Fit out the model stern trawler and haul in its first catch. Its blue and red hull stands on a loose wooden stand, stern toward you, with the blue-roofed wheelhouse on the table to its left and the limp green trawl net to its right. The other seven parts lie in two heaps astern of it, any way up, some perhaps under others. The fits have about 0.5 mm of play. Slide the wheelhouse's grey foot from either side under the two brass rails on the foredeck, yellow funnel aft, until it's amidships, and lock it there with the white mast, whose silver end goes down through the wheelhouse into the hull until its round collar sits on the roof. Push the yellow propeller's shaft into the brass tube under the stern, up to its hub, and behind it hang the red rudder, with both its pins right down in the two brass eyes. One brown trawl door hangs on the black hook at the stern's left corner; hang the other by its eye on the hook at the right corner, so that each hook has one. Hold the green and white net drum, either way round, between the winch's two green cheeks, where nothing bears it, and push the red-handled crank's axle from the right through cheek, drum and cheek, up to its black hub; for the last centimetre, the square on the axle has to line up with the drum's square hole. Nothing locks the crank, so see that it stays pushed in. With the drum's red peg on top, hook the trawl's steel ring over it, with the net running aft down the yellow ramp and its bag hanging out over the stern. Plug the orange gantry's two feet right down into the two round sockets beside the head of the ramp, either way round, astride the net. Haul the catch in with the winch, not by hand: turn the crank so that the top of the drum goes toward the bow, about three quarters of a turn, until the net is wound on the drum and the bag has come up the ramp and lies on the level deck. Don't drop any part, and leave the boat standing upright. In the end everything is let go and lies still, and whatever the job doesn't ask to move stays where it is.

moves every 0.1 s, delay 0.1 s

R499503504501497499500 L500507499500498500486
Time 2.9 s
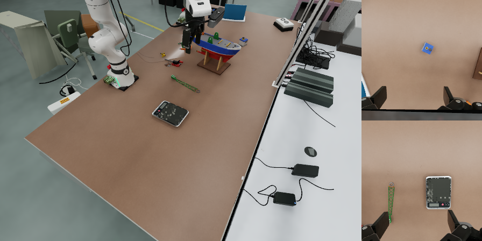C553 R513609424497600502450500413090e413552484 L644587647493600496453493412089e548542701

R498505509503495499500 L500513498500496500486
R495511519506490497500 L500528495501492500489
R494514526507486496500 L498538493501489499500
R491520535509481493500 L498553491502485499500
R490524541511477491500 L498561491502482499500
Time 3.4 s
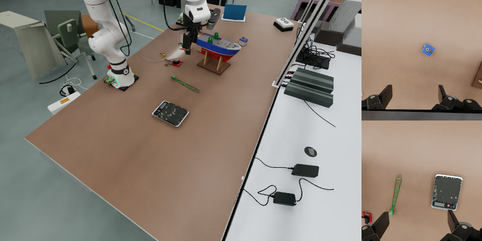C553 R511615435501599513472512405090e408550487 L644603645493600497469495405075e549542700

R488527545512475489500 L498566490502481499500
R488527544511475488500 L499566489502481498500
R489527545511476486500 L499565489502480498500
R489527546511476485500 L499565489502480499500
R488527546510477484500 L500566490501481499500
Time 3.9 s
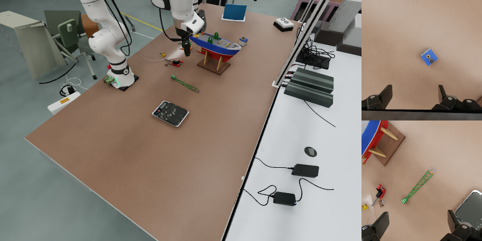C553 R506627457510594534518532407090e399548493 L643635640495600498502498400075e552544698

R489526546509477483500 L500566490501481498500
R489526546509478481500 L500565490502481498500
R489527545509479480500 L499565489502480498500
R489527545508480479500 L500564489501481498500
R489526545507480479500 L500563490501482498500
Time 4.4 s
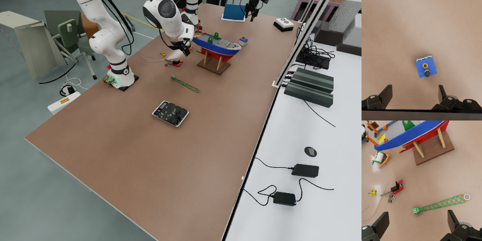C553 R501643484521579557569530434090e390547498 L641673634498600499542500409075e564552690

R490525544507482478500 L500553492501484499500
R490524542507483478500 L501544492501487499500
R492521535505487481500 L502527495501491499500
R493516530504490484500 L502517497501494499500
R496510520502494488500 L501506498
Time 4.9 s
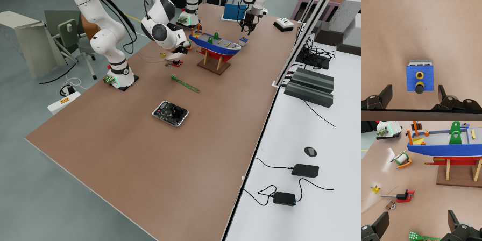C553 R496654505528564571591505460090e387547498 L641694631499600500560501420075e572560683

R497507513502496492500
R499502505500498497500
hold
hold
hold
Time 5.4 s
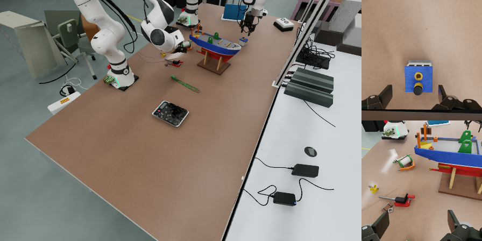C553 R495656508529562573593500463090e387547498 L641694631499600501561501420075e572561682

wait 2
L501507500
L501515500
L502526499
L503531498499501499500
L503527498
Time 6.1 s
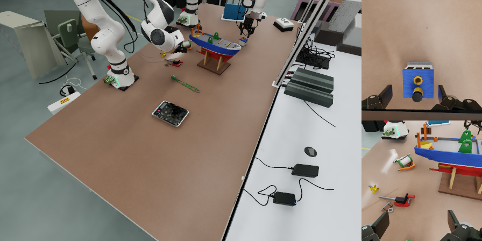C553 R495656508529562573593500463090e387547498 L641703631499600501560501420075e575564681

L501521499
L501511500
L501507499
L501503500
L501502499
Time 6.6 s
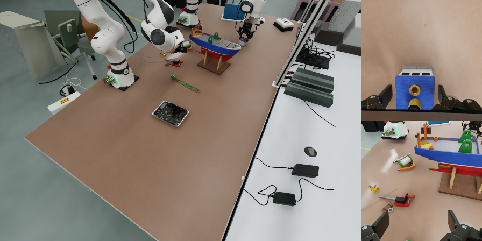C553 R495656508529562573593500463090e387547498 L641709631500600500560500420075e578568679

L501501500500500500460
L501500500500500500460
L500501500500500501460
L500501499500500501460
L500501499500500500460
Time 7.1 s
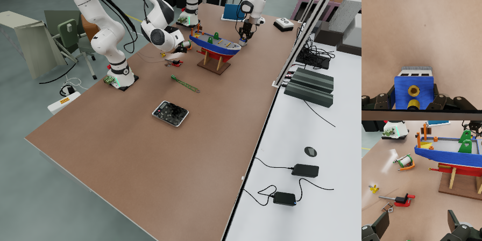C553 R495656508529562573593500463090e387547498 L642709631499600500560501420057e578568679

L500501499500500500460
L500501499500500500460
hold
L500498499
L500494499
L499486498
L498478498500502500490
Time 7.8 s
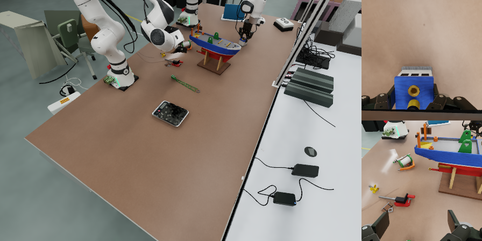C553 R495656508529562573593500463090e387547498 L642708630500600500560500420057e577568679

L490469490500506501490
L484466483500510501490
L475463471501515500490
L471463465501519500490
L466463458501522500490
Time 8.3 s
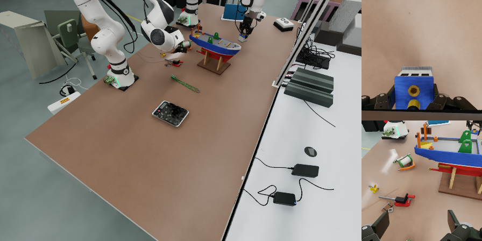C553 R495656508529562573593500463090e387547498 L632691618500600500540500408057e569561679

L466463456500524500490
L467463456500524500490
L466462456501524500490
L467463456502524500490
L466462455501524500490
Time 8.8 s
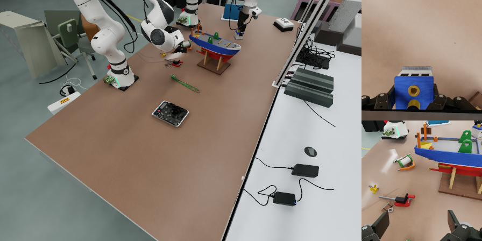C553 R495656508529562573593500463090e387547498 L615675596500600500499500400057e560557676

L466463455501524500490
L468463456501524500490
L468466456501523500490
L470468457501522500490
L475479464501518500490
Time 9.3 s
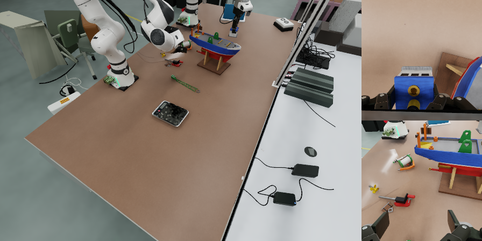C553 R495656508529562573593500463090e387547498 L596657571500600500456500410057e555559670

L479488469501514500490
L486500479501508500490
L490504485501504500490
L496504493
L499503497
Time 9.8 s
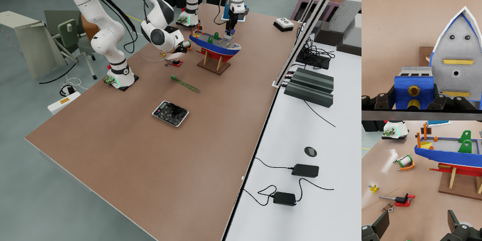C553 R495656508529562573593500463090e387547498 L586655558499600500440500420057e554565662

hold
L501498501
L501497501
L501497501
L501497501
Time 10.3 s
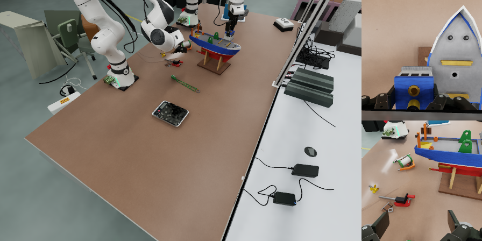C553 R495656508529562573593500463090e387547498 L586656557500600500440500420057e554566661

L501498501
hold
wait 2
L500500499
L500500497
L500500495499501499490
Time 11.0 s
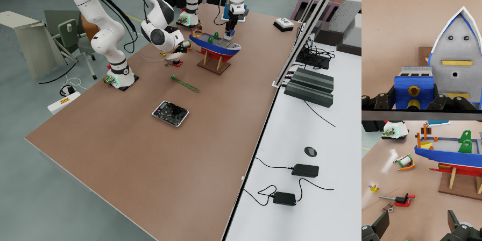C553 R495656508529562573593500463090e387547498 L587656557500600501440500420057e554566661

L500500494
L500500495
L501501496500501500490
L501501497
hold
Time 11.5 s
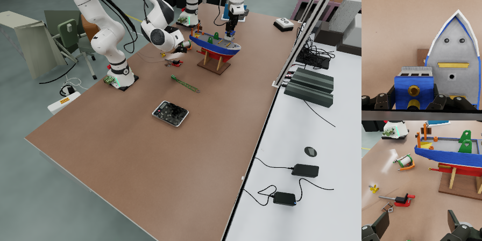C553 R495656508529562573593500463090e387547498 L587656555501600500438500421057e554567660

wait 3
L499502498
L498505497
L498505497
L499503496
L499501495
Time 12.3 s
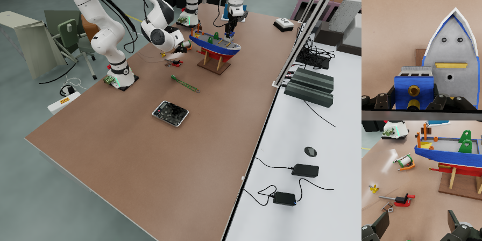C553 R495656508529562573593500463090e387547498 L586657554501600500438500421057e554568659

L497501495
L496501495
L496500495
L496500495
L496500496
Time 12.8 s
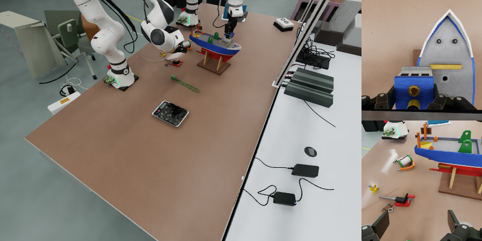C553 R495656508529562573593500463090e387547498 L584658552501600500438500421057e554569658

L499500499
hold
hold
L500500500500500500514
hold
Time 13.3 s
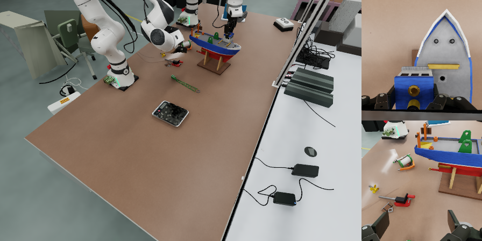C553 R495656508529562573593500463090e387547498 L584658551501600500438501421057e554570657

L499500499
L498500498500500500496
L496501495500500500490
L495501494500500500492
L496501494
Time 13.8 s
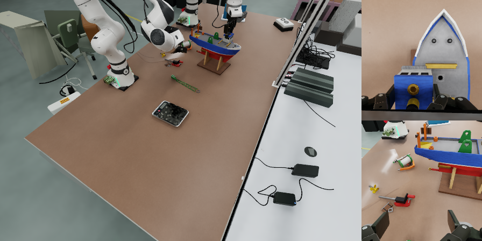C553 R495656508529562573593500463090e387547498 L583657550501600500438501421060e553571657

L497501494
L497501494
L496501494
L496501494
L496500494
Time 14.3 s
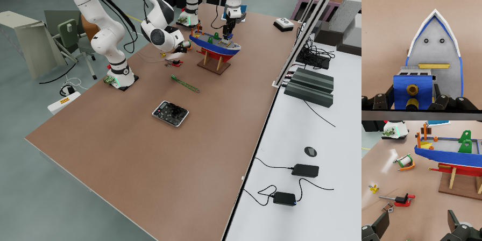C553 R495656508529562573593500463090e387547498 L581657548501600500438501421061e553573655

L497501494
L496501494
L496501494
L496501494
L496501494
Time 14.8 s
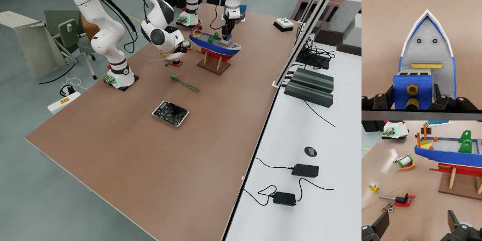C553 R495656508529562573593500463090e387547498 L579657545501600500438501421061e552575652

L496501493
L496501494
L497501494
L497501495500500501500
L497501494
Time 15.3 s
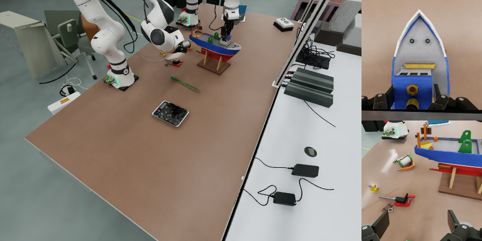C553 R495656508529562573593500463090e387547498 L577657543501600500438501421061e551578650

L496501495
L497501496
L498500499
L500501499
hold
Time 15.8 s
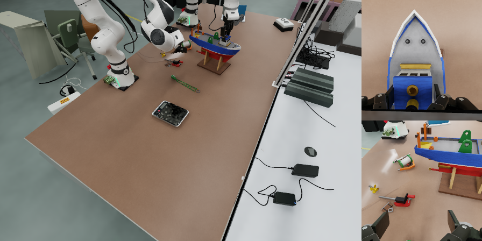C553 R495656508529562573593500463090e387547498 L576657541500600500438500422061e551580649

L500500500500500500512
L499500500500500500512
L499500500500500500509
hold
hold
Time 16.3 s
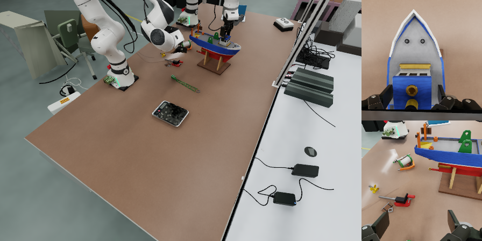C553 R495656508529562573593500463090e387547498 L576658541500600500438500422073e551580649

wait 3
R501502506500501501460 L500497500
R502505513499502503460 L500494500
R504511527496504507460 L500487500
R505514537494506509460 L500482500
R507519551491508512462 L499476501
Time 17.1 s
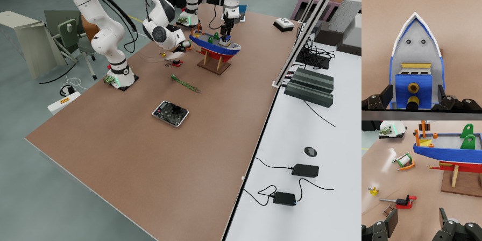C553 R497659518527567569591507458057e387547500 L576653541500600500438500421073e551578650

R507522557489510514472 L499473502
R507524563486510514482 L501476510499505503500
R507525563485510514492 L502481517497509505500
R506525562485510513500 L506492531495514507516
R506524562485510511500 L507498539493518508516
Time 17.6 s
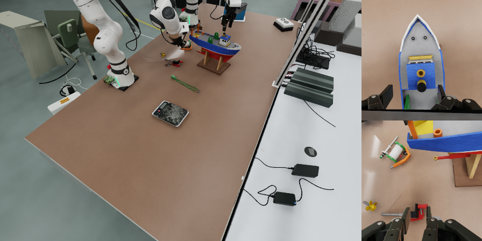C553 R499670546519585549579516441029e392548505 L577642546496600498431495428075e551571656

R503524562487510508500 L506506548491522509513
R501522559489509507500 L507509552488526510500
R502514536493505504500 L503507533492515506500
R502513535495506502500 L503506530491515504500
R500509523497505501500 L498503512494512502500
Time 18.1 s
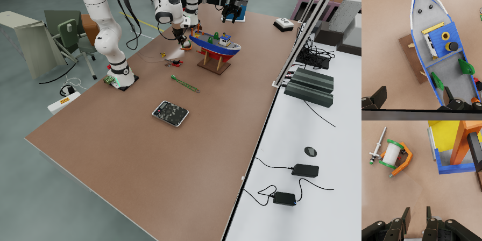C553 R500680574514595529566513426029e411550510 L581644567479597487410475463089e550549681

R497514541496505501500 L505506532490514504500
R500509525498505502500 L504502519493512502500
R499513540497506501500 L502505529490514503500
R499510526499505500500 L501503517493512501500
R496515543497506500500 L504506528489514503500
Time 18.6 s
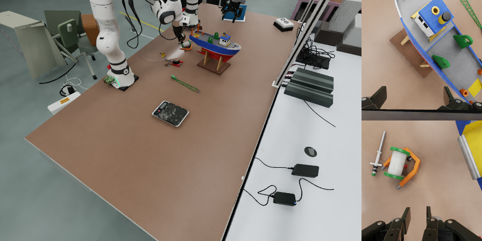C553 R498685590515596524560511421029e420554512 L583646579471594481407468485089e544544690

R500510525498505500500 L503503517492512501500
R497514541497506500500 L503505529489514503500
R500508522499505500500 L502503518492511501500
R496514541497507500500 L503505530488514503500
R495517549496511500500 L504507535483521502500
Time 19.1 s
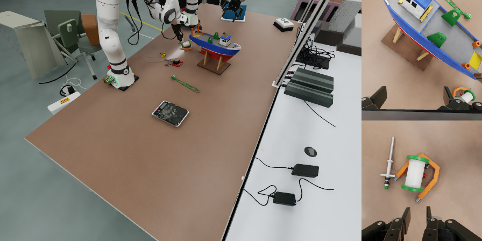C553 R496691607517597520552509415029e428560522 L585648591462589473408464513089e536540697

R495514540496507500500 L503505530487514504500
R496514539496507500500 L504505532486514503500
R503511530496510500500 L501505530481520502500
R493516548495509500500 L506509546476521503500
R493514535496506500500 L507509545476519500500
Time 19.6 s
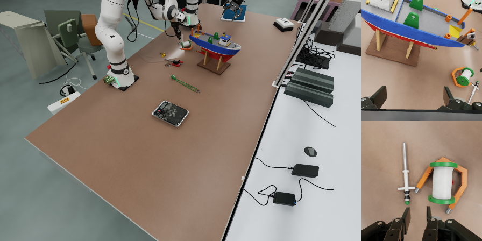C553 R492698629518598511537503407029e431568536 L588652609447577463420470552089e533539702

R504506516497504499500 L503506535477518499500
R505502503 L502506528480515498500
R500502502 L504505524482512498500
L503503514488508498500
R502501499 L500502509492505499500
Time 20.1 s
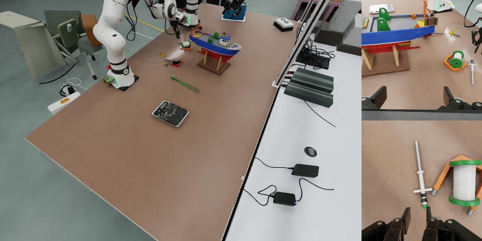C553 R492700636519598507533500405029e432573544 L590655627437562453439498579089e538539705

L500501503496503499500
hold
hold
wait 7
R506503502501498499500
R513506504501496497500
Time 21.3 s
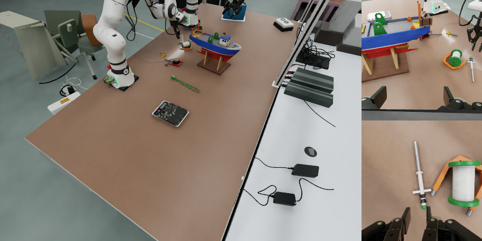C553 R492700637519598507533500406029e432574544 L590656628436560453441501581089e539539706

R523512507503493495500
R529515509503491494500
R524520508502494496500
R516523506501498497500
R507521506
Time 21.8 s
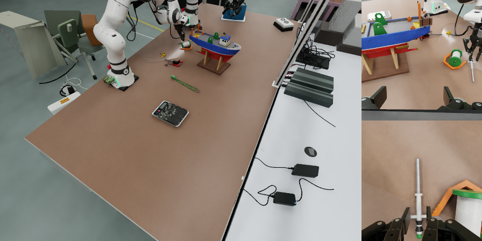C553 R503708639525596512543500410029e438581546 L590656628436560453441501581089e539539706

R506517504
R505510502
R504505502
hold
hold
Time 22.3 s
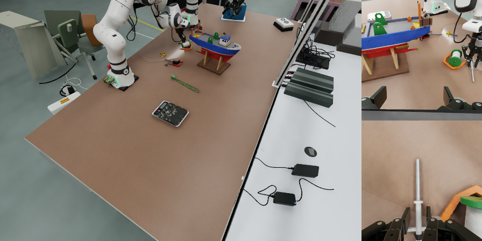C553 R505715641526596513543500410029e440586550 L590656628436560453441501581089e539539706

R500499500500499500471
R500499500500499500471
R500499500500500500474
R500500500500500500485
R500500500500500500492
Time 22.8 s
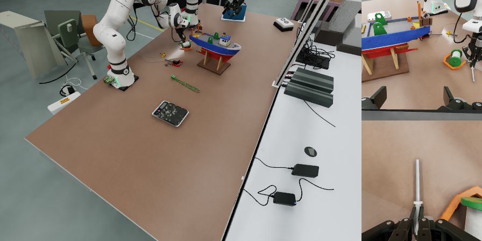C553 R505715641526596513543500410008e440586549 L590656628436560453441501581089e539539706

R500500500500500500492
R500500500500500500492
hold
R500497500
R500493500
R501486499
R502481498500501501492
R510473497504504503492
R519469496507507504492
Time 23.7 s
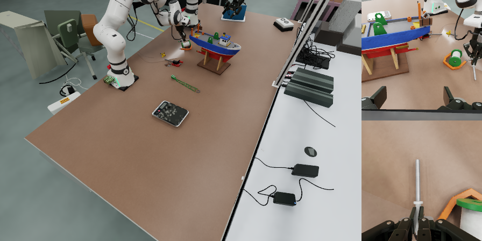C553 R507707641526596515541503409008e440583546 L590656628436560453441501581089e539539706

R533465492511511507492
R538464493513514509492
R546462491516516511492
R548462489517517513492
R548461486518517515492
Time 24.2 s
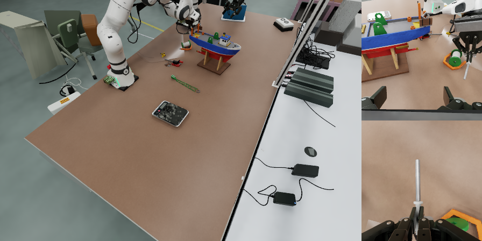C553 R529687636518593533511531406008e447580533 L590656628436560453441501581089e539539706

R548461484517517516492
R545461479517517517492
R542461477516516518492
R539461470516516519492
R537460466515515519492
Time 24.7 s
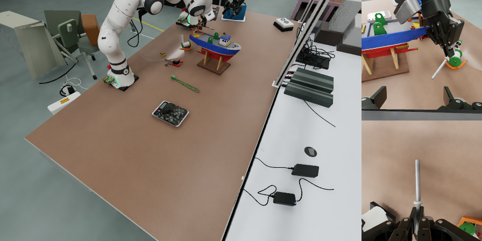C553 R553667622506583556467555423008e456582517 L590656628436560453441501581089e539539706

R532461460514514519492
R528462458514514520492
R524463453513513521492
R522464450512512521492
R519465448511510520492
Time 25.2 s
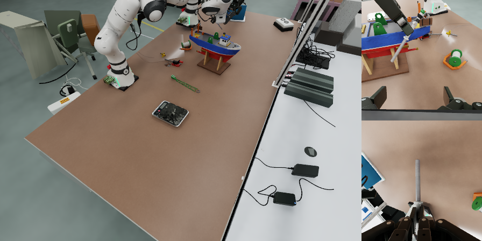C553 R567649601497568573432552448008e459584503 L590656628436560453441501581089e539539706

R517467447511510520492
R513469445510509521492
R512468442509508520492
R510469441509507520492
R510470442508506520492
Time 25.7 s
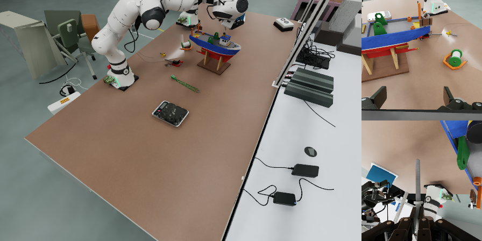C553 R574631568489549587408527473008e462590490 L590656628436560453441501581089e539539706

R508475445507505519492
R508478448507504517492
R505489460505503513492
R504499468504502511492
R502508484502501507492
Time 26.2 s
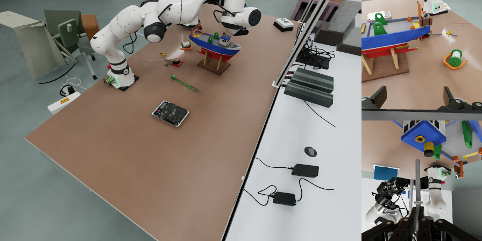C553 R577623544484535592402503482008e466600482 L590656628436560453441501581089e539539706

R501511491501501503492
R500510497
R500506498
R499503497
R500502498
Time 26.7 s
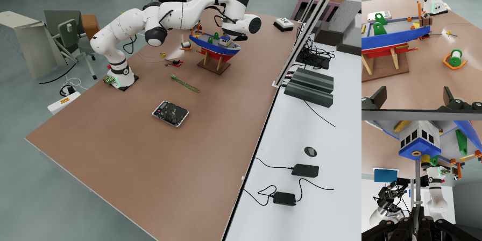C553 R578627542484533593401500483008e467604481 L590656628436560453441501581089e539539706

R500500498
R500499498
R500499498
R500499498
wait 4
R500502498501500500492
R501504497502500499492
R501504498
R501502500
R501501501
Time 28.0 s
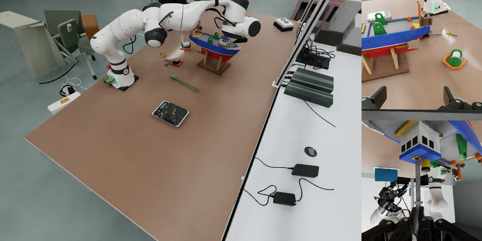C553 R578629541484532594401501483008e467604480 L590656628436560453441501581089e539539706

R501502501
R501504500
R501506500
R501506500
R501505500
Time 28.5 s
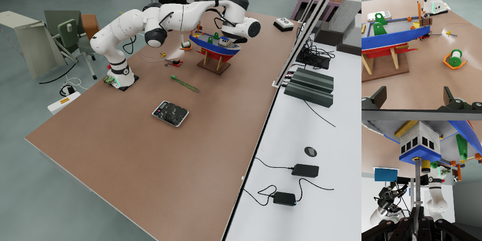C553 R578630541484532594401501483008e467604480 L590656628436560453441501581089e539539706

R500508500
R500511500
R500512500
R501510500
R501511500
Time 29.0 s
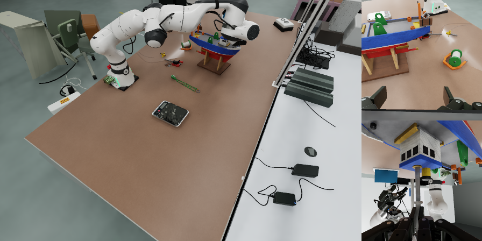C553 R578633541484532594401501483008e467605480 L590656628436560453441501581089e539539706

R501512500
R501512500
R501510500
R500510500
R500511500
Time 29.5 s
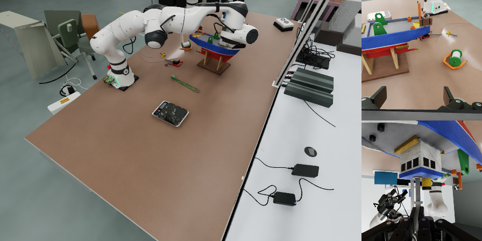C553 R578638541484532594401501483008e467606479 L590656628436560453441501581089e539539706

R501511500
R501511500
R501510500
R501508500
R501507500
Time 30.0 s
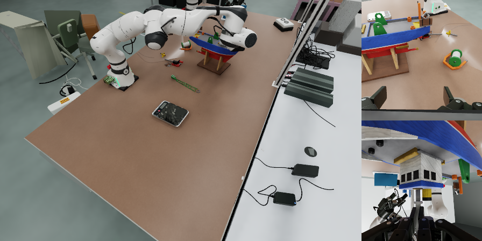C553 R578643541484531594401501483008e467607479 L590656628436560453441501581089e539539706

R501508500
R501510500
R501512500
R500515500
R500512500
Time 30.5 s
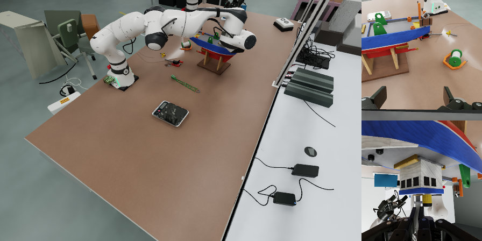C553 R578646541484531594401501483008e467608479 L590656628436560453441501581089e539539706

R501505500
R501503500
R501503500
R500503500
R500503500
R500503500
R500503500
R500502500
R500502500
R500501499495500499492
R500500499490500497492
R500501499491500498492
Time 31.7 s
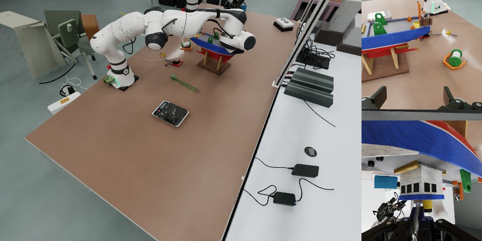C553 R578647541484535592402502483008e467608479 L590656628436560453441501581089e539539706

R501501500497500500492
R501501498
R501501498
R500501498
R499501498
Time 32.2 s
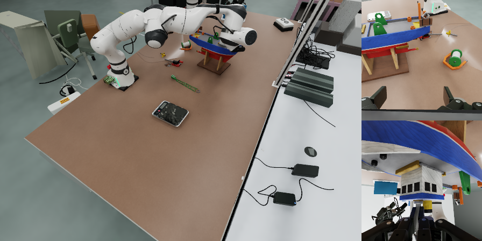C553 R578647541484539591402502482008e467606480 L590656628436560453441501581089e539539706

R498502498
R497502499
R497502500
R497502500
R498502501
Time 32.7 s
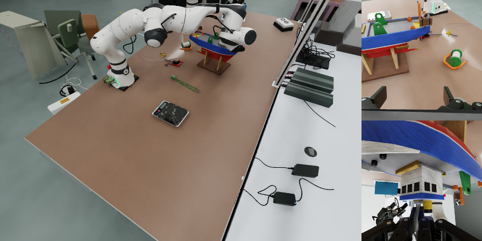C553 R578647541485540591402502483008e467605480 L590656628436560453441501581089e539539706

R498502502
R499502502
R500502502
R500502501
R501503500
R501503500
R500503499
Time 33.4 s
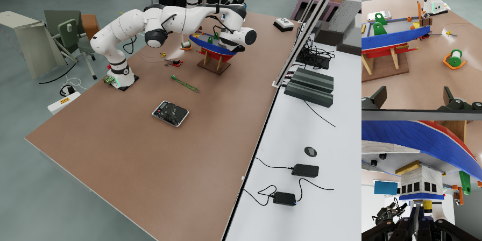C553 R578647541485539591402502482008e467605480 L590656628436560453441501581089e539539706

R500505499
R499508499
R499508500
R499508500
R499508500
R499508499
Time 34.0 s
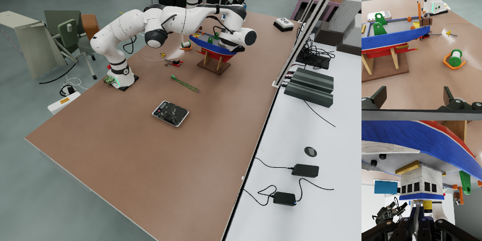C553 R578647541485539591402502483008e467605481 L590656628436560453441501581089e539539706

R499508499
R499508499
R499508499
R499508499
R499505499493500498492
R500501499487500497492
R499502499488500498492
R499503498496500500492
R498503498
R497502499
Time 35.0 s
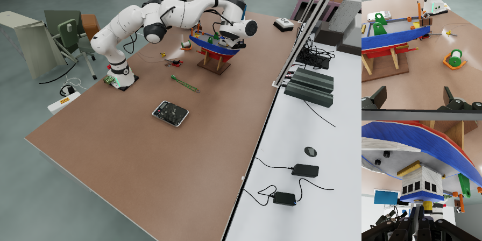C553 R578647541486549586402503482008e466600482 L590656628436560453441501581089e539539706

R497503501
R497503502
R498503503
R499503503
R500503503
R502503502
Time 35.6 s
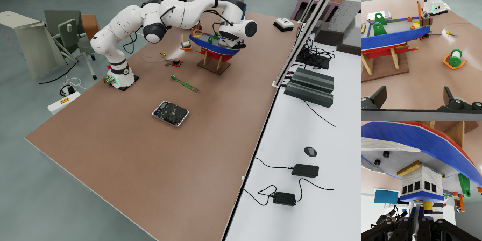C553 R578647541486549586402503482008e466600482 L590656628436560453441501581089e539539706

R502503501
R503503500
R502504499
R502504498
R500504497
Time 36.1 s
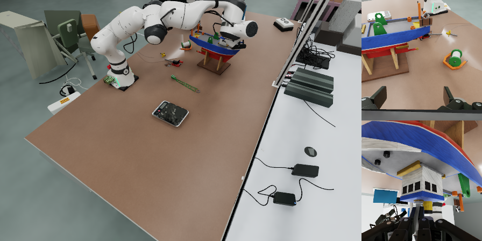C553 R578647541485549586402502482008e466602482 L590656628436560453441501581089e539539706

R499504497
R498504498
R498504499
R499506500
R499508500
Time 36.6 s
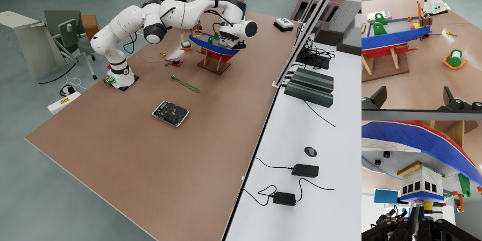C553 R578647541486549586402503482008e466601482 L590656628436560453441501581089e539539706

R499508500
R499508500
R499508500
R499508500
R499508500
R499508500
R499508500
R499508500
R499510500
R499511500
R499512500
R500512500
R500512500
R500511500
R500511500
R500511500
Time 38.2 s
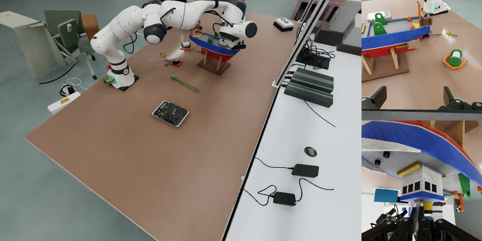C553 R578647541486548587402503482008e466601482 L590656628436560453441501581089e539539706

R500511500
R500511500
R500511500
R500511500
R500511500
R500511500
R500511500
R500511500
R500511500
R500511500
R501511500
R501511500
R501511499
R500511499
R500511499
R499511499
R499511499
R499511499
R499511500
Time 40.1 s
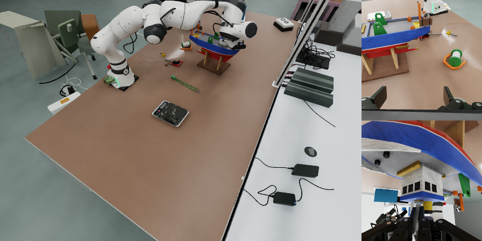C553 R578647541486548587402503482008e466601482 L590656628436560453441501581089e539539706

R499511500
R499510501
R499510501
R499510501
R500510501
R500511501
R501511501
R501511501
R501511500
R501511500
R501511500
R501511499
R501511499
R501511498
R501511498
R500511498
R500511498
R499511498
R499511498
R499511498
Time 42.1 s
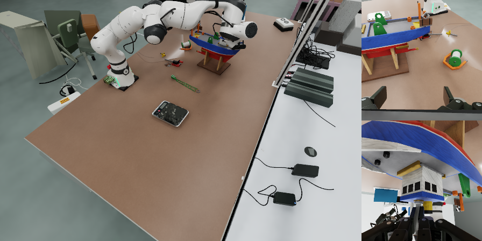C553 R578647541486548587402503482008e466602482 L590656628436560453441501581089e539539706

R498511499
R498511499
R498511499
R498511500
R498511500
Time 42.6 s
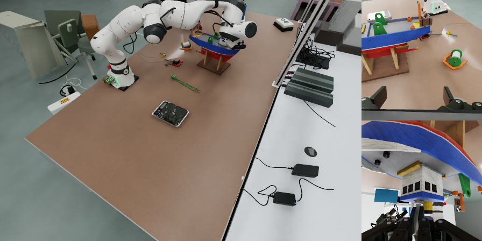C553 R578647541486548587402503482008e466601482 L590656628436560453441501581089e539539706

R499511501
R499511501
R499511501
R500511501
R500511501
R501511501
R501511500
R501511500
R501511500
R501511499
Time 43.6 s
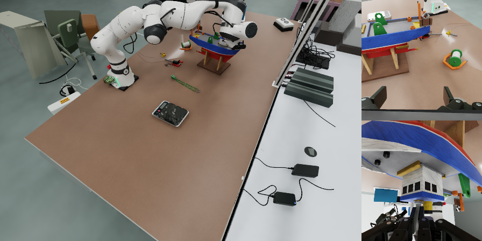C553 R578647541486548587402503482008e466602482 L590656628436560453441501581089e539539706

R501511499
R501512498
R501512498
R500512498
R500511498
R500511498
R499511498
R499511498
R498511498
R498511498
R498512499
R498512499
R498511500
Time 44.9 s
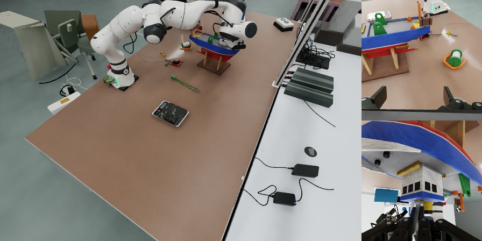C553 R578647541486548587402503482008e466601482 L590656628436560453441501581089e539539706

R498511500
R499511500
R499511501
R500511501
R500512501
R500512501
R501512500
R501511500
R501511500
R501511499
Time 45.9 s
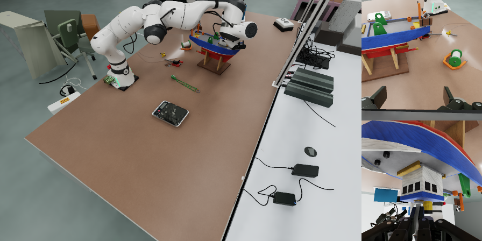C553 R578647541486548587402503482008e466602482 L590656628436560453441501581089e539539706

R501511499
R501511498
R501512498
R501512498
R500512497
R500512497
R499512497
R499511498
R498511498
R498511498
R498511498
R498512499
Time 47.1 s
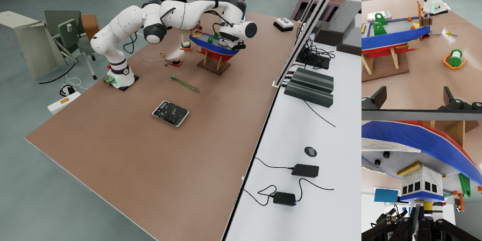C553 R578647541486548587402503482008e466601482 L590656628436560453441501581089e539539706

R498512499
R498512500
R498511500
R499511500
R499511500
R500511501
R500512500
R500512500
R501512500
R501512500
R501512499
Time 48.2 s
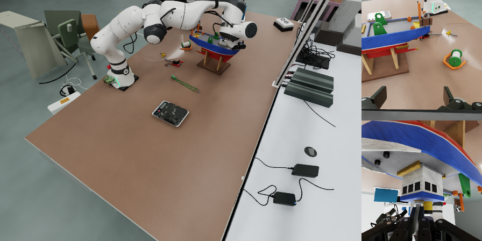C553 R578647541486548587402503482008e466601482 L590656628436560453441501581089e539539706

R501512499
R501512498
R501512498
R501512498
R500512497
R500512497
R499512497
R499512497
R499512498
R498511498
R498511498
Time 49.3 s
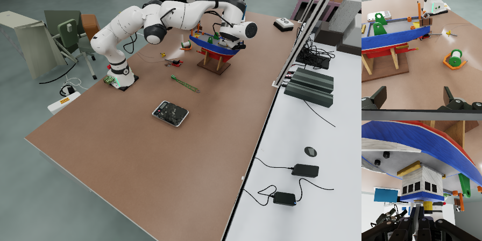C553 R578647541486548587402503482008e466601482 L590656628436560453441501581089e539539706

R498511499
R498512499
R498512499
R498512500
R499512500
R499511500
R499511500
R500512500
R500512500
R501512500
R501512500
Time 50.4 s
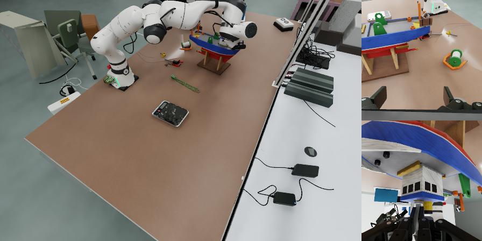C553 R578647541486548587402503482008e466601482 L590656628436560453441501581089e539539706

R501512499
R501512499
R501512499
R501512498
R501512498
R500512497
R500512497
R500512497
R499512497
R499512497
R498512498
R498512498
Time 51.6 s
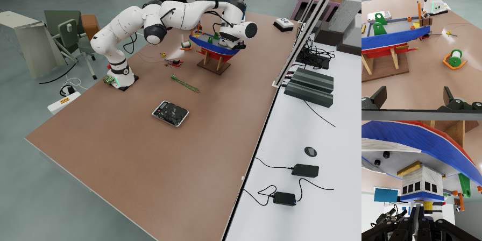C553 R578647541486548587402503482008e466602482 L590656628436560453441501581089e539539706

R498512498
R498512499
R498512499
R498511499
R498511500
R499511500
R499511500
R499512500
R500512500
R500512500
R501512500
R501512500
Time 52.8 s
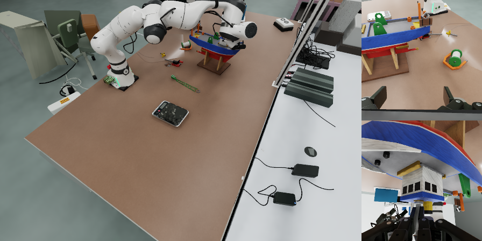C553 R578647541486548587402503482008e466601482 L590656628436560453441501581089e539539706

R501512499
R501512499
R501512498
R501512498
R501512498
R500512497
R500512497
R499512497
R499512497
R500500500500500500492
hold
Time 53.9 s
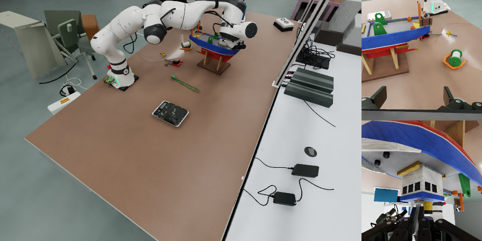C553 R578647541486548587402503482008e466602482 L590656628436560453441501581089e539539706

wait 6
R499500499
R499499499500500501492
R499500498
R500501498
R499501498
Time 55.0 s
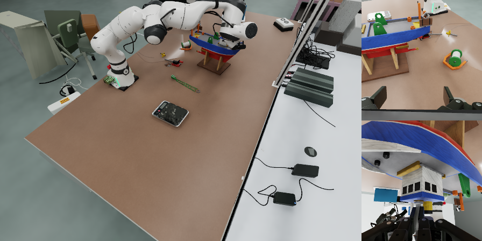C553 R578647541485547587402502482008e466602482 L590656628436560453441501581089e539539706

R498501497
R497501498
R497501498
R496501500
R496501501
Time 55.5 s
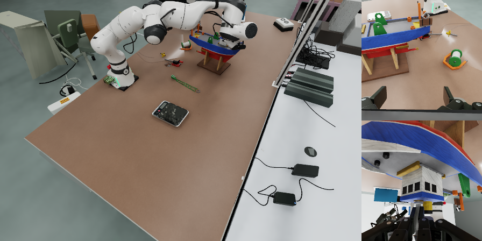C553 R578647541486548587402502482008e466602482 L590656628436560453441501581089e539539706

R497501501
R498502502
R499502502
R500502502
R501502501
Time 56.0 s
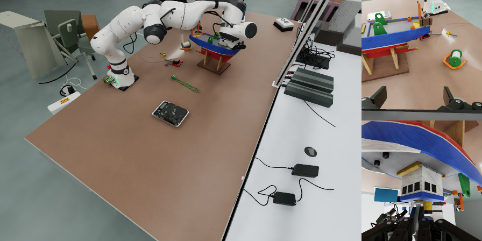C553 R578647541486547587402502482008e466602482 L590656628436560453441501581089e539539706

R502502500
R501502499
R501502498
R500502498
R499502498
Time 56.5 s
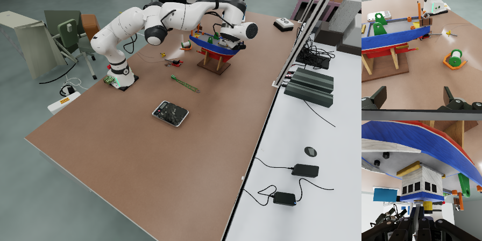C553 R578647541485547587402502482008e467603482 L590656628436560453441501581089e539539706

R499504499
R499506499
R499506499
R499506499
R499506499
R499506499
R499506499
R499506499
R499506499
R499506499
R499508499
R499509499
R499510499
R500510500
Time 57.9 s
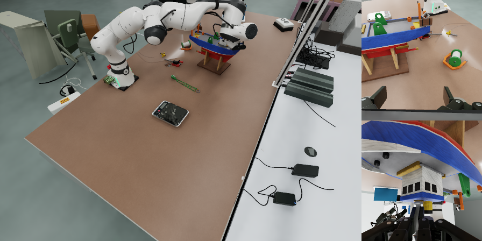C553 R578647541485547587402502482008e466603482 L590656628436560453441501581089e539539706

R500510500
R500510500
R500510500
R500510500
R500510500
R500510500
R500510500
R500510500
R500509500
R500509500
R500510500
R500510500
R500510500
R500510500
R501510500
R501510500
R501510499
R500510499
R500509499
R499510499
R499510499
R499510499
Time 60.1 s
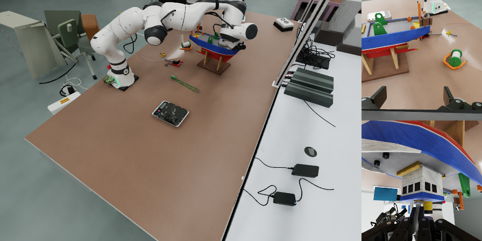C553 R578647541485546587402502482008e467603482 L590656628436560453441501581089e539539706

R499509500
R499509500
R499509501
R499509501
R499510501
R500510501
R500510501
R501510501
R501510501
R501510500
R502510500
R502510500
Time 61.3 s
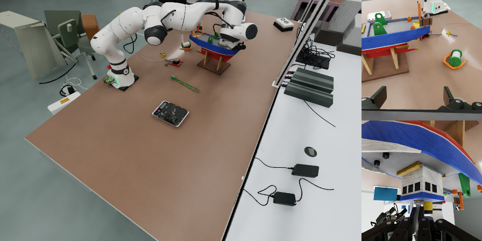C553 R578647541485546587402502482008e467603482 L590656628436560453441501581089e539539706

R502510499
R501510499
R501510498
R501510498
R500510498
R500510498
R499509498
R499509498
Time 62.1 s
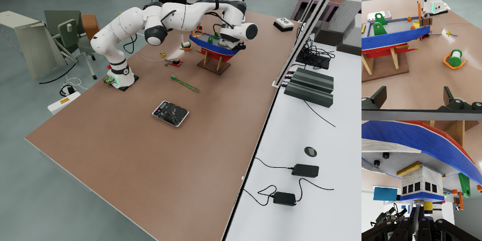C553 R578647541485546587402502482008e467603482 L590656628436560453441501581089e539539706

R499509498
R498510499
R498510499
R498510499
R498510500
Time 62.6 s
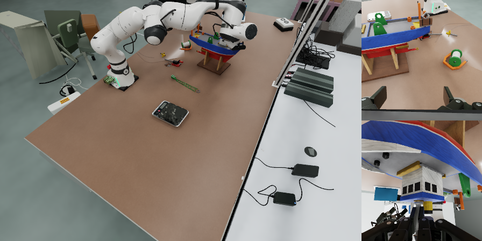C553 R578647541485546587402502482008e466603482 L590656628436560453441501581089e539539706

R498510500
R499510500
R499510501
R499510501
R500510501
R500510501
R501510500
R501510500
R501510500
R501510499
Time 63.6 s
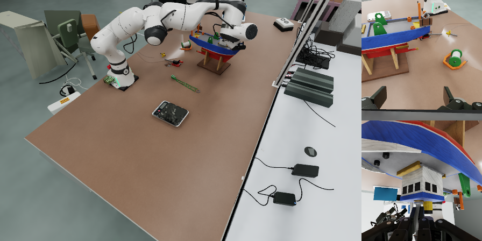C553 R578647541485546587402502482008e467603482 L590656628436560453441501581089e539539706

R501511499
R501511498
R501511498
R501510498
R500510498
R500510497
R500510497
R499510497
R499510498
R498510498
R498510498
R498510499
R498510499
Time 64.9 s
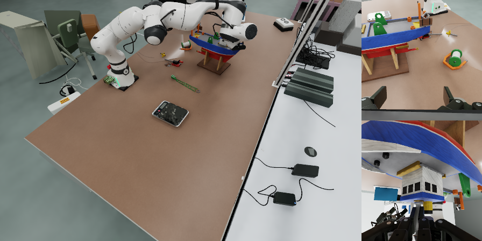C553 R578647541485546587402502482008e466603482 L590656628436560453441501581089e539539706

R498510499
R498510500
R499510500
R499510500
R499510500
R500510500
R500510500
R501510500
R501510500
R501510499
R501510499
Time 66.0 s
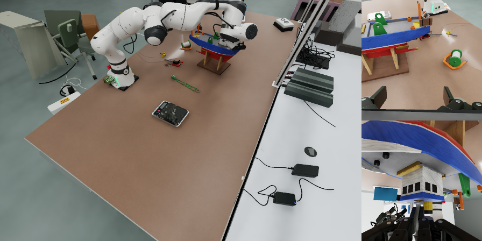C553 R578647541485546587402502482008e467603482 L590656628436560453441501581089e539539706

R501511498
R501511498
R501510498
R501510497
R500510497
R500510497
R499511497
R499511497
R499511498
R498510498
R498510498
R498510499
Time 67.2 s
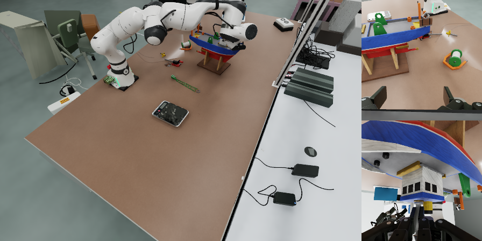C553 R578647541485546587402502482008e466603482 L590656628436560453441501581089e539539706

R498510499
R498510499
R498510500
R499510500
R499511500
R500511500
R500511500
R500511500
R501511500
R501510499
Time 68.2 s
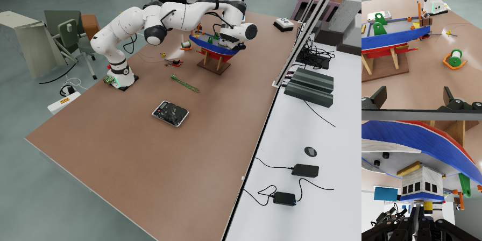C553 R578647541485546588402503482008e466603482 L590656628436560453441501581089e539539706

R501510499
R501511499
R501511498
R501511498
R501511497
R500511497
R500511497
R499511497
R499511497
R499511497
R498510498
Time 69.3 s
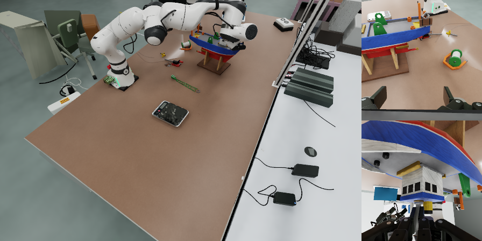C553 R578647541485546588402502482008e466603482 L590656628436560453441501581089e539539706

R498510498
R498510498
R498510499
R498511499
R498511499
R499511500
R499510500
R499510500
R500511500
R500511500
R501511500
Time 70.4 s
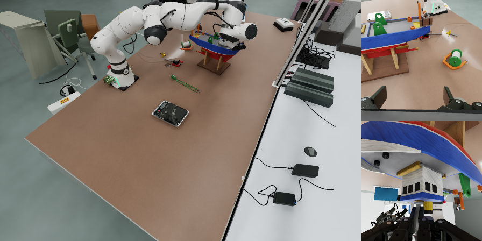C553 R578647541485546588402503482008e466603482 L590656628436560453441501581089e539539706

R501511499
R501511499
R501511499
R501511498
R501511498
R501511497
R501511497
R500511497
R500510497
R499510497
R499511497
R498511497
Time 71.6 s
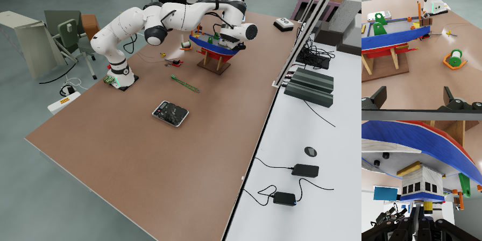C553 R578647541485546588402502482008e467603482 L590656628436560453441501581089e539539706

R498511498
R498510498
R498510498
R498510499
R498511499
R498511500
R499511500
R499510500
R499510500
R500511500
R500511500
R501511500
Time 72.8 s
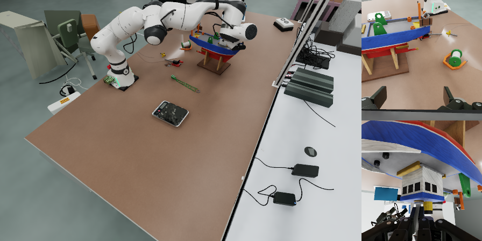C553 R578647541485546588402503482008e466603482 L590656628436560453441501581089e539539706

R501511499
R501511499
R501511498
R501511498
R501511498
R501511497
R500511497
R500511497
R499511497
R499511497
R500500500500500500492
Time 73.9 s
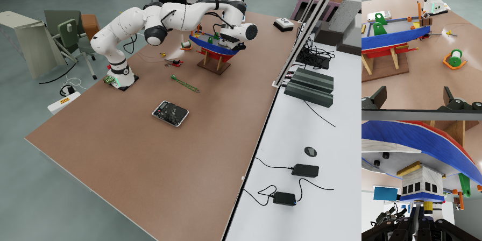C553 R578647541485546588402502482008e467603482 L590656628436560453441501581089e539539706

hold
R500499500
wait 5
R499499499499500500492
R499499499498500500492
R500499499
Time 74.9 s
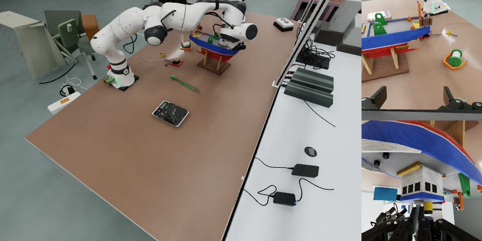C553 R578647541485547587402502482008e467603482 L590656628436560453441501581089e539539706

R500500499
R501500499
R501500498
R500500498
R499500498
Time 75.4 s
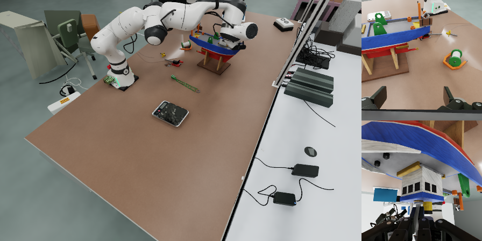C553 R578647541485547587402502482008e467603482 L590656628436560453441501581089e539539706

R498500498
R498501499
R498501499
R497501500
R498501501
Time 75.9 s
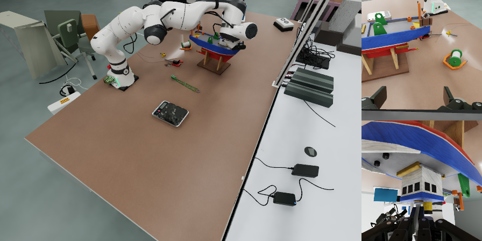C553 R578647541485547587402502482008e466602482 L590656628436560453441501581089e539539706

R499501501
R500501501
hold
R501501501
R502501500
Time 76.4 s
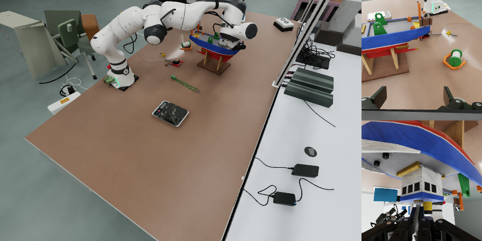C553 R578647541485547587402502482008e466602482 L590656628436560453441501581089e539539706

R501501499
R501501499
R500504499
R499506499
R499505499
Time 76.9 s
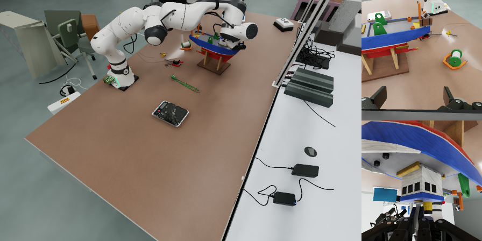C553 R578647541485547587402502482008e467603482 L590656628436560453441501581089e539539706

R499505499
R499505499
R499505499
R499505499
R499505499
R499505499
R499505499
R499505499498500500522
R500505499498500500522
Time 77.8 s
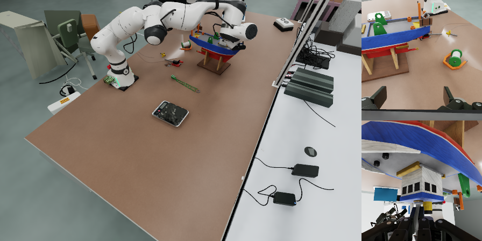C553 R578648541485547587402502482009e466603482 L590656628436560453441501581089e539539706

R499505499499500500521
R500499502500500500512
hold
hold
hold
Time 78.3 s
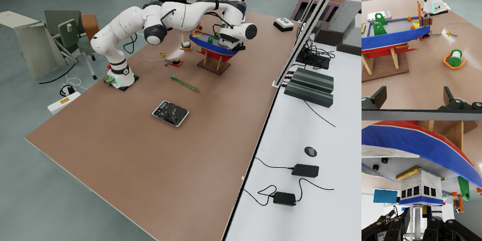C553 R578649541485548587402502482030e466602482 L590656628436560453441501581089e539539706

hold
hold
R501498497 L494503499501500499479
R501496494 L489506499501501497479
R502492487 L476513498502502494482
R503491483 L467518497502503493492
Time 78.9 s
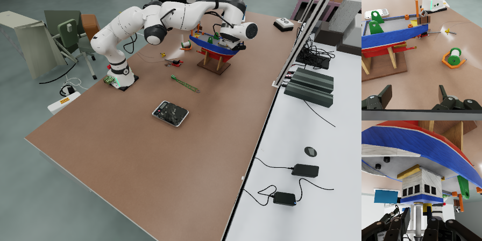C553 R578648539485548586402502482030e466603482 L587657628437563454442501582072e536539706

R500491479501497497500 L454526496504505491500
R496492479500495494500 L449530495505506489500
R487497482500492489505 L444532494505506488500
R480500486500489484505 L443533494505506488500
R470507492500485480500 L443534495505507489500
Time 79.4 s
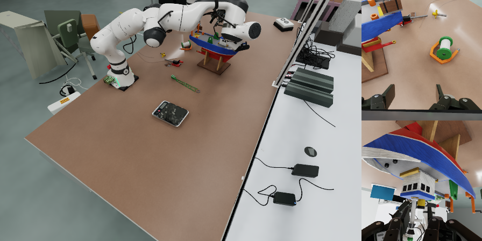C553 R574644528483551585406517471036e464600478 L558674626446578468454504588068e521538707

R466511495499483476500 L444533494506507489500
R464515497500482475500 L446532495506507490500
R464515497500481476500 L447531494506507490500
R464514497501480476500 L455527495505506492500
R465514498500479476500 L463523495504505493500
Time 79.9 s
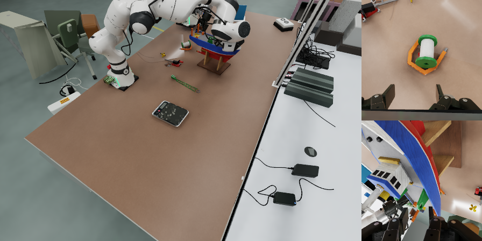C553 R558650526480559578434551445036e454584474 L532688625457588482466502594068e515539706

R465514499500479477500 L477515496502503496500
R466514500501479478500 L484510497502501497500
R468514500502478478500 L494504498
R468515500501477479500 L497501499
R469513502501477479500
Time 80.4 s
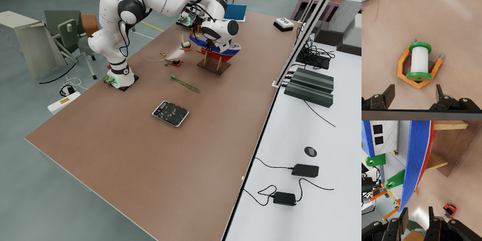C553 R539658526476568569493570429036e443572474 L523694623462592487470501595068e518539701

R470512504502477479500
R470512504502476480500
R471512504502475481500
R473511506502475482500
R474512507503475482500
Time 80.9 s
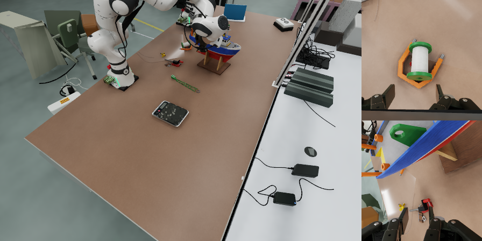C553 R526664529473575560545565439036e436565477 L523694623462592487470501595068e518539701

R474512508503474483500
R475512509503474483500
R476513510503474484500
R476514511503474485500
R477517512503473486500
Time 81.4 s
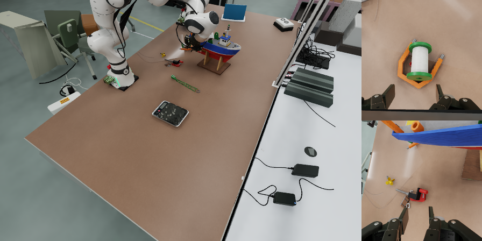C553 R511671535469582549587545480036e431560481 L523694623462592487470501595068e518539701

R479518513504472486500
R480520513504472486500
R480521514504472487500
R480524515504472488500
R481526516505471489500
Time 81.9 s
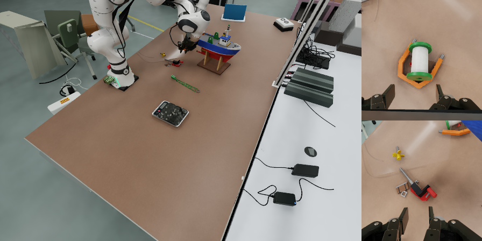C553 R501681542467586539593523527036e430559484 L523694623462592487470501595068e518539700

R483528517505472490500
R483529516505472491500
R486526514504476493500
R488522513504480494500
R494515508503486496500
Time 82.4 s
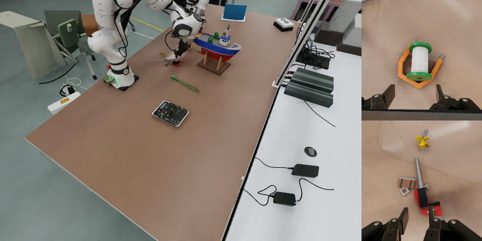C553 R491695551465589528568504573036e435562484 L523694623462592487470501595068e518539700

R496511505502491498500
R500504502501496499500
R501501502
hold
hold
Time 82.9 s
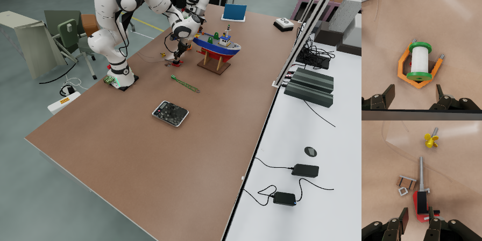C553 R489698552465590527562501578036e437564483 L523694623462592487470501595068e521540698

hold
L496507499
L492514499500501501500
L488523497
L487527495
L488525495
L491520496
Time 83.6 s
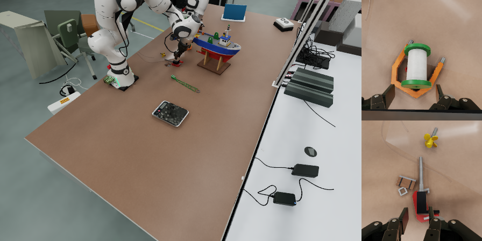C553 R490698552465590527562501578036e437564483 L517705622461591488471500596068e532543687

L496511498
L497507499
L499503500
hold
L500500501500501499460
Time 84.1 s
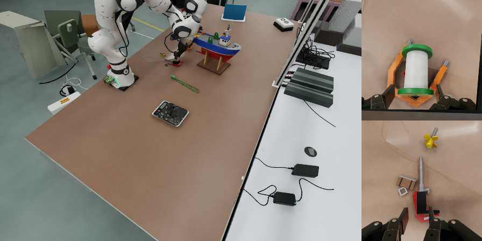C553 R490698552465590527562501578036e437564483 L516709622461591488471500596068e539547679

L500500501500501499460
L500500501500500499460
L501500501500500500460
L501500501500500500460
L500500501500500500460
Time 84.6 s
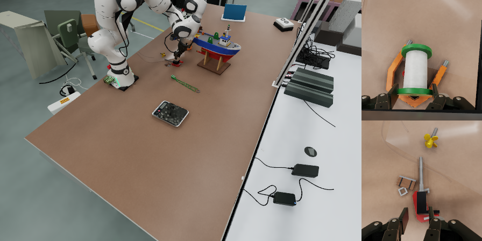C553 R490698552465590527562501578036e437563484 L516709622461591488471500596056e538547679

hold
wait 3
R498504502496499496500
R496507504493499492500
R492515508489498488500
R490520509488498487500
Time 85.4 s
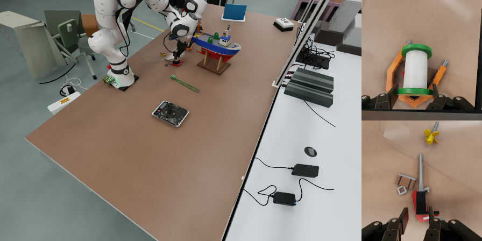C553 R488700554471594520561502579036e436562487 L516709622461591488471500596056e538547679

R493524507492499492500
R496525504498500497500
R500521499
R500519501
R498510503
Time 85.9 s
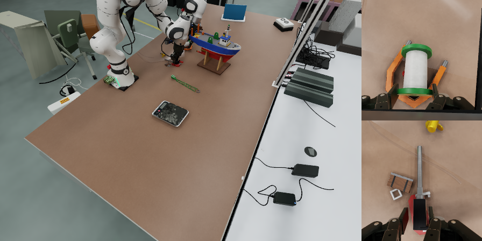C553 R485710556479597511560504580036e439563493 L515709622461591488471500596056e538547679

R499505503
R501502500
R501502500
R501502501500500499465
R500501501500500499465
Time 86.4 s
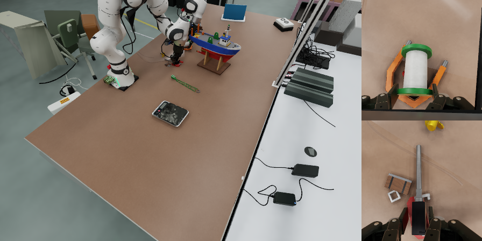C553 R485712556480597511560504580033e440564493 L515709622461591488471500596056e538547679

R500502501500500500468
R500501500500500500478
R500501500500500500480
R500501500500500500480
R500501500500500500480
hold
R500498500 L500496499
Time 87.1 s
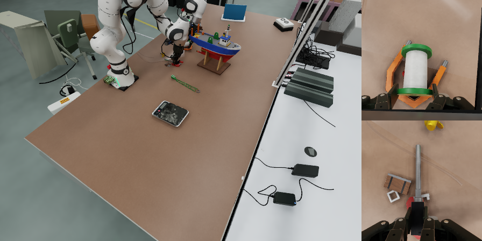C553 R485712556480597510560504580021e440564493 L515709622461591488471500596056e538547680

R500495501 L500493499
R501487500 L501485499
R501479498500501499490 L503480499
R506471493498505496490 L512471494500496501490
R507469489497509494490 L518466490500494501490
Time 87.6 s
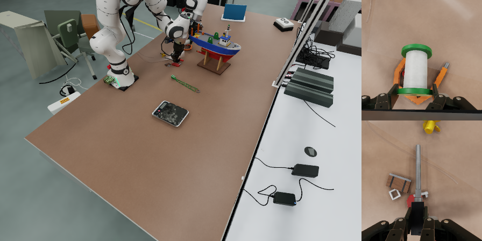C553 R487705556482598511563503577021e433560495 L518700620462591486469501595056e529542689

R513469484496515490490 L532462487500492502490
R517470480495520487490 L541462486501489502490
R521471475495523484490 L551461489500488503490
R522471475497524484490 L552460491500488503490
R524471473499525483490 L552458492500488503490
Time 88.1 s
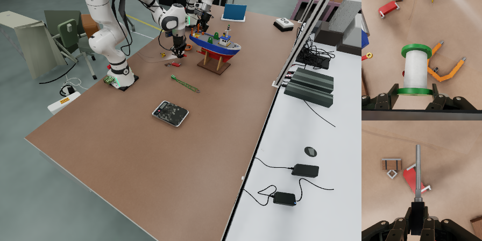C553 R496691546506600505585492553021e414551504 L538682613462590478452501588056e515539705

R524472473500525482490 L550458491500489503490
R524472474502524481490 L542458481500489504490
R524472473503524481490 L537458473500489504490
R524472473505523481490 L524459458500491504490
R525471473506523481490 L517462450501491504490
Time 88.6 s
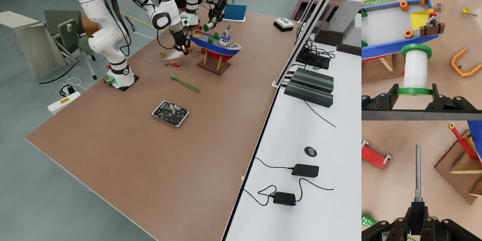C553 R511674531542591497591458505021e395549516 L562657600463587467433500574056e515539707

R524472474508522480490 L508466443501492504490
R524472473509521480490 L503467439501492503490
R523476479510518482490 L498475442501493503490
R523479484509515484490 L498481446501494502490
R523485495507511488490 L499495459501496502490
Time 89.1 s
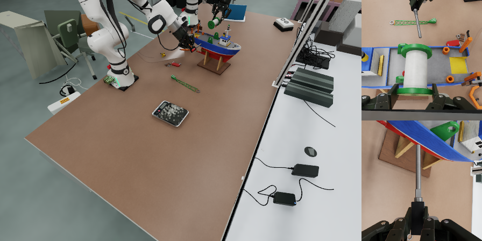C553 R524661519568573492567434466021e393551523 L562642570463585463423495564056e527540698

R521492502505508491490 L499503468501497501490
R517498509502504495490 L499513484
R514501511500502497490 L500516492
R509502509 L501514499
R507501507 L500510499
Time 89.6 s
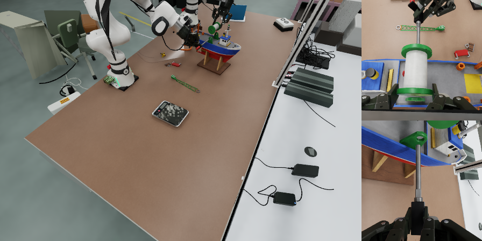C553 R532659522574567490558430458021e399553528 L562646561463585462422493562056e537542692

R503502501 L500505499
R501501499 L500502500
hold
hold
hold
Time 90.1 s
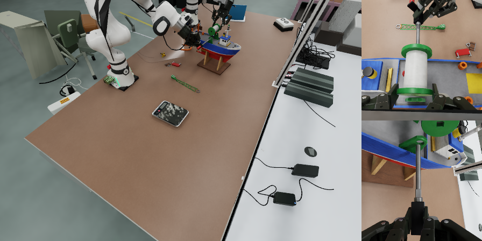C553 R533659523574567490558430458021e400553530 L562648561463585462422494562056e538542691

R501499499500500500490 L501503501500499500490
R502499499501500500490 L502505501
L502504501
L501502499
R501500501 L500502499
L500504499
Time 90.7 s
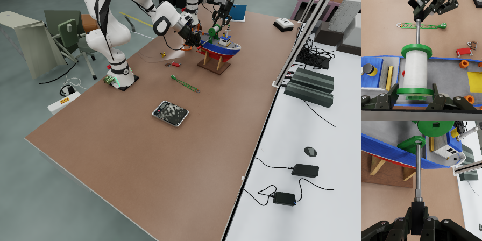C553 R533659523574567490557430458021e400553529 L562649562463585462421494561056e539543690

R502500502 L500506499
R502501502 L500506500
R502500503 L500507500
R502500503 L500508500
R501500502 L501506500
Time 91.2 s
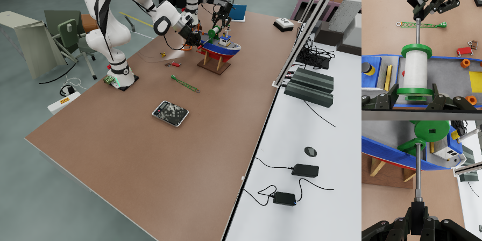C553 R534659524574567490558430458021e401553529 L562652561463585462421493561056e540543690

L500506500
L500506500
L500508500
L501508500
L501507500
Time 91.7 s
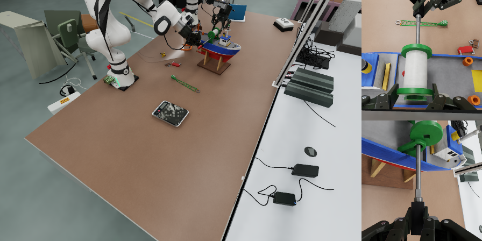C553 R534659524574567490558430458021e401553530 L562655561463585462421493561056e542544688

L500506500
L500507500
L500508500
L501507500
L501507500
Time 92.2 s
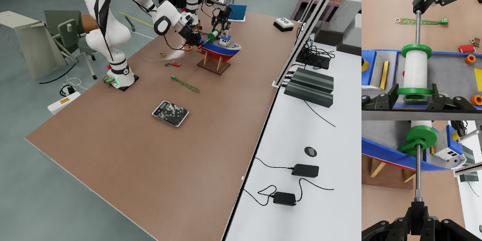C553 R534659524574567490558430458021e401554530 L562659561463585462421493561056e543545687

L501506500
L500505500
L500502500
hold
hold
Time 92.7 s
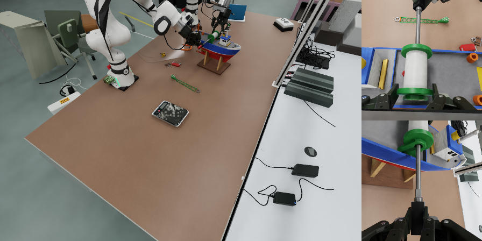C553 R534659524574567490558430458021e401554530 L562660561463585462421493561056e544545687

R501500499
R501501499
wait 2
R501499502
R502499503
R502500503
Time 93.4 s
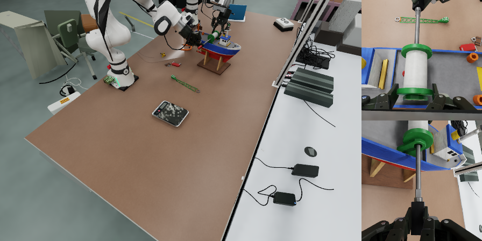C553 R535659525574567490558430458021e401554530 L562660561463585462421494561056e544545687

R502501502
R502501502
R503500503
R503500504
R504500506
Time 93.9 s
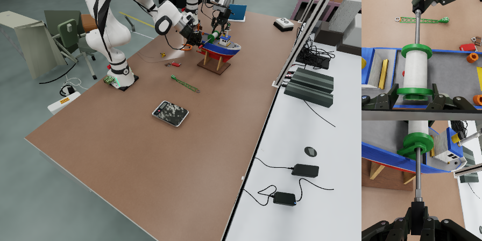C553 R536659526574567490558430458021e402554531 L562660561463585462421493561056e544545687

R504500506
R504500505
R504500505
R504500505 L501500500
R504500505
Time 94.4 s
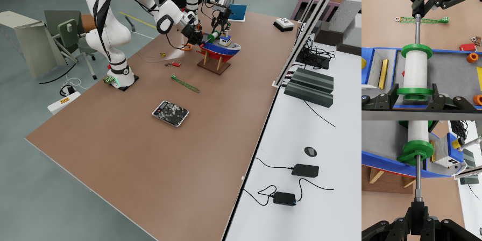C553 R538659529574567490558430458021e403555533 L562660561463585462421493561056e544545687

R504501505
R504501505
R504500505 L500501500
R504500506
R504500506
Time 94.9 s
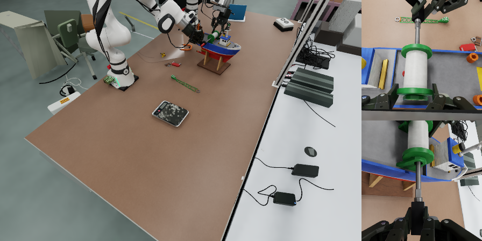C553 R540659531574567490558430458021e404556534 L562660561463585462421493561056e544545687

R504501505
R504501505
R504500505
R504500506500501500490
R504500506
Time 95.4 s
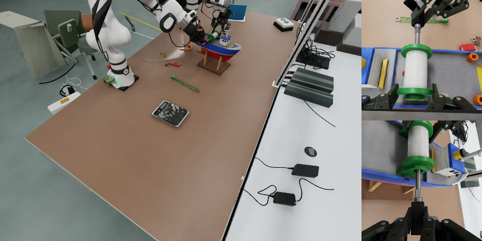C553 R542659534574567490557430457021e405557536 L562660561463585462421493561056e544545687

R504500505
R504500505
R504500505
R504500505
R504500505
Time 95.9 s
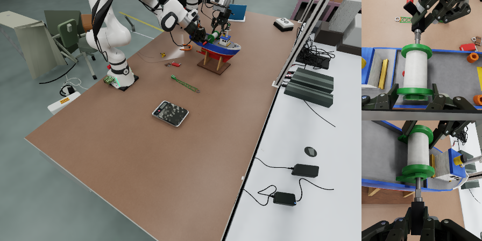C553 R544659536574567490557430457021e406558538 L562660561463585462421493561056e544545687

R504500506
R504500506
R503500504
R503500503
R502500503
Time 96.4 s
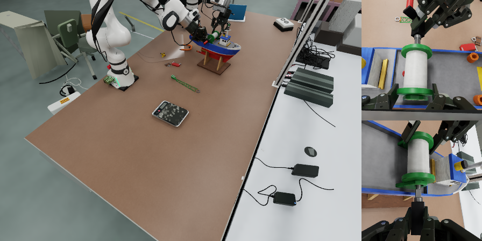C553 R546659539574567490557430457021e407559540 L562660561463585462421493561056e544545687

R503500503
R502500503
R503500503
R502500503
R503500503
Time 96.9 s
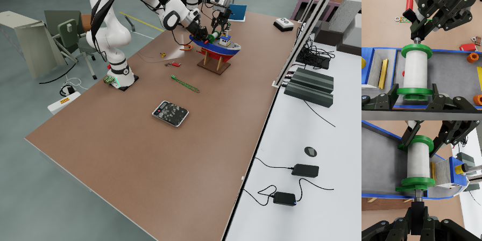C553 R547659540574567490557430457021e407560541 L562660561463585462421493561056e544545687

R502500503
R503499504
R503499505
R503499506
R500500500 L500500500
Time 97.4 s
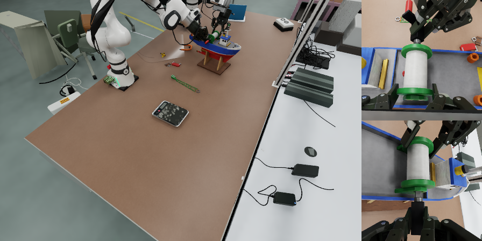C553 R548659541574567489557430457021e407560541 L562660561463585462421494561056e544545687

R500500500
hold
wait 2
R499499499500501501490
R498499499
R498499500
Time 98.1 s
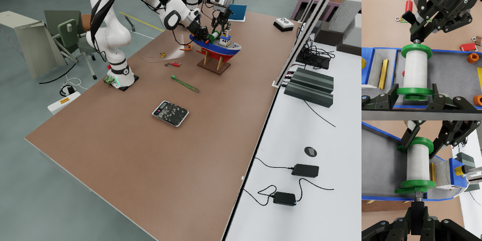C553 R548659541573567489557430457021e408560541 L562660561463585462421494561056e544545687

hold
R500499500 L501500500
R501499501 L502500499
R501498501 L501499499
R501498501 L501498500
R500498502 L500498500
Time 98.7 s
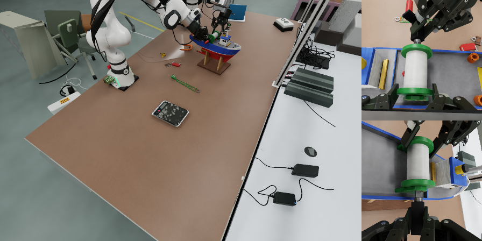C553 R547659540573567489557431456021e407560541 L563660561463585462421493562056e544545687

R500498503 L499499501
R499499503
R500500503 L499500501
R500500502 L499501501
R500501502
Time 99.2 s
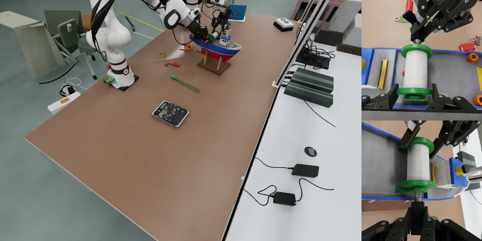C553 R547659541573567489557431456021e407560542 L562660561463585462421493562056e544545687

R501501502 L500501500
R502501501 L501502500
R502501501 L501501500
R502500501 L501501499
R502499503 L501500500
R503499505 L500500500
R503499505
R503499506
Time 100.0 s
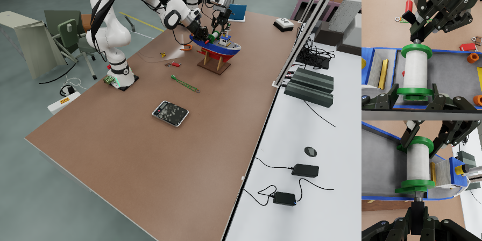C553 R548660541573568488557431456021e407561542 L562660561463585462421493561056e544545687

R500500500
hold
hold
hold
hold
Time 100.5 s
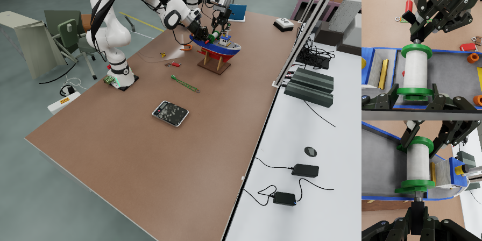C553 R548660541573567488557430456021e407561542 L563660561463585462421493561056e544545687

R499500500500501501490 L500500500
R498499500
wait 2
R500498500 L500499500
R500498501 L500498501
R500498502 L500499501
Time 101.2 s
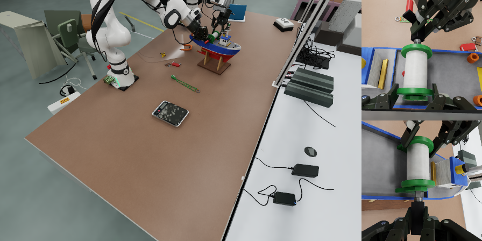C553 R547659541572568488558431456021e407561542 L562660561463585462421494561056e544545687

R500500502 L499500501
L500501501
R501502501 L500502500
R502502501 L501502500
R503502500 L502502499
R503501501 L502501499
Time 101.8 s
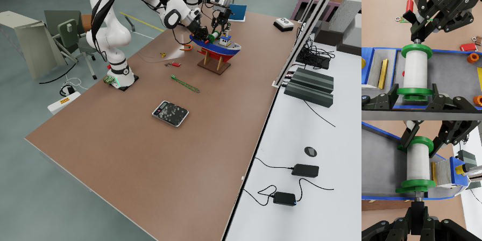C553 R547659541572568488557431456021e407561542 L562660561463585462421494561056e544545687

R503500501
R500500500 L500500500
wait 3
R499500500 L500499500
R498499500 L500499501
hold
hold
R500501501 L500500501
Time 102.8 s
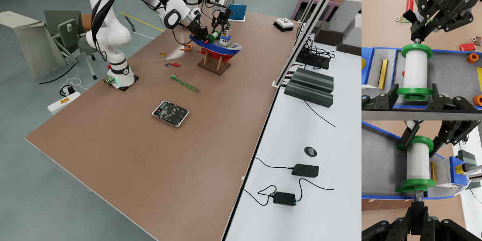C553 R547659541572568488557431456021e406561542 L562660562463585462421493561056e544545687

R500501502 L500501501
R501502501 L501501501
R502501500 L502501500
R503501500 L502500499
R503500500 L502499499
R502499500 L502498499
R501498500 L502498500
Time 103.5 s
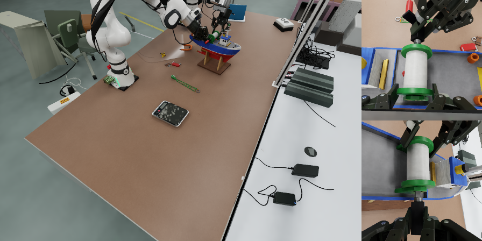C553 R548659541572568488557431456021e407561542 L563660561463585462421493561056e544545687

R501498501 L501498500
R500497502 L500498501
R499498503 L499498502
R499499503 L499499502
R500501503 L499500502
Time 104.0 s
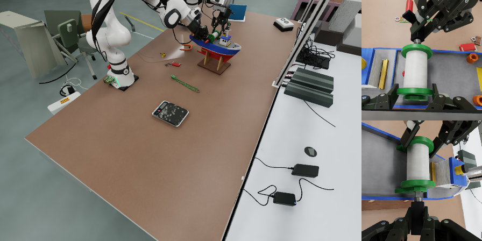C553 R547659541572568488558431456021e406561542 L562660562463585462421493561056e544545687

R500502503 L499501502
R502501503 L500501501
R504500504 L501500500
R500500500 L500500500
R500500500
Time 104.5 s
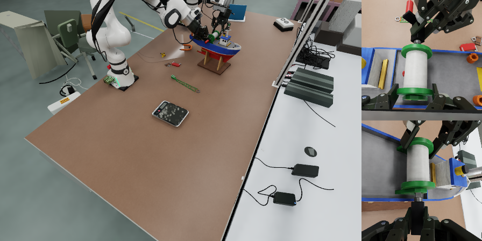C553 R548659541572568488557431456021e407561542 L562660562463585462421494561056e544545687

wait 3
R500501499
R500501498 L501501500
R500501498
hold
R501500500503500503490
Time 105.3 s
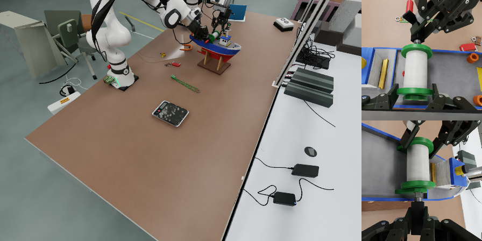C553 R548659541572568488557431456021e407560541 L563660562463585462421493561056e544545687

R501501500505500506490 L501500499
R502500500503499504490
R502499501499499499490 L501499500
R501499502496501494490 L500499501
R500499502495501493490
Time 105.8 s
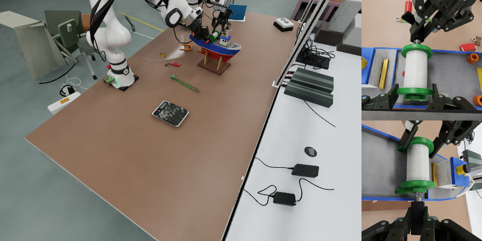C553 R548659541570570490560434455021e408559538 L563660561463585462421493561056e544545687

R499499501496501494490 L499499501
R499500501497500495490 L499500501
R500500500499500498490
R500501501 L499501501
R501501501502500503490 L500501500
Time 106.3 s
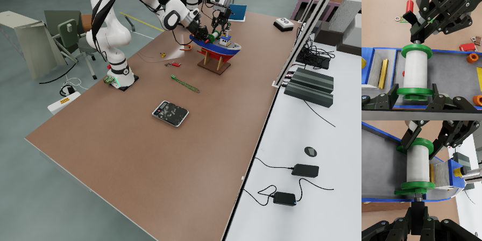C553 R548659541575564486554427459021e406563545 L562660562463585462421493561056e544545687

R501501501504500505490 L500502500
R501501501505500507490 L501501500
R501500500504500506490 L501501499
R502500501500500501490 L500500500
R502499503497500496490
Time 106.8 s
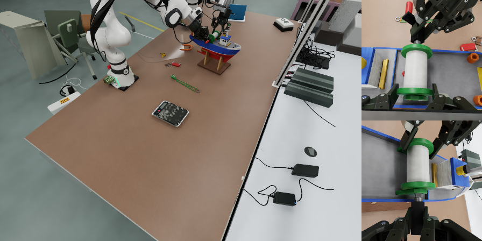C553 R548659541570571490560434454021e408559539 L563660561463585462421494561056e544545687

R502500503497500496490
R501500502
hold
hold
hold
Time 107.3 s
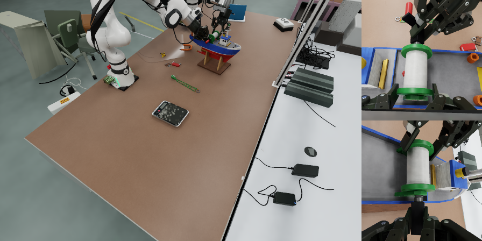C553 R549659542572568488558431456021e408561542 L563660562463585462421493561056e544545687

hold
R500499501 L500500500500500500515
R499499500500501500490 L500500500500500500515
L500500500500500500515
L500500500500500500509
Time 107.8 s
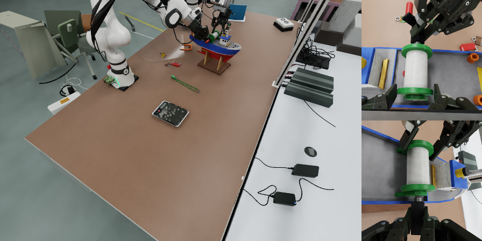C553 R548659542572568488558431456021e407561542 L563660562463585462421493561071e544545687

R501500501
R502500502
R503500503
R503500503
R503500503
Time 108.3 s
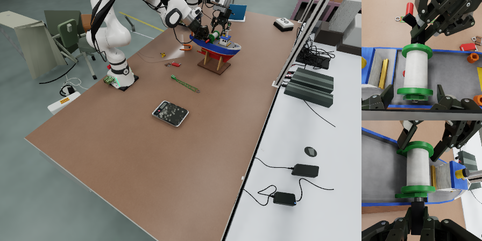C553 R549659543572568488558431456021e407561543 L563660562463585462421493561071e544545687

R502500502
R503500503
R504500504
R500500500
R500500500
hold
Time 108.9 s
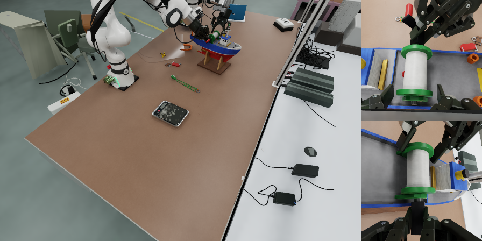C553 R549659543572568487557431456021e408562543 L563660562463585462421493561071e544545687

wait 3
R499500499
hold
hold
R501500500
R502500500
R502499500
R502499501
hold
R500499501
R500500501
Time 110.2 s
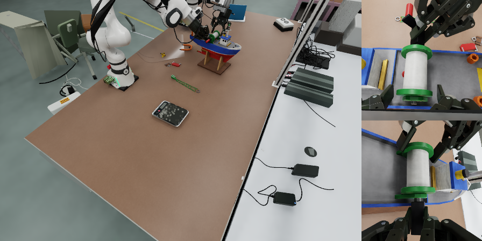C553 R549659543572568487557431456021e408562543 L563660562463585462421493561071e544545687

R500500502
R500501501
R500502501
R501502501
R502502501
R502502501
R502501501
R500500500
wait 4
R499500499
hold
hold
R500500500
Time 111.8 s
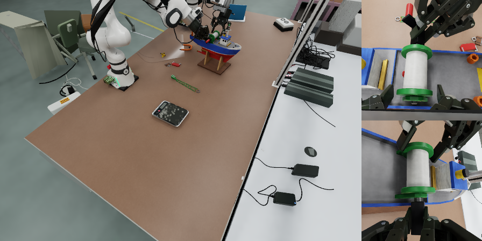C553 R549659543572568487557431456021e408562543 L563660562463585462421493561071e544545687

R500499501
R500499502
R499500502
R500501502
R500502501
R501503501
R502503500
R502502500
R502501501
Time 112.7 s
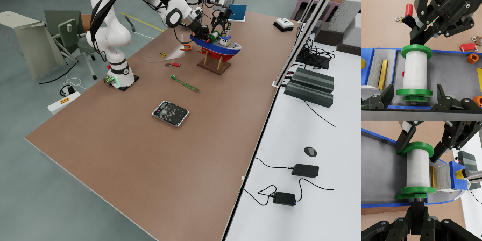C553 R549659543572568487557431456021e408562543 L563660562463585462421493561071e544545687

R502500501
R502499501
R502499502
R501498502
R502499503
R503500504
R503501505
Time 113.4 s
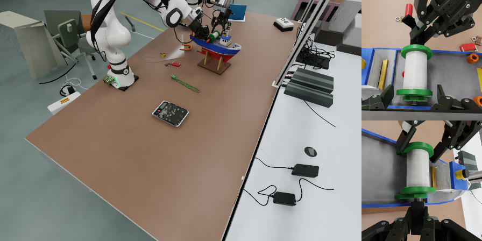C553 R550659543572568487557431456021e408562543 L563660562463585462421493561071e544545687

R504501506
R503501505
R502501504
R501501503
R501501502
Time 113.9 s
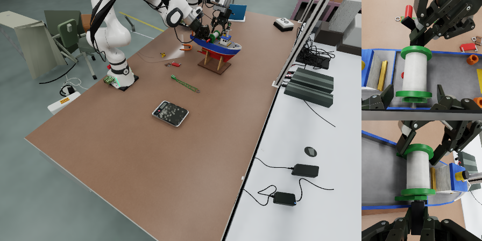C553 R550659544572568487557431456021e408562544 L563660562463585462421493561071e544545687

R501501502
hold
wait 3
L501497501
L503494503
R499500500500500500516 L506487506
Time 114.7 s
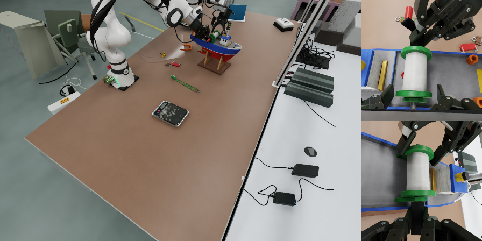C553 R551659544572568487557431456021e408562544 L563659562463585462421494561071e543545687

R499500500500500500516 L508483509
R499500500500500500516 L509479511
R500499498500500500508 L509477512
R501498497 L509479511
L509481510
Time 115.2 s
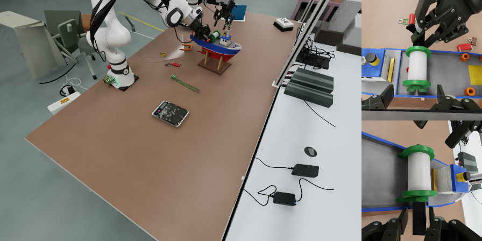C553 R551659544572568487557431456037e408562544 L568648567463585462421494561071e537542692

L506488506
L504492504
L501498502
hold
hold
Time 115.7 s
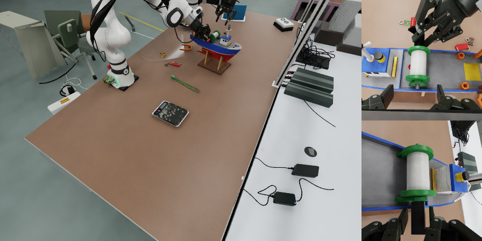C553 R551659544572568488557431456037e408562544 L569644569463585462421494561071e534540695

hold
R498499501 L503502507499501501518
R496497501 L505503512499502501518
R491492502 L511505526497503503515
R487489502 L513506534496505504506
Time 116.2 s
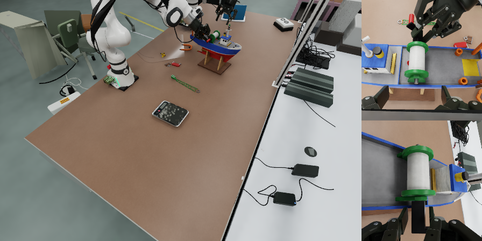C553 R549658545572568488557431456037e406561542 L572645573461583461423493564090e533540697

R483485501502499501500 L519509550493507505500
R482483499503499503500 L521510556492508506500
R485483493508498507500 L523511561491508507500
R489484490511498510500 L523512560492508506500
R495486482517497515500 L523511559491507506500
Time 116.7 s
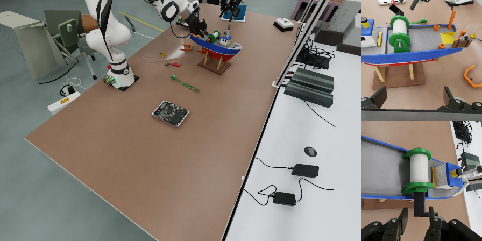C553 R542650543567575497564441450037e400554530 L584650602446572457433495574089e532539702

R499487481517498515500 L521511558491508506500
R500491489514497512500 L513508534495505504500
R500490488515497513500 L511507525497504503500
R499489484519498517500 L509505524496505502500
R504486480520497517500 L511506531496503503500
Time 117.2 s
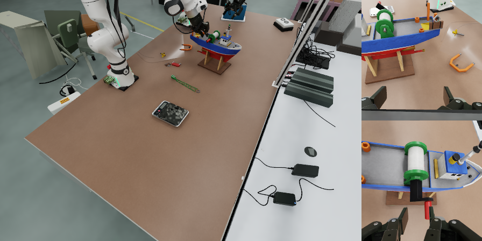C553 R541647535547586519575472440037e404549509 L590654620438564454440499580089e538539704

R507487482517497513500 L510506524497502502500
R502494493510498508500 L501502505
R501494498506498505500
R501495500503500502500
R502497500
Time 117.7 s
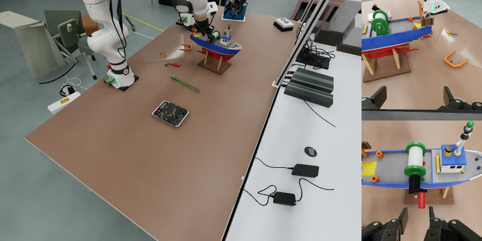C553 R542644528529587540580501440037e411550500 L594655627436560453442502582089e542540705

R501497501
R501497501
R501497501
R501497501
R500498501
hold
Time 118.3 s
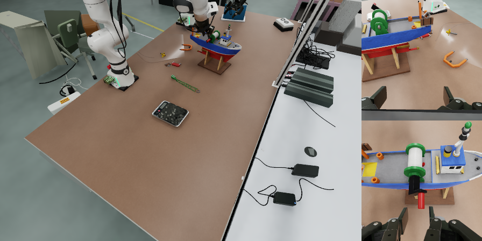C553 R542643528530586540580500440037e411550500 L594655628435561454442501582089e542540705

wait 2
R502504502
R503508503
R507517507
R510522508
R510522509
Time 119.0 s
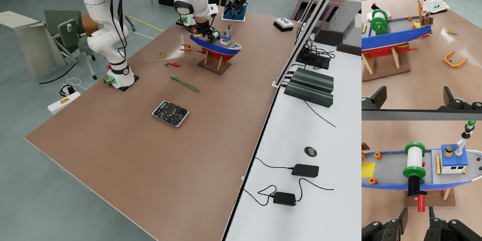C553 R544649530530586540580500440037e414551498 L594655628435561454442501582089e542540705

R509518508
R506511506
R505509505
R503505502
R502502501
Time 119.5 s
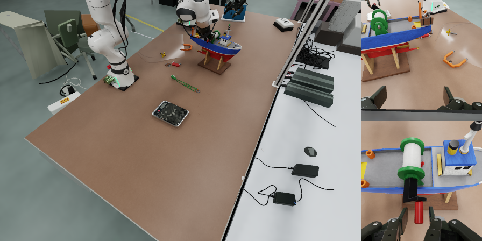C553 R546655533530586540580500440037e420553494 L594655628435561454442501582089e542540705

R502500500500499500464
R501500500500499500464
R501501500500499501467
R501501500500500501477
R501500500500500500486
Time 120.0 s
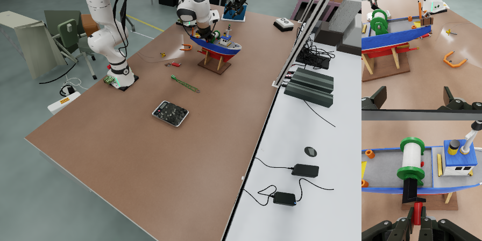C553 R547655533530587540580501440014e420553493 L594655628435561454442501582089e542540705

R500500500500500500487
R500500500500500500487
hold
R499499501
R498498501
R496496503
R495495504
R493495505
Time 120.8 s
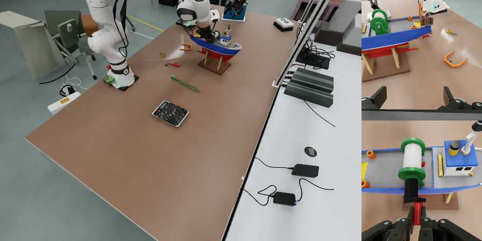C553 R546654534529587540580501440014e420553494 L594655628435561454442501582089e542540705

R493496506
R492498506
R492499506
R492501506
R493501506
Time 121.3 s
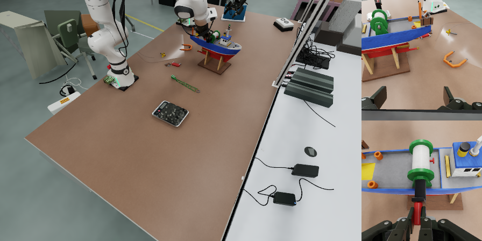C553 R542653537529587540580501440014e417551497 L594655628435561454442501582089e542540705

R493503505
R493504505
R494506505
R495506504
R496507503
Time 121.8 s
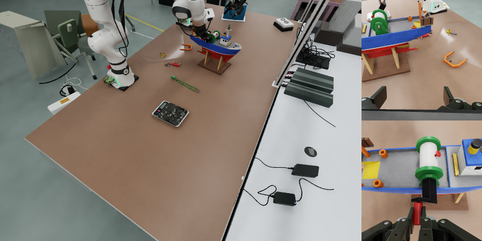C553 R539655539529587540580501440014e415551499 L594655628435561454442501582089e542540705

R497507503
R497506502
R499506501
R499507501
R500506501
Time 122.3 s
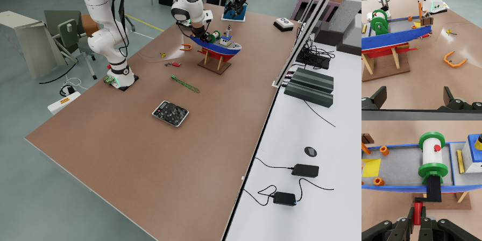C553 R538658540529587540580501440014e415551499 L594655628435561454442501582089e542540705

R500505501
R500503500
R500503500
R500502500
hold
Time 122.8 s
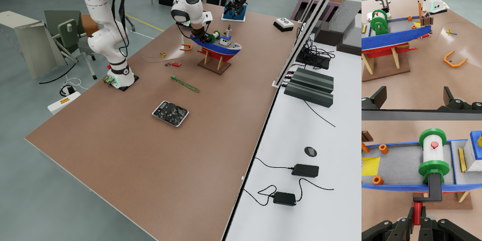C553 R538659540529587540580501440014e416551498 L594655628435561454442501582089e542540705

hold
hold
R500501500500500500521
R500500500500500500521
R500500500500500500521
R501500499500500500511
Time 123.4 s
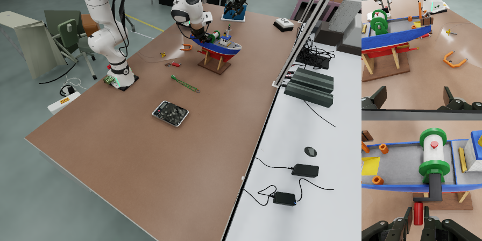C553 R538660541529587540580501440032e416551498 L594655628435561454442501582089e542540705

hold
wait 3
R499497499
R498495498
R495488495
R493483493
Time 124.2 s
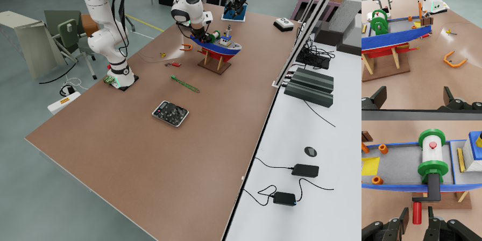C553 R538658540530587540580501440034e415551499 L594655628435561454442501582089e542540705

R490478490
R488476488
R484481492500503501500
R481487498499507503500
R474501508498513505500
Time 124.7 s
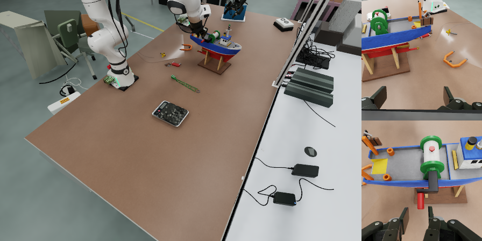C553 R531648535530587539577502436034e403549508 L594655628435561454442501582089e542540705

R469507514498517507500
R463519522498522509500
R461525526497527509500
R460529529496528508500
R459529528496529507500
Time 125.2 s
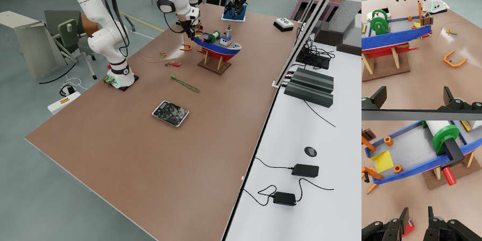C553 R515657545528593525548509413034e390550520 L594655628435561454442501582089e542540705

R459528528497529506500
R461528528497529505500
R460528528496529504500
R461528528496530503500
R461528527496530501500
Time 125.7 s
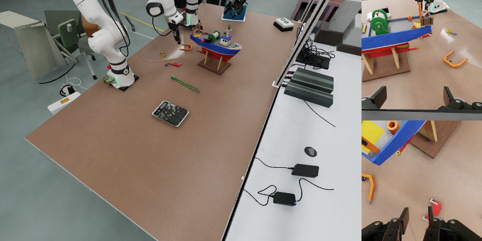C553 R492674562525597503488506401034e371560537 L594655628435561454442501582089e542540705

R461528528495529500500
R461528528495529499500
R460528529496530498500
R461527528496529497500
R462526528495528496500
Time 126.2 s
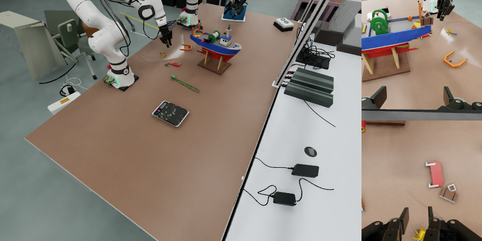C553 R471689577522596482438500421034e353578550 L594655628435561454442501582089e542540705

R469522525496524495500
R475518520497519495500
R484511512498513497500
R489506509499508498500
R497502504499504499500
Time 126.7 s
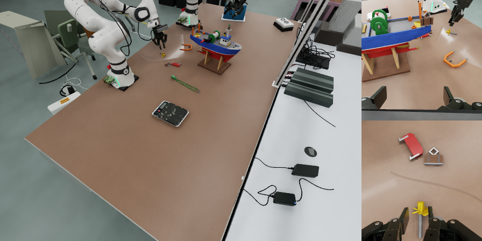C553 R458698586521593470417501444034e343592555 L594655628435561454442501582089e542540705

hold
hold
R501498500
hold
hold
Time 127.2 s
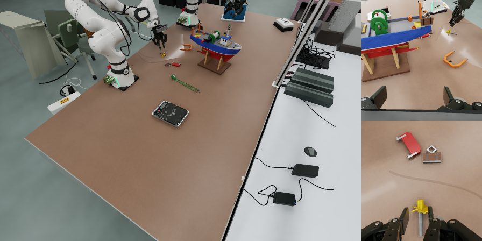C553 R458698586521593469417500445034e343593555 L594655628435561454442501582089e542540705

hold
hold
hold
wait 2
R502507497
R504514495
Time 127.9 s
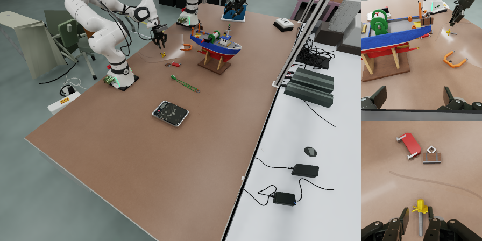C553 R458698586521593469417500445034e343593555 L594655628435561454442501582089e542540705

R507524492
R510529492501499500500
R508526493
R506521495
R503513498
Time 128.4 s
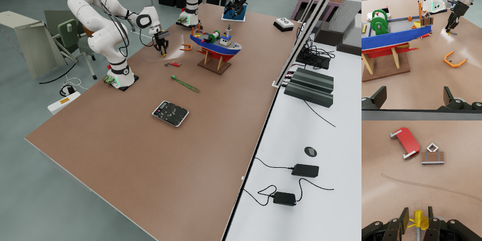C553 R461709582521593469417500445034e346596560 L594655628435561454442501582089e542540705

R502508499
R502503501
R501502501
R501501501501500500466
R501501501501500500466
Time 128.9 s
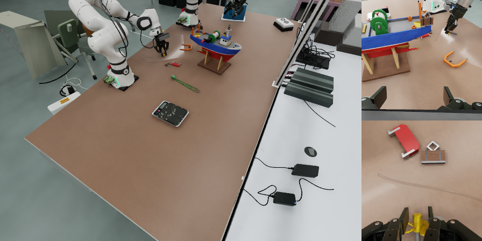C553 R462712581521593470417501444033e347597561 L594655628435561454442501582089e542540705

R501501501501500500469
R500501501500500500479
R500501501500500500486
R500501501500500500486
R500501501500500500486
hold
R500498500
R500494500
R500487500501500500490
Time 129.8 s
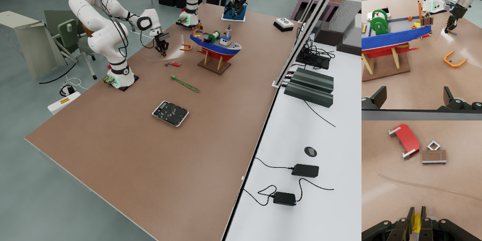C553 R462711581521593470417501444015e347596560 L594655628435561454442501582089e542540705

R501480500502501500490
R504478498507505500490
R508479496511508500490
R515485495518513500490
R519490495523516501490
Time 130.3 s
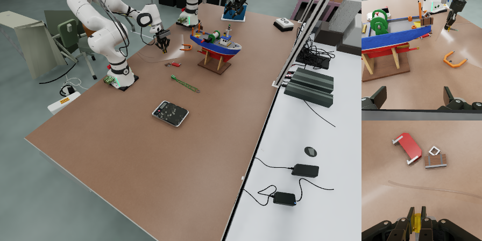C553 R466702581519597484410510457015e351588558 L594655628435561454442501582089e542540705

R523495495526518502490
R524497495527519503490
R524497497527520505490
R523497497526520506490
R524496498525519507490
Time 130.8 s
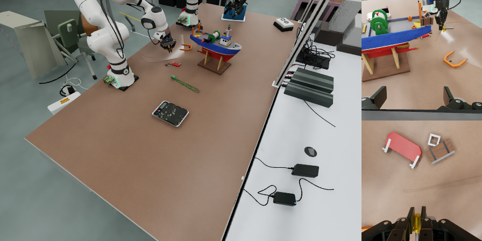C553 R477701579515597521401516496015e368575556 L594655628435561454442501582089e542540705

R523496498525519508490
R522497497525520510490
R522497498525520511490
R521497499524519512490
R521496500523518512490
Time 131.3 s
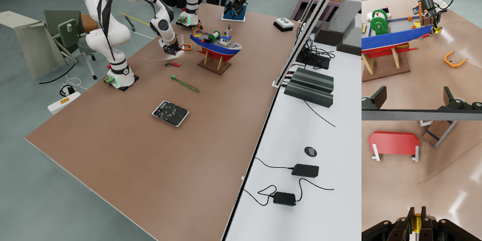C553 R489699577515581557407491537015e390567553 L594655628435561454442501582089e542540705

R520497500522518513490
R519497500522518514490
R518497501521517515490
R518496502521517515490
R517496503521516514490
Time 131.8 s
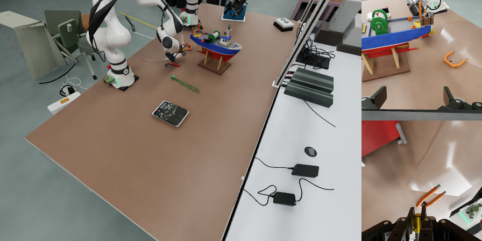C553 R501696577523554581435446554015e411567549 L594655628435561454442501582089e542540705

R515497503520516514490
R514498502520515515490
R513497503520514514490
R513497503520513514490
R512498503520513514490
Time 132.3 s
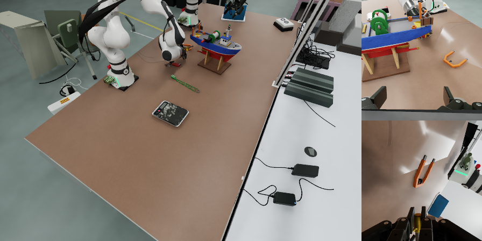C553 R507694578535531588465417543015e423571547 L594655628435561454442501582089e542540705

R511497505520511513490
R511498504520511512490
R512498505519509511490
R514498507518507510490
R517498511513504507490
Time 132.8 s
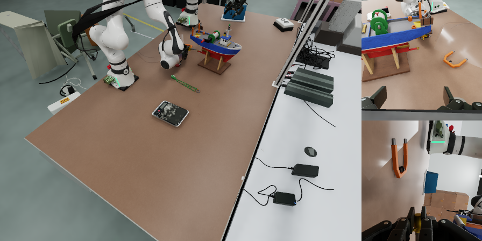C553 R514691580549507587494401511015e433576546 L594655628435561454442501582089e542540705

R520499512509503505490
R519499514505501503490e510506497
R517501513e508504497
R513502508
R508501505
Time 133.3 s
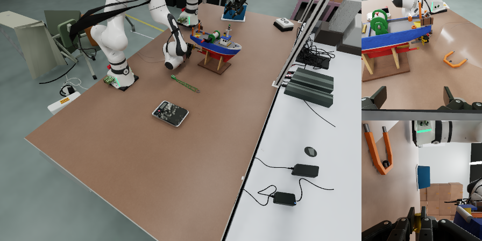C553 R523691586551501586499400502015e438580546 L594655628435561454442501582089e542540705

R501502503
hold
hold
hold
R501501499
R503501498
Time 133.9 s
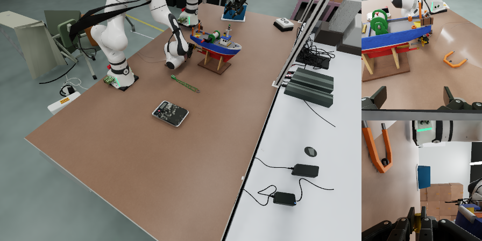C553 R525691586551501586499400502015e438581546 L594655628435561454442501582089e542540705

R504500498
R503500498
R502500498
R503500497
R503499497
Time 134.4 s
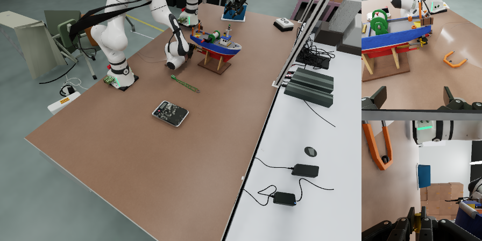C553 R526691586551501586499400502015e439581546 L594655628435561454442501582089e542540705

R503500497
R505499496
R508499494
R508499494
R500500500500500500490
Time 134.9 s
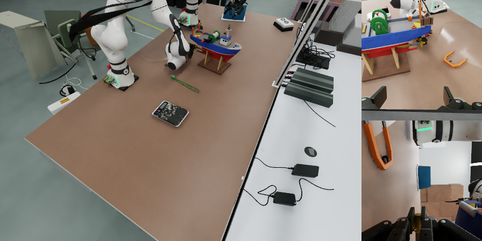C553 R526691585550501587499400502015e439582546 L594655628435561454442501582089e542540705

R500500500
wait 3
R500499500
R499498500499499499490
R500498500
R500498500
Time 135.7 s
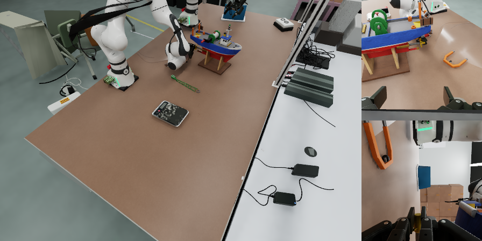C553 R527691585549502587498400503015e439582546 L594655628435561454442501582089e542540705

hold
R499498499
R499499499
R499499498
R499501498
R499501498
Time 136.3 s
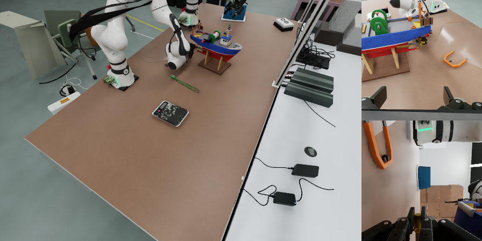C553 R526691585549502587498400503015e439581546 L594655628435561454442501582089e542540705

R500502499
R500502499
R501502500e504501496
R502501501
R502500501
R501499500
R501498500
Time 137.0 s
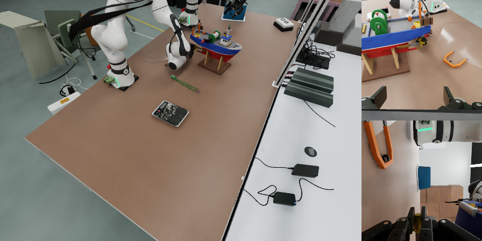C553 R527691586549502587498400503015e440582545 L594655628435561454442501582089e542540705

R501498500
R500498499
R499498498
R500499497
R502500497
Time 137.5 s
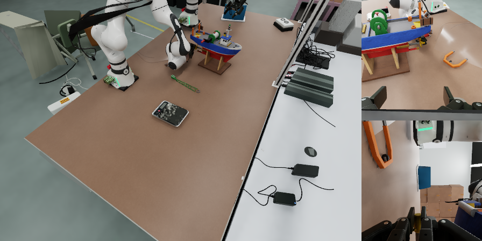C553 R527691585549502587498400503015e440581545 L594655628435561454442501582089e542540705

R504500496
R507500494
R505500495
R503500497
R504500497
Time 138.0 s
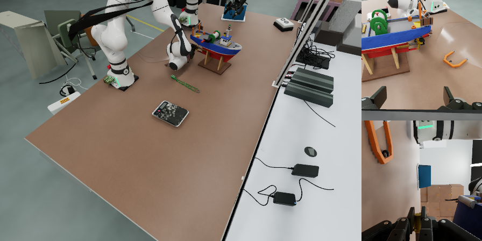C553 R529691584549502587498400503015e441582544 L594655628435561454442501582089e542540705

R505500496
R506500495
R505500496
R505500496
R505500496
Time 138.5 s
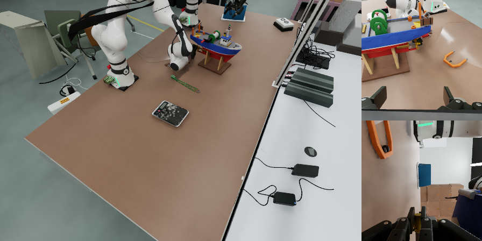C553 R532691581550502587498400503015e442583544 L594655628435561454442501582089e542540705

R505500496
R505500496
R505500496
R505500495
R506500495
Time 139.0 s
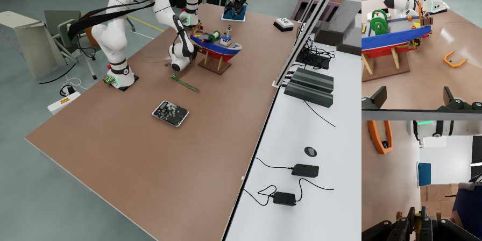C553 R534691580549502587498400503015e443584544 L594655628435561454442501582089e542540705

R505500495
R505500495
R505500496
R504500496
R503500497
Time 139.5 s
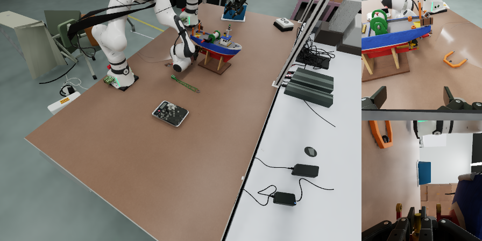C553 R536691578549502587498400503015e444585543 L594655628435561454442501582089e542540705

R503500497
R502500497
R501500498
R501500498
R501500498
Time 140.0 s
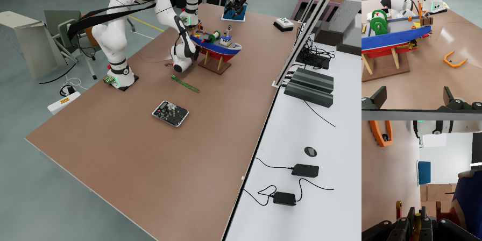C553 R537691577549502587498400503015e445585543 L594655628435561454442501582089e542540705

R501500498
hold
hold
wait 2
R501500498500500500514
R501500498500500500511
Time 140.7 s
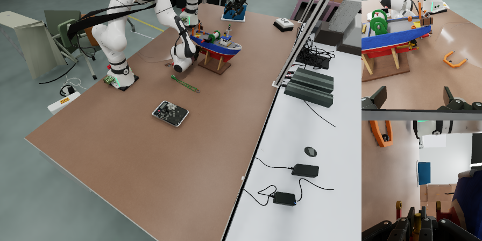C553 R537691577549502587498400503015e445585543 L594655628435561454442501582089e542540705

R501500498500500500511
hold
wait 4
R498500498
R496500495
R492500488
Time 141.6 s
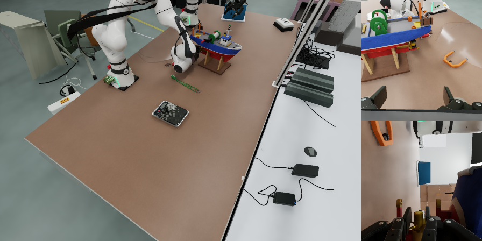C553 R537691576549502587498400503026e445585543 L594655628435561454442501582089e542540705

R488499483
R484498478500500499500
R482497476499500498500
R481498479494499494500
R481498482490499491500
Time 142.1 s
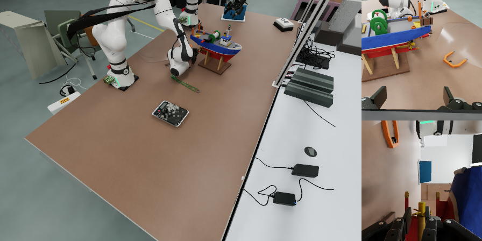C553 R531692566550503587496400506026e445583541 L594655628435561454442501582089e542540705

R481499491483499488518
R481501495478499484518
R482501500474497482515
R482501499473496481505
R483501499473495481500
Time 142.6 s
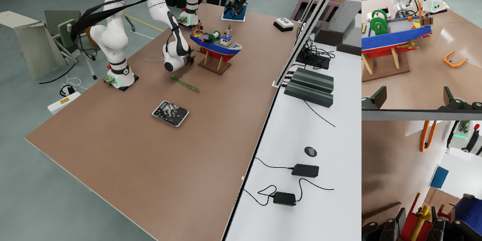C553 R522694561550524583465418545044e433576545 L594655628435561454442501582089e542540705

R482501500473493481500
R483502499473491482500
R482502498473490482500
R482501498473489483500
R481502498473488484500
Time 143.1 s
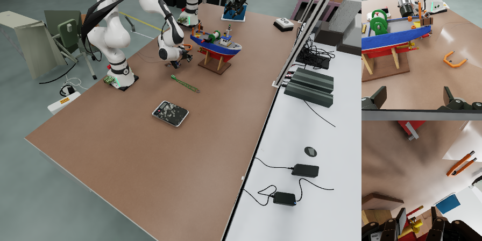C553 R514695560549548573434466567043e415570551 L594655628435561454442501582089e542540705

R483502499473486485500
R482503499473484486500
R483503497473483487500
R482503497474483488500
R482503497474481489500
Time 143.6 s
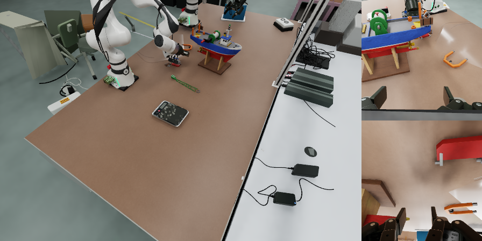C553 R507697559545569556414517548043e396572558 L594655628435561454442501582089e542540705

R483503497474480490500
R484503496475479491500
R483503497475479492500
R482503496475478494500
R483503497475477495500
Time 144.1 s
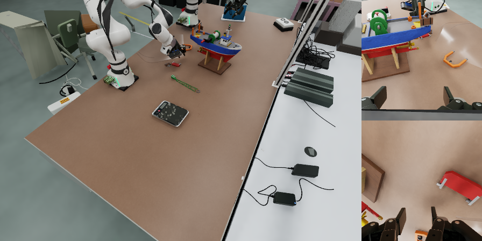C553 R499699558539585535410543496043e378581564 L594655628435561454442501582089e542540705

R483503496476476497500
R484503495476476498500
R484502495476475500500
R483502496476475500500
R483503496478475502500
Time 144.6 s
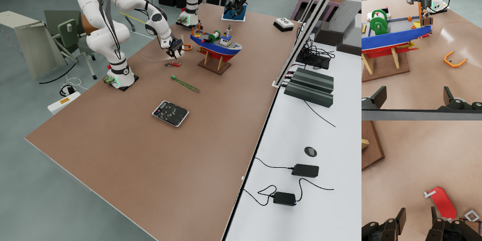C553 R491700557531594511428531439043e365589566 L594655628435561454442501582089e542540705

R484503496479475504500e487505497
R486503496482479505500e493502498
R490502496485482504500
R491502497490487504500
R493501497493492503500
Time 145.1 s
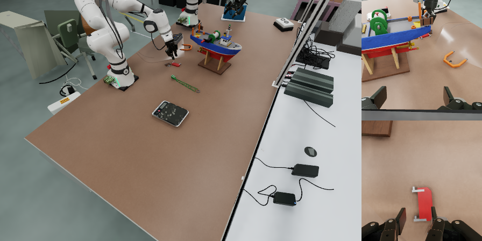C553 R485701556525597492455505411043e360592566 L594655628435561454442501582089e542540705

R496501498497497502500
R498500498
R498501498
R498501498
R498501498
R498501498
R498500499
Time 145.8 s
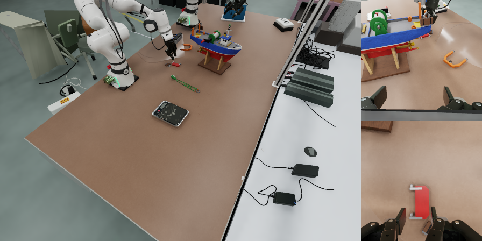C553 R484701555524597491457502410043e359593566 L594655628435561454442501582089e542540705

R499500499
hold
R501507498
R504514498
R508525496
R512530496499500499500
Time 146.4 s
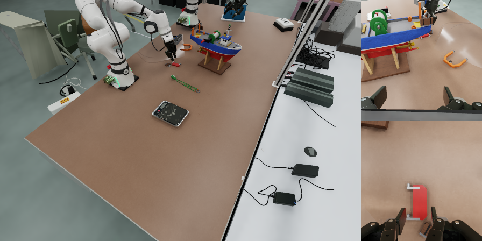C553 R485706554523597491457501410043e361595568 L594655628435561454442501582089e542540705

R510527497
R507521499
R503512500
R503508499
R503504500
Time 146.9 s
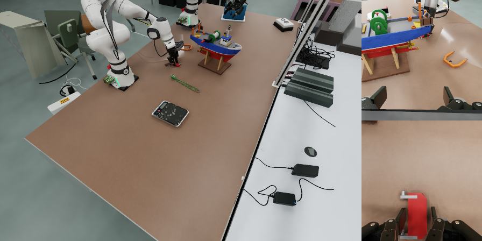C553 R487715553523597490457501410043e367599572 L594655628435561454442501582089e542540705

R502502501
R501501500500500500460
R500500500500500500460
R500501500500500500460
R500501500500500500470
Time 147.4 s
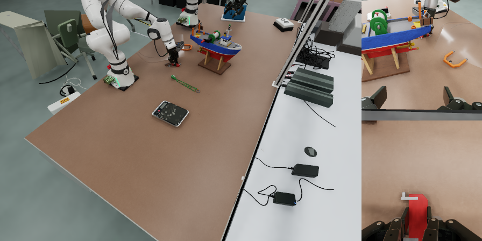C553 R488715553523597490457501410030e368600573 L594655628435561454442501582089e542540705

R500501500500500500471
R500501500500500500471
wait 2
R500497500
R500494500
R501486501501501499490
R501479503502502499490
R502476506507506499490
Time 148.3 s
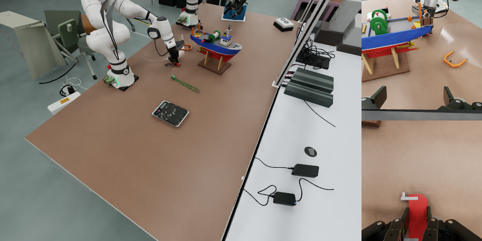C553 R489711553525596491456502410030e368597571 L594655628435561454442501582089e542540705

R505477509512509499490
R511481513519513498490
R514485516524517497490
R516490519527519498490
R518491519528519500490
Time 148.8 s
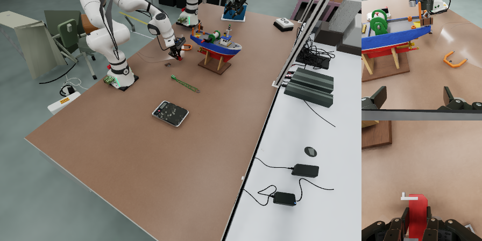C553 R495703561530594517434533432030e373588567 L594655628435561454442501582089e542540705

R518490521529519502490
R520489520530519503490
R518490521530517505490
R517491521530516507490
R519491521530516509490
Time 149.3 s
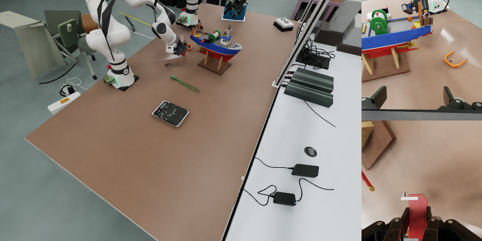C553 R503698571536579550417551479030e387579564 L594655628435561454442501582089e542540705

R519490521530515509490
R518491521530513511490
R517491520530511512490
R519491518530509513490
R519491518529508513490
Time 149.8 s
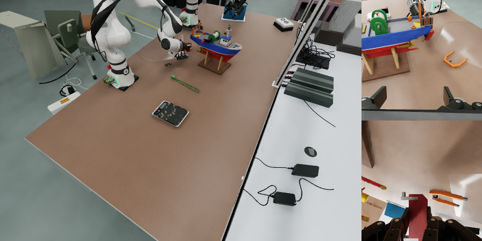C553 R513693581540550577409532526030e407575559 L594655628435561454442501582089e542540705

R520493512524506512490
R521494507519504510490
R519497500512502506490
R517498496507500503490
R511499495503500502490
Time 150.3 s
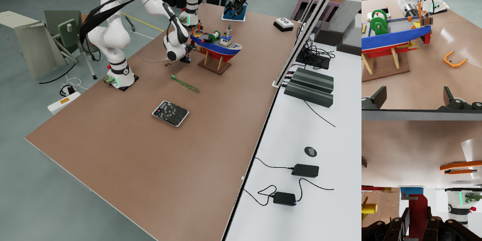C553 R524690584541526588409503541030e423579556 L594655628435561454442501582089e542540705

R508498496
R502500498
hold
hold
hold
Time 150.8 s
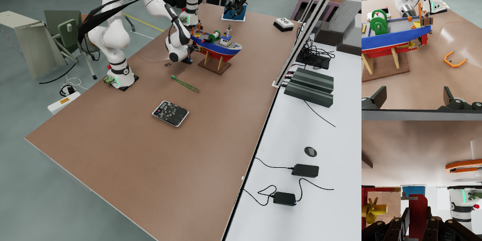C553 R526690583540526588409502541030e426580556 L594655628435561454442501582089e542540705

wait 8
R502500498
R504500497499500501490
R505500496
R505500497499500501490
R504501497
R504501497
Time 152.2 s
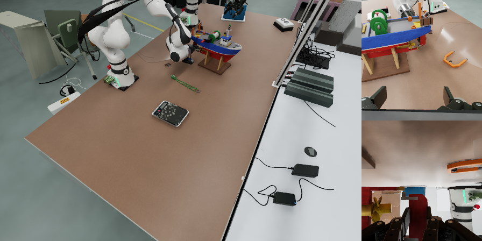C553 R527690582540527588409502541030e426581556 L594655628435561454442501582089e542540705

R503501498
R502501499
R501502500
R500503500
R500504500
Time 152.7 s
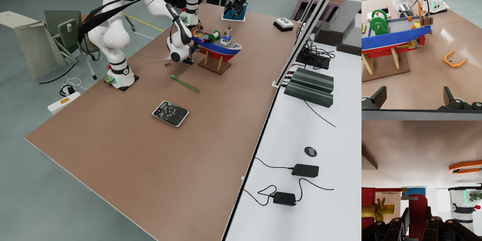C553 R528690581540527588409502541030e427582556 L594655628435561454442501582089e542540705

R501504500
R501505500
R500506500
R500506499
R500507500
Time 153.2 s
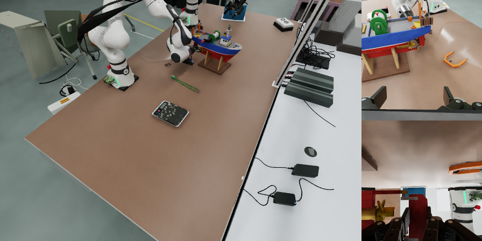C553 R528691581540527588409502541030e428583556 L594655628435561454442501582089e542540705

R500507500
R500503500
R500502500
R500502500
R500502500
R500502500
R500502500
R500502500
R500502500499500500514
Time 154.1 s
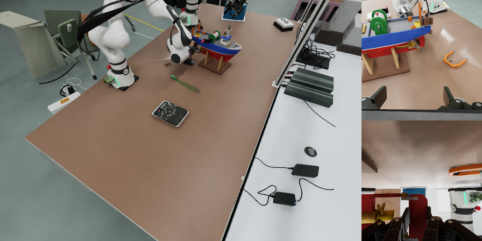C553 R528692581540527588409502541029e428583557 L594655628435561454442501582089e542540705

R500502499499500500513
R500502500499500501513
R501500501500500500506
hold
hold
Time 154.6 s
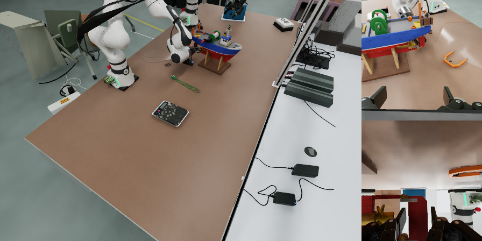C553 R528693581540528588409502541043e428583557 L594655628435561454442501582089e542540705

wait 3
R499499497
R497498495
R494496488
R492493485
R488492479498499499500
R484493478496498499500
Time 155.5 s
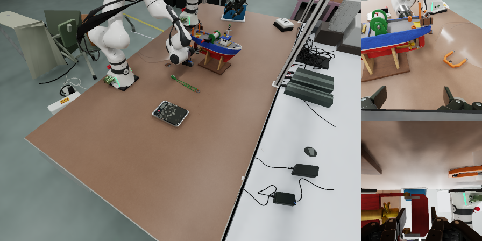C553 R526692576540528587409502541043e427581555 L594655628435561454442501582089e542540705

R477496479491497498518
R473498482487495497518
R467502486482492498515
R464504487479489498506
R462507487476486498500
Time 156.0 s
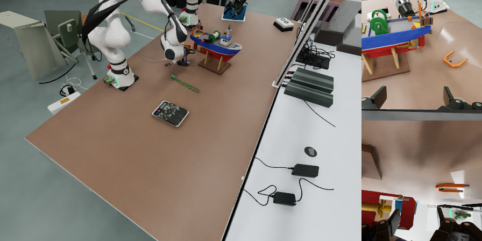C553 R511693565531550581405516526061e416575556 L594655628435561454442501582089e542540705

R461507488476485498500
R461507488477484499500
R461507487478483499500
R461508486480481501500
R462507486480480502500
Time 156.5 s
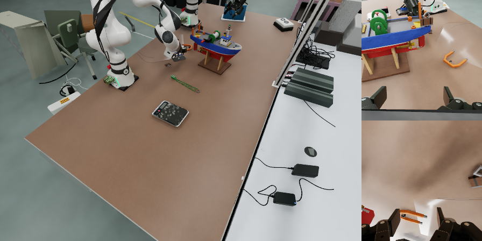C553 R493697560512577562403522491061e397574560 L594655628435561454442501582089e542540705

R463507486482480503500
R464506488483481504500
R469506489486483505500
R476504491489486504500
R484502494494491503500e494500499
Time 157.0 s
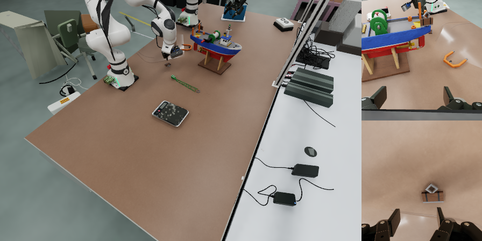C553 R475701554489593536412507453061e384578563 L594655628435561454442501582089e542540705

R488501496496494502500e496498498
R494499497498497501500
R498499499
hold
hold
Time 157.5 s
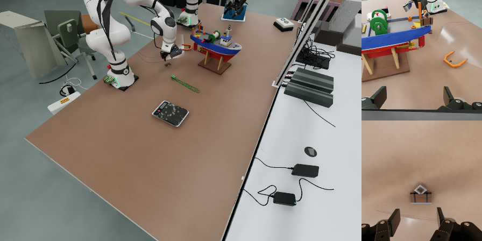C553 R471702553484594530416503446061e382578563 L594655628435561454442501582089e542540705

hold
R498506502
R497513504501500501500
R496524507
R496529508
R497526508
R498521506
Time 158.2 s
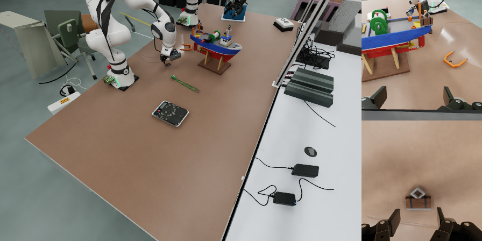C553 R469711556482594531416502446061e385580565 L594655628435561454442501582089e542540705

R500513504
R500509502
R501503500
hold
R501500499500501500460
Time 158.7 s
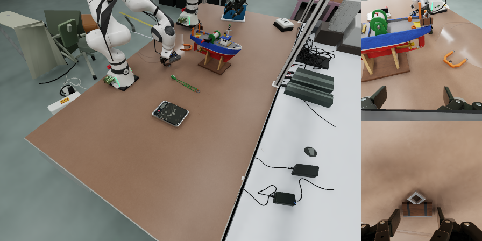C553 R468716557483594531416502446061e386583567 L594655628435561454442501582089e542540705

R501500499500501500460
R501500500500500500460
R500501500500500500460
R500501500500500500460
R500501500500500501460
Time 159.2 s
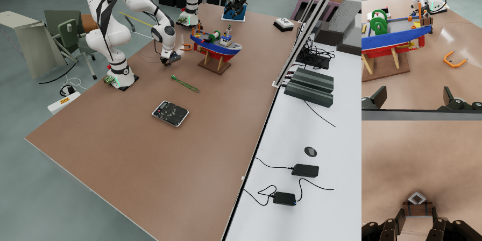C553 R468716557483594531416502446045e386583567 L594655628435561454442501582089e542540705

R500501500500500500460
hold
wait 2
R500497500
R500494500
R501485500501499499490
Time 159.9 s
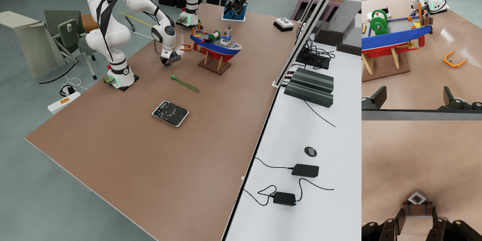C553 R469716557483594531416502446045e386583567 L594655628435561454442501582089e542540705

R500479500502498499490
R503473501504494495490
R507471501506490491490
R512471501509485485490
R514473500511481481490
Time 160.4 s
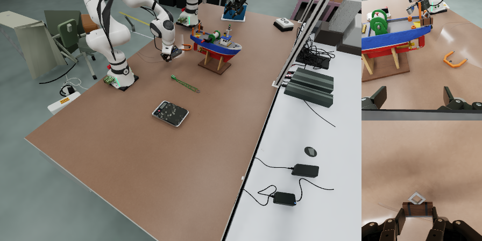C553 R472704558489593535424515436045e382578563 L594655628435561454442501582089e542540705

R518474500511480478490
R519475501510479476490
R520475502509478474490
R519476501508479473490e499488488
R519475501507480472490e499489489
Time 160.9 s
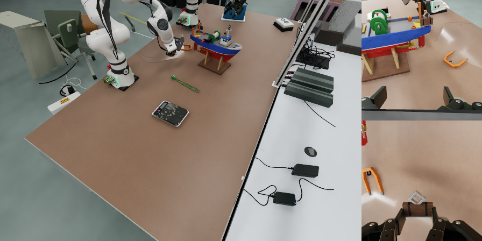C553 R483691558512586550470551420045e378574558 L594655628435561454442501582089e542540705

R519475501506481472490
R519476501504482471490
R519476501503482470490
R520476500501484469490
R520476500501485469490
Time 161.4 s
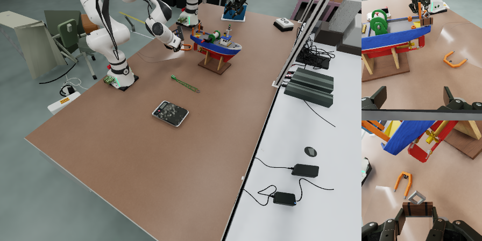C553 R494677559535569564531556423045e379571556 L594655628435561454442501582089e542540705

R520475500500486468490e507497499
R520475500499487468490e510496498
R520477501498489469490
R520478503498491470490
R520484507497494476490
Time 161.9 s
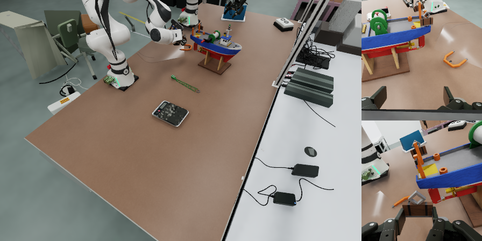C553 R507663560553543573575516436045e382572558 L594655628435561454442501582089e542540705

R520487510498496482490
R517493514498497489490e510498500
R515496513500499494490e511496497
R511499510
R508500508
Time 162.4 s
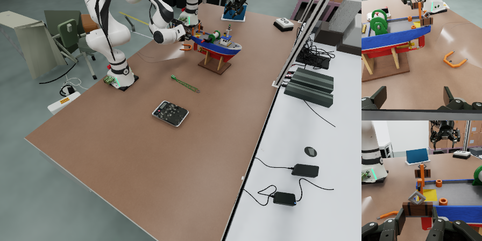C553 R515659566558534574579499439045e386573559 L594655628435561454442501582089e542540705

R503501503
hold
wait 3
R501500501
R503500504500499501490
R505500506
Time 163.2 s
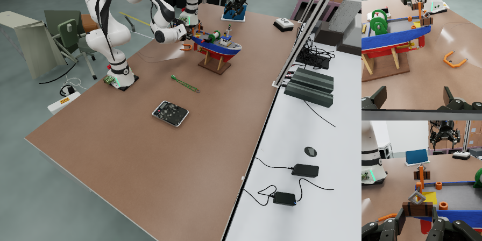C553 R516659568557534575579499439045e387573559 L594655628435561454442501582089e542540705

R506501506
R505501505
R504501505
R504501505
R504501505
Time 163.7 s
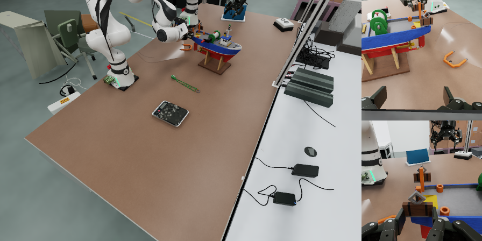C553 R518659570557534575580500440045e388573560 L594655628435561454442501582089e542540705

R504502504
R503503502
R501504500
R500505500
R500503501
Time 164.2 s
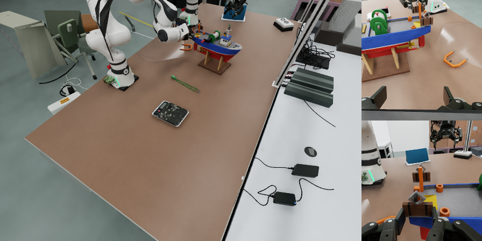C553 R519660571557535575580500440045e390574560 L594655628435561454442501582089e542540705

hold
hold
hold
R500501500500500500516
R500501499500500500516
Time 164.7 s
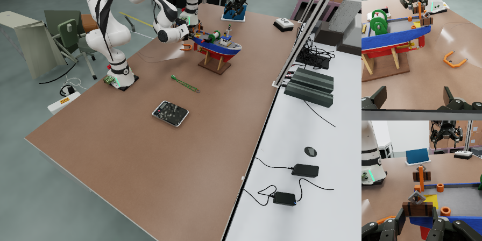C553 R519661572557534575580500440045e390574560 L594655628435561454442501582089e542540705

R500501500500500500516
R500500500500500500509
hold
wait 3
R498498498
R496498496
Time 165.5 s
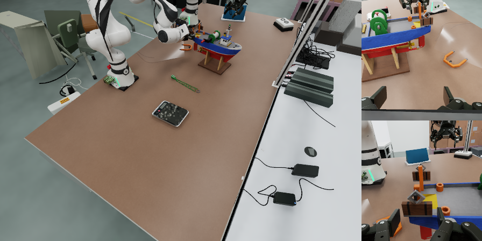C553 R519661571557534575580500439061e390573560 L594655628435561454442501582089e542540705

R492496490
R489494487
R488494479500500502500
R488496475500501504500
R493502467500503510479
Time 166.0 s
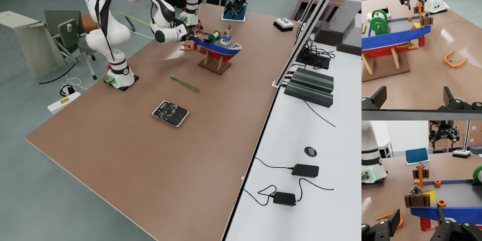C553 R515659564557535574579501439061e388572558 L594655628435561454442501582089e542540705

R496507464499505516479
R504515459498507522482
R510520455497510525493e532490489
R513524453497512527500e538491488
R513524453497513527500
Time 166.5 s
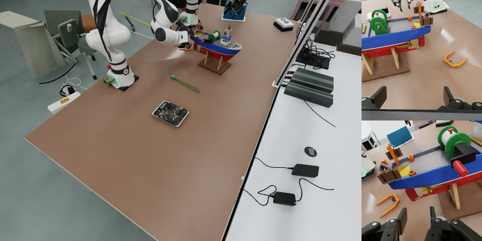C553 R515666543551556565564526428040e396570556 L594655628435561454442501582089e542540705

R512525453495515526500
R513526453494517526500
R513526453493518525500
R513527453493518524500
R513526451492520522500
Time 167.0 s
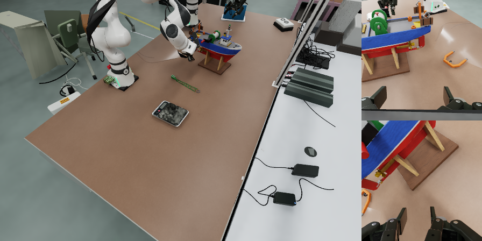C553 R520679517536581546521541411040e415572553 L594655628435561454442501582089e542540705

R512526452492521522500
R512526453490522520500e537525501
R512527452490523519500
R512525452489523517500
R511525454488522516500
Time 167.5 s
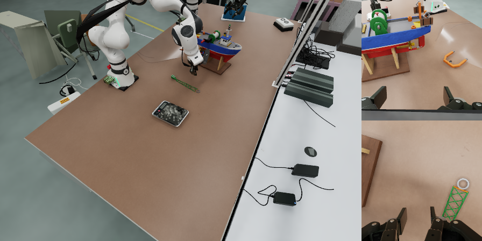C553 R525692491517596521470526408040e434584553 L594655628435561454442501582089e542540705

R510522462489519513500
R508519469491516510500
R505512478494511506500
R504508484496507504500
R502504494498504502500
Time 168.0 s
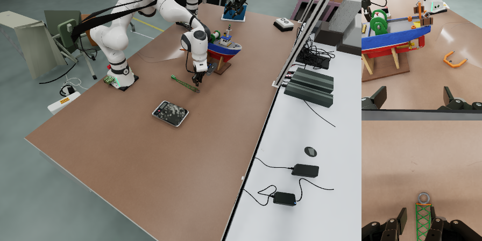C553 R529701474502600503441504419040e446598552 L594655628435561454442501582089e542540705

R500503498
R499502500
R498502499
R498502499
R499502499
hold
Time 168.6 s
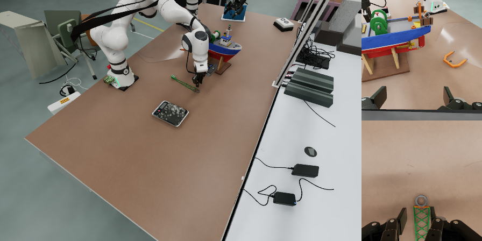C553 R529702473501600502440502420040e447599552 L594655628435561454442501582089e542540705

hold
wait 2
R500508499
R500515499
R501526499
R502530499500501500500
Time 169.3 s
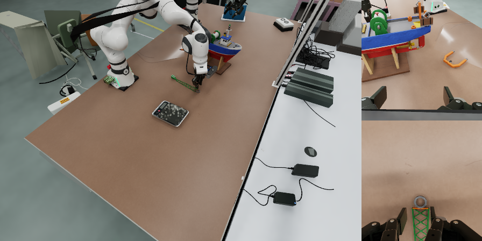C553 R529707473501600502440502420040e448601551 L594655628435561454442501582089e542540705

R502527499
R502521498
R502511500
R502507500
R502502500
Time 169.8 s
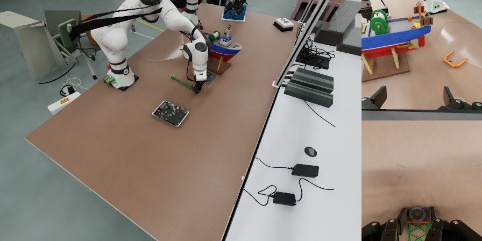C553 R529717473500600502439502421040e451606551 L594655628435561454442501582089e542540705

R501502500
R501502500500500499460
R501501500500500499460
R500502500500500500463
R500503502500499500473
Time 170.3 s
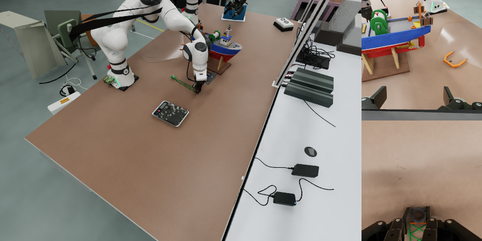C553 R529716472501600502439502421026e451606551 L594655628435561454442501582089e542540705

R500503502500499500474
R500503502500500500474
R500503502500500500474
R500503502
R500503502
R500503502
R500503502
R500503501
R500500502
R500496502
R498485503
R497475503
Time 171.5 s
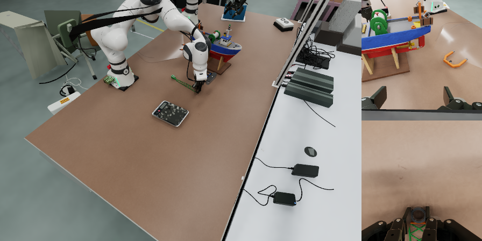C553 R529716473501600502439502421026e450605551 L594655628435561454442501582089e542540705

R492461507
R488455509
R482448513
R478446517
R473445520
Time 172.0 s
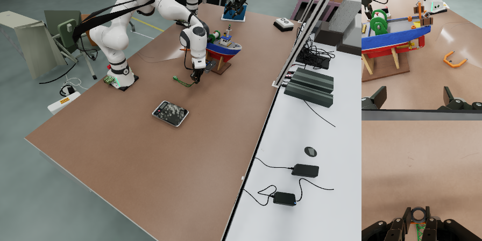C553 R525694477501600502439502421026e440595555 L594655628435561454442501582089e542540705

R470446522
R466447524
R464448526e446478512
R465449528e444482510
R466451529
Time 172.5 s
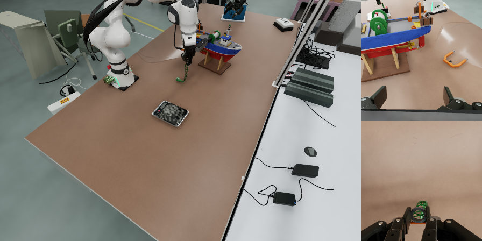C553 R508664490501600501439502421026e415585564 L594655628435561454442501582089e542540705

R474457536
R481463542
R494472552500500501490
R502477557
R509481562502500502490e485495498
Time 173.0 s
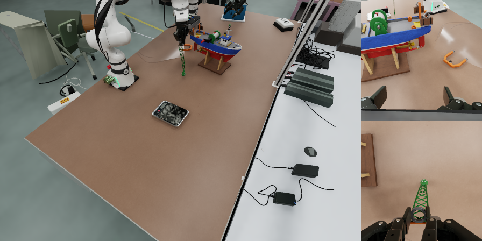C553 R501646512501600502439502420026e397584568 L594655628435561454442501582089e542540705

R512483565e490494496
R513484568502500502490
R514484567
R514484566501500502490
R515483566501501502490
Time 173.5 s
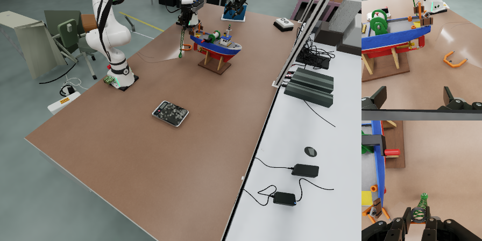C553 R509637550498600504440502420026e393583567 L594655628435561454442501582089e542540705

R515482566502501503490e516490492
R515482565502500502490e520489491
R518484555
R520486545501500502490
R526492525
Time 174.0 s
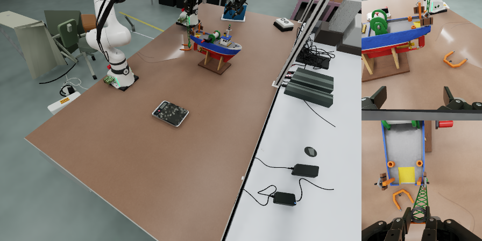C553 R516629579496600505439502421026e400581565 L594655628435561454442501582089e542540705

R530492511
R533497492
R533502485
R535508477
R536510476
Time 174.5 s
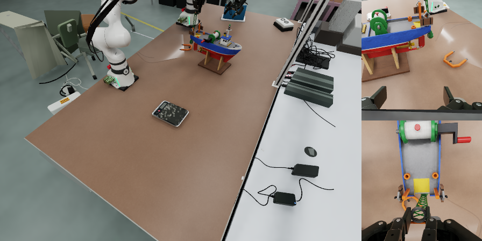C553 R531629578494600506439501421026e417583562 L594655628435561454442501582089e542540705

R534513478
R532516479
R529518481
R527519482
R525519484
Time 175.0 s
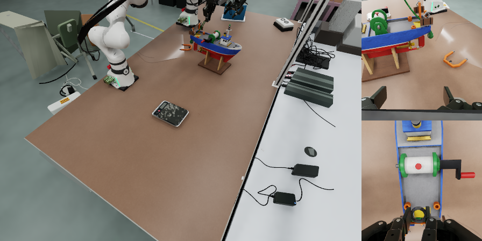C553 R547638566494600506439501421026e432587556 L594655628435561454442501582089e542540705

R524519485
R521516487
R519515488
R515511491
R512509493
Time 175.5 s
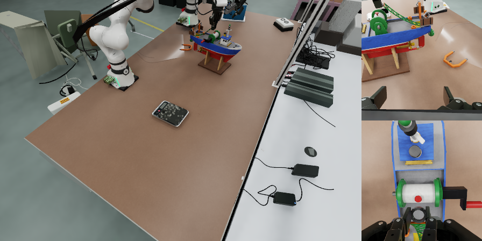C553 R557647558494600506439501421026e441592553 L594655628435561454442501582089e542540705

R509505496
R506502498
R504500499
R503499500
R502499500
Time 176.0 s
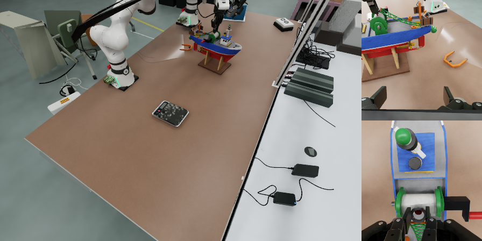C553 R560650556494600506439501421026e444594551 L594655628435561454442501582089e542540705

R502499500
R502499500
R502499500
hold
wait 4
R499498500499500497490
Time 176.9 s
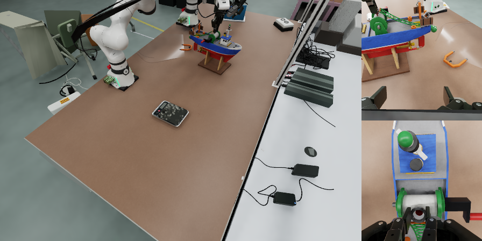C553 R560650556494600506439502421026e444594552 L594655628435561454442501582089e542540705

R499498500498500495490
R497502500498500497490
R497507500
R501508497
R501507498
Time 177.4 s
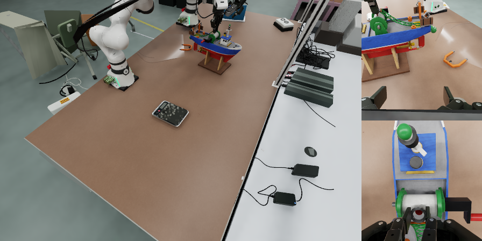C553 R560651556498600504439502421026e441594554 L594655628435561454442501582089e542540705

R499506501
R499506501
R498504502
R497502502
R497501502
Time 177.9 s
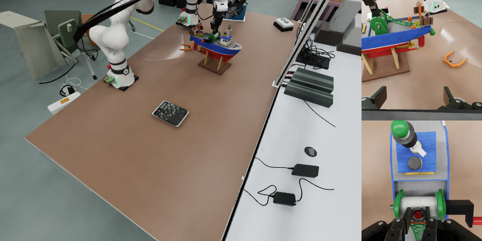C553 R560653557498600504439502421026e441594555 L594655628435561454442501582089e542540705

R499500500
hold
hold
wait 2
R499500500500500500514
R499500500500500500512
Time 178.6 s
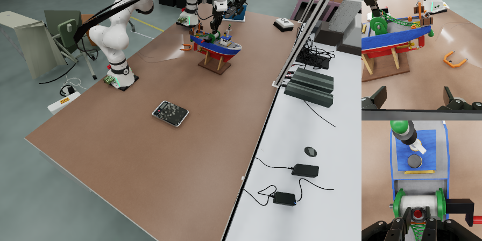C553 R560653557498600504439502421026e440594555 L594655628435561454442501582089e542540705

R499500500500500500512
R499501500500500500505
hold
hold
hold
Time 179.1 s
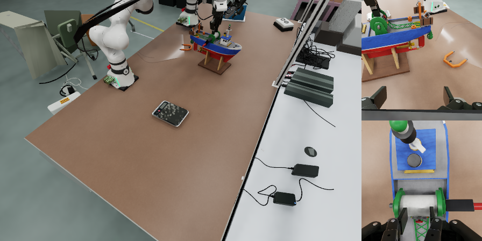C553 R559653557498600504439502421038e440594555 L594655628435561454442501582089e542540705

hold
hold
hold
hold
hold
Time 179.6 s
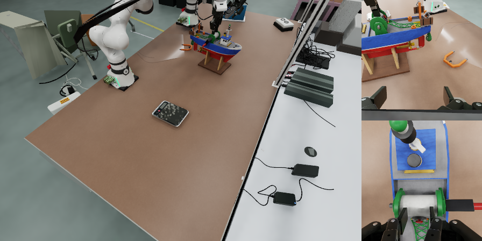C553 R559653557498600504439502421038e440594556 L594655628435561454442501582089e542540705

hold
hold
R500497500 L496503499504498502460
R501493500 L493505499507497503460
R501485500 L484511499513494505460
R500479501 L479514500517490508460
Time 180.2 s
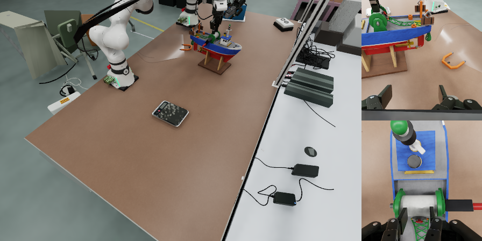C553 R560651557499600504440502420038e440593555 L591657627435562457438489578066e541540704

R497476497502497500500 L471519499523487510460
R494476494503494500500 L469522498527485511470
R486483488505489498540 L466524497530484510480
R480489486507485496540 L466523498530483510489
R471500480510479493540 L466523499530483509500
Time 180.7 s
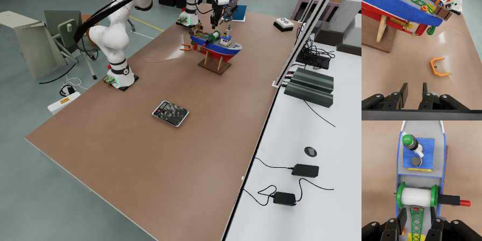C553 R555642552500599511453510412051e435586553 L574669627432567470427445540026e538540702

R468505476512475491540 L467524499530483508500
R466509472512474489530 L467525498530483507500
R466508473511473487521 L467524498530482506500
R465508475511473486511 L467524498530482505500
R465509475511474485500 L468524497531482505500
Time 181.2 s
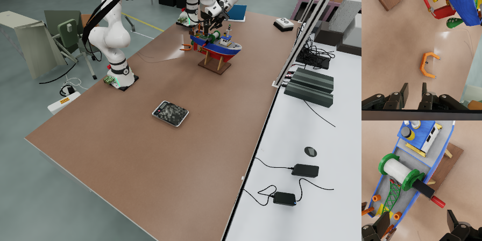C553 R540645540509595530499530405089e420574553 L557680628431571485431429485026e542541696

R466508473510475483500 L467524497531482504500
R466508473509475482500e476471473 L468524497531483503500
R465508476508475481500e478473471 L468524498531483501500
R466508475508476481500 L468524497531482500500
R466508473508477479500 L469524498530482499500
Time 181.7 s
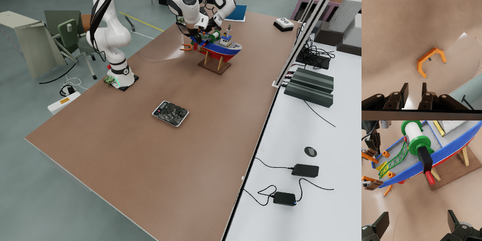C553 R522649526519584552553535423090e408561542 L539692627429570502451453427026e553549685

R467508475508478478500 L468524499530483499500
R467508475507480478500 L473520498526486498500
R468507475506481477500 L478518497521489497500
R473505480505484480500e496488473 L487511498514492498500
R477505483505487483500e498489473 L491508500509495499500
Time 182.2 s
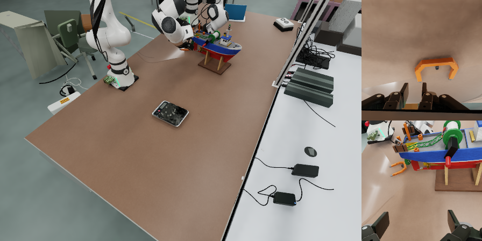C553 R505654513527567569588512453090e404555531 L524702627429568516473494404026e559558672

R486503489503491489500 L498504500505497499500
R491502493502494493500
R496500499500497497500
hold
hold
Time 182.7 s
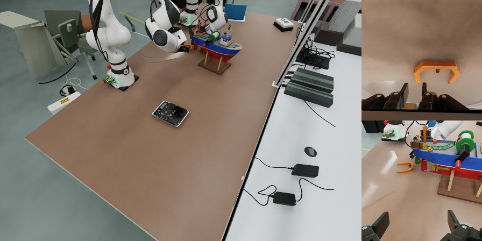C553 R499655508530560574593499464090e404552524 L523703627429568517477500403026e559560670

hold
hold
hold
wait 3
L494505502
L489510503499501501500
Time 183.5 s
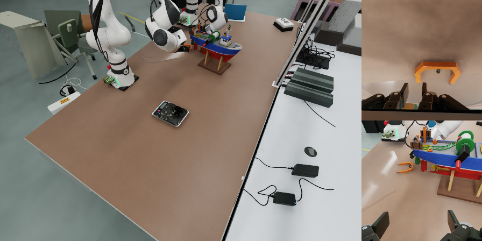C553 R499655508529560574593499464090e404552525 L522703628429568518477501403026e559561669

L482518504
L478522503
L480520503
L484515501
L491509499
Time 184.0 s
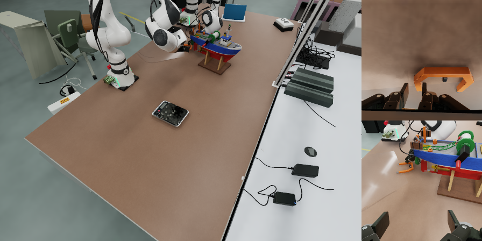C553 R499655508529560574593499464090e404552525 L514712630429568518475500403026e560565666

L494506500
L497503499
L499501499
L499500498500500501473
L500500498500500501473
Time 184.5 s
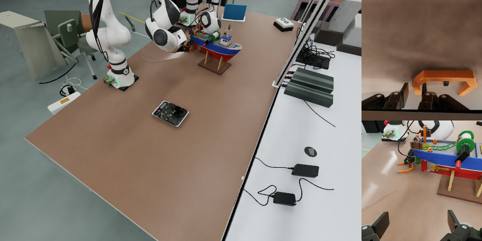C553 R499655508529560574593499464090e404552525 L512714630429568518476500403024e560566664

L500500498500500501477
L500501500500500500487
L500501500500500500489
L500501500500500500489
L500501500500500500489
hold
L500498500
L500494500
L500485500499500499490
L501476500498500498490
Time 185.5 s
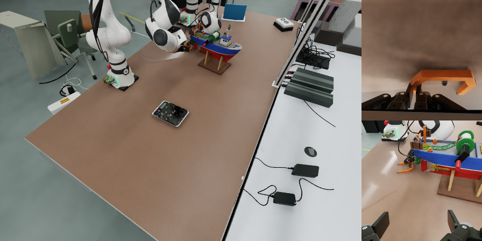C553 R499655508529560574593499464090e404552525 L512713630429568518475500403011e559565666

L504462499495500494490
L508455499493501490490
L513445498490502483490
L515441497488503479490
L516436493487504477490
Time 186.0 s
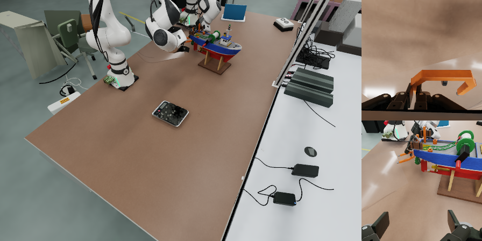C553 R499655508529560574593499464090e404552525 L517692627444582509471491405011e541547683

L516435492487504477490
L516435488488504478490
L517435487489504478490
L516438481490504477490
L517440476490504476490
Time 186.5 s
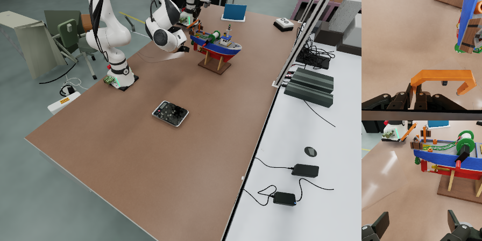C553 R499655508529560574593499464090e404552525 L528654618487598487456482412011e504540718

L518449468491505475490
L521456462490505473490
L522473455490504472490
L521484452490504470490
L518501456492503474490
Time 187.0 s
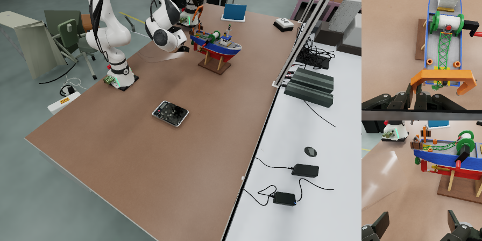C553 R499655508529560574593499464090e404552525 L536635600527591469442490419011e491546723

L515511461494502478490
L512521474496501485490
L508525481497501489490
L503524492499500495490
L502522497
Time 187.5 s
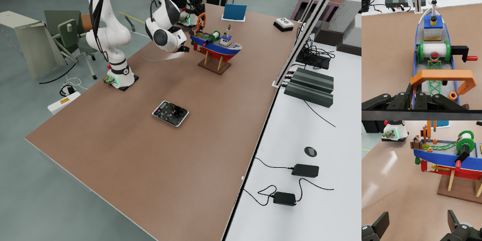C553 R499655508529560574593499464090e404552525 L542643584550577459437500423011e481551708

L501514500
L501510500
L500505501
L500502501
hold
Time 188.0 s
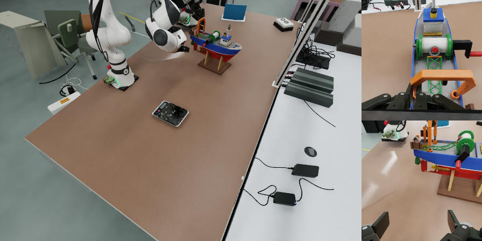C553 R499655508529560574593499464090e404552525 L542649584551576460437501422011e479553704

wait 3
L502501501
L502502502501499501490
L502502502
L501502501
hold
L500501500
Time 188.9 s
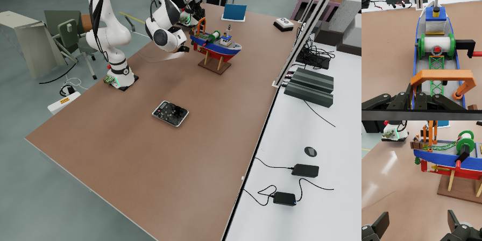C553 R499655508529560574593499464090e404552525 L543649584551577461438501422011e480553704

L499503499
L500504499
L500504499
L500503500
L500504500
L500504500
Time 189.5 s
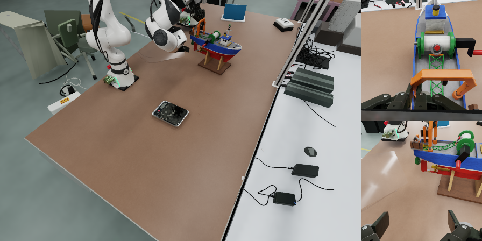C553 R499655508529560574593499464090e404552525 L542651584550577461438501422011e479553703

L501505500
L501505500
L501506500
L501506500
L500505500
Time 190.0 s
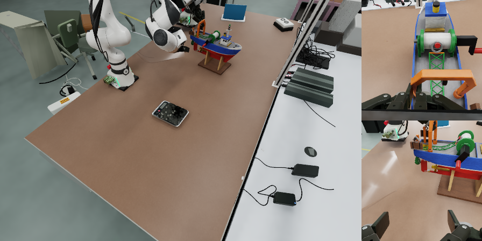C553 R499655508529560574593499464090e404552525 L542653584550577461438501422011e479553702

L500505500
L500503500
L500503500
L500503500
L500503500
L500503501
L500503501
L500503501
L500503501
L500503501500500500514
L500503501500500500510
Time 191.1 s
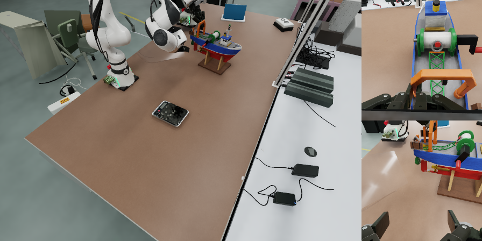C553 R499655508529560574593499464090e404552525 L542654584551577460438501422011e479554702

L500503501500500500510
hold
hold
hold
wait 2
R505500503499500501460 L499498501
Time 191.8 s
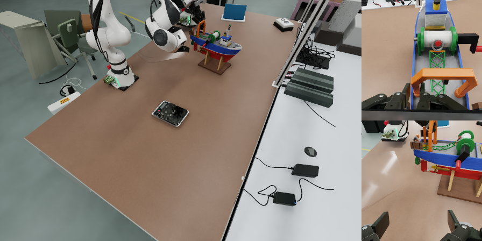C553 R499655508529560574593499464090e404552525 L542655584550577460437501422020e479554702

R510500507498501502460 L497495502
R521499514495504504460 L493490505
R528499520492506505460 L489486509
R539498528489507506466 L489482513503501500500
R545498533487509507476 L490480515504502500500
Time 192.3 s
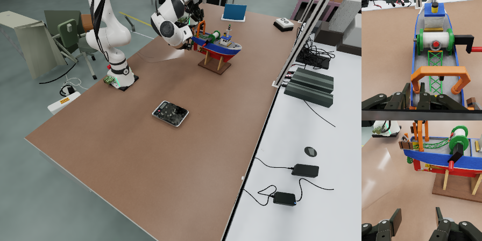C553 R510655516529570565591502458047e404554529 L539649587551577461437502422020e479553707

R549497533487511507486 L498481516510504499500
R548498531487511507500e511506509 L503485517515506499500
R540499525490509506500e514505505 L514490518523509499540
R534498520492507505500 L520492517527512500540
R521500511495505503500 L526495519529515502540
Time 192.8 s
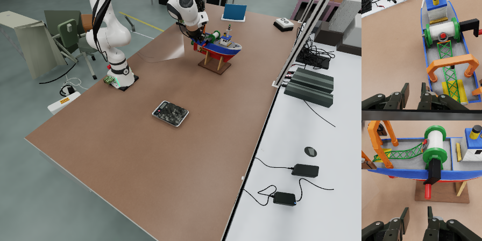C553 R533653531530584545582501443032e407558536 L543642596549585480427527437033e487548711

R516501509496503502500 L527496518529517504540
R506501505 L528499521527519507540
R502500499 L529499520524520509538
R499500497 L529501521519522513529
L529503521516523516519
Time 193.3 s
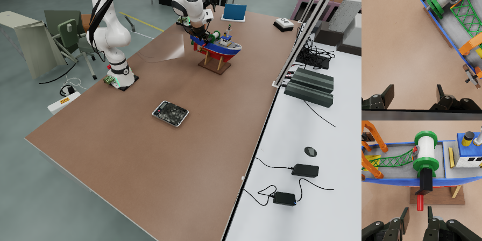C553 R537653533530586541580501440032e411560538 L557642604538593505410538479074e502541707

L527505521509524519511
L527507521505524520500
L524508519498523521500
L523510518495523521500
L522511516489522521500
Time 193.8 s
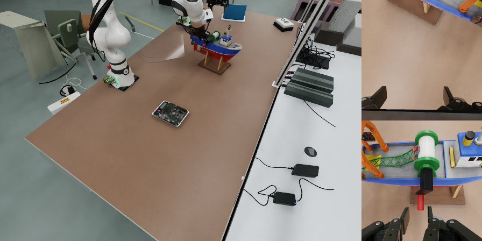C553 R537653533529586541581501441032e411560538 L574645614504600503404503528089e511539713

L520512516487520521500
L519511514483519520500
L518511513481519520500
L517512512479517519500
L516513512478516518500
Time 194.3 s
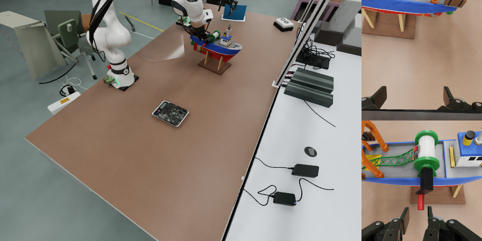C553 R537654533529586541580501441032e411560539 L584649621470593481420486559089e519538716

L516512509476514516500
L516511509475513516500
L514509508479510513500
L512507506482508511500
L507504502488505506500
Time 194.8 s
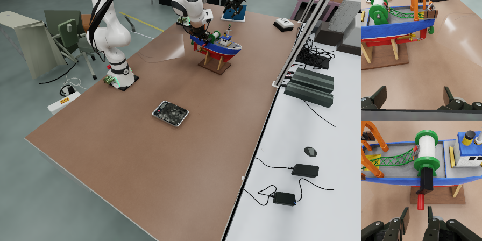C553 R537654533529586541580501441032e411560539 L592655627441569458439496579089e537538710

L504504502492503504500
L500501501496502502500
hold
hold
hold
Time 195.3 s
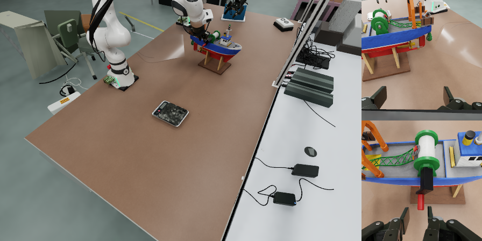C553 R537654533529586541580501441032e411560539 L594655627436561454442501582089e543540706

L499502500
hold
hold
hold
hold
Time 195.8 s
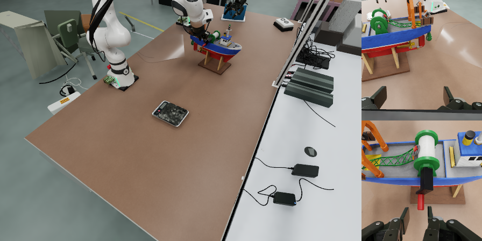C553 R537654533529586541580501441032e411560539 L594656627435561454442501582089e544540706

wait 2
R501505502
R503509504
R507517506499501500500
R510521507
R509521509
R509519508
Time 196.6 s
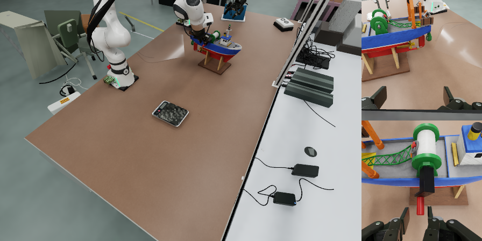C553 R539661536529587540580501440032e414562541 L594656627435561454442501582089e544540706

R507513505
R506509503
R504503502
R503501502
R502500500500500500468
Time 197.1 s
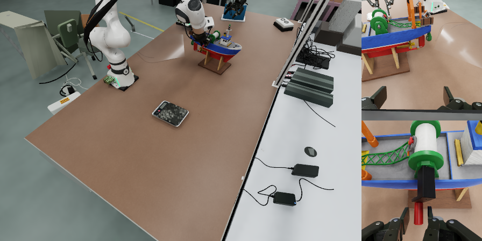C553 R541666538529587540580501440032e417564542 L594656627435561454442501582089e544540706

R502500500500500500468
R502500500500500500471
R501501500500500500481
R501501500500500500487
R500501500500500500487
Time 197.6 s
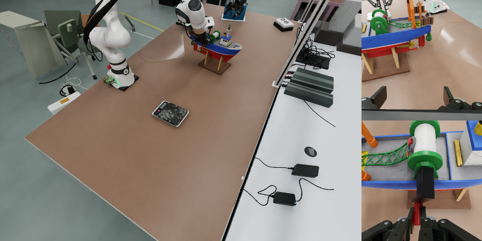C553 R541666538529587540580501440014e417564542 L594656627435561454442501582089e544540706

R500500500500500500487
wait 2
R499500501
R498499502
R496497504
R494495506
R493492506
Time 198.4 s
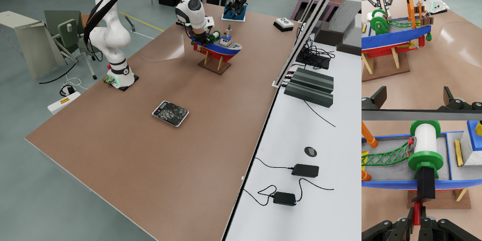C553 R540665539530587540580501440014e416564542 L594656627435561454442501582089e544540706

R494491506
R496489505
R497489504
R498488503
R500487502
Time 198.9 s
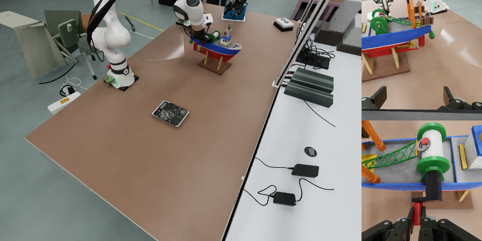C553 R538662540529587540580501440014e413563542 L594656627435561454442501582089e544540706

R501487500
R502487500
R504488498
R505488497
R507489496
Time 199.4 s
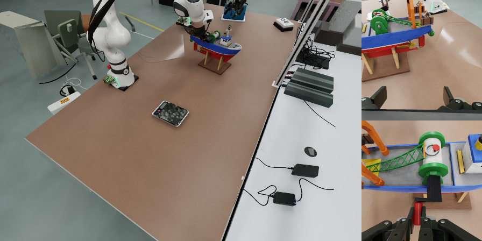C553 R538657540529587540580501440014e412562541 L594656627435561454442501582089e544540706

R509490495
R509492494
R510493494
R510496494
R510498494
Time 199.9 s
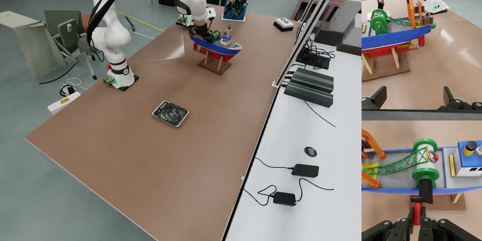C553 R542653537529587540580501440014e414562540 L594656627435561454442501582089e544540706

R509500494
R509501495
R508503495
R508504495
R507505496
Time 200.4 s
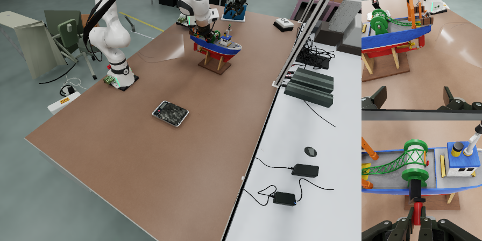C553 R546654534530587540580501440014e418563539 L594656627435561454442501582089e544540706

R506506497
R505507497
R505508497
R504509498
R503510499
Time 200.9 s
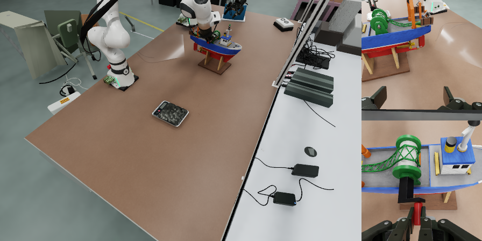C553 R549658532529587540580501440014e422564539 L594656627435561454442501582089e544540706

R502510500
R501509501
R500509501
R499508502
R498508503
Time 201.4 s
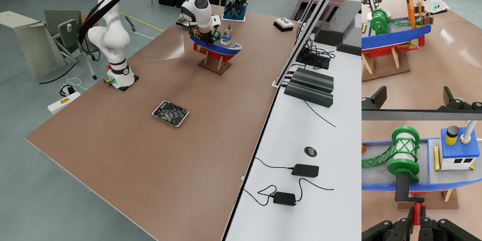C553 R548662532529587540580501440014e424566540 L594656627435561454442501582089e544540706

R497508503
R496507504
R495507504
R495505505
R494505506
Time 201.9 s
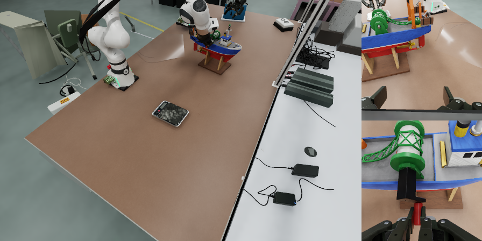C553 R546666534529587540580501440014e422566541 L594656627435561454442501582089e544540706

R493504506
R492503507
R492501507
R492500507
R493500506
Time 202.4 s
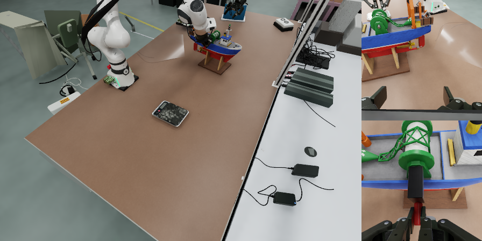C553 R543666536530587540580501440014e420565542 L594656627435561454442501582089e544540706

R494498506
R494497506
R494497505
R495497504
R496497504
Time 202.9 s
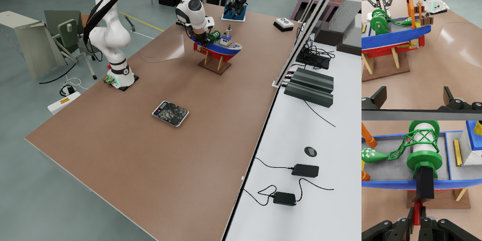C553 R541666538530587540580501440014e417564542 L594656627435561454442501582089e544540706

R497498503
R498499502
R499499502
R499499502
hold
hold
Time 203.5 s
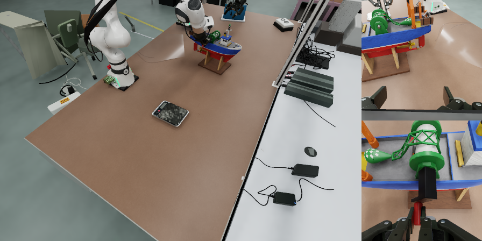C553 R540665539530587540580501440014e417564542 L594656627435561454442501582089e544540706

hold
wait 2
R500499501500500500521
R500499501500500500521
R500500501500500499521
R501500497500500499512
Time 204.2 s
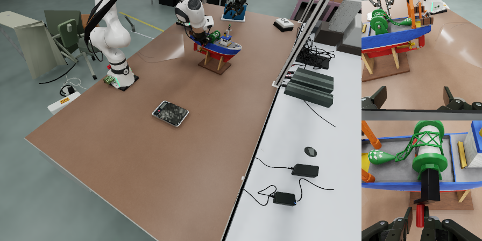C553 R540665540529587541580501440027e416563542 L594656627435561454442501582089e544540706

R501500496
hold
R498494497
R496489495
R492479490
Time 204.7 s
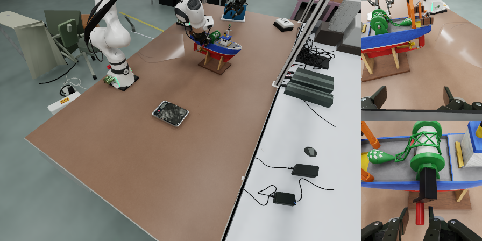C553 R540664538530586541580500440035e415563541 L594656627435561454442501582089e544540706

R489474487
R488472486
R488474488
R492482491
R494488495
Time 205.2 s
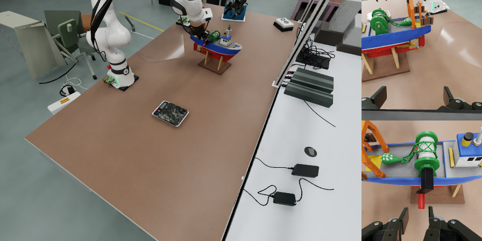C553 R536651532530586541580500440035e409559537 L594656627435561454442501582089e544540706

R497496497
R498499499
hold
hold
hold
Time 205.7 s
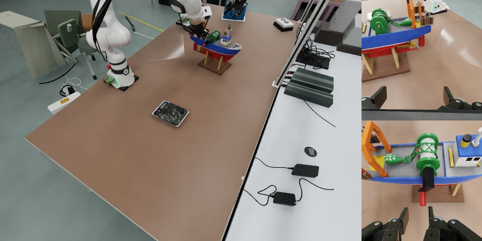C553 R535649532530586541580501440035e407558537 L594656627435561454442501582089e544540706

hold
hold
hold
hold
hold
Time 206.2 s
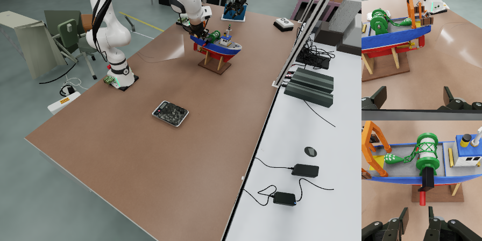C553 R535649531530586541580501440035e407558537 L594656627435561454442501582089e544540706

hold
hold
hold
hold
hold
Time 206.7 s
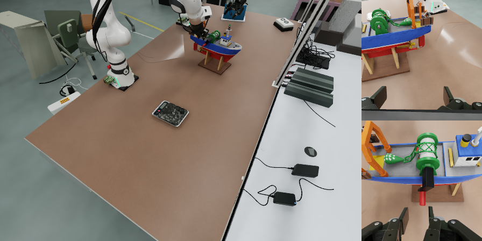C553 R535649531530586541580500440035e407558537 L594656627435561454442501582089e544540706

done
